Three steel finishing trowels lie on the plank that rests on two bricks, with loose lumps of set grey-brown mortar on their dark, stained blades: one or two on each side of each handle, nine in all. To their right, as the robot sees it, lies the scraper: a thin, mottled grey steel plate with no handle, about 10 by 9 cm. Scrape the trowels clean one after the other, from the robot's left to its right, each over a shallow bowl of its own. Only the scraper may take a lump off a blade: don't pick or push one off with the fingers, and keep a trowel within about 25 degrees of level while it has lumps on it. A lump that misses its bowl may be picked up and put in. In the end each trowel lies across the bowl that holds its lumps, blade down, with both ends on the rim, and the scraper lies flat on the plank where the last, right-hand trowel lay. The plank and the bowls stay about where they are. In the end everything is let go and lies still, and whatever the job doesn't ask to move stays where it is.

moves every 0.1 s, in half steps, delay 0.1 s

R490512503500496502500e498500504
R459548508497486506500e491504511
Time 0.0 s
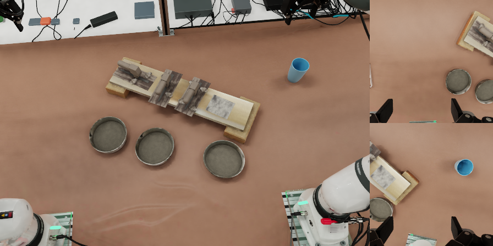C564 R591668424505599488594500534087e616612320 L358662411503599489600498508088e359616303

R412602514496470514500e479508522
R362662513494456521500e464514532
R327714499493444525500e447520538
R372664494494458517500e457516529
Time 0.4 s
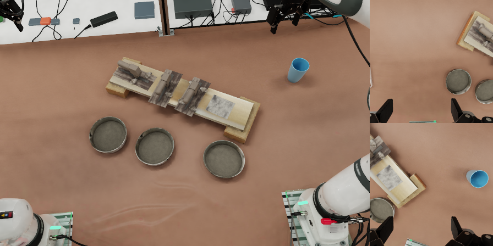C564 R578683426501599487588506548087e614614322 L358662411503599489600498508088e359616303

R372680476496456518500e447518524
R370690459498454520500e438520515
R370718441502448522500e425522506
R388730425506448517500e414524497
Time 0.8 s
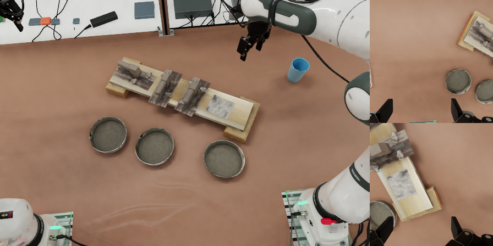C564 R556713422496599484572514568087e604617327 L358662411503599489600498508088e359616303

R418716423511452509500e411526486
R451678430513460506500e420522477
R478628447514468502500e438516475
R495574469512478503500e462508478
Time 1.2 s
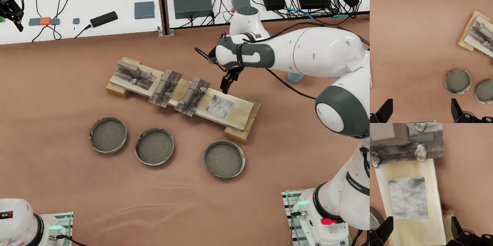C564 R542747411496599487553513584087e591621326 L358662411503599489600498508088e359616303

R501530488508488505500e486502484
R504504500503496506500
R502492504501500506500
R500492504501500506500
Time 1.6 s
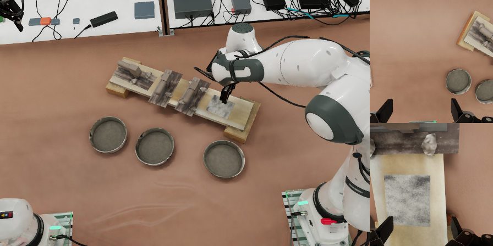C564 R542755408498600490547509588087e586623324 L358662411503599489600498508088e359616303

R496492502
R494492499
R496494498
R498494496
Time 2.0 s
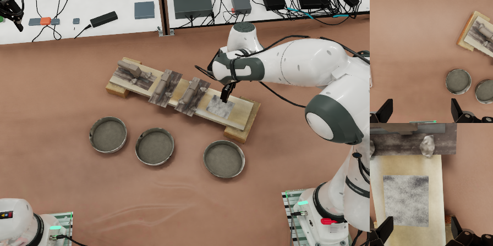C564 R542754408497600491546510588087e586622324 L358662411503599489600498508088e359616303

R498496496
R501496494
R500496496
R500496496
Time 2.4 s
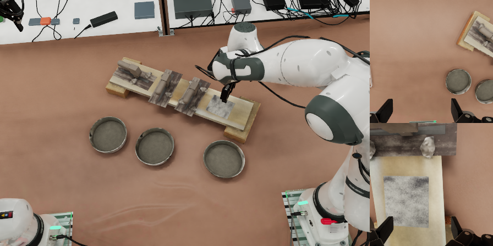C564 R542754408496600491546510588087e586622324 L358662411503599489600498508088e359616303

R500494496
R500496498
hold
hold
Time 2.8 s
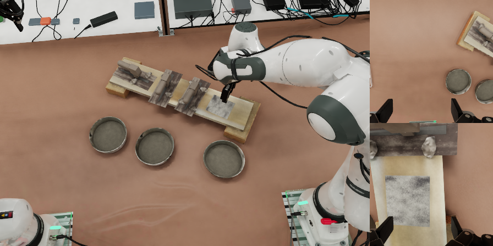C564 R542754408495599491546510588087e587622323 L358662411503599489600498508088e359616303

hold
hold
hold
R485524508500500498460
R468546517500500498460
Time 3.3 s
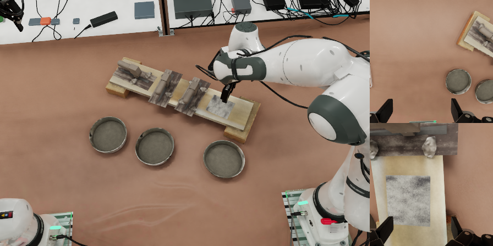C564 R542754408495599491546510588087e587622323 L358662411503599489600498508088e359616303

R468560519500500498460
R474570521500498496470
R483568522500498496486
R489558523500500496495
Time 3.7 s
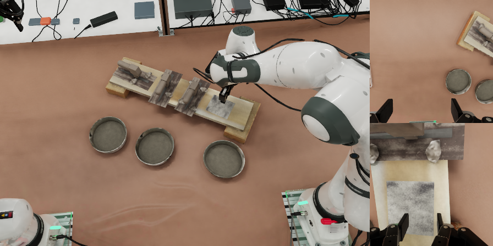C564 R539758407494599491546511588044e584624324 L358662411503599489600498508088e359616303

R491544523
R492534521
R488524517
R487520513
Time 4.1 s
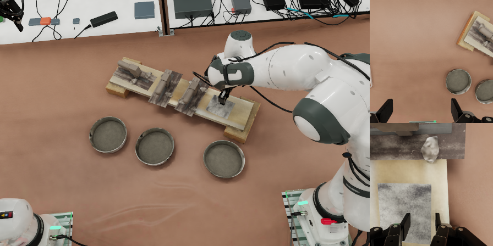C564 R539762408495599491546510588042e581626326 L358662411503599489600498508088e359616303

R482518502
R477518491
R474516483500498498500
R473516475
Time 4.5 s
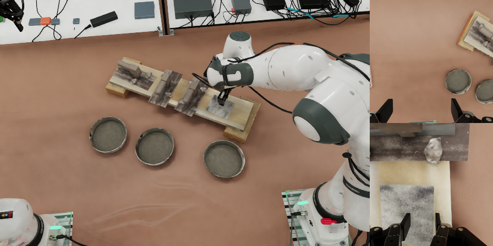C564 R537763407495599491545511589042e581626325 L358662411503599489600498508088e359616303

R475516469500498498500
R478514463498498498500
R481514458498498496500
R481516452
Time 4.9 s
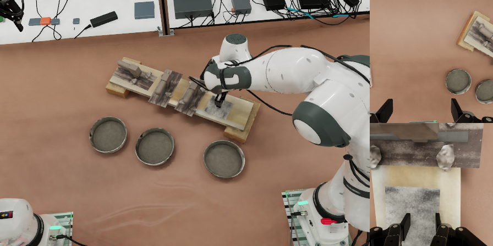C564 R534763404494599492543510590042e580626324 L358662411503599489600498508088e359616303

R483516450498498496500
R487516452
R491516457
R496516465
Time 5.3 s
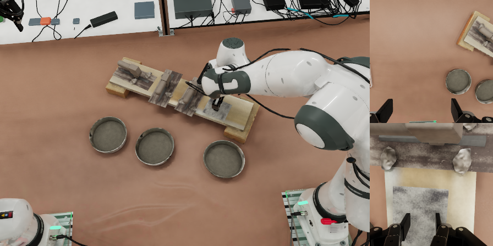C564 R531763400494599492540510591042e580625322 L358662411503599489600498508088e359616303

R498516468496500496500
R498516468496500496500
R498516464497498494500
R496516461497498494500
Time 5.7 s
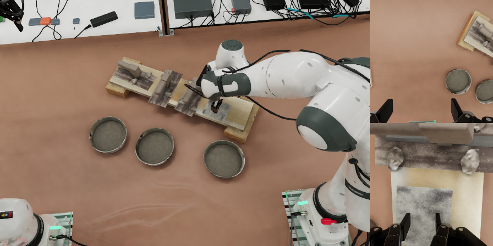C564 R530763398494599492540510591042e581625321 L358662411503599489600498508088e359616303

R498516466497500494500
R501516472499500494500
R505516476499502494500
R504516478499502494500
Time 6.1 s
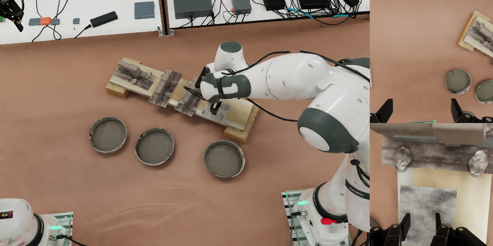C564 R529763396494599492539510592042e581624320 L358662411503599489600498508088e359616303

R506516481497502494500
R506516481497502494500
R506516481497502494500
R506514483497500494500
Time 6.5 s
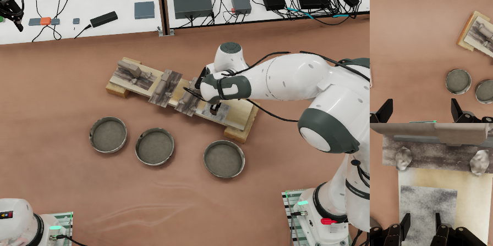C564 R529763396494599492539510591042e581624320 L358662411503599489600498508088e359616303

R508514485
R507514487
R507514487
R507514487
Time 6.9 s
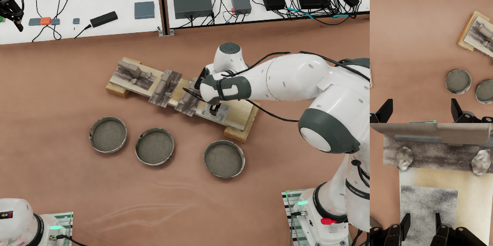C564 R529763395494600492539510591042e581624320 L358662411503599489600498508088e359616303

R507514487
R507514487
R507514487
R507514487
R507514487
R507514487
R509494489
R511474491
R514456504496502496500
R514440522
R514444540498506500500
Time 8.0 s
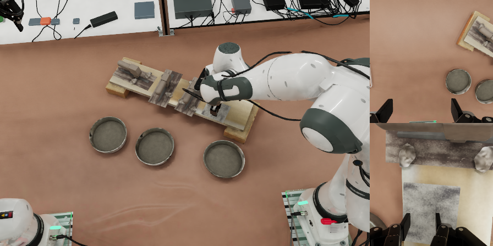C564 R529762394496599491539510591042e582623320 L358662411503599489600498508088e359616303

R515454550500506500500
R514468552500506498500
R513478550
R509482545500504496500
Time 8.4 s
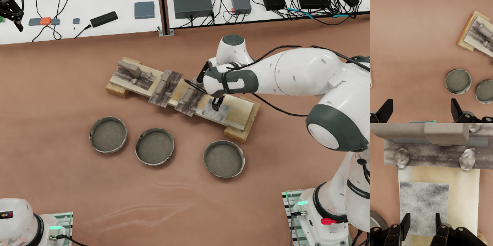C564 R531757398494599490542511590042e585622320 L358662411503599489600498508088e359616303

R507486545
R507488545
R507490545500502496500
R507492545
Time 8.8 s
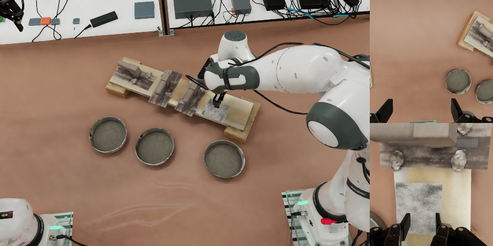C564 R532755400494599490543511589042e585622321 L358662411503599489600498508088e359616303

R508494541
R504498537
R502500532
R503500530
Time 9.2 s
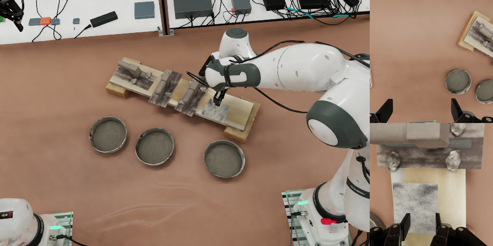C564 R532754402493599490544512589042e586622322 L358662411503599489600498508088e359616303

R503500530
R503500530
R501500528
R499502524
R500502514
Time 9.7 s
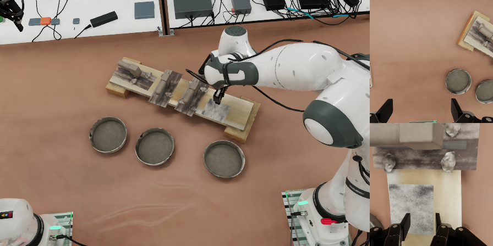C564 R533754404495599490545511589042e584623322 L358662411503599489600498508088e359616303

R499500506
hold
R500496496
R502496496
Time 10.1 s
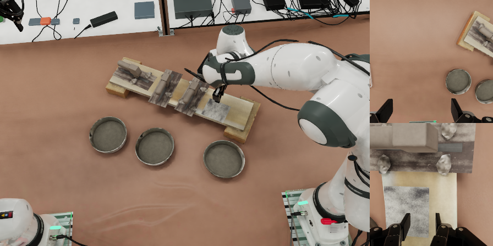C564 R532755406496599491544510589042e582624323 L358662411503599489600498508088e359616303

R502496496
R500496496
R501496494
R501496494
R501496494
R501496494
R501520494
R501542494
R500552496
R496558500
R489556505
R487552509
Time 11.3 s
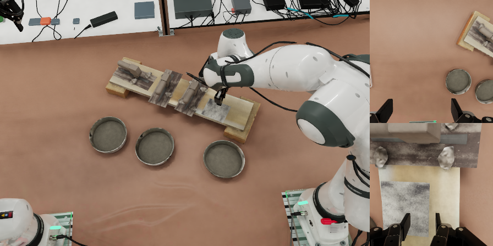C564 R534759405498599490543510590042e582625324 L358662411503599489600498508088e359616303

R485544508502504504500
R485536510502506504500
R481526508502504504500
R479520506501504506500
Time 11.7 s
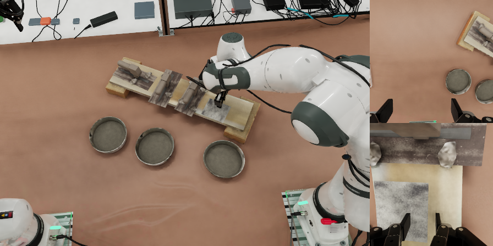C564 R535763404499599490543510590042e580627325 L358662411503599489600498508088e359616303

R474516495501504506500
R469516487501504506500
R466514478503504506500
R465514472503502506500
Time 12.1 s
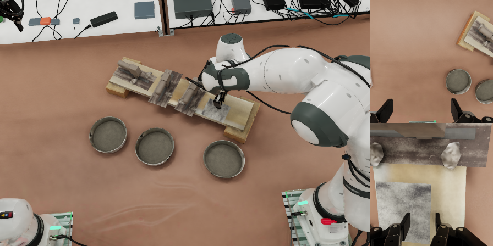C564 R534763403499599489542510590042e579627324 L358662411503599489600498508088e359616303

R467512468503502506500
R472512465
R476512465500504504500
R479512470500504504500
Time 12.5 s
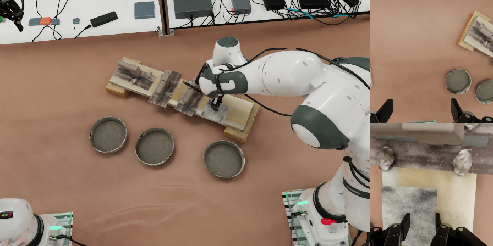C564 R531763401498600491539509591042e579627323 L358662411503599489600498508088e359616303

R481512470500504504500
R481512468500504504500
R482512464
R482512464
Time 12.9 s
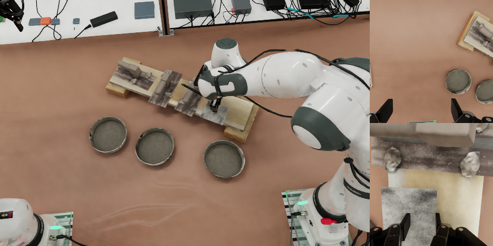C564 R530763399498600490538509592042e579626322 L358662411503599489600498508088e359616303

R483512468500504504500
R487512472500506504500
R488512477500506504500
R490512479500506504500
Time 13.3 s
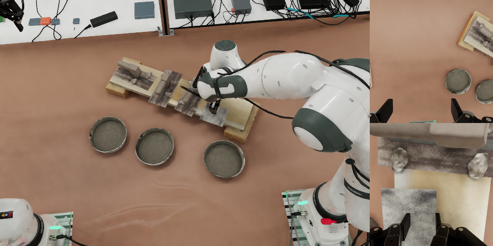C564 R529763397498600490537510592042e579626322 L358662411503599489600498508088e359616303

R490512479500506504500
R490512479500506504500
R490510481500506504500
R492510481500506504500
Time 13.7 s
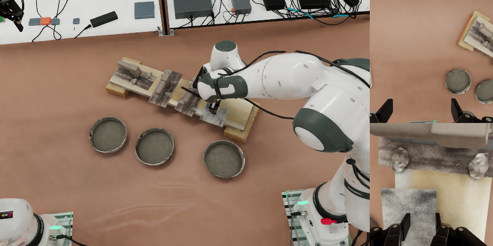C564 R528763397498600491537509592042e579626321 L358662411503599489600498508088e359616303

R492510483
R494510485
R493510487
R495510487
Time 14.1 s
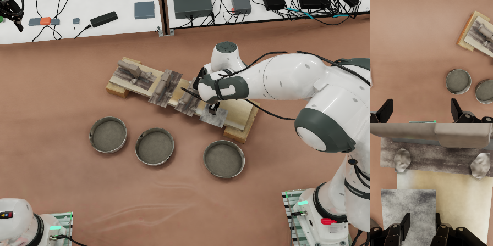C564 R528763396497600491538509592042e580625321 L358662411503599489600498508088e359616303

R495510489
R495510489
R495510489
R495510489
R495510489
R495510489
R495510489
R495510489
R495510489
R500494500 L521518508500516498500
R505476513 L542538519502534498500
R503458506503502490500 L561556527504548496500
R502442500508502481500 L573568532504554496500
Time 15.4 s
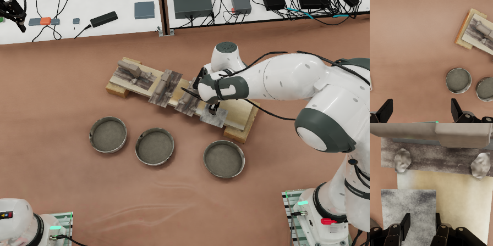C564 R528763396497600491539509592042e580625321 L360664412503599490600497499088e360616304

R501444494516502468500 L573570532504558496500
R495452487522500460500 L569568532504558498500
R493466487527500457500 L565566531504558498500
R493476489529502453500 L561564531506558499500
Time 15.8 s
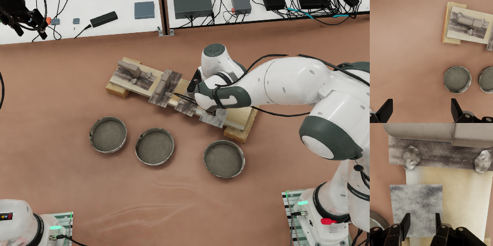C564 R528758392511599497540498592042e580624316 L373675416504599490596493472088e362617306

R494482497535502456500 L559564533506560501500
R495484506541504456500 L559562533506560501500
R495488511547502459500 L559562533506560501500
R493486511551502461500 L561564535506560501500
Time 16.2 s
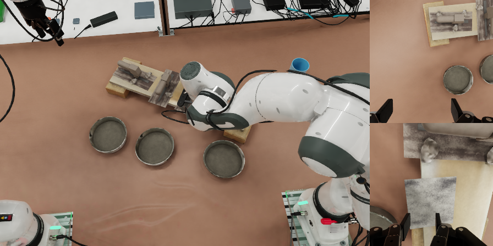C564 R526756384530595510539478590042e576624308 L383684421504600491583491445088e363619309

R489484511556500468500 L561564535508560501500
R485480512559496474500 L561564535508558501500
R483478512560492482500 L561564535508558501500
R487478509560490486500 L561562535506558501500
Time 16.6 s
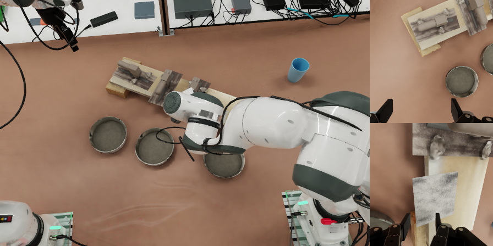C564 R525756379542585531534453582042e571627298 L394694425505600493564491424088e365621314

R487478509559484492500 L560562537506560501500
R483478510559480498500 L562562539506560501500
R481480512558476500500 L564560541508560501500
R481480512556474502500 L565558545508560499500
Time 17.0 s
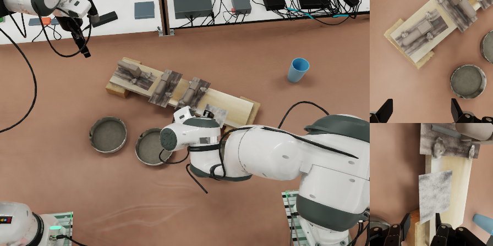C564 R524756375542573554527433569042e569630285 L403704428504600493539492408088e367625319

R481498522552476504500 L567558548508560499500
R484516534546478503500 L567558548506558499500
R490526555534484502500 L567558550506558499500
R492530572526488501500 L569558550506558497500
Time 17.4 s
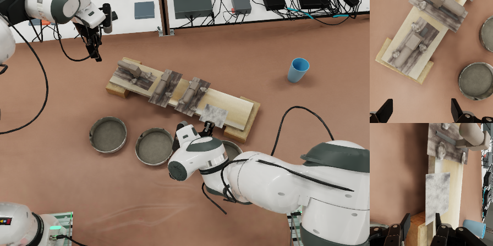C564 R524759372535562571523421557042e568634274 L414713432504600494511494401088e370630325

R493516582518492500500 L569560552508558497500
R493506584514494500500 L569560552508558497500
R488494569512496499500 L550542542506542499500
R487490565510496501500 L548546539506540499500
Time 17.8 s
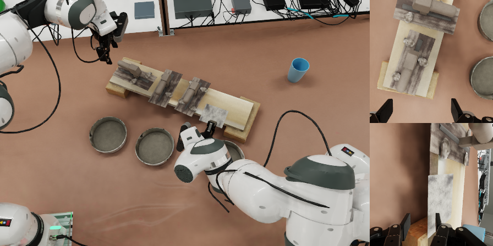C564 R527765378534558574521418554042e563641271 L423723437505600495483496401088e372637332

R485488563510494501500 L548548541506540499500
R481488560510494501500 L544546539506538499500
R482486552510494501500 L536550534506530499500
R479484546510494499500 L527550529506522499500
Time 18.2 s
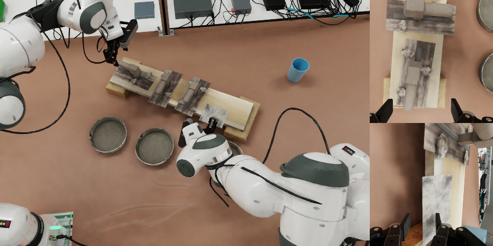C564 R528767382534558574522419554042e561643273 L430731440505600495466497406088e375643336

R476480540510494499500 L519544526504518498500
R474480535510492499500 L514536522504514500500
R474480535510492499500 L512528521504512500500
R474480535510492499500 L512522519506510501500
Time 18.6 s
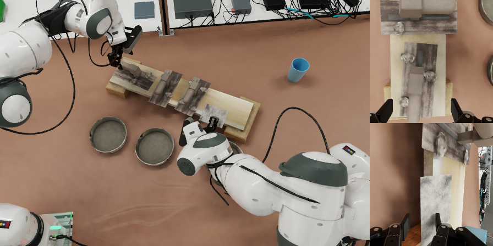C564 R528767383534558574522419554042e560643273 L432738442506600495459498409088e376647339

R478482532510496499500 L512518517506510501500
R485488525508498501500 L510516517504510500500
R491494513 L510516515504510500500
R497498506 L510518517504508500500
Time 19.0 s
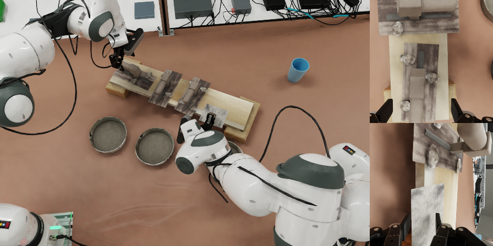C564 R526765387532555577520416551042e559645273 L433741442506600495457498410088e376649340

L510514517504508500500
L508508515504506500500
R502500496 L506502515504506500500
R502500496 L506500515506506501500
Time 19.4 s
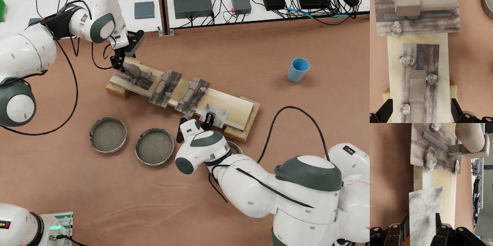C564 R525765388532554578520416550042e558646272 L434743442507600495456498410088e377650341

R502500496 L506498515506506503500
R502498496 L504498515504504502500
R502498496 L505500511
R502500496 L503502508
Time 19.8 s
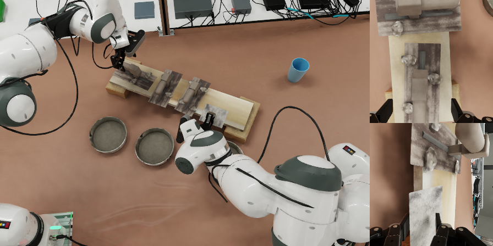C564 R525765388532554578520416550042e558646272 L434743444506600497455500411088e377650341

R502500496 L502502504
R502500496
R502500496
R502500496 L498498496
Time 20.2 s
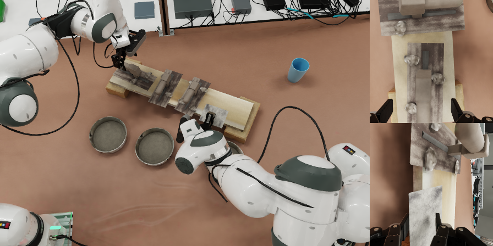C564 R525765388532554578521416550042e558646272 L435743445506600497454500411088e377652342

R502500496 L497496494
R502500496 L498498496
R502500496 L498498496
R502500496 L498498498
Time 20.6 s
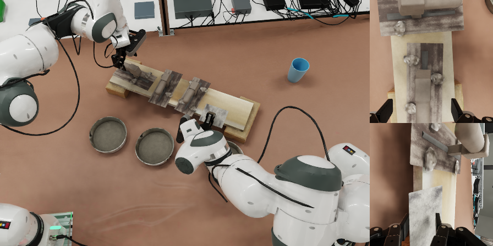C564 R525765388532554578520416550042e559646272 L435743445506600497454500411088e377652342

R502500496
R502500496
R500498496
R500498496
R500498496
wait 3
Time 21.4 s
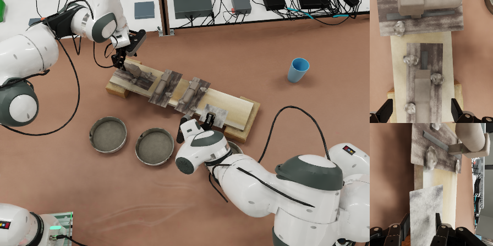C564 R525765388532555577521416551042e559645273 L435743444506600497454500411088e377652342

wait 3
R500488500 L502514498
R500478498 L506528497
R500480496 L506528497
R502478496 L508538497
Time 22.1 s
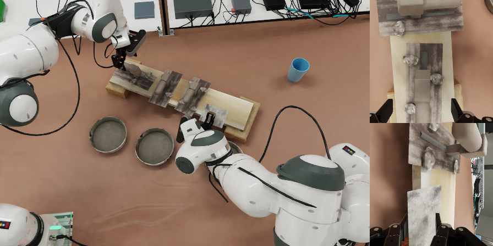C564 R525763388531555578522416550042e559645272 L435744444506600496454499411088e378652342

R504478496 L510542499
R504478500 L510544501
R504482500 L510538505
R504482500 L510536505
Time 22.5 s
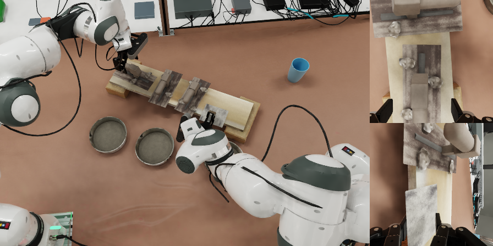C564 R525761387531555578522416550042e561643272 L435747443505600495453498412088e378653342

R504484500 L509534507
R502482502 L510534505
R502480502 L510536505504498498500
R502480502 L510536505
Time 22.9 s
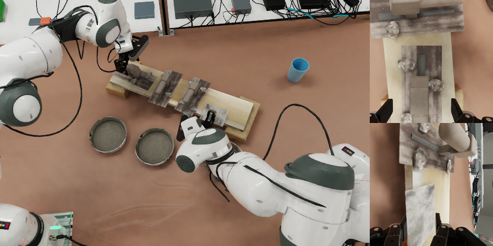C564 R526759387531555578523416550042e562642272 L436750443505600495453498412088e378654343

R502484500 L508532505
R502488500 L505526507
R502492500 L503520506
R500492500 L503516506
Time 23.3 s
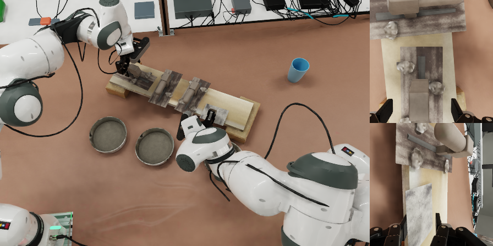C564 R526758388531555577522416550042e563641272 L437752443505600495452498412088e378655343

R500494500 L503516506
R498494500 L503516506
R498496502 L501516506
R496498502 L500512504
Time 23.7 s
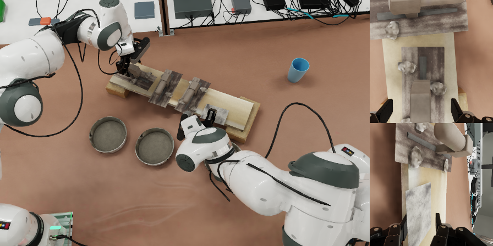C564 R526757387532555577521416551042e563640272 L437753443506600496452499412088e378655343

L500506502
hold
hold
hold
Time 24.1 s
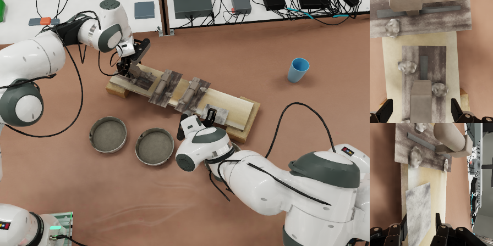C564 R526757387532555577521416551042e563640272 L437754443506600497454500411088e379655343

hold
hold
hold
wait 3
R502496502500502498460 L500498500500500500460
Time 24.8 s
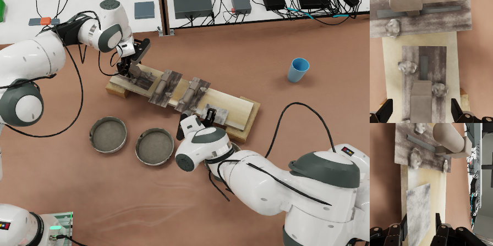C564 R526757388532555577521416551042e563640272 L437754443506600497454500411088e379655343

R502490500500502498460 L500498500500500500460
R500486500500502500460 L500498500500500500460
R500484500500500500474 L500498500500500500460
R500480498500500502490 L500498500500500500460
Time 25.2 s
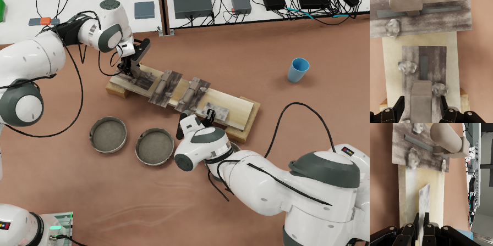C564 R526755388533553578520415549006e563640272 L437754443506600497454500411052e379655343

R501482494 L498498500500500500460
R501488492 L497472494500494500462
R505492492 L493448487500490500471
R504466484 L485448470498478500471
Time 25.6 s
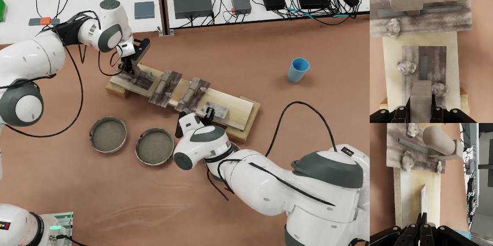C564 R525753389533553578521415549002e564639272 L437754444506600497455500411029e378655343

R501440476 L477454453496466498471
R499434472 L476468445494468497490
R492428463489500505497 L473480437494464495490
R488428458483500508497 L475486433493462493490
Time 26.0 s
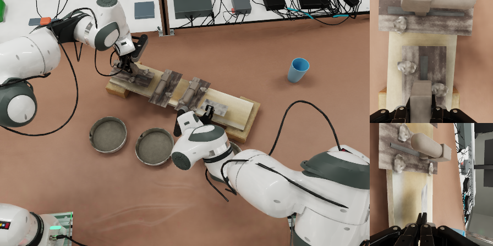C564 R524745387533552579520415548002e568635271 L435749441504600499468500405029e377649340

R488438462481500510497 L479490437493464491490
R478446461468500519497 L477488433493460491490
R468456458459500524497 L476486429495454491490
R458462457450500531497 L472484423495448491490
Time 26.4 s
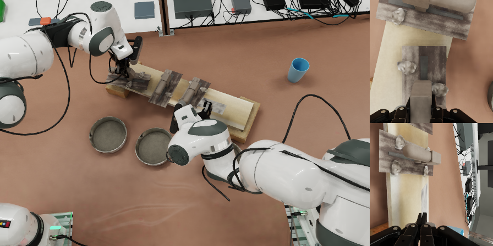C564 R520735383530559575524419554002e578626275 L431749434505600498486499401029e375642336

R451466454444500534497 L471482416495446491490
R447470450442502536497 L467480414495444491490
R443470447442502536497 L467480414495444491490
R437470447443504538497 L465482414495444491490
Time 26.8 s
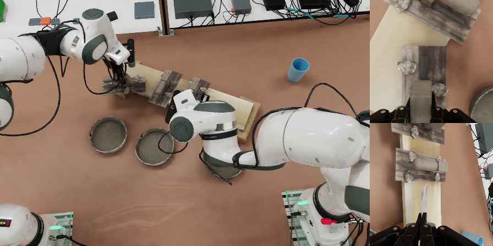C564 R514729380520578560534437570002e589617289 L427749426507600498513497401029e372634329

R433470450445506538497 L467482416495442491490
R428472458447510538497 L467484416495442489490
R424474461451512541497 L467484418495442491490
R417478467457514542497 L467484418497444492490
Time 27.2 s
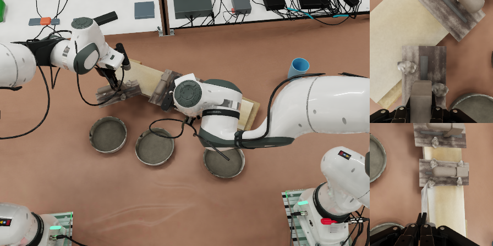C564 R507726375507593536545465582002e598613300 L422749416509600499541495409029e371627321

R413482472461516542497 L467482420497444492490
R412488476465520542497 L469482420497444492490
R411490486469524543497 L466482422497442492490
R412498494473528541497 L464482424497442492490
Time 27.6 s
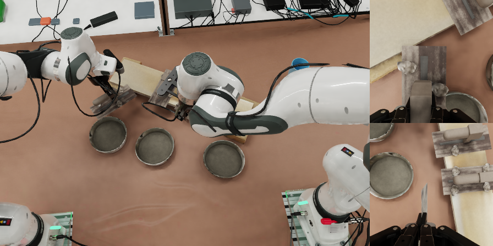C564 R497723371489598515556494582002e598613303 L417749406511599499564493424029e370621313

R413506503476530538497 L464484424497442492490
R413516508480534536497 L464484424499442494490
R412524514482536532497 L464484426499442494490
R413530519482538532497 L464484426499442494490
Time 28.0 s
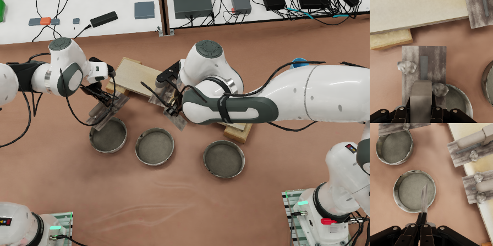C564 R486721368470595500566521572002e595614303 L412749396512599501583490445029e369616304

R413534521483540530497 L464484426499444494490
R415536523483540530497 L462488425499444494490
R417536523483540530497 L462492425499442494490
R421536523483538528497 L465516432501452494490
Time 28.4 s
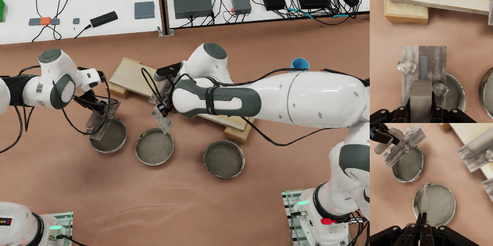C564 R475723368453588495572541556002e589616302 L407750386512599502595489470029e369613295

R427536522483536526497 L469538438503464494490
R439536523488530521497 L475546451503474494490
R437538523485532523497 L485530468501482494490
R431540523483536526497 L496510485500488496490
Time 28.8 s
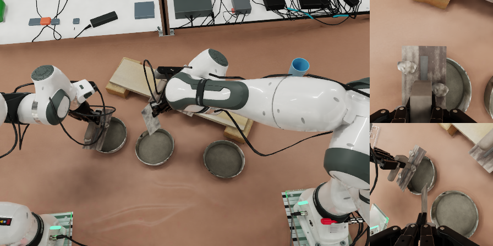C564 R466724369440580494572557540002e583619303 L402756377512599504598488487029e368612291

R425544524481540528497 L504496500502492496490
R425548526479542528497 L507490507503494494490
R421556527479542528497 L508490505503496494490
R416562529479542528497 L506492503500496496490
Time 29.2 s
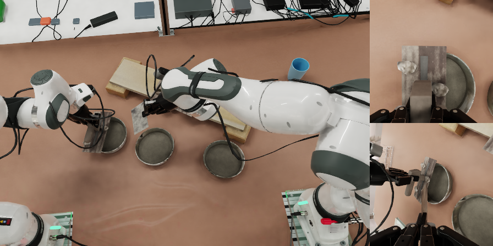C564 R456724369426567496565573520002e578623303 L401757376512599504599488490029e368612291

R414576529481538524497 L506492503
R412588531482534518497 L504492502
R424588528487528513497 L504492502
R427594526491522507497 L504492502
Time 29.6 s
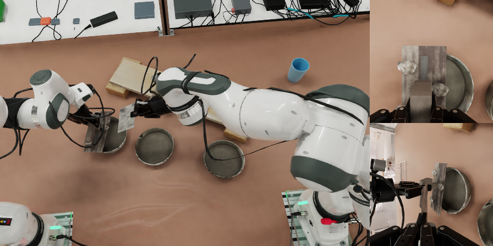C564 R444727371417555502555583502002e569629304 L401757376513599504599487492029e368612291

R433596523494516503497 L502494502
R439594521496512500497 L500496500
R458582519496510498497
R466578520496510498497
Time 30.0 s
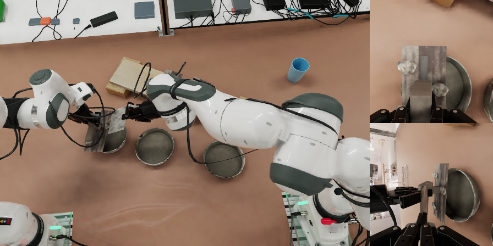C564 R435734372415552504552585499002e561637304 L402756376514599505599487491029e368612290

R472572519494510497497
R474570517494510499497
R476570515494510497497
R480570514494510497497
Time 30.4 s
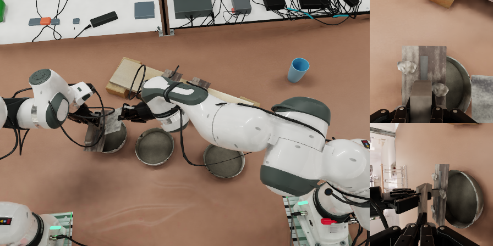C564 R430737373415552504552585500002e557642305 L402756376514599505599487491029e368612290

R483568512494510497497
R485568512492512497497
R487568513492512497497
R489566513492512497497
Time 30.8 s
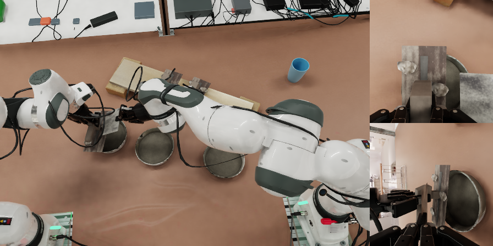C564 R428740373415552504552585500002e555645305 L402756376514599505599487491029e368612290

R493562511492512497497
R497558512494512497497
R501556512494512497497
R503554510494510497497
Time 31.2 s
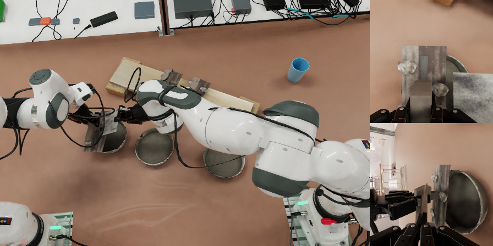C564 R426741373415552504552586500002e554647306 L402756376514599504599487491029e368612290

R505554511494510495497
R505554511494510495497
R503550510494510495497
R499536508496508498497
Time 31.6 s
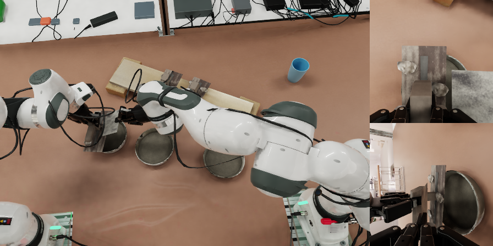C564 R427744374415553505552585497002e553648306 L402756376514599504599487491029e368612290

R497516506
hold
R500490500
R502488500
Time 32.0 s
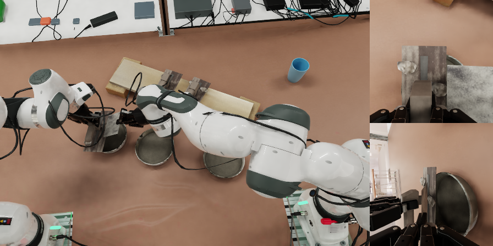C564 R426749375416554507553584495002e551651306 L402756376514599504599487491029e368612290

R504492498
R506494499
R506494497
R506494497
R504494496
R504494496
R506496497
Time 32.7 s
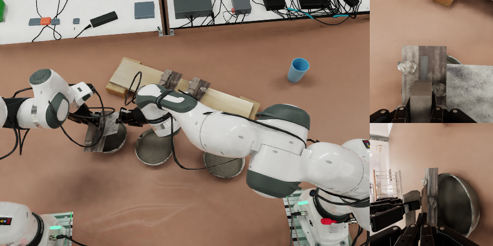C564 R426748375416553507553585495002e551651306 L402756376514599504599487491029e368612290

R506498497
R507500495
R505500494
R503500494
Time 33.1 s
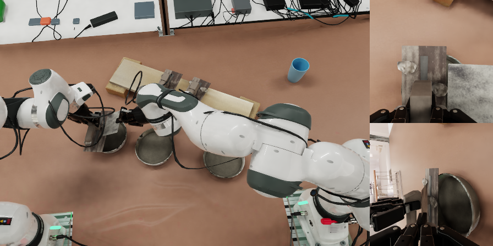C564 R426748375416553507553585494002e552651306 L402756376514599504599487491029e368612290

R501500494
R499502494
R498502496
hold
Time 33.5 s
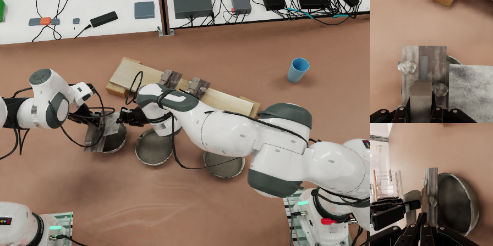C564 R427748375416553507553585494002e552650306 L402756376514599504599487491029e368612290

hold
hold
hold
hold
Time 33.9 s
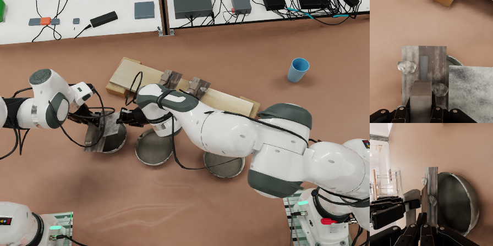C564 R427748375416553507553585494002e552650306 L402756376514599504599487491029e368612290

R488510501498500496497
R478520502499500492497
R459530504499500492497
R445536508499502492497
R444546516501502492497
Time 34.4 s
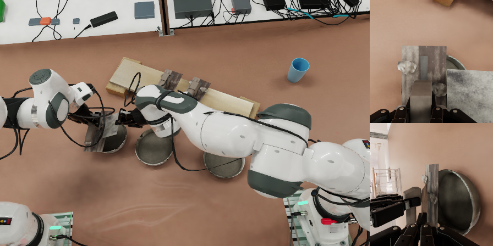C564 R425748373416554506554584494002e551651306 L402756376514599504599487491029e368612290

R449552521501504492497
R463556522501504494497
R476552521501504494497
R484544520
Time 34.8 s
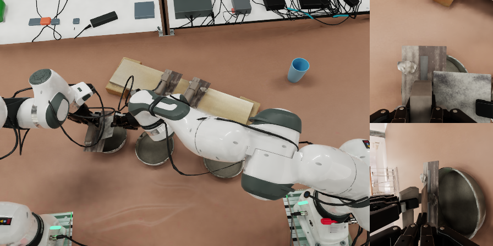C564 R420752373417555505555583495002e549656306 L402756376514599504599487491029e368612290

R488536519
R492530519
R494528517
R502526516
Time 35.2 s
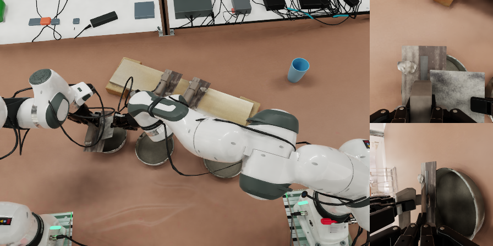C564 R420754373417555505555583495002e548658307 L402756376514599504599487491029e368612290

R512522515
R527520515
R541518513
R553514512
R562508507
R568506505
R570506502
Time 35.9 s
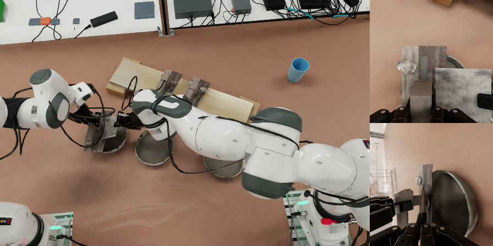C564 R424753374417555506555583495003e549655307 L402756376514599504599487491029e368612290

R569506498
R565504495
R549490495
R531468493
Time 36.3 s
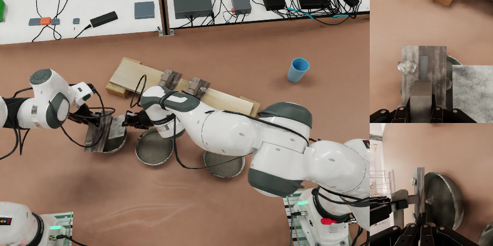C564 R432754374418557507556582494002e553649307 L402756376514599504599487491029e368612290

R525446509 L512500483
R529434525 L528500463
R528454537 L540500446
R522476541 L550500431
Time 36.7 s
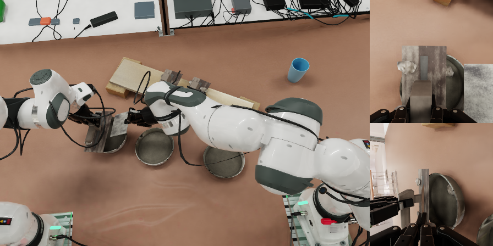C564 R435747375417556507555583494002e556644307 L403756375514599504599486491029e369612289

R519500542 L543498436
R519516546 L532496447
R496534540 L516496466
R468550531 L506498481
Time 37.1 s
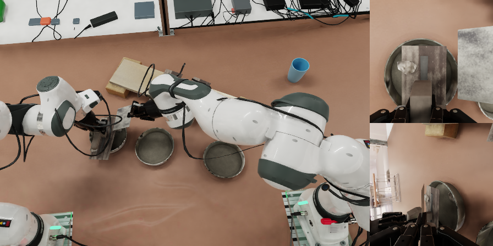C564 R438745381417555508555584494002e557643308 L409757367514599502599486490029e370611286

R445562522 L503500488
R425574520 L503500490
R430578518 L503500490
R441580522 L503500490
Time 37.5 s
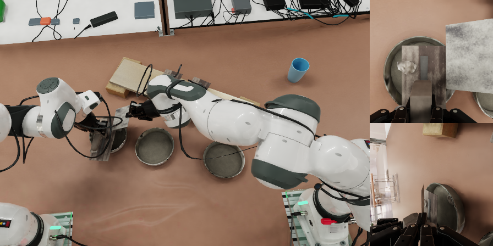C564 R434749381417555506555584494002e554647310 L410756366514599503599486490029e370611284

R461562524 L503500490
R473542525 L505500492
R479524524 L502498496
R484516520
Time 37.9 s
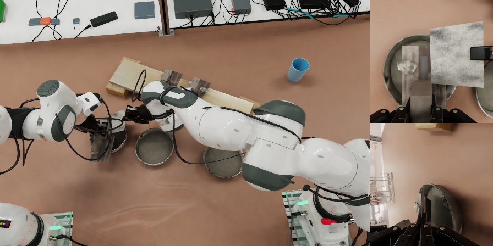C564 R430756382417556506556583495002e550655311 L410757365514599504599487491029e370611284

R486516519 L512498501
R488520517 L524500499
R490522515 L534500498
R493522511 L540500498
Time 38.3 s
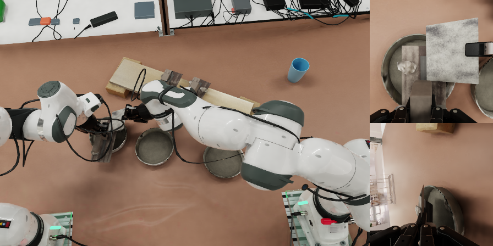C564 R429756383417556506555583494002e550656311 L411756364514599505599487491029e371611283

R495520508 L542500503
R500518502 L544500507
R496514502 L537500512
R492510499 L532500516
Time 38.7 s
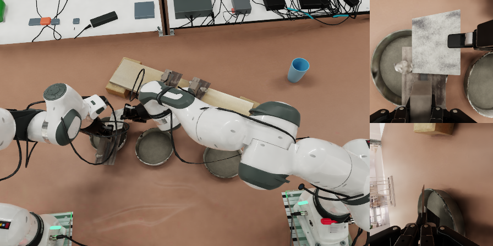C564 R427758385417556507555583493003e549659312 L416756362514599504599487492029e371611282

R492504499 L524502519
R494500497 L518502520
R525486493 L514504522
R555476490 L514504522
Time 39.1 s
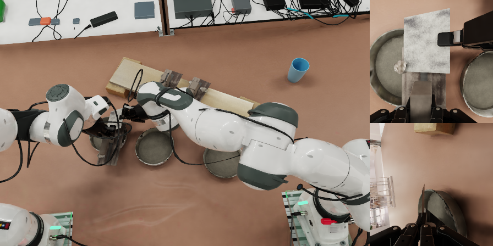C564 R426758385417556507555583493002e548659312 L418756362514599505599487492029e372611282

R582464485 L512504519
R599450499 L503504543
R608438510 L491506561
R597436511 L483510566
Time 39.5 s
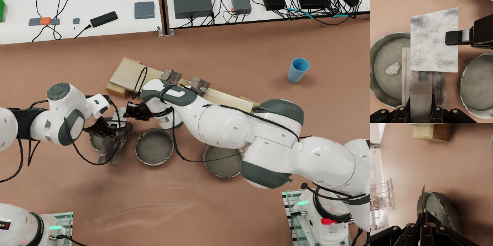C564 R432756387418557509556582492002e551655312 L420755364514599506599486491029e372611283

R570438469500492502497 L472516571
R544440426500492504497 L468520571494502501490
R525444398500490502497 L468522567492504501490
R509454380500492502497 L471522565492504501490
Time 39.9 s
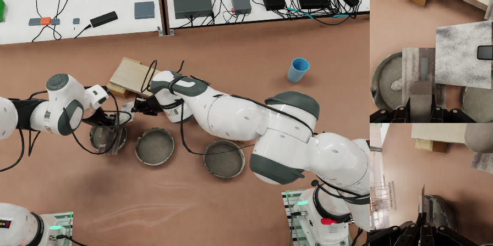C564 R440750388418557509557582492002e555647312 L417754374515599508599486493029e371612288

R501464383 L471520561492506503490
R499472397 L472520553494506503490
R503478414 L478520538494506503490
R510482431 L481520524494506501490
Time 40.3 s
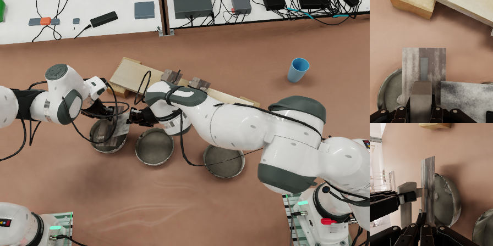C564 R437748373419558507557582493002e557643306 L415754382515599508599486493029e370613295

R514480445 L483518512494508503490
R517478454 L483518508494508503490
R517476460 L481516506494508503490
R518476462 L481516506494506503490
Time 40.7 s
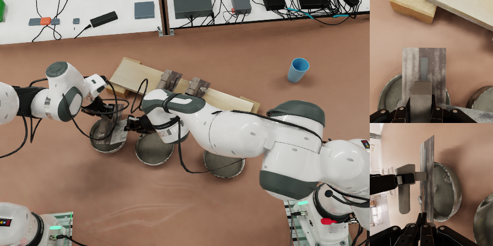C564 R435749366419558507558581493002e556643303 L415755384515599508599486493029e370614297

R518476464 L481516506494506503490
R518476464 L481518506494508503490
R518474462 L481518506494508503490
R518474466 L481518506494508503490
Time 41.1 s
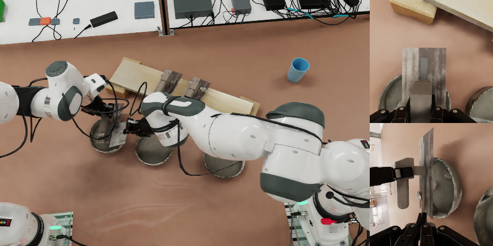C564 R434750364419558507557582493002e556643302 L414754385515599507599486493029e370614297

R519474472 L485516506494506501490
R521474478 L491512505
R522472482 L498506504
R522472482
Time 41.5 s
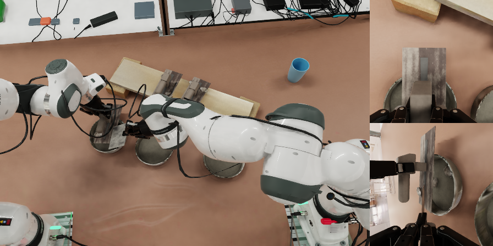C564 R434750362419558507557582493002e557642301 L412757386514599504599486491029e369615300

R522474484 L502496498
R520480486 L500496496
R515488492 L500496496
R508498497 L500496496
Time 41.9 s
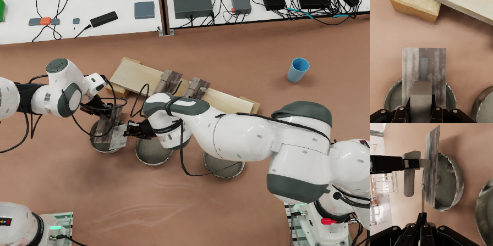C564 R436746360418557507556582494002e559639301 L412757386514599504599486491029e369615301

R500504502 L500496496
R496506504 L500496496
R494506503 L500496496
R492506503 L500496496
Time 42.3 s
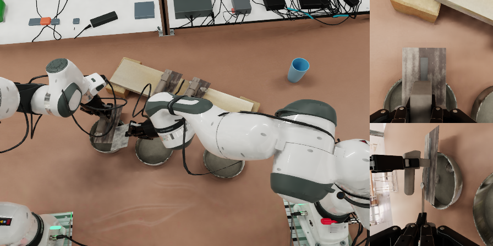C564 R438746359418557507556582494002e560638301 L412757386514599504599486490029e369615301

R492506503 L500496496
R492506503 L500496496
R492506503 L500496496
R494506503 L500496496
R494506503 L500496496
R493504505 L498498496
R493504505 L498498496
R495502506 L498500496
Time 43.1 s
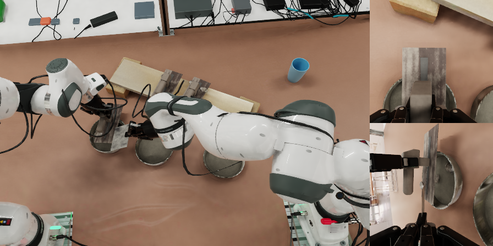C564 R437746359418557507556582494002e560638301 L412757386514599504599486490029e369615300

R497500506 L498500496
R499498506
R502498504
hold
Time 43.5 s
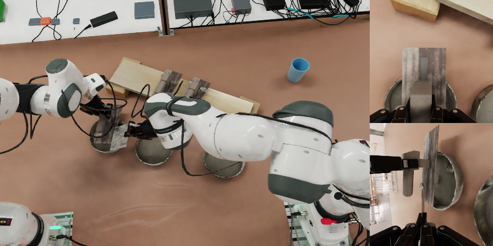C564 R437747360418557507556583495002e559639301 L412757385514599504599487490029e369615300

hold
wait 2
R504498498500504498497 L502502502506498497490
R506498499504506496497 L504502502515496496490
R506498499504506496497 L504502502513496495490
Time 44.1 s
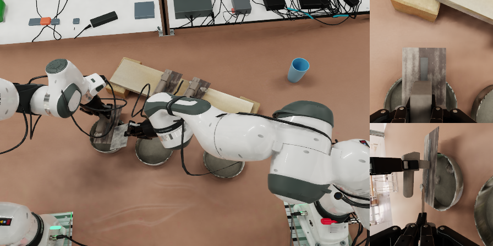C564 R437746360418556507556583494002e559639301 L412757386514599505599487490029e369615300

R504498496504504496497 L504502498509496495490
R482514498 L504500498504498496490
R464530502 L504498502504498496490
R447548504 L506498505
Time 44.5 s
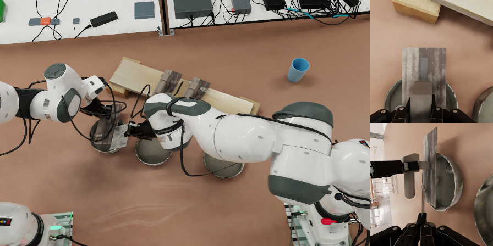C564 R436747360418557509556582493002e558640300 L412757385514599508599486490029e370614299

R437562507 L506498505
R445566508 L504500502
R457564509
R473544509
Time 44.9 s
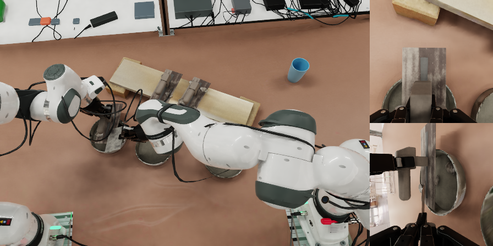C564 R429754360418557509557582494002e553647300 L412757386516598510599485491029e370614299

R485524508
R495512508
R501508506 L502496504
R502510504 L514496502
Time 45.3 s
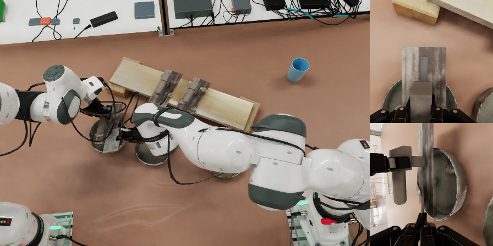C564 R426757360418556509556583495002e550652300 L412757385516598510598485491029e370614299

R502512502 L524496501
R504514502 L536498498
R504516500 L542498501
R504516500 L546498503
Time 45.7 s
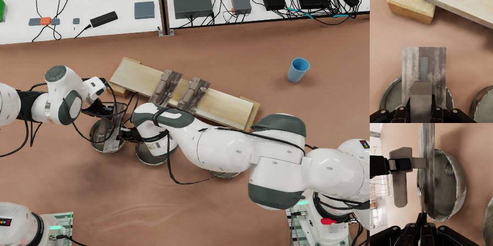C564 R426757361418557510557582494002e550652300 L415757384516598510598485489029e370614298

R502516500 L546498505
R496514500 L537500508
R488514501 L531502511
R488510501 L519504514
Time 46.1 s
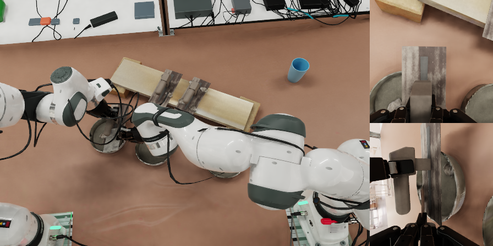C564 R426758361418557510556582494002e550653300 L420756383517598510598484490029e371614298

R490504501 L510506515
R523496496 L495506511499498506490
R555486494 L483508508499498508490
R584478489 L469508505499498512490
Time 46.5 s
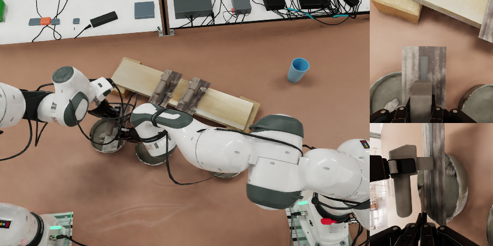C564 R425758361418557511556582494002e550653301 L421756383517598510598484490029e372614298

R586476489 L469508505499498512490
R600466483 L459510489500498514490
R607456476 L451510472500498516490
R612448470 L444510458500496518490
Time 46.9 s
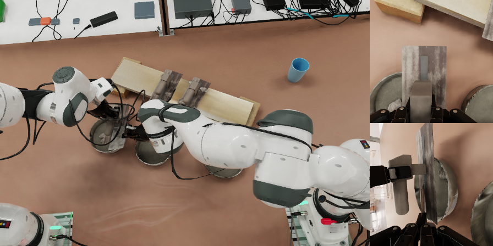C564 R433756363419558512557582493002e553647301 L419756383514598511599487489029e371614297

R592448470500494502497 L450506460500496516490
R583430473500492504497 L459510467500498516490
R579418479500492504497 L469516474502498516490
R578410482500492504497 L474522479502498516490
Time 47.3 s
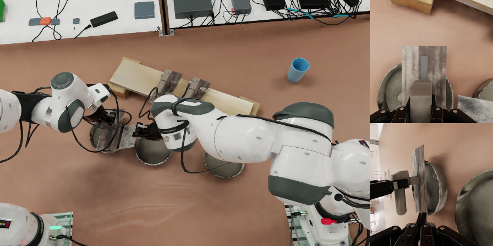C564 R444751362420559513558581492002e560638300 L415757378509599511599492490029e371613294

R570418482500492504497 L480522484500498514490
R564424481500490502497 L485520490501498510490
R557434480502490500497 L486520498501498506490
R548442481502490498497 L488520503
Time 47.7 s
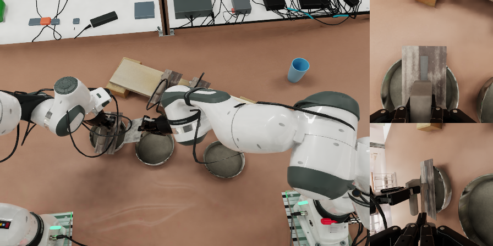C564 R451741364419557513556582491002e568630301 L413759375505599511599496490029e371613294

R544448483502490498497 L487520505
R538454482502490498497 L489520505
R536460482500492498497 L492520503
R534466482500492498497 L494522503
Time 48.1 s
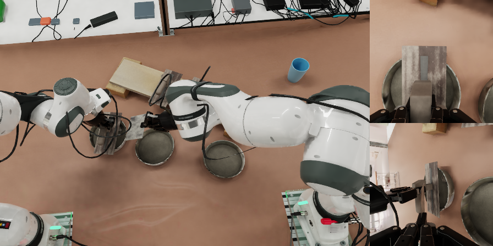C564 R454735364419557513556582493002e573626302 L412760375504599511600497491029e371613294

R532468481498492498497 L493522505
R532468483498494498497 L493522505
R532468483498494498497 L495524506
R530472483498494500497 L495524506
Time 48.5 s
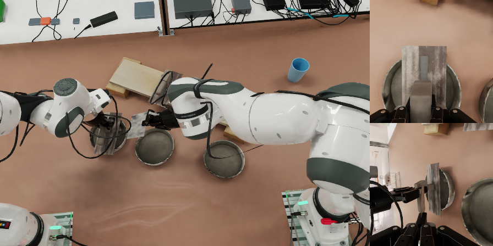C564 R456733365419557513557582494002e575624302 L412760374504599511600497491029e371613294

R526476481498494500497 L495524506
R524482481498494500497 L495524506
R522484480498492498497 L495524506
R520486480498492498497 L498522504
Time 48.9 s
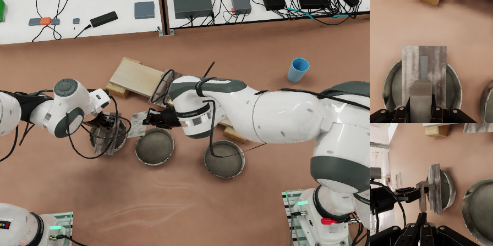C564 R457731365419557513556582493002e577623302 L412761375503599512600498491029e371613294

R520484480498494498497 L500516504
R518484482 L502510502
R514486485 L502506502
R509492491 L500504500
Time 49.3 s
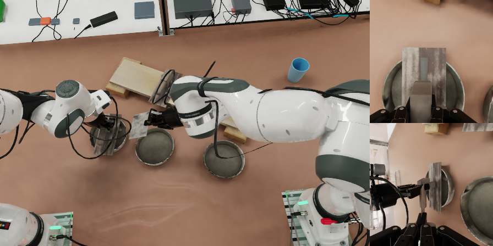C564 R459730363419557511557582494002e579622303 L412762375503599512600498491029e371614296

R502498496
hold
R496506504
R496506504
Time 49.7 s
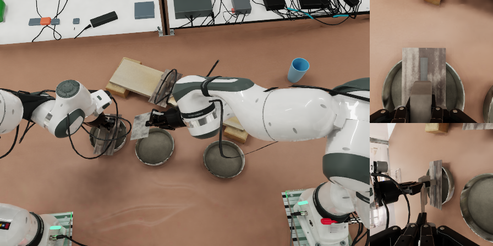C564 R460729362419557510557582494002e581620303 L412762375503599512600498491029e371614296

R495506506
R495506506
R495506506
R495506506
R495506506
R496506504
R515506512502496500497 L500504500500502500540
R534508518502494500497 L500504500500502500540
R548506521500492502497 L500474500500502500540
R556504518498490504497 L500442500500502500540
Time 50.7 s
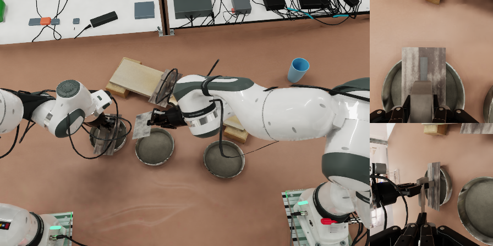C564 R462730364419558510558581495002e581620303 L412763375502599511600499491042e371614296

R553496510498490504497 L500422502500500500540
R554488506497490506497 L515404510502502500528
R556480500497490508497 L532394516504506498516
R551476496497490508497 L541402513504506498500
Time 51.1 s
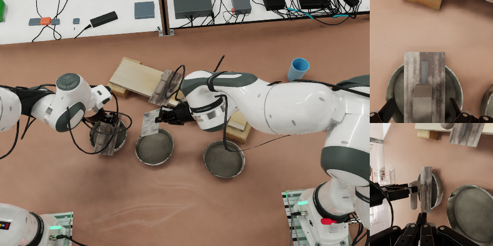C564 R469734369420560508560580497002e582620305 L412757378501599510600500491086e371613294

R553474496497488508497 L556422520502508498500
R553474496499488508497 L567442528500510496500
R553474498499488510497 L578456537500510496500
R541474494499490510497 L565472529500508496500
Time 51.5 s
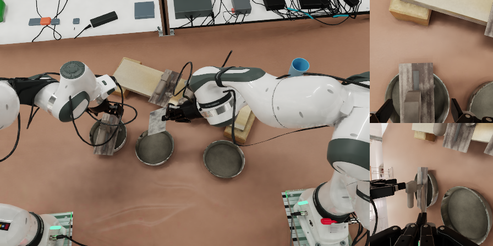C564 R475734371420560505560580498002e586618307 L419748383501599512599500487088e372613292

R541474494499490510497 L568480536498510498500
R543474495499490508497 L572484540498510500500
R549476495501490508497 L579480549500512500500
R539474492499490510497 L566480539500510500500
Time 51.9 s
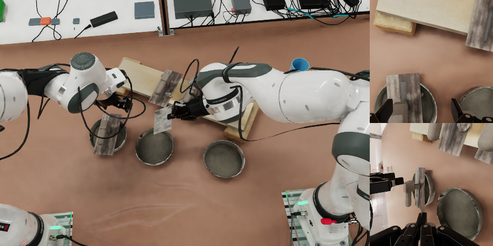C564 R480735372420561503561580499002e589617308 L428746389503599512598499482088e373615297

R541474492499490510497 L570478542500508500500
R543472495501490510497 L574476544502508500500
R549474497501490510497 L583472551502510500500
R539472494501490510497 L568474538502508500500
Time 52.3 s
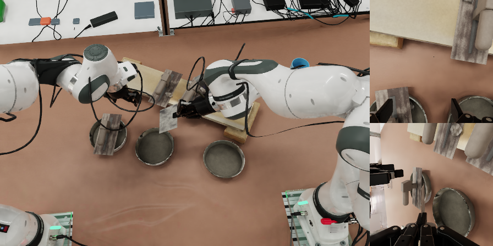C564 R485735374421561501561579500002e591616309 L437745396503599512597499477088e376618305

R541472494501490510497 L572474540500508500500
R543472495501490510497 L576472543500508500500
R547472497501488510497 L585468550502508500500
R537472494501490512497 L570470540502506498500
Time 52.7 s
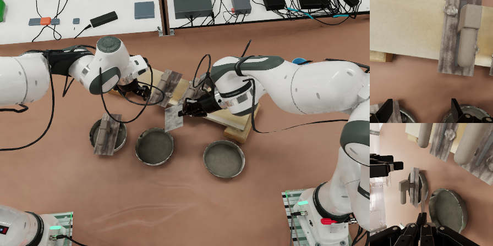C564 R490735376421561498561579501002e594615310 L446744402503599511596500472088e378622312

R539470494501490512497 L576470541502508498500
R541472494501490512497 L578470545502508498500
R545472495501490510497 L585466552502510500500
R537472494501490512497 L572466540500508498500
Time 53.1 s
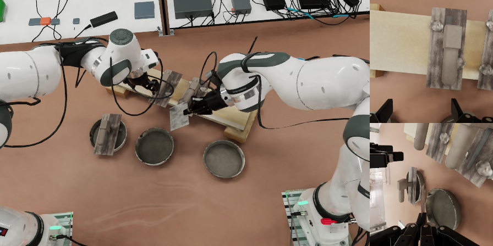C564 R495736378421561496561579503002e596615312 L455743409504599512595500468088e382627318

R539470494501490512497 L576470545500508498500
R543470495501490512497 L577474551500510498500
R545472497501490512497 L578474557502512498500
R535470494501492512497 L573492564502510498500
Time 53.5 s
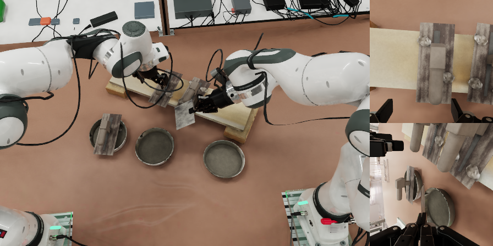C564 R501736379421561493561579504002e598614313 L464742416504599512594501466088e386634324

R521468488503494512497 L563506567502508498500
R510468483503494512497 L550510558500506498500
R504470480503494510497 L540514543500506498500
R504470482503494510497 L531510530500506498500
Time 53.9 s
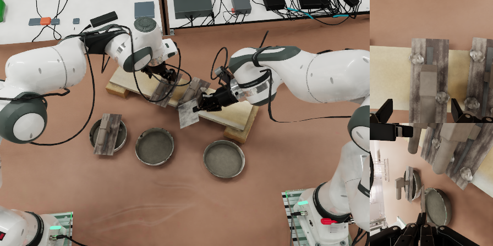C564 R504736381421560493560580504002e600614314 L470747424503599512593501465088e391644331

R504470482503494510497 L526504519502506498500
R504472484501496510497 L523490511502506498500
R503476488501498508497 L521484508502506496500
R503484494 L521478506502506496500
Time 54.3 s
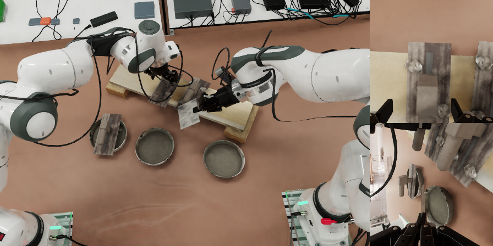C564 R504734379419558492558581506002e602613313 L471754427503599511593501464088e394650335

R500492498 L521478506504506496500
L521480506504506496500
R496506502 L521482506504506496500
R498510502 L523484509504506496500
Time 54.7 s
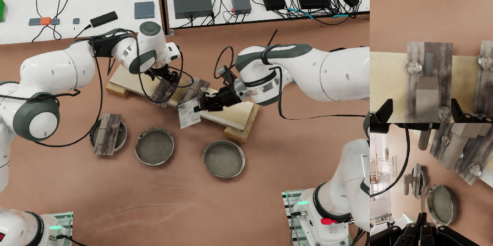C564 R505731378417556491555583506002e606612313 L471756427503599510593501464088e394651335

R498510504 L525482511505506494500
R499510506 L525476509505506494500
R499510506 L523470509505506494500
R499510506 L523466507505506494500
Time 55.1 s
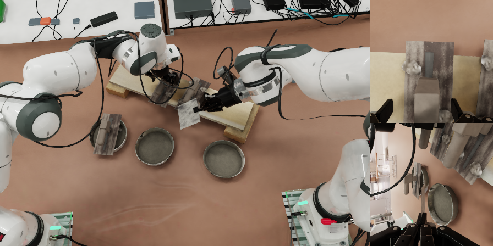C564 R504731377417556491555583507002e606612313 L471759428502599510593501464088e395653336

R499510506 L523462507505506494500
R499510506 L521462506505506494500
R499508506 L518466502504504496500
R499506506 L512476497
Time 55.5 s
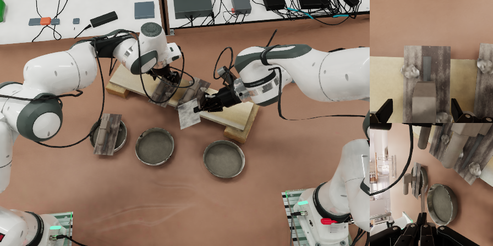C564 R505732378418556491556583507002e605613313 L473757429504599512593501463088e395653336

R497504506 L505484492
R495500506 L499490492
R495498506 L495496493
R496496504 L493500493
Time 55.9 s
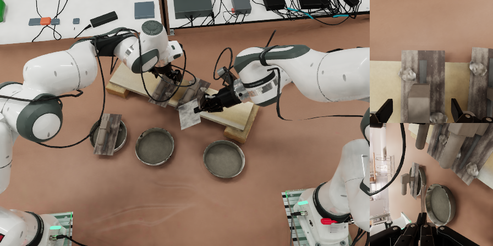C564 R505733378418557491557582507002e605613313 L475754430505599513592501462088e395653335

R498498502 L493502491
L493502491
L493502493
L494500495
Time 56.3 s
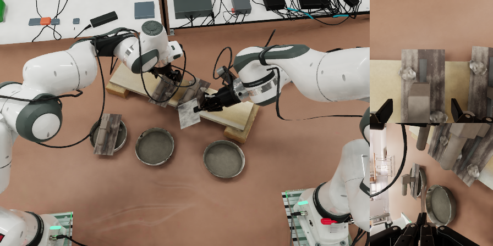C564 R504733378418557492556582507002e604613313 L475754429504599513592501462088e395652335

hold
hold
hold
L506500501
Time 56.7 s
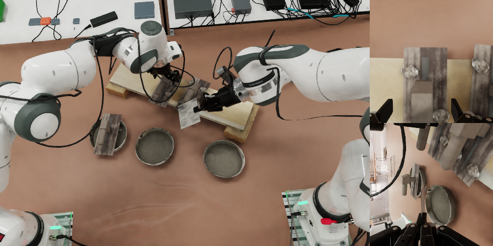C564 R504733378418557492556582507002e604613313 L474754429504599513592501462088e395651335

L506500501
L506500501
L506500501
L504500500
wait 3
R498502500 L502502500498500498460
R496504500 L502502500498500498460
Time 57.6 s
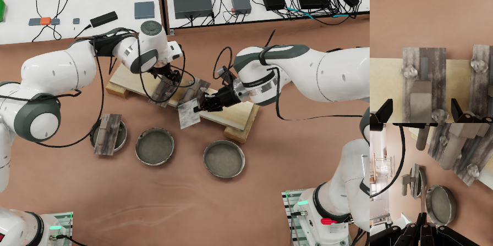C564 R504733378418557492557582507002e604613313 L474754428504599513592501462087e395651335

R494506499 L502502500500500500460
R492506499 L502502502500500500460
R490506499 L502502500500500500460
R486506498 L502502500500500500460
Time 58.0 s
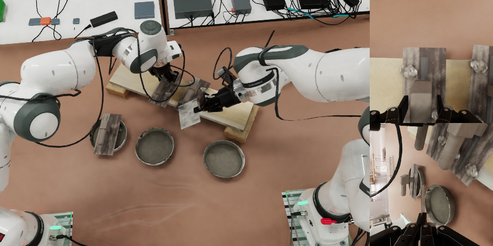C564 R505734378418557492557582506002e604613313 L474754428505599512593500462042e395651335

R486504498 L499476492500498500462
R484504498 L496452483500496500471
R486504500 L487450456500492498471
R486502500 L474452429500486498471
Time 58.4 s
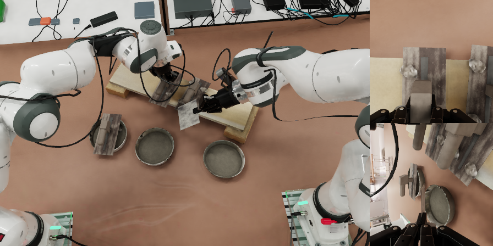C564 R504735378419558492557582505002e602613313 L475753428506599512593499462029e394650334

R488502501 L460462407500480498490
R488500499 L459470417500482498490
R488500499 L453474412500482498490
R488500499 L452476410500480498490
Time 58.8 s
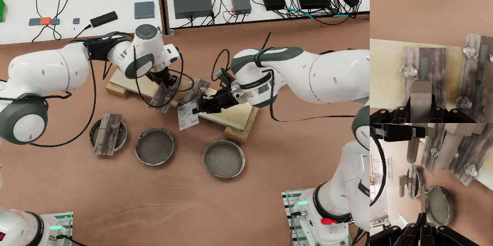C564 R503735378419558492558581505002e601614314 L473750418507599511595497468029e391641329

R488500499 L452478402502478496490
R488500499 L458478421502482498490
R488500499 L461476417502482498490
R488500499 L461474413502480498490
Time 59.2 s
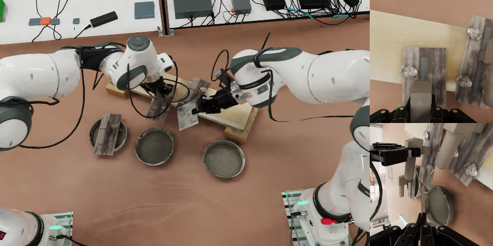C564 R503736378419558492558581505002e600614314 L469750406508599511597495476029e388633322

R488500499 L464474406502478496490
R488500499 L468476424502482496490
R488500499 L471476420502480496490
R488500501 L473474417504480496490
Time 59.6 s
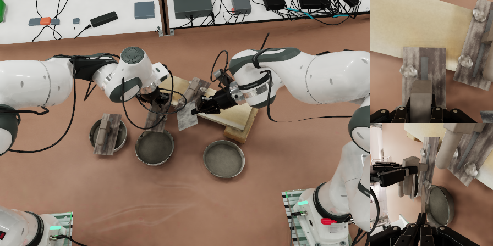C564 R502736378419558492558581504002e599614314 L466750394509599511598493483029e385626315

R488500501502496504497 L476476407504478496490
R490500501504496504497 L478476425504482496490
R490500501 L480474421504480496490
R490500501 L485474418504480496490
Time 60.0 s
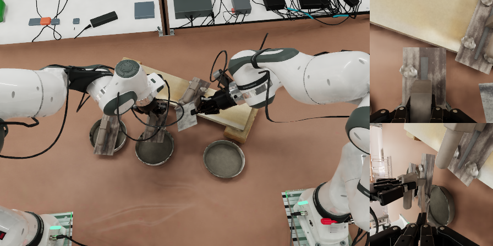C564 R502737378419558491558581504002e598614314 L464750382510599511599491492029e383621308

R490500501504496504497 L488476408504478496490
R490498499504496504497 L490476424504482496490
R490500499504496504497 L490476422504482496490
R490500501 L491478420505480494490
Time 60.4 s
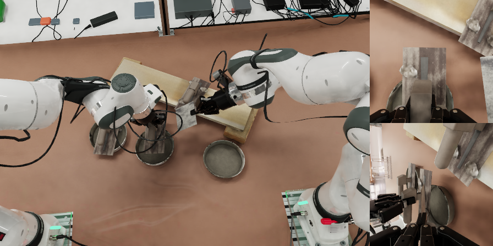C564 R501737378419558491558581504002e598615314 L464751370510599512599490500029e382618301

R488500501504498504497 L492482413505478494490
R490500501504498504497 L492480431504482496490
R466516498504496504497 L492500443504488496490
R444530494504496502497 L493516457506490497490
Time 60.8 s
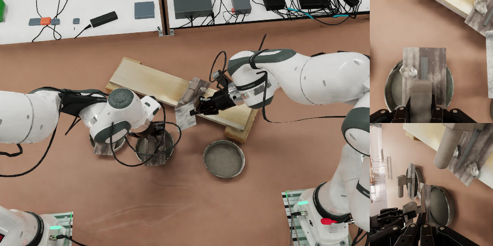C564 R501738378419558492557582504002e596615314 L463752359511599512599488507029e381616295

R432542495504496502497 L496528463506490497490
R438542495506496501497 L497526472506494499490
R446540498506496501497 L502514486506496501490
R454532501506496501497 L506502501506498501490
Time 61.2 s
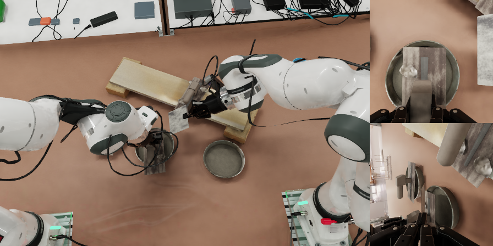C564 R493743376419557491557582503002e589618314 L462757352512599512598487511029e382615294

R459522504506496503497 L507494511506500501490
R465516504506496505497 L506492515506500499490
R471512505504496504497 L506492515506500499490
R479506504504496504497 L507492513
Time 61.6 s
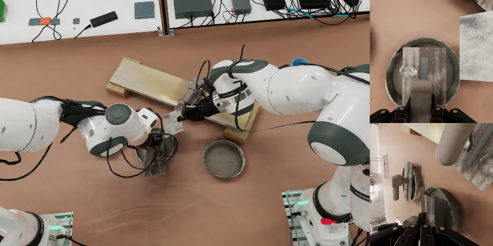C564 R488747376419558491558581504002e582622313 L462757351512598513598487512029e382615294

R479502504504498504497 L505494509
R480500502504498504497 L506494505
R478500502504498504497 L504496502
R476502501504498504497 L502496502
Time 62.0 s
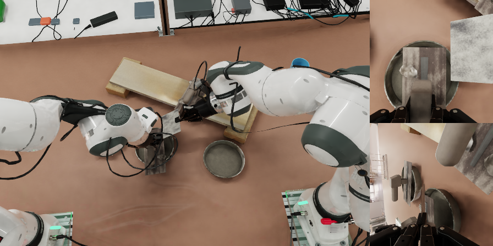C564 R486749376419558491558581504002e579623314 L462757352512598514598486511029e382615294

R480500502504498504497
R486500502504498504497
R490498503504498504497
R494496503504498504497
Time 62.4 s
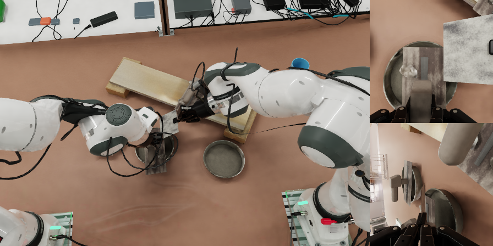C564 R484750375419558491558581504002e578624313 L463756352512598515598486511029e382615294

R494494503504498504497
R494492503504496504497
R496494504
R498496504
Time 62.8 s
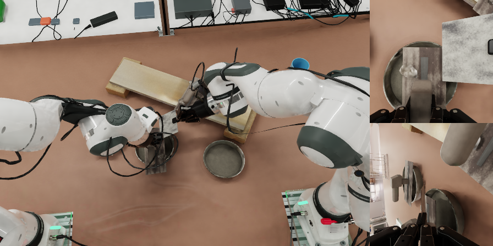C564 R483749375419557491557582505002e578624314 L463756352512598515598486511029e382615294

R502498504
R502500504
R504500504
R502500504
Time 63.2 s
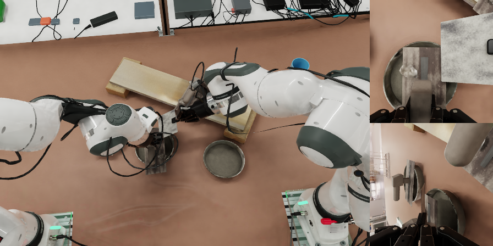C564 R483749375418557491556582506002e578624314 L463756352512598515598486511029e382615294

hold
hold
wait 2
R480522496502502500497
R461544492504504502497
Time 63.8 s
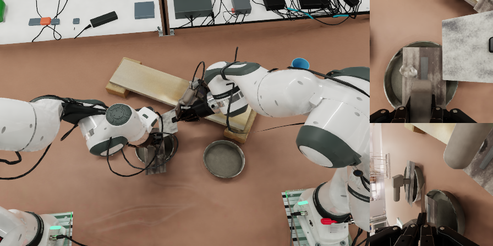C564 R483749376418556491556583506002e577625314 L463757352512598515598486511029e382615294

R463546488
R467556486
R473554489
R483536494
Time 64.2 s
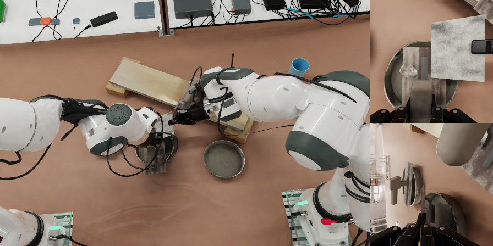C564 R478755375417555493555583506002e572628314 L463757352512598515598486511029e382615294

R489520495
R496514496 L514498504
R501514494 L528498505
R503516494 L538500504
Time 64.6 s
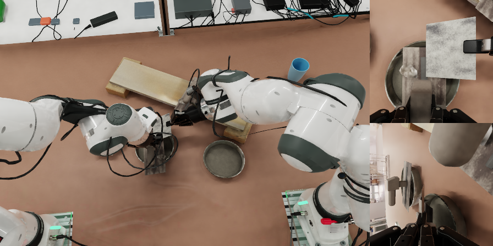C564 R476757376416554493554584507002e569631314 L462757352511598514598487512029e382615294

R505518492 L548502505
R505522492 L556504504
R507524493 L560506505
R499524492 L554508504
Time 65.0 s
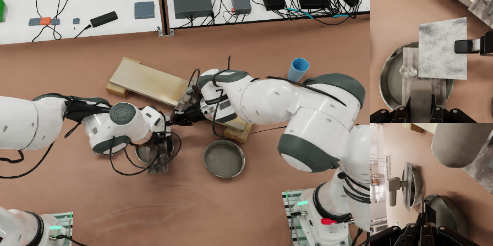C564 R476757376416554493554584506003e569631314 L466756353512598515598487511029e383616295

R493522491 L544508505
R491516491 L532510504
R493510491 L522510502
R525496493 L516510502
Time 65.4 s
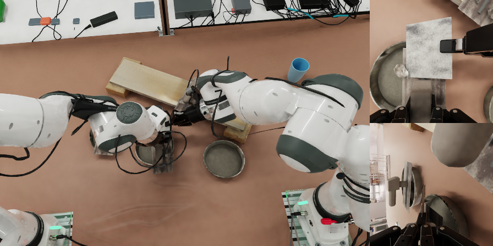C564 R475757375416554493554584507002e569632314 L470755353512598515598486511029e385617297

R555486496 L512512501
R581474497499500494497 L512512499
R590454504 L483512512
R586434505 L453510523
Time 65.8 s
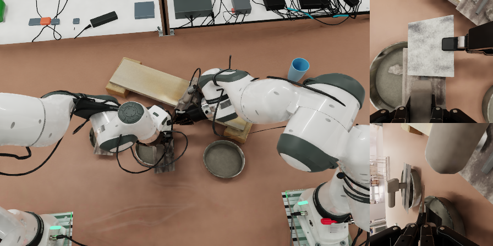C564 R478757378417555494554584507002e570630314 L472756354512598515598486511029e385617298

R556428468 L434506531
R530430427 L422504532
R514440393 L421502525
R511458401496496496497 L441496510
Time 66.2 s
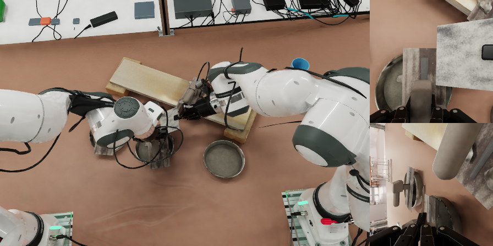C564 R484750378416555495554584507002e577625314 L465757359510598515599488512029e384618299

R501470398 L443492504
R493478401 L445488502
R488484404 L443486502
R492490394 L445486502
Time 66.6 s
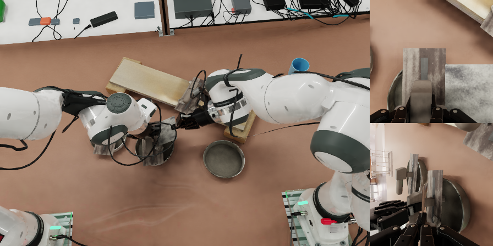C564 R482747365417555493555583507002e581621310 L459758363510598514599488512029e382617299

R498494391 L452486499
R509492404 L462488496
R494504431 L471488491
R477514457 L477490489
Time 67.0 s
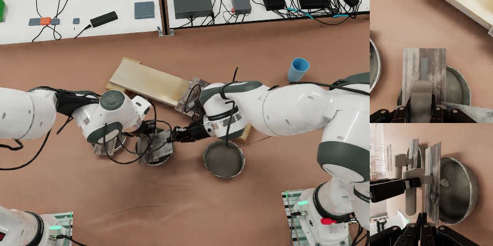C564 R478749353417556493555583507002e581621306 L454758364510598514599488512029e381616298

R459522473 L481490488
R444534482 L481490488
R441544485 L481490488
R445550488 L481490488
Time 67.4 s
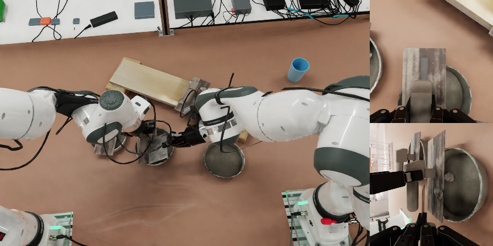C564 R473751349416554493554584506002e578622305 L454758364510598514599488512029e380616298

R467546490 L481492488
R485536492 L485492490
R495520491 L493494493
R499506492 L500498496
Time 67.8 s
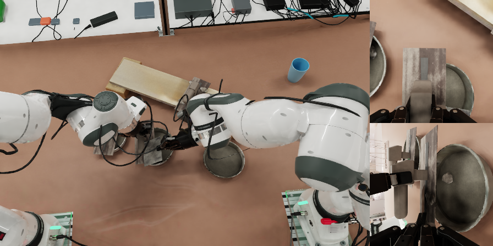C564 R467757348417555493555583507002e571627304 L451757363512598515598487511029e379615296

R519502494 L508498499
R535500496 L510500501
R551498498 L508500503
R564496499 L508500505
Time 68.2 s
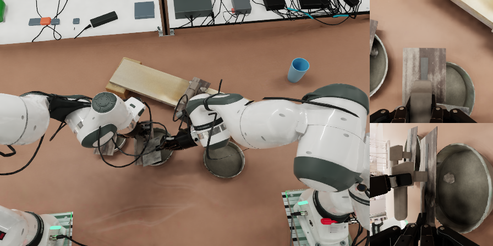C564 R467757349417555493554584507002e571628304 L451756362512598515598486511029e379615295

R577494498 L506500505
R585492495 L504500504
R589490494 L502502504
R593492492499500494497 L496504504
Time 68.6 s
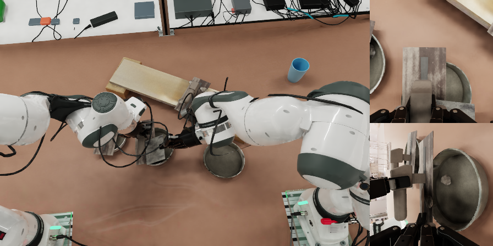C564 R471756350416554493553584507003e573626305 L453756363513598515598485511029e379615294

R588476488499498494497 L494506503
R580462485499498494497 L492508501
R590450488499496494497 L508506499497500506490
R597438493498496496497 L527504495497500508490
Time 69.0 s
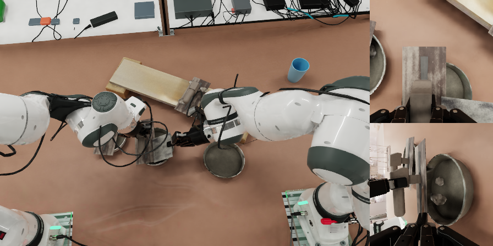C564 R479755352416555495554584506002e578622306 L452756363512598515598486512029e379615295

R591436496 L539500492499500508490
R593428500 L551504492499500510490
R592422504 L555510490499500512490
R590420506 L555516490499500512490
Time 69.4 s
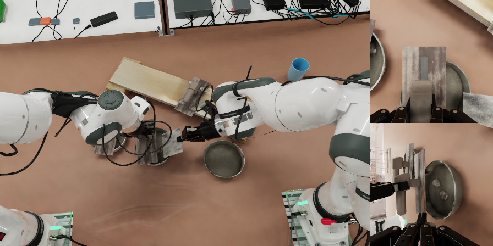C564 R489749355417556495555583507002e589617308 L455755362508599513599490512029e380615295

R586414507 L549526495499500512490
R578416507 L538534500501500512490
R568420503 L530538503501500512490
R555434496 L521534506501500510490
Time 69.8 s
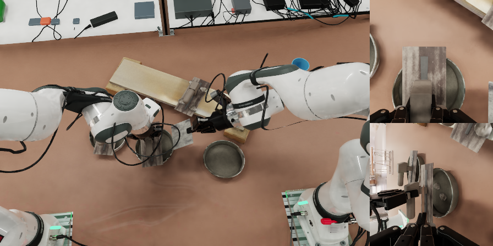C564 R499740361417556495556583508002e602613310 L460756360503599511599496512029e383617298

R545442493 L517530506501500506490
R539450490 L513526507
R535456490 L511522505
R531460489 L511520505
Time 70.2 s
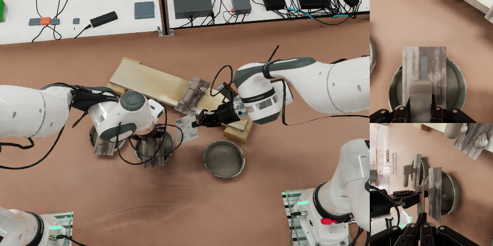C564 R503733363417555495555583507002e611611311 L461759360501600510599498512029e385619301

R529464489 L512518503
R529466489 L514518504
R527466489 L514518504
R527466491 L514518504
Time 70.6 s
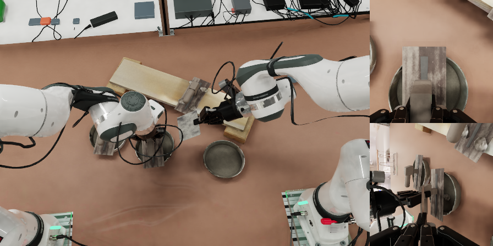C564 R504730364417555494555583507002e615611311 L461760360500600510599499512029e385619302

R525468489 L514518504
R524472487 L514516504
R524476485 L515514506
R522480484 L515514506
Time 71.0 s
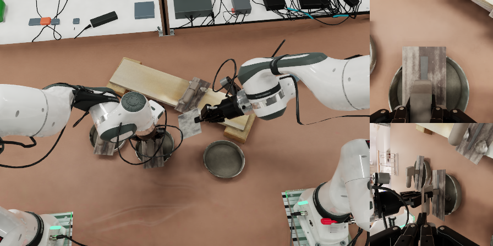C564 R505728365417555494555583507002e617610311 L460761360500600510599499512029e385619302

R522482484 L515512506
R520482484 L516512502
R520482484 L512510501
R516480486 L506506501
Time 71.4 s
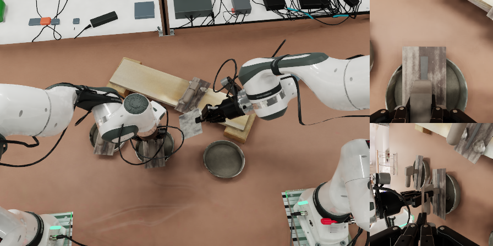C564 R506729365418556494556583507002e619610310 L462762360499599511599499512029e386620303

R509478489
R503480492
R498486496
R498494500
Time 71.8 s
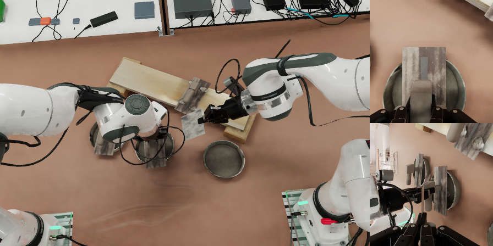C564 R508726363417556493555583506002e623610310 L463762361499599512599499512029e387620304

R496502502
R496506502
R496508502
R496508502
R496508502
R496508502
R498508502
R498508504
R498508504
R498508504
R497506506
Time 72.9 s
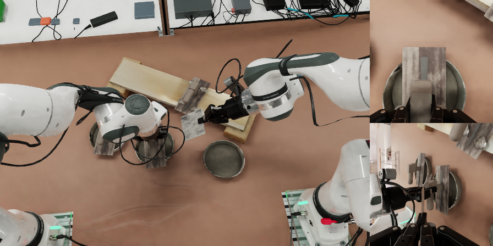C564 R508726362417555493555583507002e624610310 L463762361499599512599499512029e387620304

R497502506
R495498506
R495496506
R498496504
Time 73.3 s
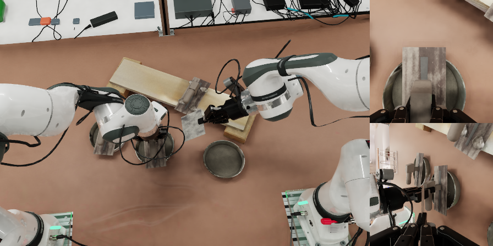C564 R508726363417556493556583507002e623610310 L463762361499599512599499512029e387620304

hold
hold
hold
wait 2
R525500509500490500497 L498502500500500500540
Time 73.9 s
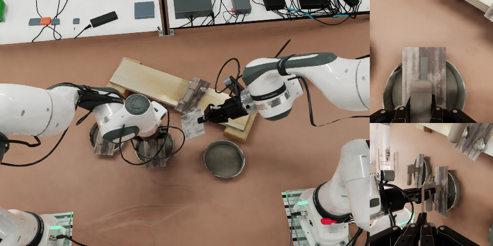C564 R508726363417556493556583507002e623610310 L463762361500599512599499512029e387620304

R550502520500482500497 L498502500500500500540
R570504526500478500497 L498472500500500500540
R577504529498478502497 L496442498500500502540
R568502520498482502497 L496424500500500502540
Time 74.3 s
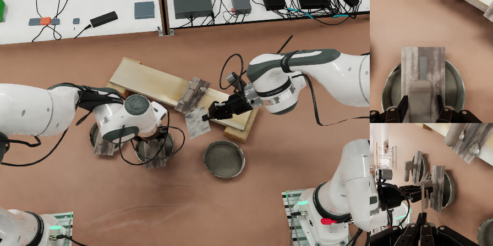C564 R514727367419557487556582512002e625610311 L463762361500599512599498512054e387620303

R565502513498480502497 L507404513500504502528
R563502513498478502497 L518394522500510502516
R555500510498480502497 L522404523498512504500
R554500518500482502497 L534426534498518504500
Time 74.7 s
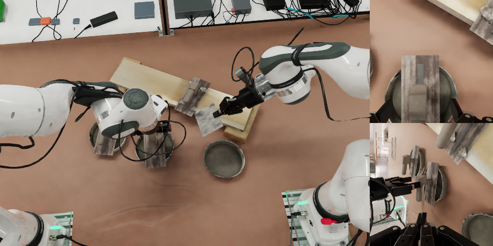C564 R524727370420557479554582517002e627610311 L465753365501599516599497510088e385618300

R552502518500480500497 L546446543496522504500
R554504520502478500497 L557460553496526504500
R541504515502484500497 L548476541494522503500
R542506517502484500497 L553484548494522503500
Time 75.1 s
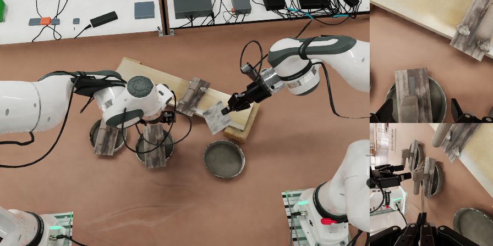C564 R532727373422556472553583520002e627611313 L470745372502598518600498500088e385619301

R547506515504480502497 L556486555494526503500
R554506518504478502497 L563482567496528504500
R544504517504482502497 L550482554498522504500
R546506519504482500497 L552480558498524504500
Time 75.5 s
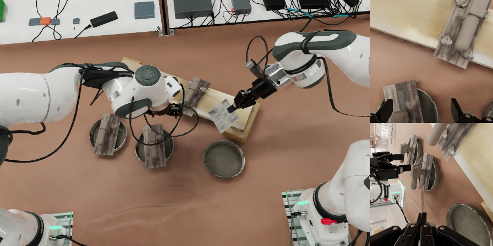C564 R538727375424556467551583523002e624611314 L477744380505598517599497489088e388623307

R548506517504480500497 L556480560499526506500
R554504520504476502497 L563474567499530506500
R544504517504482502497 L551478552497524506500
R548506519504482500497 L557478553498524504500
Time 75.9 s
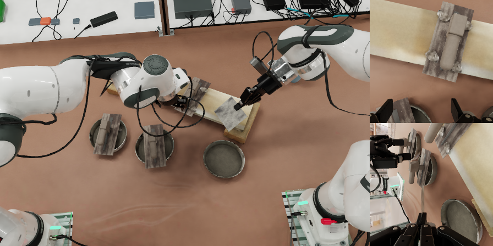C564 R544728378427556461549583527002e619612317 L484743389506598519598498478088e391628313

R552508518504480500497 L562478555498526504500
R558504519504476500497 L569474564500530504500
R546502517504480502497 L557476549498524504500
R550504522504480500497 L561482551498522504500
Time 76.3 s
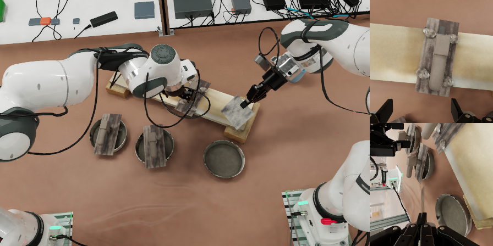C564 R551728380430556456547583530002e613613320 L491741398509598520594498467088e395634319

R556504522504478500497 L562486555498522504500
R560504523504476500497 L564486559498524504500
R548502517504482502497 L563504565498518504500
R531502511504488502497 L557518563498512504500
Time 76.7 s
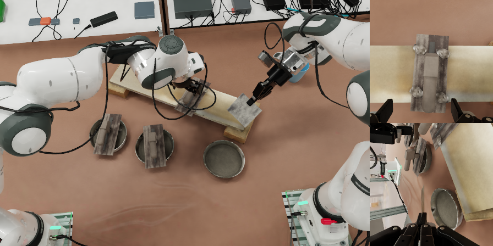C564 R557729383433556451545583534002e607615324 L497741407510597520591499459088e399642325

R518500504504490502497 L547524551496508504500
R510496499506492503497 L536530536496506504500
R508492499506494503497 L526528523496506504500
R508490497506494505497 L519522514498506504500
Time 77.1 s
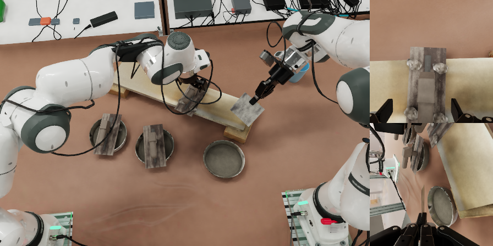C564 R559730384435557449545582535002e604617326 L503747415511598519590499457088e404653330

R506490497504496502497 L513506506498506504500
R504490496 L512500503498506504500
R500492496 L512494503500506504500
R496494496 L512496503500506504500
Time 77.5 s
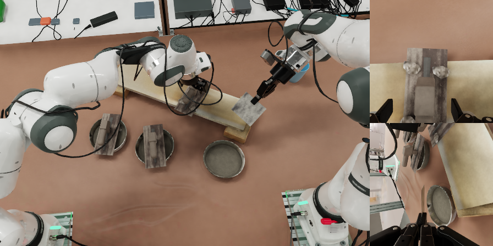C564 R561730384436557449543582537002e604617326 L504752416510598519590499457088e406657331

R496494496 L512498501500506504500
R498496498 L512500501498504504500
R498496498 L512500501
R500496500 L512498503
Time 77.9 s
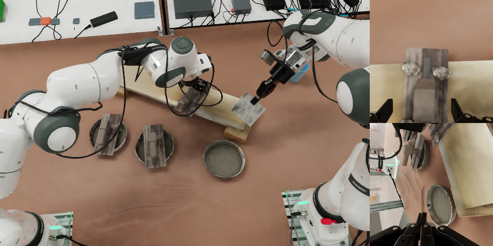C564 R560730384436557449543582537002e604617326 L504755417510598519590499456088e407659332

R500496498 L510492501
R500496498 L510486499
R500496498 L508482499500506502500
L508480497500506502500
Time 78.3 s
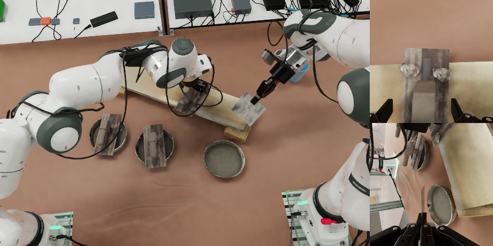C564 R560729384436557449543582538002e604616326 L504757417510598519590499457088e407661332

L508480497500506502500
L506482497
L502486496
L500494496
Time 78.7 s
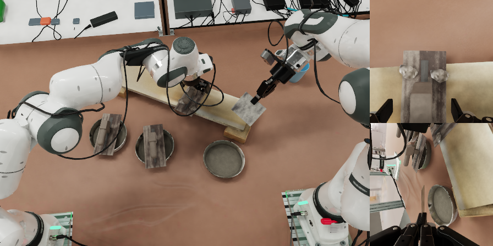C564 R560729384435557449543582537002e605616325 L505755417510598519589500455088e408661332

hold
L498502498
L498504498
hold
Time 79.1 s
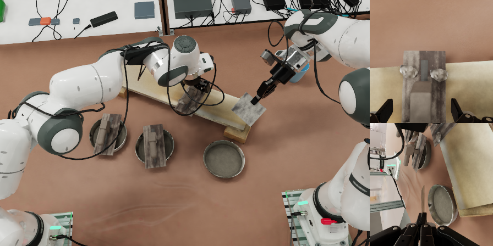C564 R560729384435557449543582537002e605616325 L505754417509598519589501454088e408661332

hold
hold
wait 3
R498502500 L502500498498500498460
R496504498 L502500498498500498460
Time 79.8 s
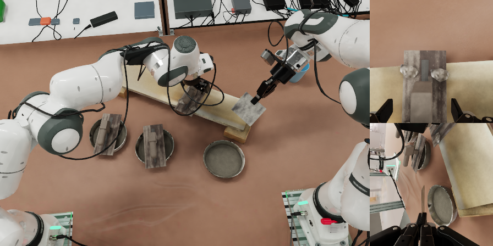C564 R560729384435557449543582537002e605616325 L505754417509598519589501454087e408661332

R496506498 L500500498498500500460
R494508497 L500498500498500500460
R492508497 L500498500500500500460
R490508497 L500498500500500500460
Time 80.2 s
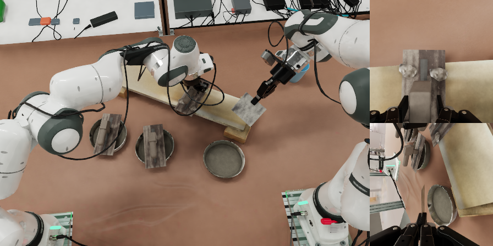C564 R560729384435557449543582537002e605616325 L505754417509598518589500454042e408661332

R490510497 L501474494500496500462
R488510497 L504448484500494500471
R488510497 L511448457500484498471
R488510497 L518448430500474498471
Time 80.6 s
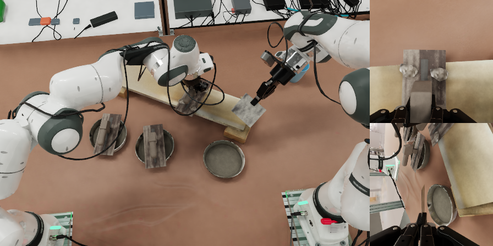C564 R560730383436557449544582537002e605616325 L506753416510598518589499455029e408660331

R488508499 L521458404502466498490
R488508499 L509468417502474500490
R488508499 L505474416504472498490
R488508499 L501474420506468499490
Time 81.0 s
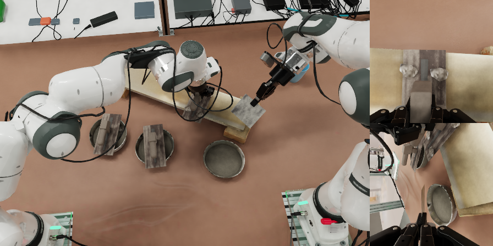C564 R560731383436557449544582537002e605616325 L511750405509598517594498466029e410656327

R488508501 L501476416506464497490
R488508501 L495476433506472499490
R488508501 L498474429506472497490
R488508501 L498474425506468497490
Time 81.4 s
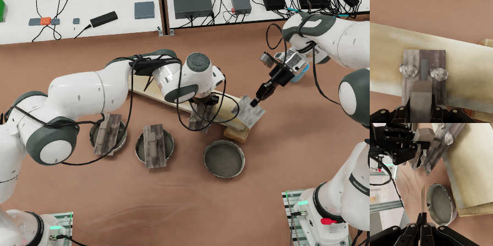C564 R560731382436557449544582537002e605616325 L514750394507598518598497480029e411650322

R488508501 L503474416506464497490
R490506503 L499474434506472497490
R494508501 L504474430508472497490
R496508502 L508474428509466495490
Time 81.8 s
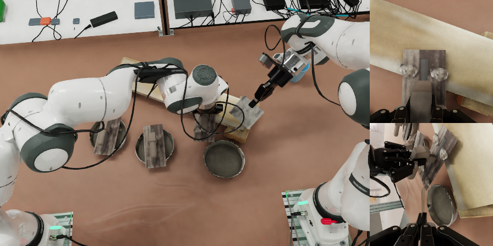C564 R559732382436557449544582537002e604616325 L517750383505598519600496493029e412646318

R496508502 L508476428509464495490
R494508501 L515476421509462495490
R494510501 L521476418509458495490
R496510502 L515476433507464495490
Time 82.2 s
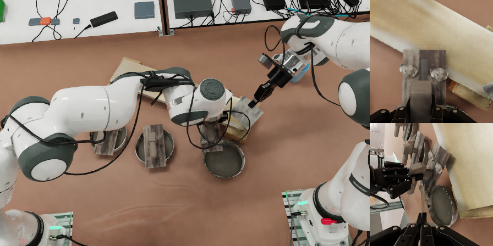C564 R558732382435557449543582537002e604616325 L521750371504598520599494510029e414644312

R496510502 L519476434506460497490
R498510502 L519476434506456497490
R498510502 L514476449506462499490
R498512502 L526474447506460497490
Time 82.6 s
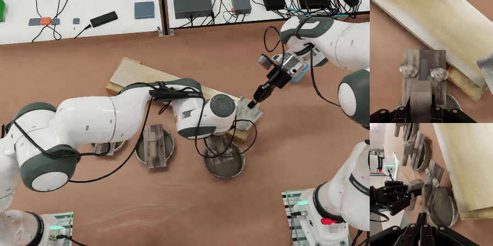C564 R558732381435557449543582537002e604616325 L526750360502598521595492529029e418644307

R498512502 L536474444506456497490
R498512502 L531476459506462497490
R498512502 L541484454507460495490
R498512502 L548492449505456494490
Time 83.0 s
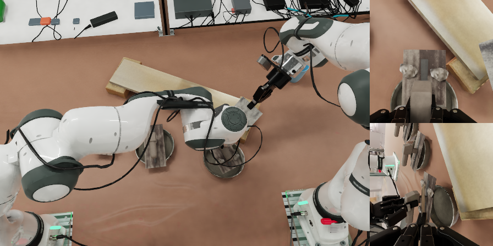C564 R557733381435556449543582537002e604616325 L530749351499597523589490545029e421645303

R498512502 L540494462505464494490
R481528486 L542510464504470496490
R465542472 L540524468504474496490
R456552461 L538530470502476496490
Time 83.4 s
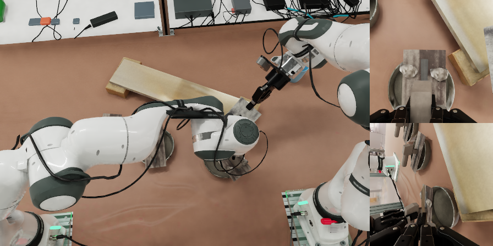C564 R556734380434556450543583537002e604616325 L536750343497597523580489558029e425648299

R464548466 L532526479502480496490
R471542473 L523512490504486498490
R478538481 L514496502504490498490
R481534486 L509486509504492498490
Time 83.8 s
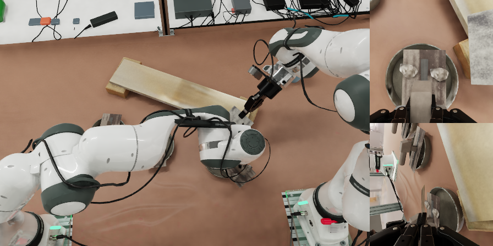C564 R549740374435556449543583537002e601617324 L539756338496597523576488563029e429653298

R485532488 L505480511504492498490
R487528491 L503480508504492498490
R492522495 L503484506504492498490
R492520497 L502488504504494498490
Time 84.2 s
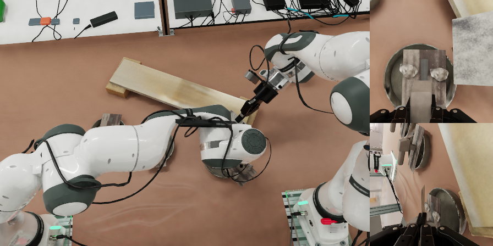C564 R546743371435556449543583537002e600617324 L540755339496597523575488565029e429654298

R492518497 L502492502
R490520495 L500494500
R491520493 L498496502
R492518495 L498498502
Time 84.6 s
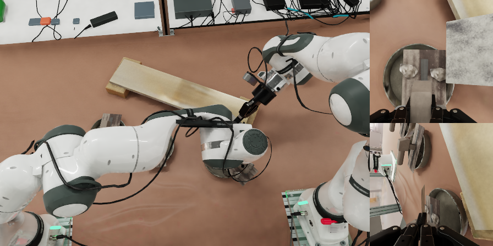C564 R545744370435556449543583537002e599617324 L541754339496597524574487566029e430654297

R496516500 L496498504
R500514502 L496498504
R502512504
R502512504
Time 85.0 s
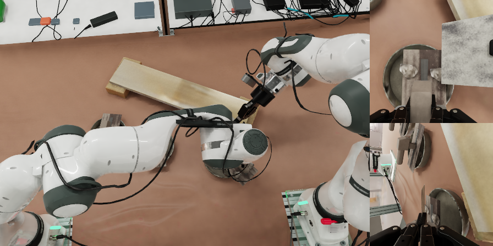C564 R544744369435556449543583537002e598617324 L541754339496597524574486566029e430654297

R502512504
R502512504
R502508504
R502504504
R500500504
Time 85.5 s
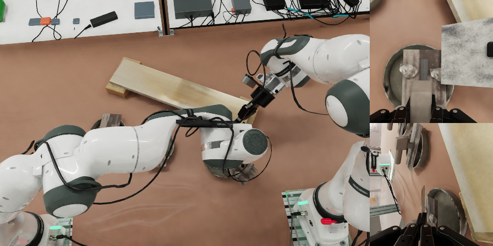C564 R544746369435557449543582537002e597618324 L541754339496597524574486566029e430654297

R497496506
R498494504
R498494502
hold
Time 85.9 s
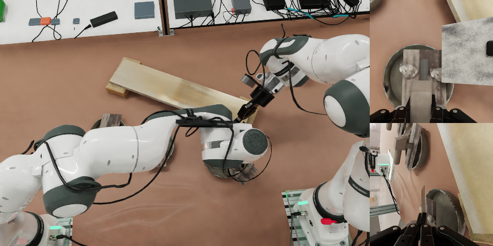C564 R544746370435557450543582538002e597618324 L540754339496597524574486566029e430654297

hold
hold
hold
hold
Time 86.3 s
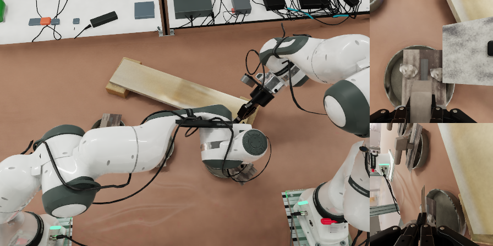C564 R544746370435557449543582538002e597618324 L540754339496597525574486566029e429654297

hold
hold
hold
L504500498
L504500498
L504500498
L504500498
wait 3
R479516486500498502497
R459534473
R457536471
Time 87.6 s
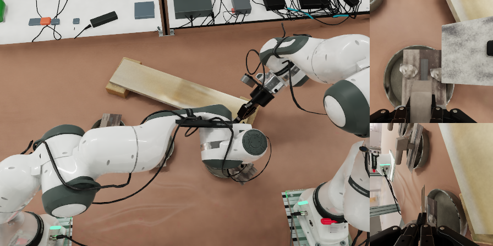C564 R543746369435556449543583537002e596618324 L540754339496597525574486566029e429654297

R467544472
R478548479
R491546491506498501497
R498544500506500503497
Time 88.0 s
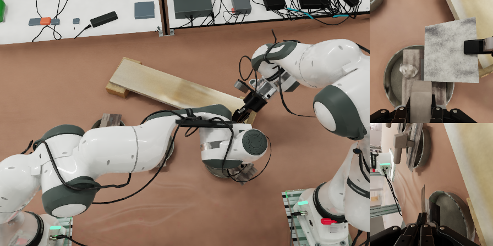C564 R537750365435555447543583535002e591620325 L540754340496597525574486566029e429654297

R500534504506500503497
R500524504506500503497
R500518504506498503497 L511502509
R501518506506498503497 L520500520
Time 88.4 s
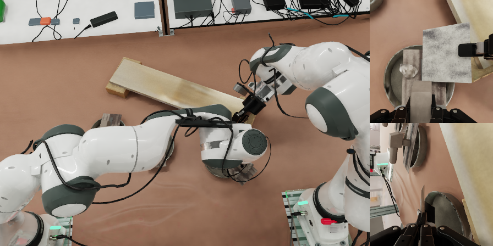C564 R537753365435555448543583535002e588622325 L540754340496597524574486566029e429654297

R501520506506498503497 L531500528
R502522504 L538502534
R496522500 L539504532
R492520495 L537506530
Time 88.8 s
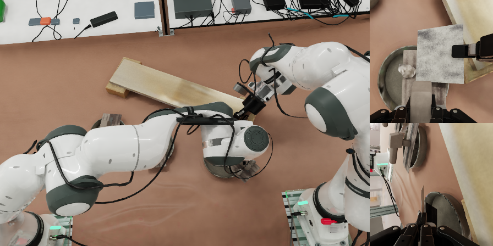C564 R537753365435556448542583536002e588622326 L543753343497597525573485567029e431657298

R492514495 L528506519
R494506497 L519508510
R496500498506500503497 L494508485500506504490
R496494496506500503497 L468508462500506504490
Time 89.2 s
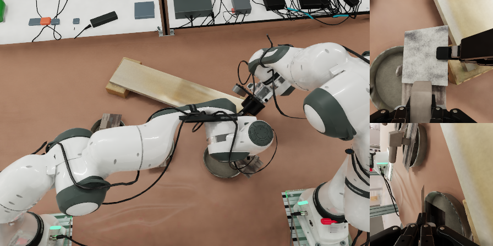C564 R537754364436555447542583536002e587623326 L546753346497597525572484568029e433662299

R500490496506500503497 L453506449500506504490
R504488496506500503497 L440500443
R506486497506500503497 L431494446
R508484499506500503497 L431490452
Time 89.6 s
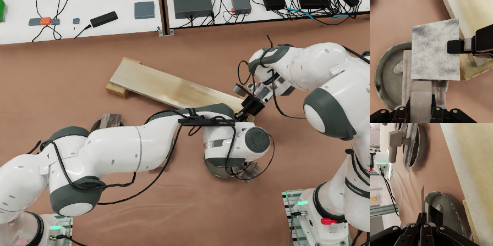C564 R537754364436555447542583536002e587623326 L543755340498597524574485566029e431657298

R514482504506500503497 L438492461
R519482508506500503497 L445494470
R530480517506500501497 L456496479
R540482524 L465496486
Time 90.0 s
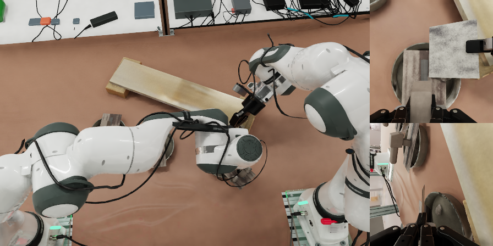C564 R537753365435555448542583535002e588622326 L537754335497597525574485565029e427649296

R542466523 L475496491
R542452521 L478496496
R549434497 L476494519
R553420472 L471494545
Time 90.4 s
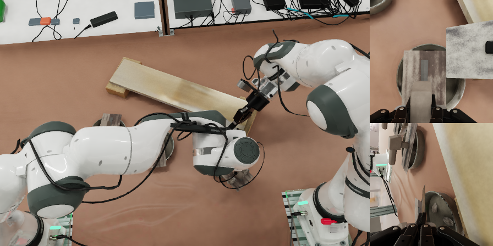C564 R542752369436557449543582537002e591621326 L535754334497597525574486565029e426647296

R544426463 L472496549
R547444455501500506497 L470498567
R549464453501500506497 L470500573
R541482458 L476500558
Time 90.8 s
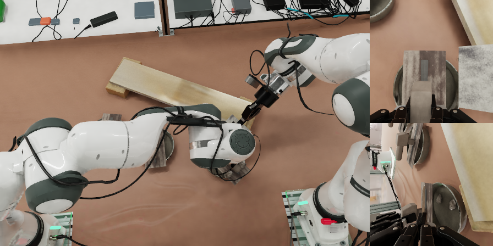C564 R548744367436556448543583537002e601616323 L532754341496597525573486567029e424646298

R544490463 L478500554
R544492467 L481500546
R543490471506498501497 L483500540
R538488470506498503497 L487500529
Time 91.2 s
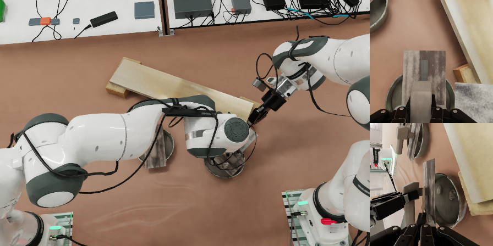C564 R554744363436556448543583535002e607614321 L529754349496597525573485567029e423646301

R532488469506500505497 L490500521
R526488469506500505497 L493500513
R523490470506500505497 L495500510
R521488472506498505497 L495502510
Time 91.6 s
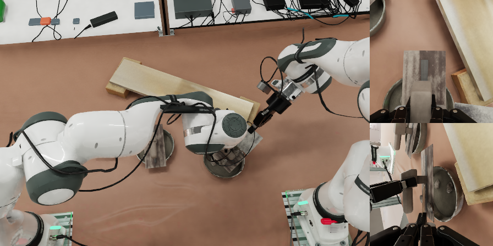C564 R558744360436556448544583535002e611613320 L528753352496597525573485567029e422646302

R521488474506498505497 L495502510
R521490476506498505497 L495502511
R518490480506498505497 L495502511
R514488483506498505497 L495502510
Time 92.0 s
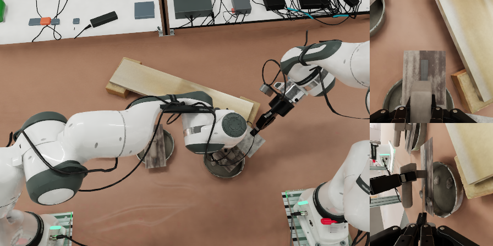C564 R560745358436556448544583535002e614613319 L528753353496597525573485567029e422646302

R509488487508498505497 L495502508
R509488489508498505497 L495502506
R507488489508498505497 L496502504
R507488489506498505497
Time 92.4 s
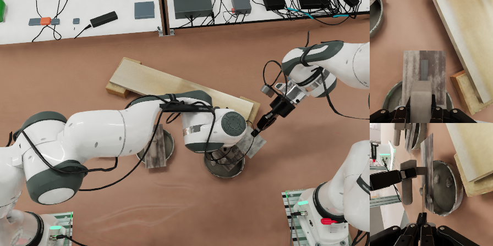C564 R561745357436556448544583535002e616612319 L528753354496597525574485566029e422646302

R503484492505500507497
R496482496505500507497 L501498494
R492484499503500506497 L501498492
R492486501 L501498492
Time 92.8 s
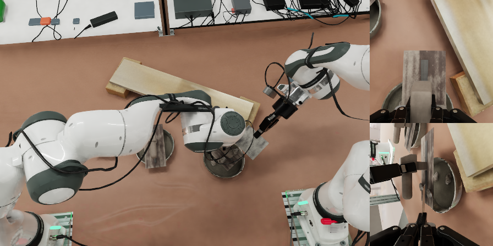C564 R563744356435557449543582537002e620612318 L527754355496597526574485565029e422646302

R494494501 L501498494
hold
R500508500
R502508502
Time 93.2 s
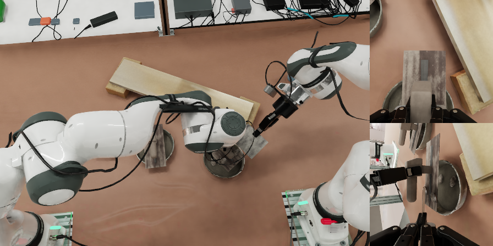C564 R562742356434555449541583538002e623611316 L528754354497597525574486566029e422646302

R502508502
R504508502
R504508502
R504508502
R504508502
R502506502
R502506502
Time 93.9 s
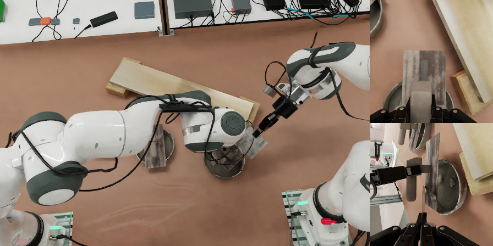C564 R562743355434556449541583538002e622611317 L527754354496597525574486566029e422646302

R500502504
R498500504
R496498504
R496496504
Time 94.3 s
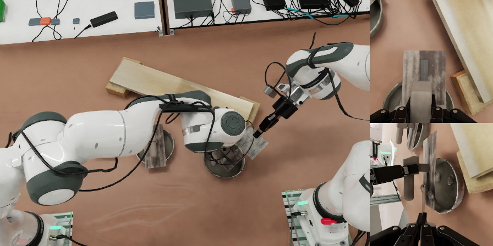C564 R562744356435556449542583537002e621612317 L527754354496597525574486566029e422646302

R496496502
R496496500
R496496500
R496498498
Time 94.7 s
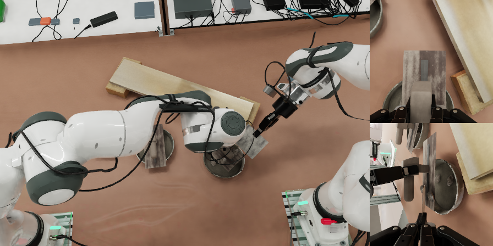C564 R562743356435556449542582538002e621612317 L527754354496597525574486566029e422646302

R496498500
hold
hold
hold
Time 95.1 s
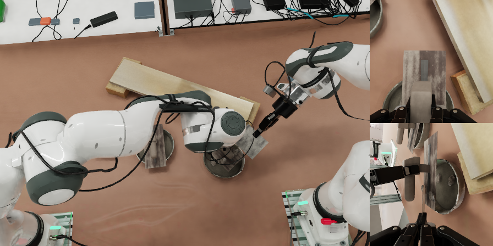C564 R562743356435556449542583538002e621612317 L527754354496597525574486566029e422646302

hold
R480516484498502498497
R464532464496504496497
R453544451
R454552445
R469552456
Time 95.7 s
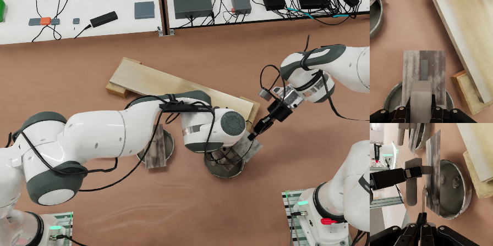C564 R556745352434555448542584534002e617612318 L527754354496597525574486566029e422646302

R481550470
R498546486506498499497
R507544495506498501497
R510534499506498501497
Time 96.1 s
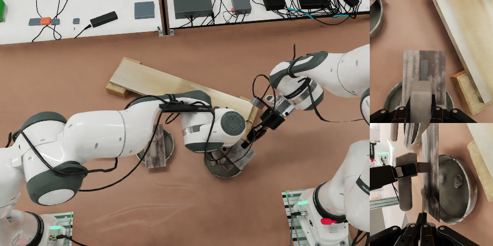C564 R552751347435555448544583534002e610613319 L527754354496597525574486566029e422646302

R508520501
R510514501
R510512501 L504496502
R510514501 L515498510
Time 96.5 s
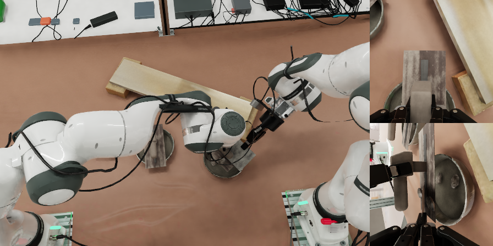C564 R552753347435555448544583534002e606614320 L527754354496597525574486566029e422646302

R510516501 L524498519
R510516501 L535498528
R510518501 L546500537
R507518495 L552500540
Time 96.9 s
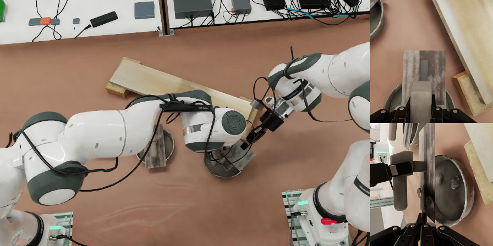C564 R551753347435555448542584535003e606614320 L527754354495597525574487566029e423647302

R503518490 L552502538
R503512490 L543504531
R503506490 L534504522
R501498492 L506504499
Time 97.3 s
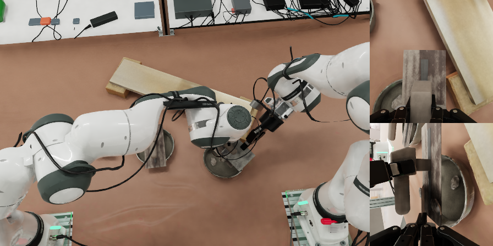C564 R551754347435555448542583535002e605614320 L531753358496597525574487565029e425651303

R501492490 L480504478
R503488492 L466504464
R506486497 L451504452
R508482497 L445500450
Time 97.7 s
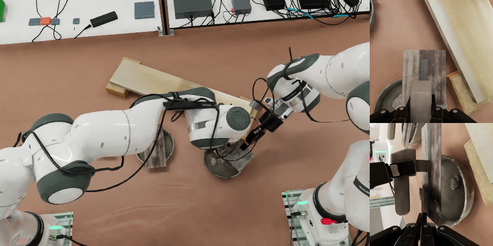C564 R551754347435556448543583536002e605614320 L530754356496597524575487565029e424649303

R510480499 L443498451
R516480504 L450496460
R523478509 L459494469
R534478518 L470494481
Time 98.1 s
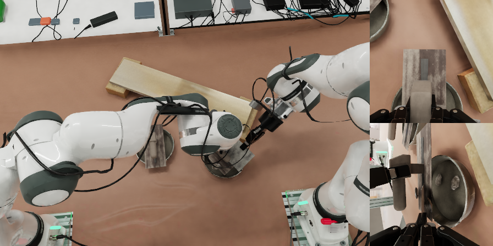C564 R551754347435555448542583536002e605614320 L524754350496597524575487565029e420643301

R545478527 L479496488
R547462527 L487496493
R544446525 L492496495
R546434535 L515504496502496500490
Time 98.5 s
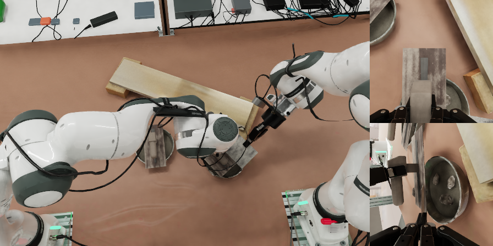C564 R555753350436557448543582537002e607614320 L521754348495597523575488565029e419640300

R547424547 L535516494500498502490
R541426549 L543526495499498506490
R541420551499504506497 L555530496497498510490
R540418553 L567534497495498511490
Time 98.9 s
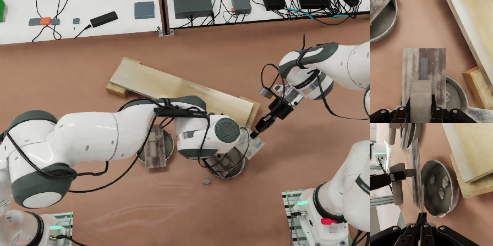C564 R561747358437558449545581537002e614613319 L523753346495597523575488565029e420641299

R538416553 L575534498493498511490
R534410554 L568542499491498511490
R531412550 L558548502491500511490
R527416543 L546552505491500511490
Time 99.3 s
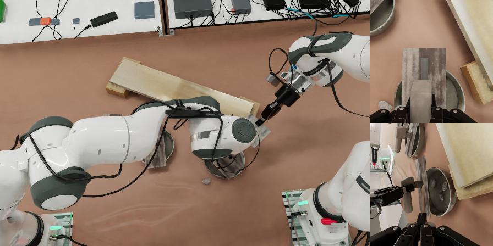C564 R565739367436558450545582537002e617612319 L529754345490597521574493567029e425649300

R525430531 L536548504491500509490
R522436521 L528544503493502505490
R519442512 L522538502496502504490
R517446508 L516534500
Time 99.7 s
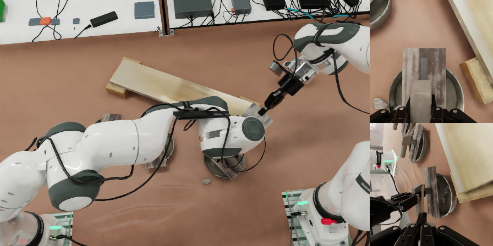C564 R567732374435557450544582537002e618612319 L532758346486597519574497567029e430657301

R518448504 L512530499
R518452502 L512528499
R518452500 L510528499
R518452500 L510530499
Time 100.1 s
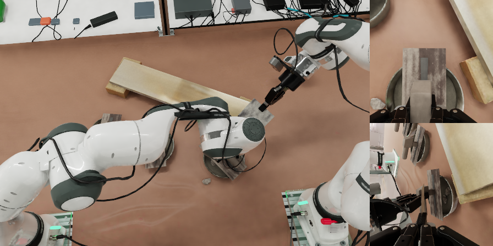C564 R567729376436558450544582537002e618612319 L533759346487597519574497567029e430659301

R518452500 L510532499
R518456498 L510532499
R519462494 L510530499
R519466492 L512528499
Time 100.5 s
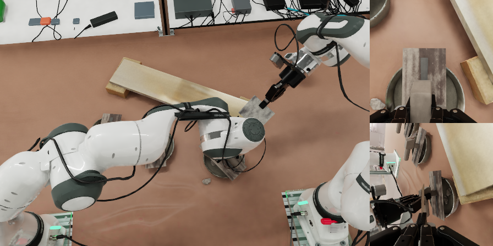C564 R567726378435558450544582537002e619612319 L533760346486597519574497567029e430659301

R519468490 L512526499
R519470488 L512524499
R513470491 L512524499
R507472495 L512522501
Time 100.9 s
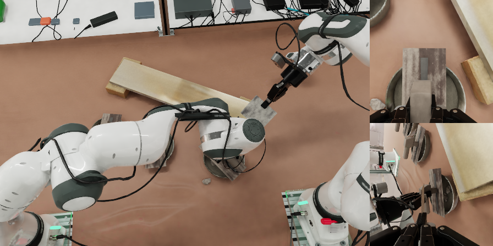C564 R569725377437558449545582536002e620612319 L533761346486597519574498567029e431660301

R498478496 L512516503
R497488494 L510510503
R497498494 L508506503
R496506496 L506504503
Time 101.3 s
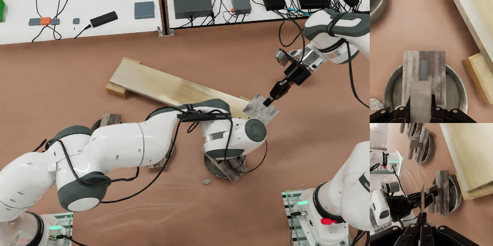C564 R570721377435556449544583536002e624612317 L534762345485597517575500567029e432663301

R498508500 L504504502
R500508504 L502504502
R499508506 L502504502
R499508506 L502504502
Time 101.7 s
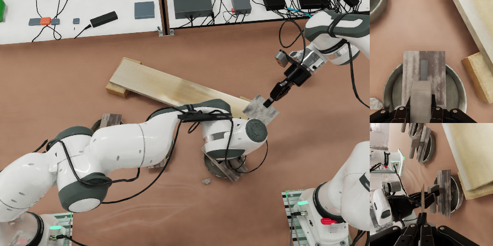C564 R569721376435556449543583535002e625611316 L534762345485597518575500567029e432663301

R499508506 L502504502
R500506504 L502504502
R498506504 L502504502
R498506502 L502504502
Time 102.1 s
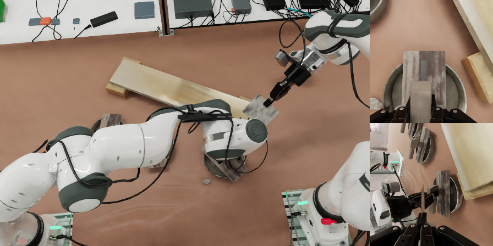C564 R570721376435556449543583536002e625611316 L534762345485597518575500567029e432663301

R498504502 L502504502
R498504502 L502504502
R498504502 L502504502
R498504502 L502504502
R498504502 L502504502
R500504502 L502504502
R500504502 L502504502
L502504502
L502504502
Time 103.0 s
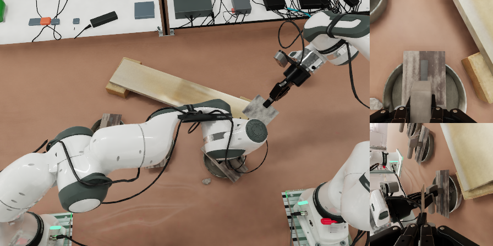C564 R569722376435557449544582536002e625611317 L534762345485597518575500567029e432663301

R500498504 L502504502
R498496504 L502504502
R498496504 L502504502
R498498502 L502504502
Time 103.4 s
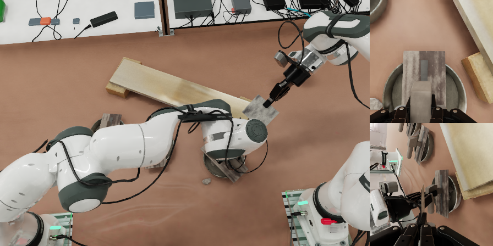C564 R570722376435557449544582536002e624612317 L534762345485597518575500567029e432663301

R498498502 L502504502
L502504502
L502504502
L502504502500500498514
L502504502500500498514
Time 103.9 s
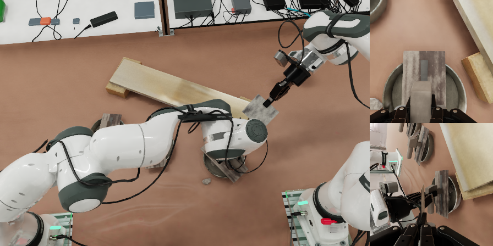C564 R570722377435557449544582536002e624612317 L534762345485597518575500567029e433664301

L502504502500500498514
L500502502500500500510
L494496499
L494486499
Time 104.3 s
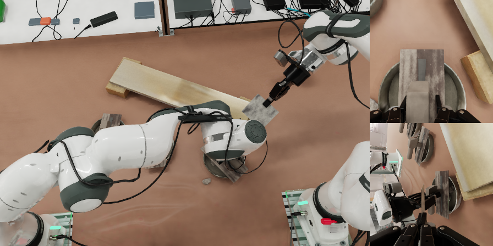C564 R569722377435557449544582536002e624612317 L535765346486597518575499566043e433665301

L496482500
L496484500
L494486499
L492490497
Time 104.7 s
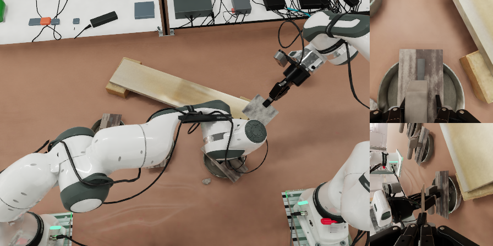C564 R569722377435557449544582536002e624612317 L535764346486597518575498566043e433665301

L492492497
L494456497
L496420496
L493402491498512500500
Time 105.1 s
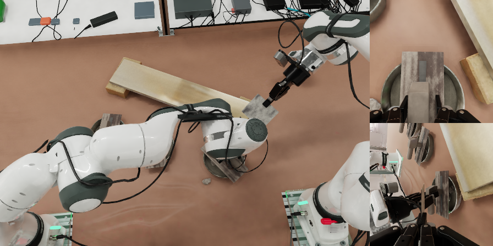C564 R569722377435557449544582536002e624612317 L534761346485597518574499567043e432663301

L492400485498524500500
L483434476496538500500
L473472469494548501500
L466502466494554503500
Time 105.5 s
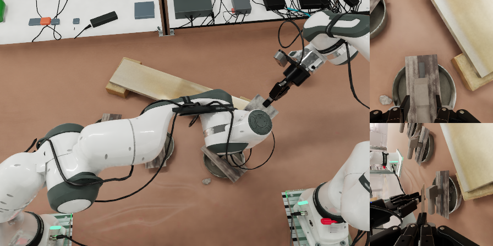C564 R569722377435557449544582536002e624612317 L535746345487597519582499558043e429655299

L465516468494556501500
L465516472496558500500
L465512474498558500500
L464506476500558500500
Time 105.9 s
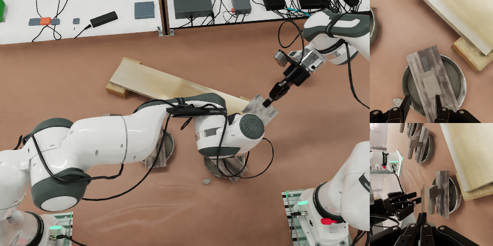C564 R569722377435557449544582536002e624612317 L532747339491598517594503534043e425648299

L464504476502560500500
L466502476502560498500
L468504476502562498500
L468504476502562498500
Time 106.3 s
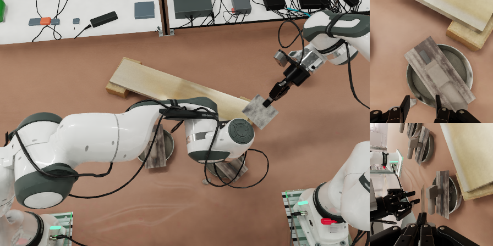C564 R569722377435557449544582536002e624612317 L528748335495599515600504506043e420642299

L468504476502560498500
L468504476502560498500
L470504477502560496500
L472506479502562496500
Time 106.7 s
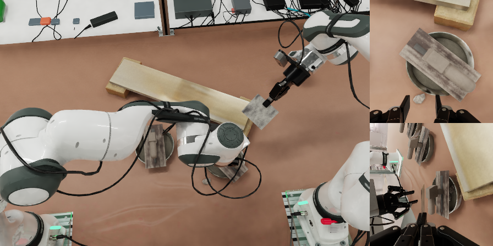C564 R569722377435557449544582536002e624612317 L524749331499599513597504478043e416637300

L472508479502562496500
L472514481502562496500
L474518479502560496500
L478526481502560496500
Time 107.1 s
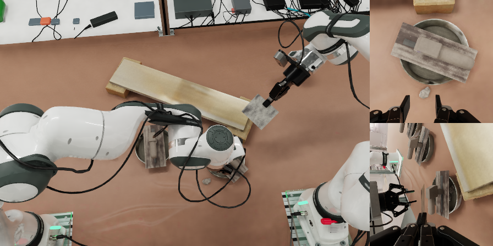C564 R569722377435557449544582536002e624612317 L521751327503599510587503451043e412634301

L480530482502560496500
L484540484502558496500
L487542489502554496500
L493542491502546496500
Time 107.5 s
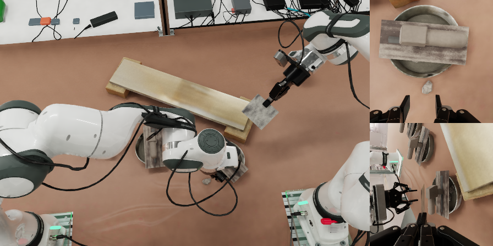C564 R569722377435557449544582536002e624612317 L517756324505600507570502429043e410633303

L501540492501538494500
L507538493501530494500
L511534495501526494500
L513532495501524494500
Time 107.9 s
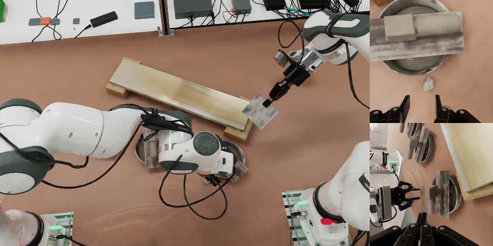C564 R569722377435557449544582536002e624612317 L515760323505600506557502418043e410634305

L513530495501522494500
L513528495501522494500
L513528495501520494500
L513522495501516494500
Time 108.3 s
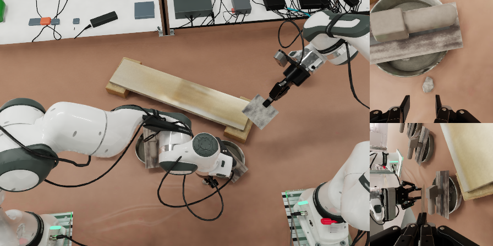C564 R569722377435557449544582536002e624612317 L515764323505600505550502414043e410636306

L514516498501512492500
L514512498501510492500
L514508498501508492500
L512508497501508494500
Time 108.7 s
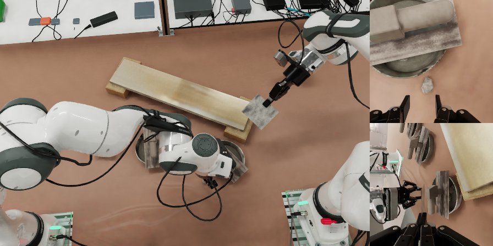C564 R569722377435557449544582536002e624612317 L515765323505600504548501412043e411636307

L512508497503508494500
L510508497501506494500
L506508499
L502504498
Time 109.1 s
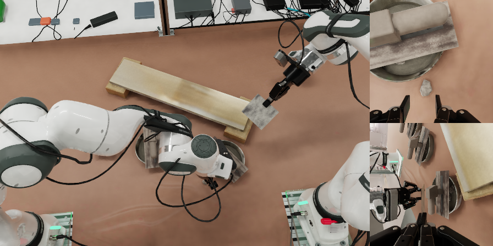C564 R569722377435557449544582536002e624612317 L516766322508600504545500411043e410637308

hold
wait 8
L500512502
L500528502
L500544502
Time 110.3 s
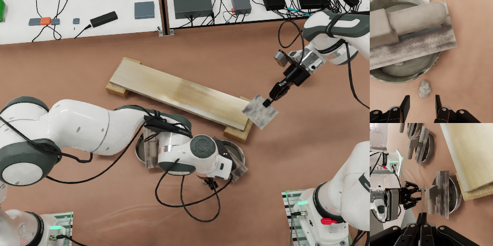C564 R569722377435557449544583536002e624612317 L516766322509600504544500410043e411638309

L502556500
L504550500
L506548499
L508542499
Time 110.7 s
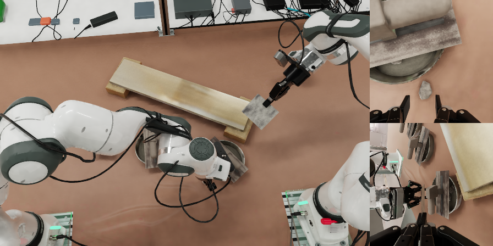C564 R569722377435556449544583536002e624612317 L516772322509600504544500410043e412640310

L510536501
L510528503
L510526503
L511526505
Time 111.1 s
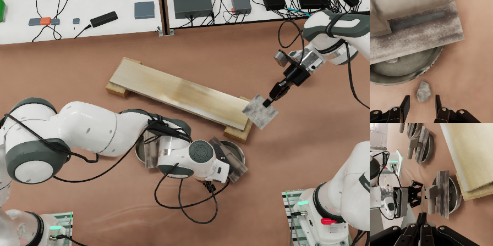C564 R569722377435556449544583536002e624612317 L515776322509600504544499410043e413642311

L511524505
L511528505
L513530506
L513528506
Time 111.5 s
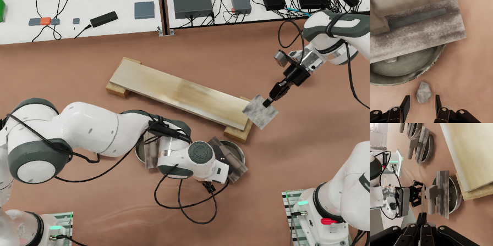C564 R569722377435556449544583536002e624612317 L515777322509600504544500410043e414642311

L513522506
L515518506
L515514506
L515512506
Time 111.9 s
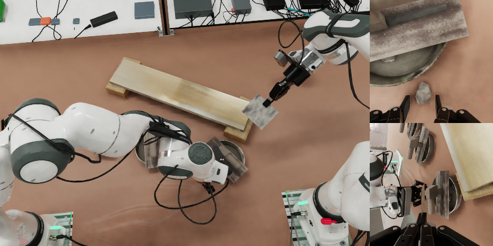C564 R569722377435556449544583536002e624612317 L515779321509600504544499410043e414643312

L513512506
L513512506
L510510503
L506506503
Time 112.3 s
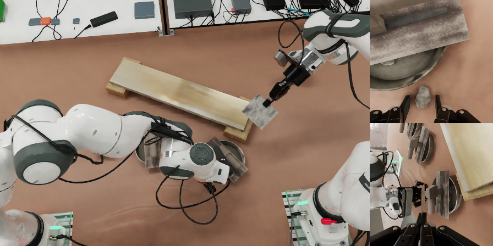C564 R569722377435556449544583536002e624612317 L516780322509600504545500411043e415644311

hold
hold
L496500500
L496500500
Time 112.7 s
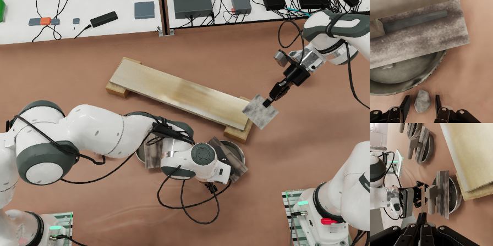C564 R569722377435556449544583536002e624612317 L517781322509599505545500411043e416645311

L496500500
L496500500
L496500500
L496500500
L496500500
L496500500
L496500500500500502460
L496500500500500502460
L496500500500500502460
L492502497500500502472
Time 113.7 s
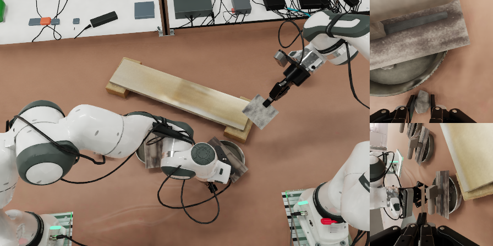C564 R569722377435556449544583536002e624612317 L517780323509599505545500411026e416645311

L492502497500500502475
L492502497500500502475
L492502497500500502475
L492502497
L492502497
L492502497
L492502497
L492502497
L492502497
L492502497
L492502497
L492476495
L492452495
L491428493
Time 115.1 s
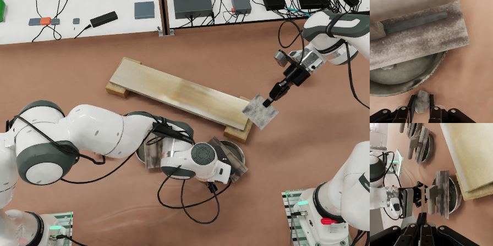C564 R569722377435556449544583536002e624612317 L517780323509599505545500411025e416645311

L491404493
L492404497506514501490
L490414499510528501490
L486436498514542504490
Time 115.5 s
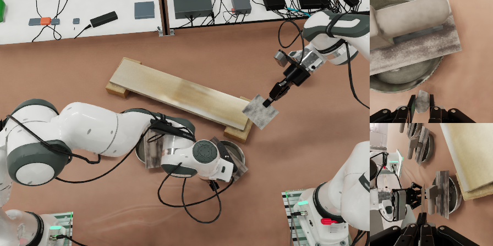C564 R569722377435556449544583536002e624612317 L519772323510599507543502410025e414641310

L484454500518548504490
L485466504520552504490
L487472507520552502490
L491472507522552500490
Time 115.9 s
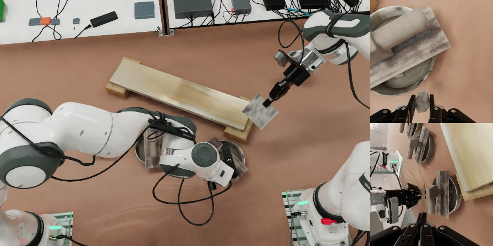C564 R569722377435556449544583536002e624612317 L519767325511599513521511403025e412638308

L495472508522552500490
L495470508522554500490
L497470510522554500490
L497470512522554498490
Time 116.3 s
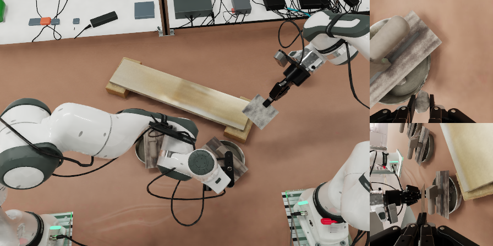C564 R569722377435556449544583536002e624612317 L519766326514597520496521402025e411638308

L496470514522554498490
L494470513522552498490
L494470513522552500490
L494470513524552501490
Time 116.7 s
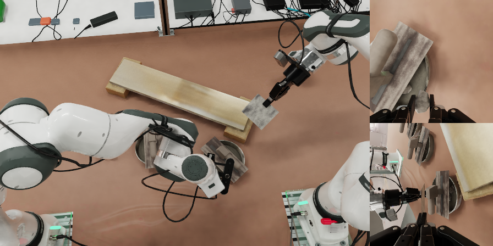C564 R569722377435556449544583536002e624612317 L520766328520594526472531409025e411637307

L494472513524554501490
L496474514524554499490
L498476514522552500490
L500484516520548500490
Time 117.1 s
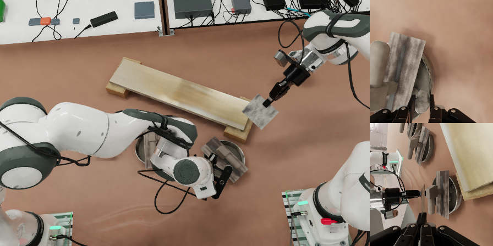C564 R569722377435556449544583536002e624612317 L521765331528591530450540424025e410636307

L504490519520544500490
L505492513514532500490
L505498509508520499490
L508502503504512500490
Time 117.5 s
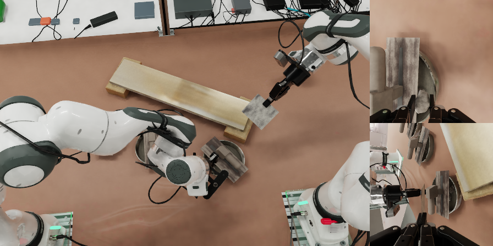C564 R569722377435556449544583536002e624612317 L521765334533589532437546438025e410636308

L512506501502508500490
L516508502502506500490
L518506502502506498490
L521504506502506498490
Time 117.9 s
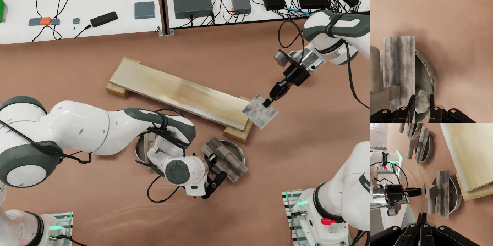C564 R569722377435556449544583536002e624612317 L521767334533589532435546440025e410637308

L523504507
L523500507
L522496504
L522494504
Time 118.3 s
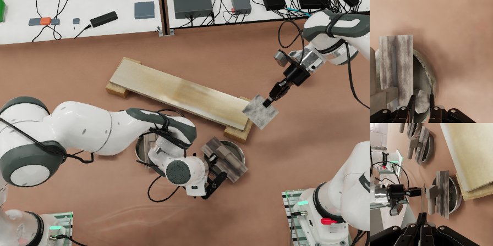C564 R569722377435556449544583536002e624612317 L521769334533589532434546440025e411638309

L520490502
L520490502
L518490502
L516492502
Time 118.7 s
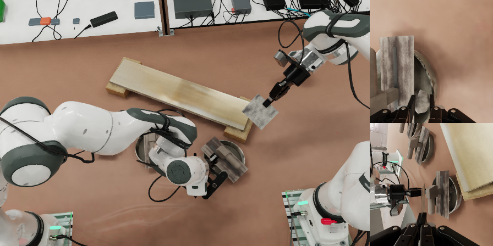C564 R569722377435556449544583536002e624612317 L522769334533589532434546440025e412639309

L510496501
L506500501
hold
hold
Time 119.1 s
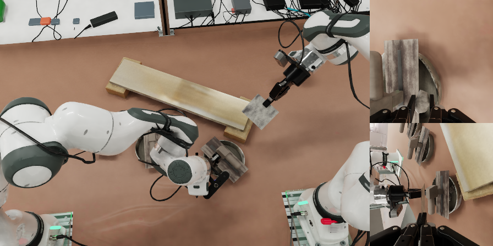C564 R569722377435556449544583536002e624612317 L524768335535588532434547442025e412639309

hold
hold
hold
hold
L498498500500500500514
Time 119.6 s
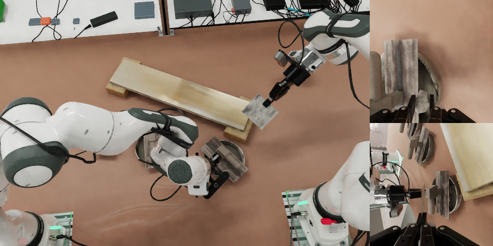C564 R569722377435556449544583536002e624612317 L524768335535588532434547442025e412639309

L498498500500500500513
L498498500500500500513
L498498500500500500508
hold
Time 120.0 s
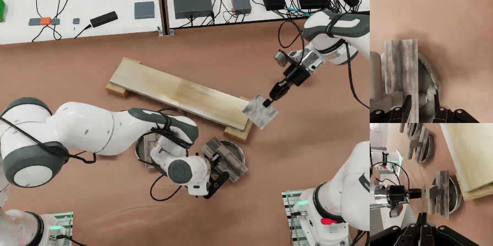C564 R569722377435556449544583536002e624612317 L524768335535588532434547442038e412639309

hold
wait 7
L485464488
L470430477
L456400465
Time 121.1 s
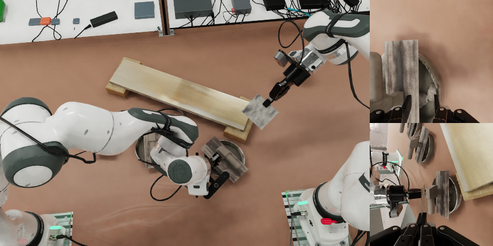C564 R569722377435556449544583536002e624612317 L524767334535588532434547442038e411638308

L438380457
L427372454
L418376455500494504500
L427414468499494506500
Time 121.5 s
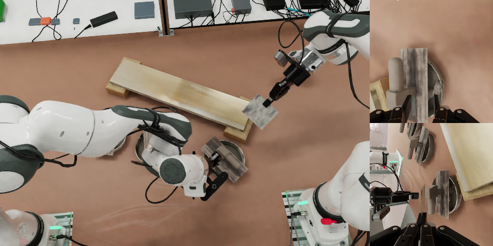C564 R569722377435556449544583536002e624612317 L522751329538587531434549443038e404629303

L440454481501494508500
L453488491499494508500
L467506492497494508500
L477510493495494506500
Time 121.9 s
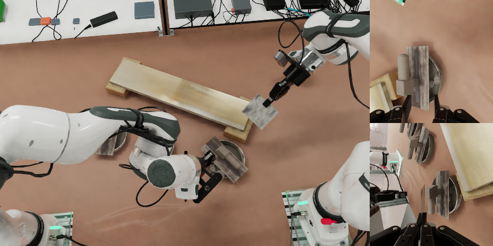C564 R569722377435556449544583536002e624612317 L516742327538587532434550444038e396622297

L480506496495494506500
L486502496498496504500
L490498497
L494496497
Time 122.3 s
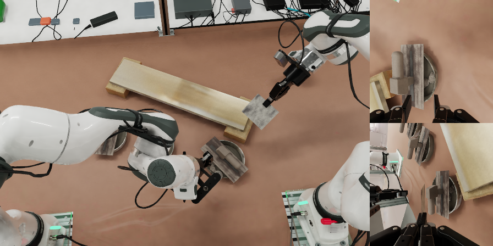C564 R569722377435556449544583536002e624612317 L514743326535588531434547442038e396621297

L496494500
L498494502
L498494502
hold
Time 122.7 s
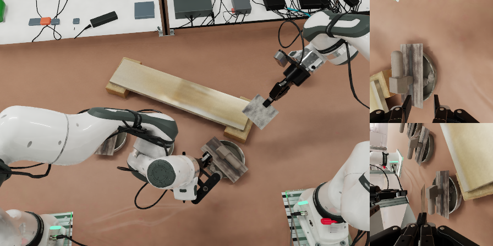C564 R569722377435556449544583536002e624612317 L514743326535588532434547441038e395621296

hold
hold
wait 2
R487502507507498493497 L480494518494494501500
R474502513515496488497 L456488535488490501500
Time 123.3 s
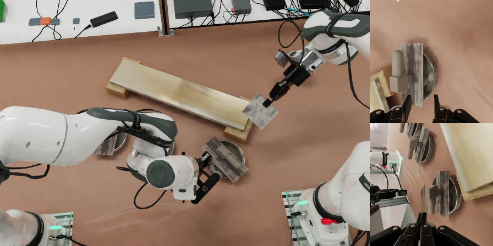C564 R569722377435557449544582536002e624612317 L513743326535588532434547441038e394620296

R462504520524494483497 L436480551486488502500
R460496514520496484497 L445480544490490501500
R453488511522496486497 L443476542490490499500
R455482511524496487497 L442476538488488499500
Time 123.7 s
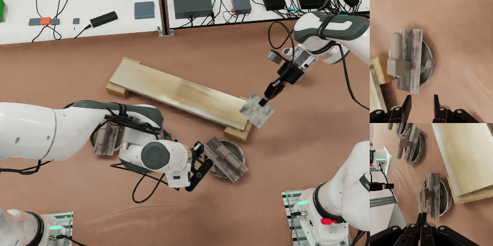C564 R566725380443566452549575544002e624611316 L505741333530591528437541434038e390618295

R452482515528498487497 L435472541484488498500
R459478510521498490497 L450476535490490497500
R457480507523498490497 L447476540490490497500
R457484509525498489497 L445474540490488497500
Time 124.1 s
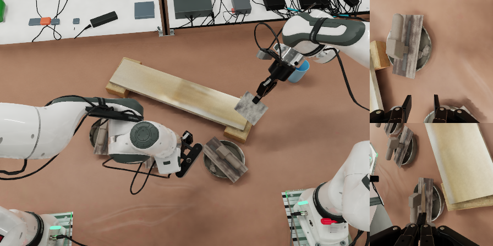C564 R561726383450576458554565554002e625611314 L496738339527594522441534427038e385616292

R452486513528498487497 L441472546486488496500
R457484503521500492497 L451476541492490497500
R455484503523498490497 L445476542494488497500
R457486507525498489497 L443476542492486499500
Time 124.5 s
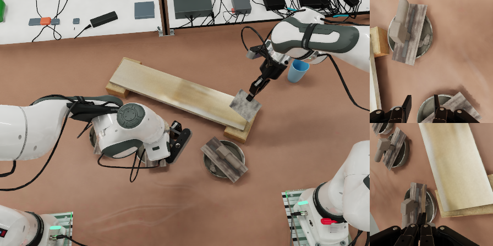C564 R556726386458584466557554562002e625611313 L487736346527595516446529421038e381614288

R453486511528498487497 L435474545488486499500
R459484504523498492497 L449474539492490499500
R457484505523498492497 L445474542494488499500
R459486510525498491497 L441476546492486497500
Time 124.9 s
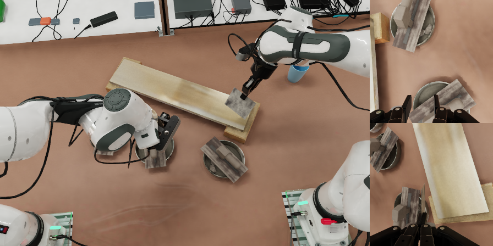C564 R550727388466590474559542569002e624610312 L478734352527596512452524416038e378612284

R454488513528498487497 L430476551490484497500
R459486508523498490497 L443478544494488497500
R457490509523498490497 L441478546494488497500
R456492515525498489497 L439480544492486497500
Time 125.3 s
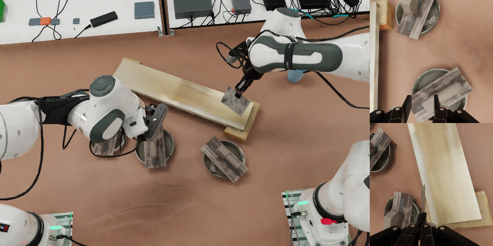C564 R546727390473595483560530575002e622610311 L468732358528596509458520411038e377611281

R451496521530498485497 L428480548490484495500
R458498515523498488497 L443482540492488495500
R454502519524498487497 L439482542492488495500
R453506525526496485497 L437482541492486495500
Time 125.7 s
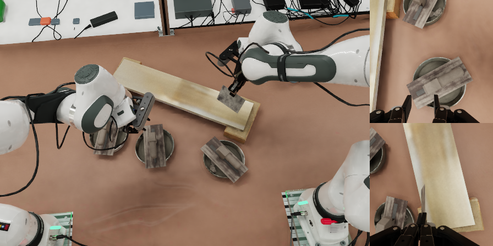C564 R541726392480598494559517579002e620610311 L458731364529595506465516408038e375611279

R448506531530496483497 L426482546491484493500
R453504523523498488497 L442484538492488495500
R449506523523498488497 L437484539492488495500
R449506527526496487497 L437484541492486495500
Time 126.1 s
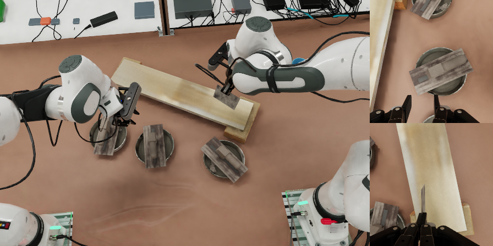C564 R537728395489599504558503581002e615611311 L448730370531595503472513405038e373611279

R444508530530496485497 L428484548491484493500
R449506523523496488497 L443484540493488493500
R445508520523496488497 L441484542493488493500
R445508524526496487497 L439484544491488493500
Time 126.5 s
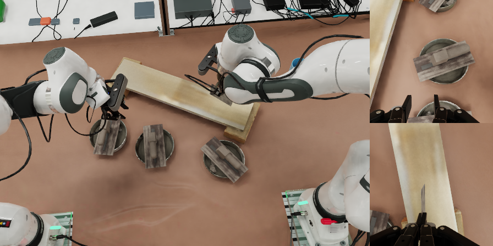C564 R532730398498599515556489582002e609612312 L438729375534594502479509403038e371610279

R441508528530496485497 L432482551489486493500
R445506520523496490497 L447482544491488493500
R441510520525496491497 L446480550491488493500
R441512524525494491497 L444484554491486491500
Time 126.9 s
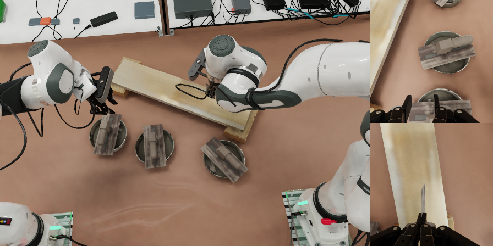C564 R527731401506596526552475582002e602613313 L427728380536593500486505401038e370610280

R439514525530494487497 L435484559489484491500
R444512518523494492497 L448490553491488493500
R435518521528494487497 L471496541492494495500
R426522528534492482497 L497502530494498495500
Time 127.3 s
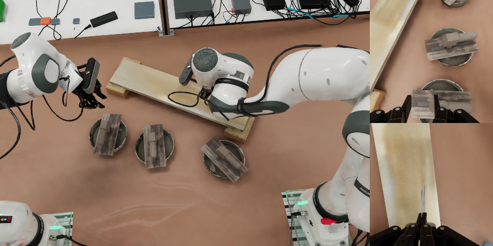C564 R522734404513592537547461579002e594616314 L418726385539592500494502400038e368610281

R416528533541490476497 L509504525
R408536534543490475497 L510506523
R410542534541490474497 L510506523
R420540533539492478497 L508506521
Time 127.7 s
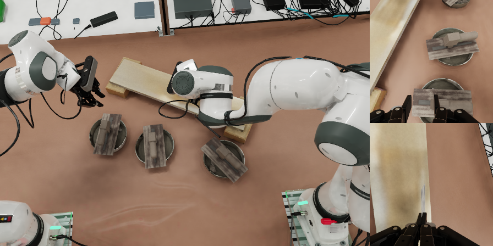C564 R513738408522582554537442573002e582622313 L417725386540592499494501400038e368610282

R432534533532492481497 L504506517
R449528525525494489497 L501504508
R464522518517496494497
R475516511512498499497 L498498496
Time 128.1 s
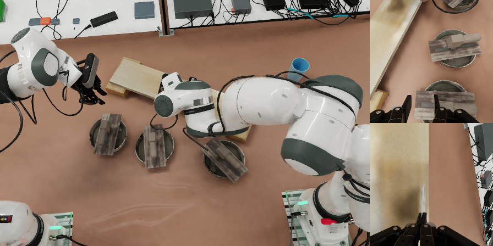C564 R506746412528571565528429565002e569631312 L418726389541591497495500400038e368611286

R481510508508498501497 L499496494
R483506504508498503497 L497496494
R484506500506498503497 L494496495
R484510498506498505497 L494496495
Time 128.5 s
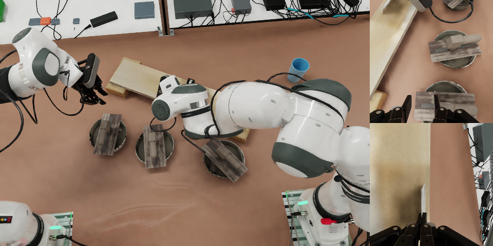C564 R505749413529568567526427563002e565634312 L419727389541591497494499400038e368611287

R482512498504496504497 L494496495
R482512498504496504497 L494496495
R480508498504496504497 L494496495
R478504498503496506497 L494498495
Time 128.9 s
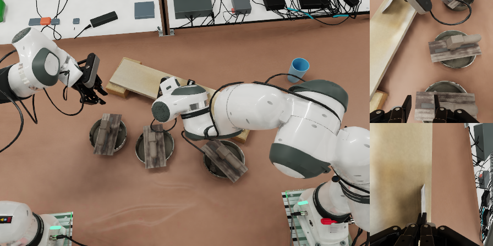C564 R506750413530568567526427563002e564635312 L419726389541591497494500400038e368611287

R480502496503496506497 L494500495
R480502496503496506497 L495502493
R480500496503496506497 L495504493
R480500496503496506497 L494504495
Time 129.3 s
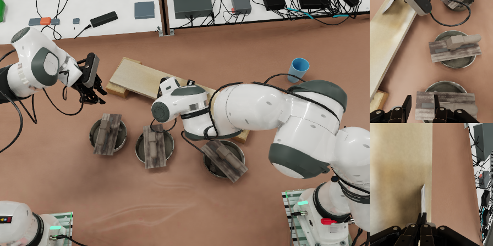C564 R505751413530568567526426563002e564636312 L419726389541591498494500400038e368611286

R484500496504496504497 L496502498
R490500497
hold
hold
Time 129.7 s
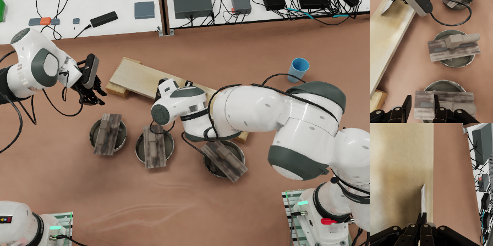C564 R503751413527567569527426562002e563636312 L418726388541591497494500400038e368611286

hold
hold
hold
hold
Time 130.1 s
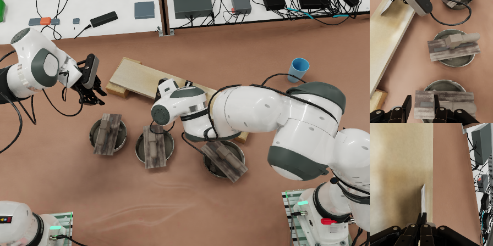C564 R503751413527567569527426562002e563636311 L418726388540591497494500400038e368611286

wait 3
R497516488496502502529
R494532477492504501529
R488542464490504501529
R483550454488506501517
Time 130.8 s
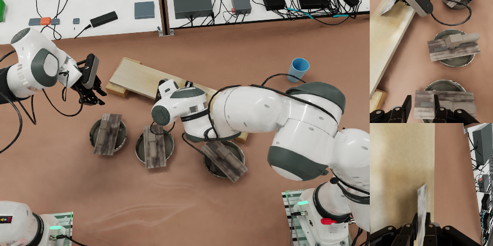C564 R503752412527567569526426562020e563636311 L418726388540591497494500400038e368611286

R476538441490506501500
R471518434492506501500
R471464436494506501500
R474418441494508499500
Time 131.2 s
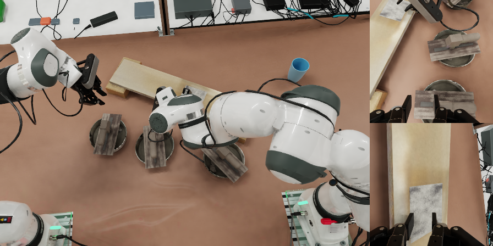C564 R499756405526569567526428564031e562637310 L418726388540591498494500400038e368611286

R480380443494508499500
R486356444492506499500
R499392454490504499500
R508436465488504499500
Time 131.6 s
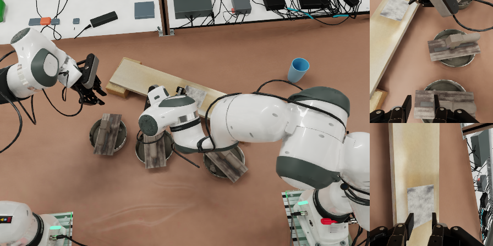C564 R494741400527567569528426561031e565633306 L418726388540591498494500400038e368611286

R515478475488504497500
R518502480488504497500
R518508480489504495500
R514504481488504497500
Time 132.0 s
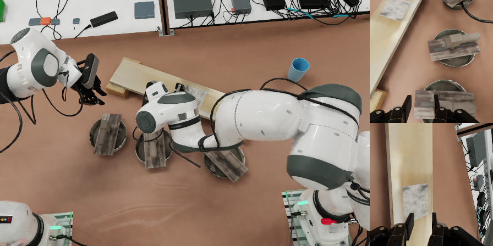C564 R494736398527568568528427562031e569630305 L418726388540591498494500400038e368611286

R510500485490502497500
R505496489494500499500
R501492492
R501494494
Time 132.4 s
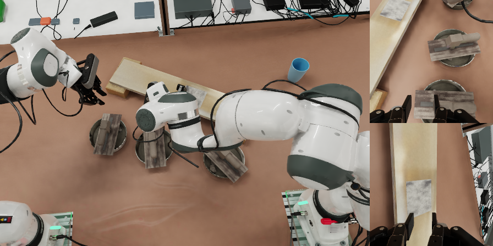C564 R496736397529570566528429564031e569630305 L418726388540591498494500400038e368611286

R501496494
hold
hold
R502504500
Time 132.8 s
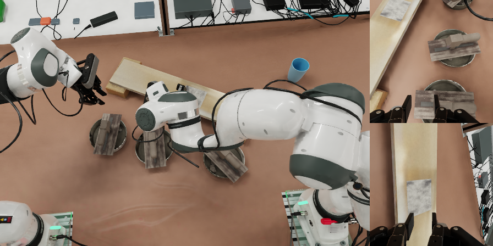C564 R496735396528570565528429565031e570629305 L418726388540591498494500400038e368611286

hold
hold
hold
R498500504
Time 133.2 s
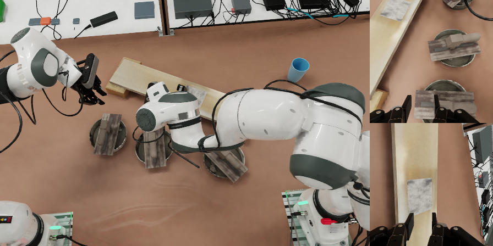C564 R496736396529571565528429565031e570629305 L418726388540591498494500400038e368611286

R498500504
R498500504
R496500502
R496500502
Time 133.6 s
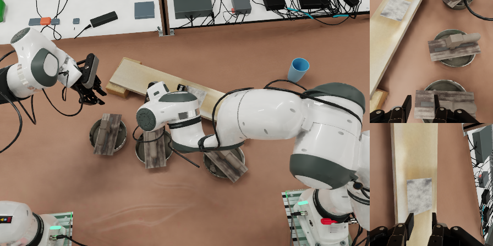C564 R496736396529571565528429565031e570629306 L418726388540591498494500400038e368611286

R496500502
R496500502
R496498502
R496498502
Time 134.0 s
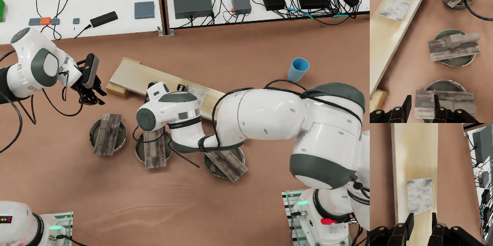C564 R496736396529571565528429565031e570629306 L418726388540591498494500400038e368611286

hold
hold
hold
hold
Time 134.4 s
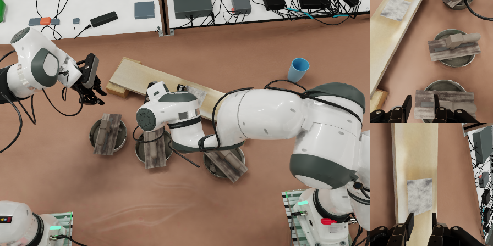C564 R496736396528571565528429565031e570629306 L418726388540591498494500400038e368611286

done
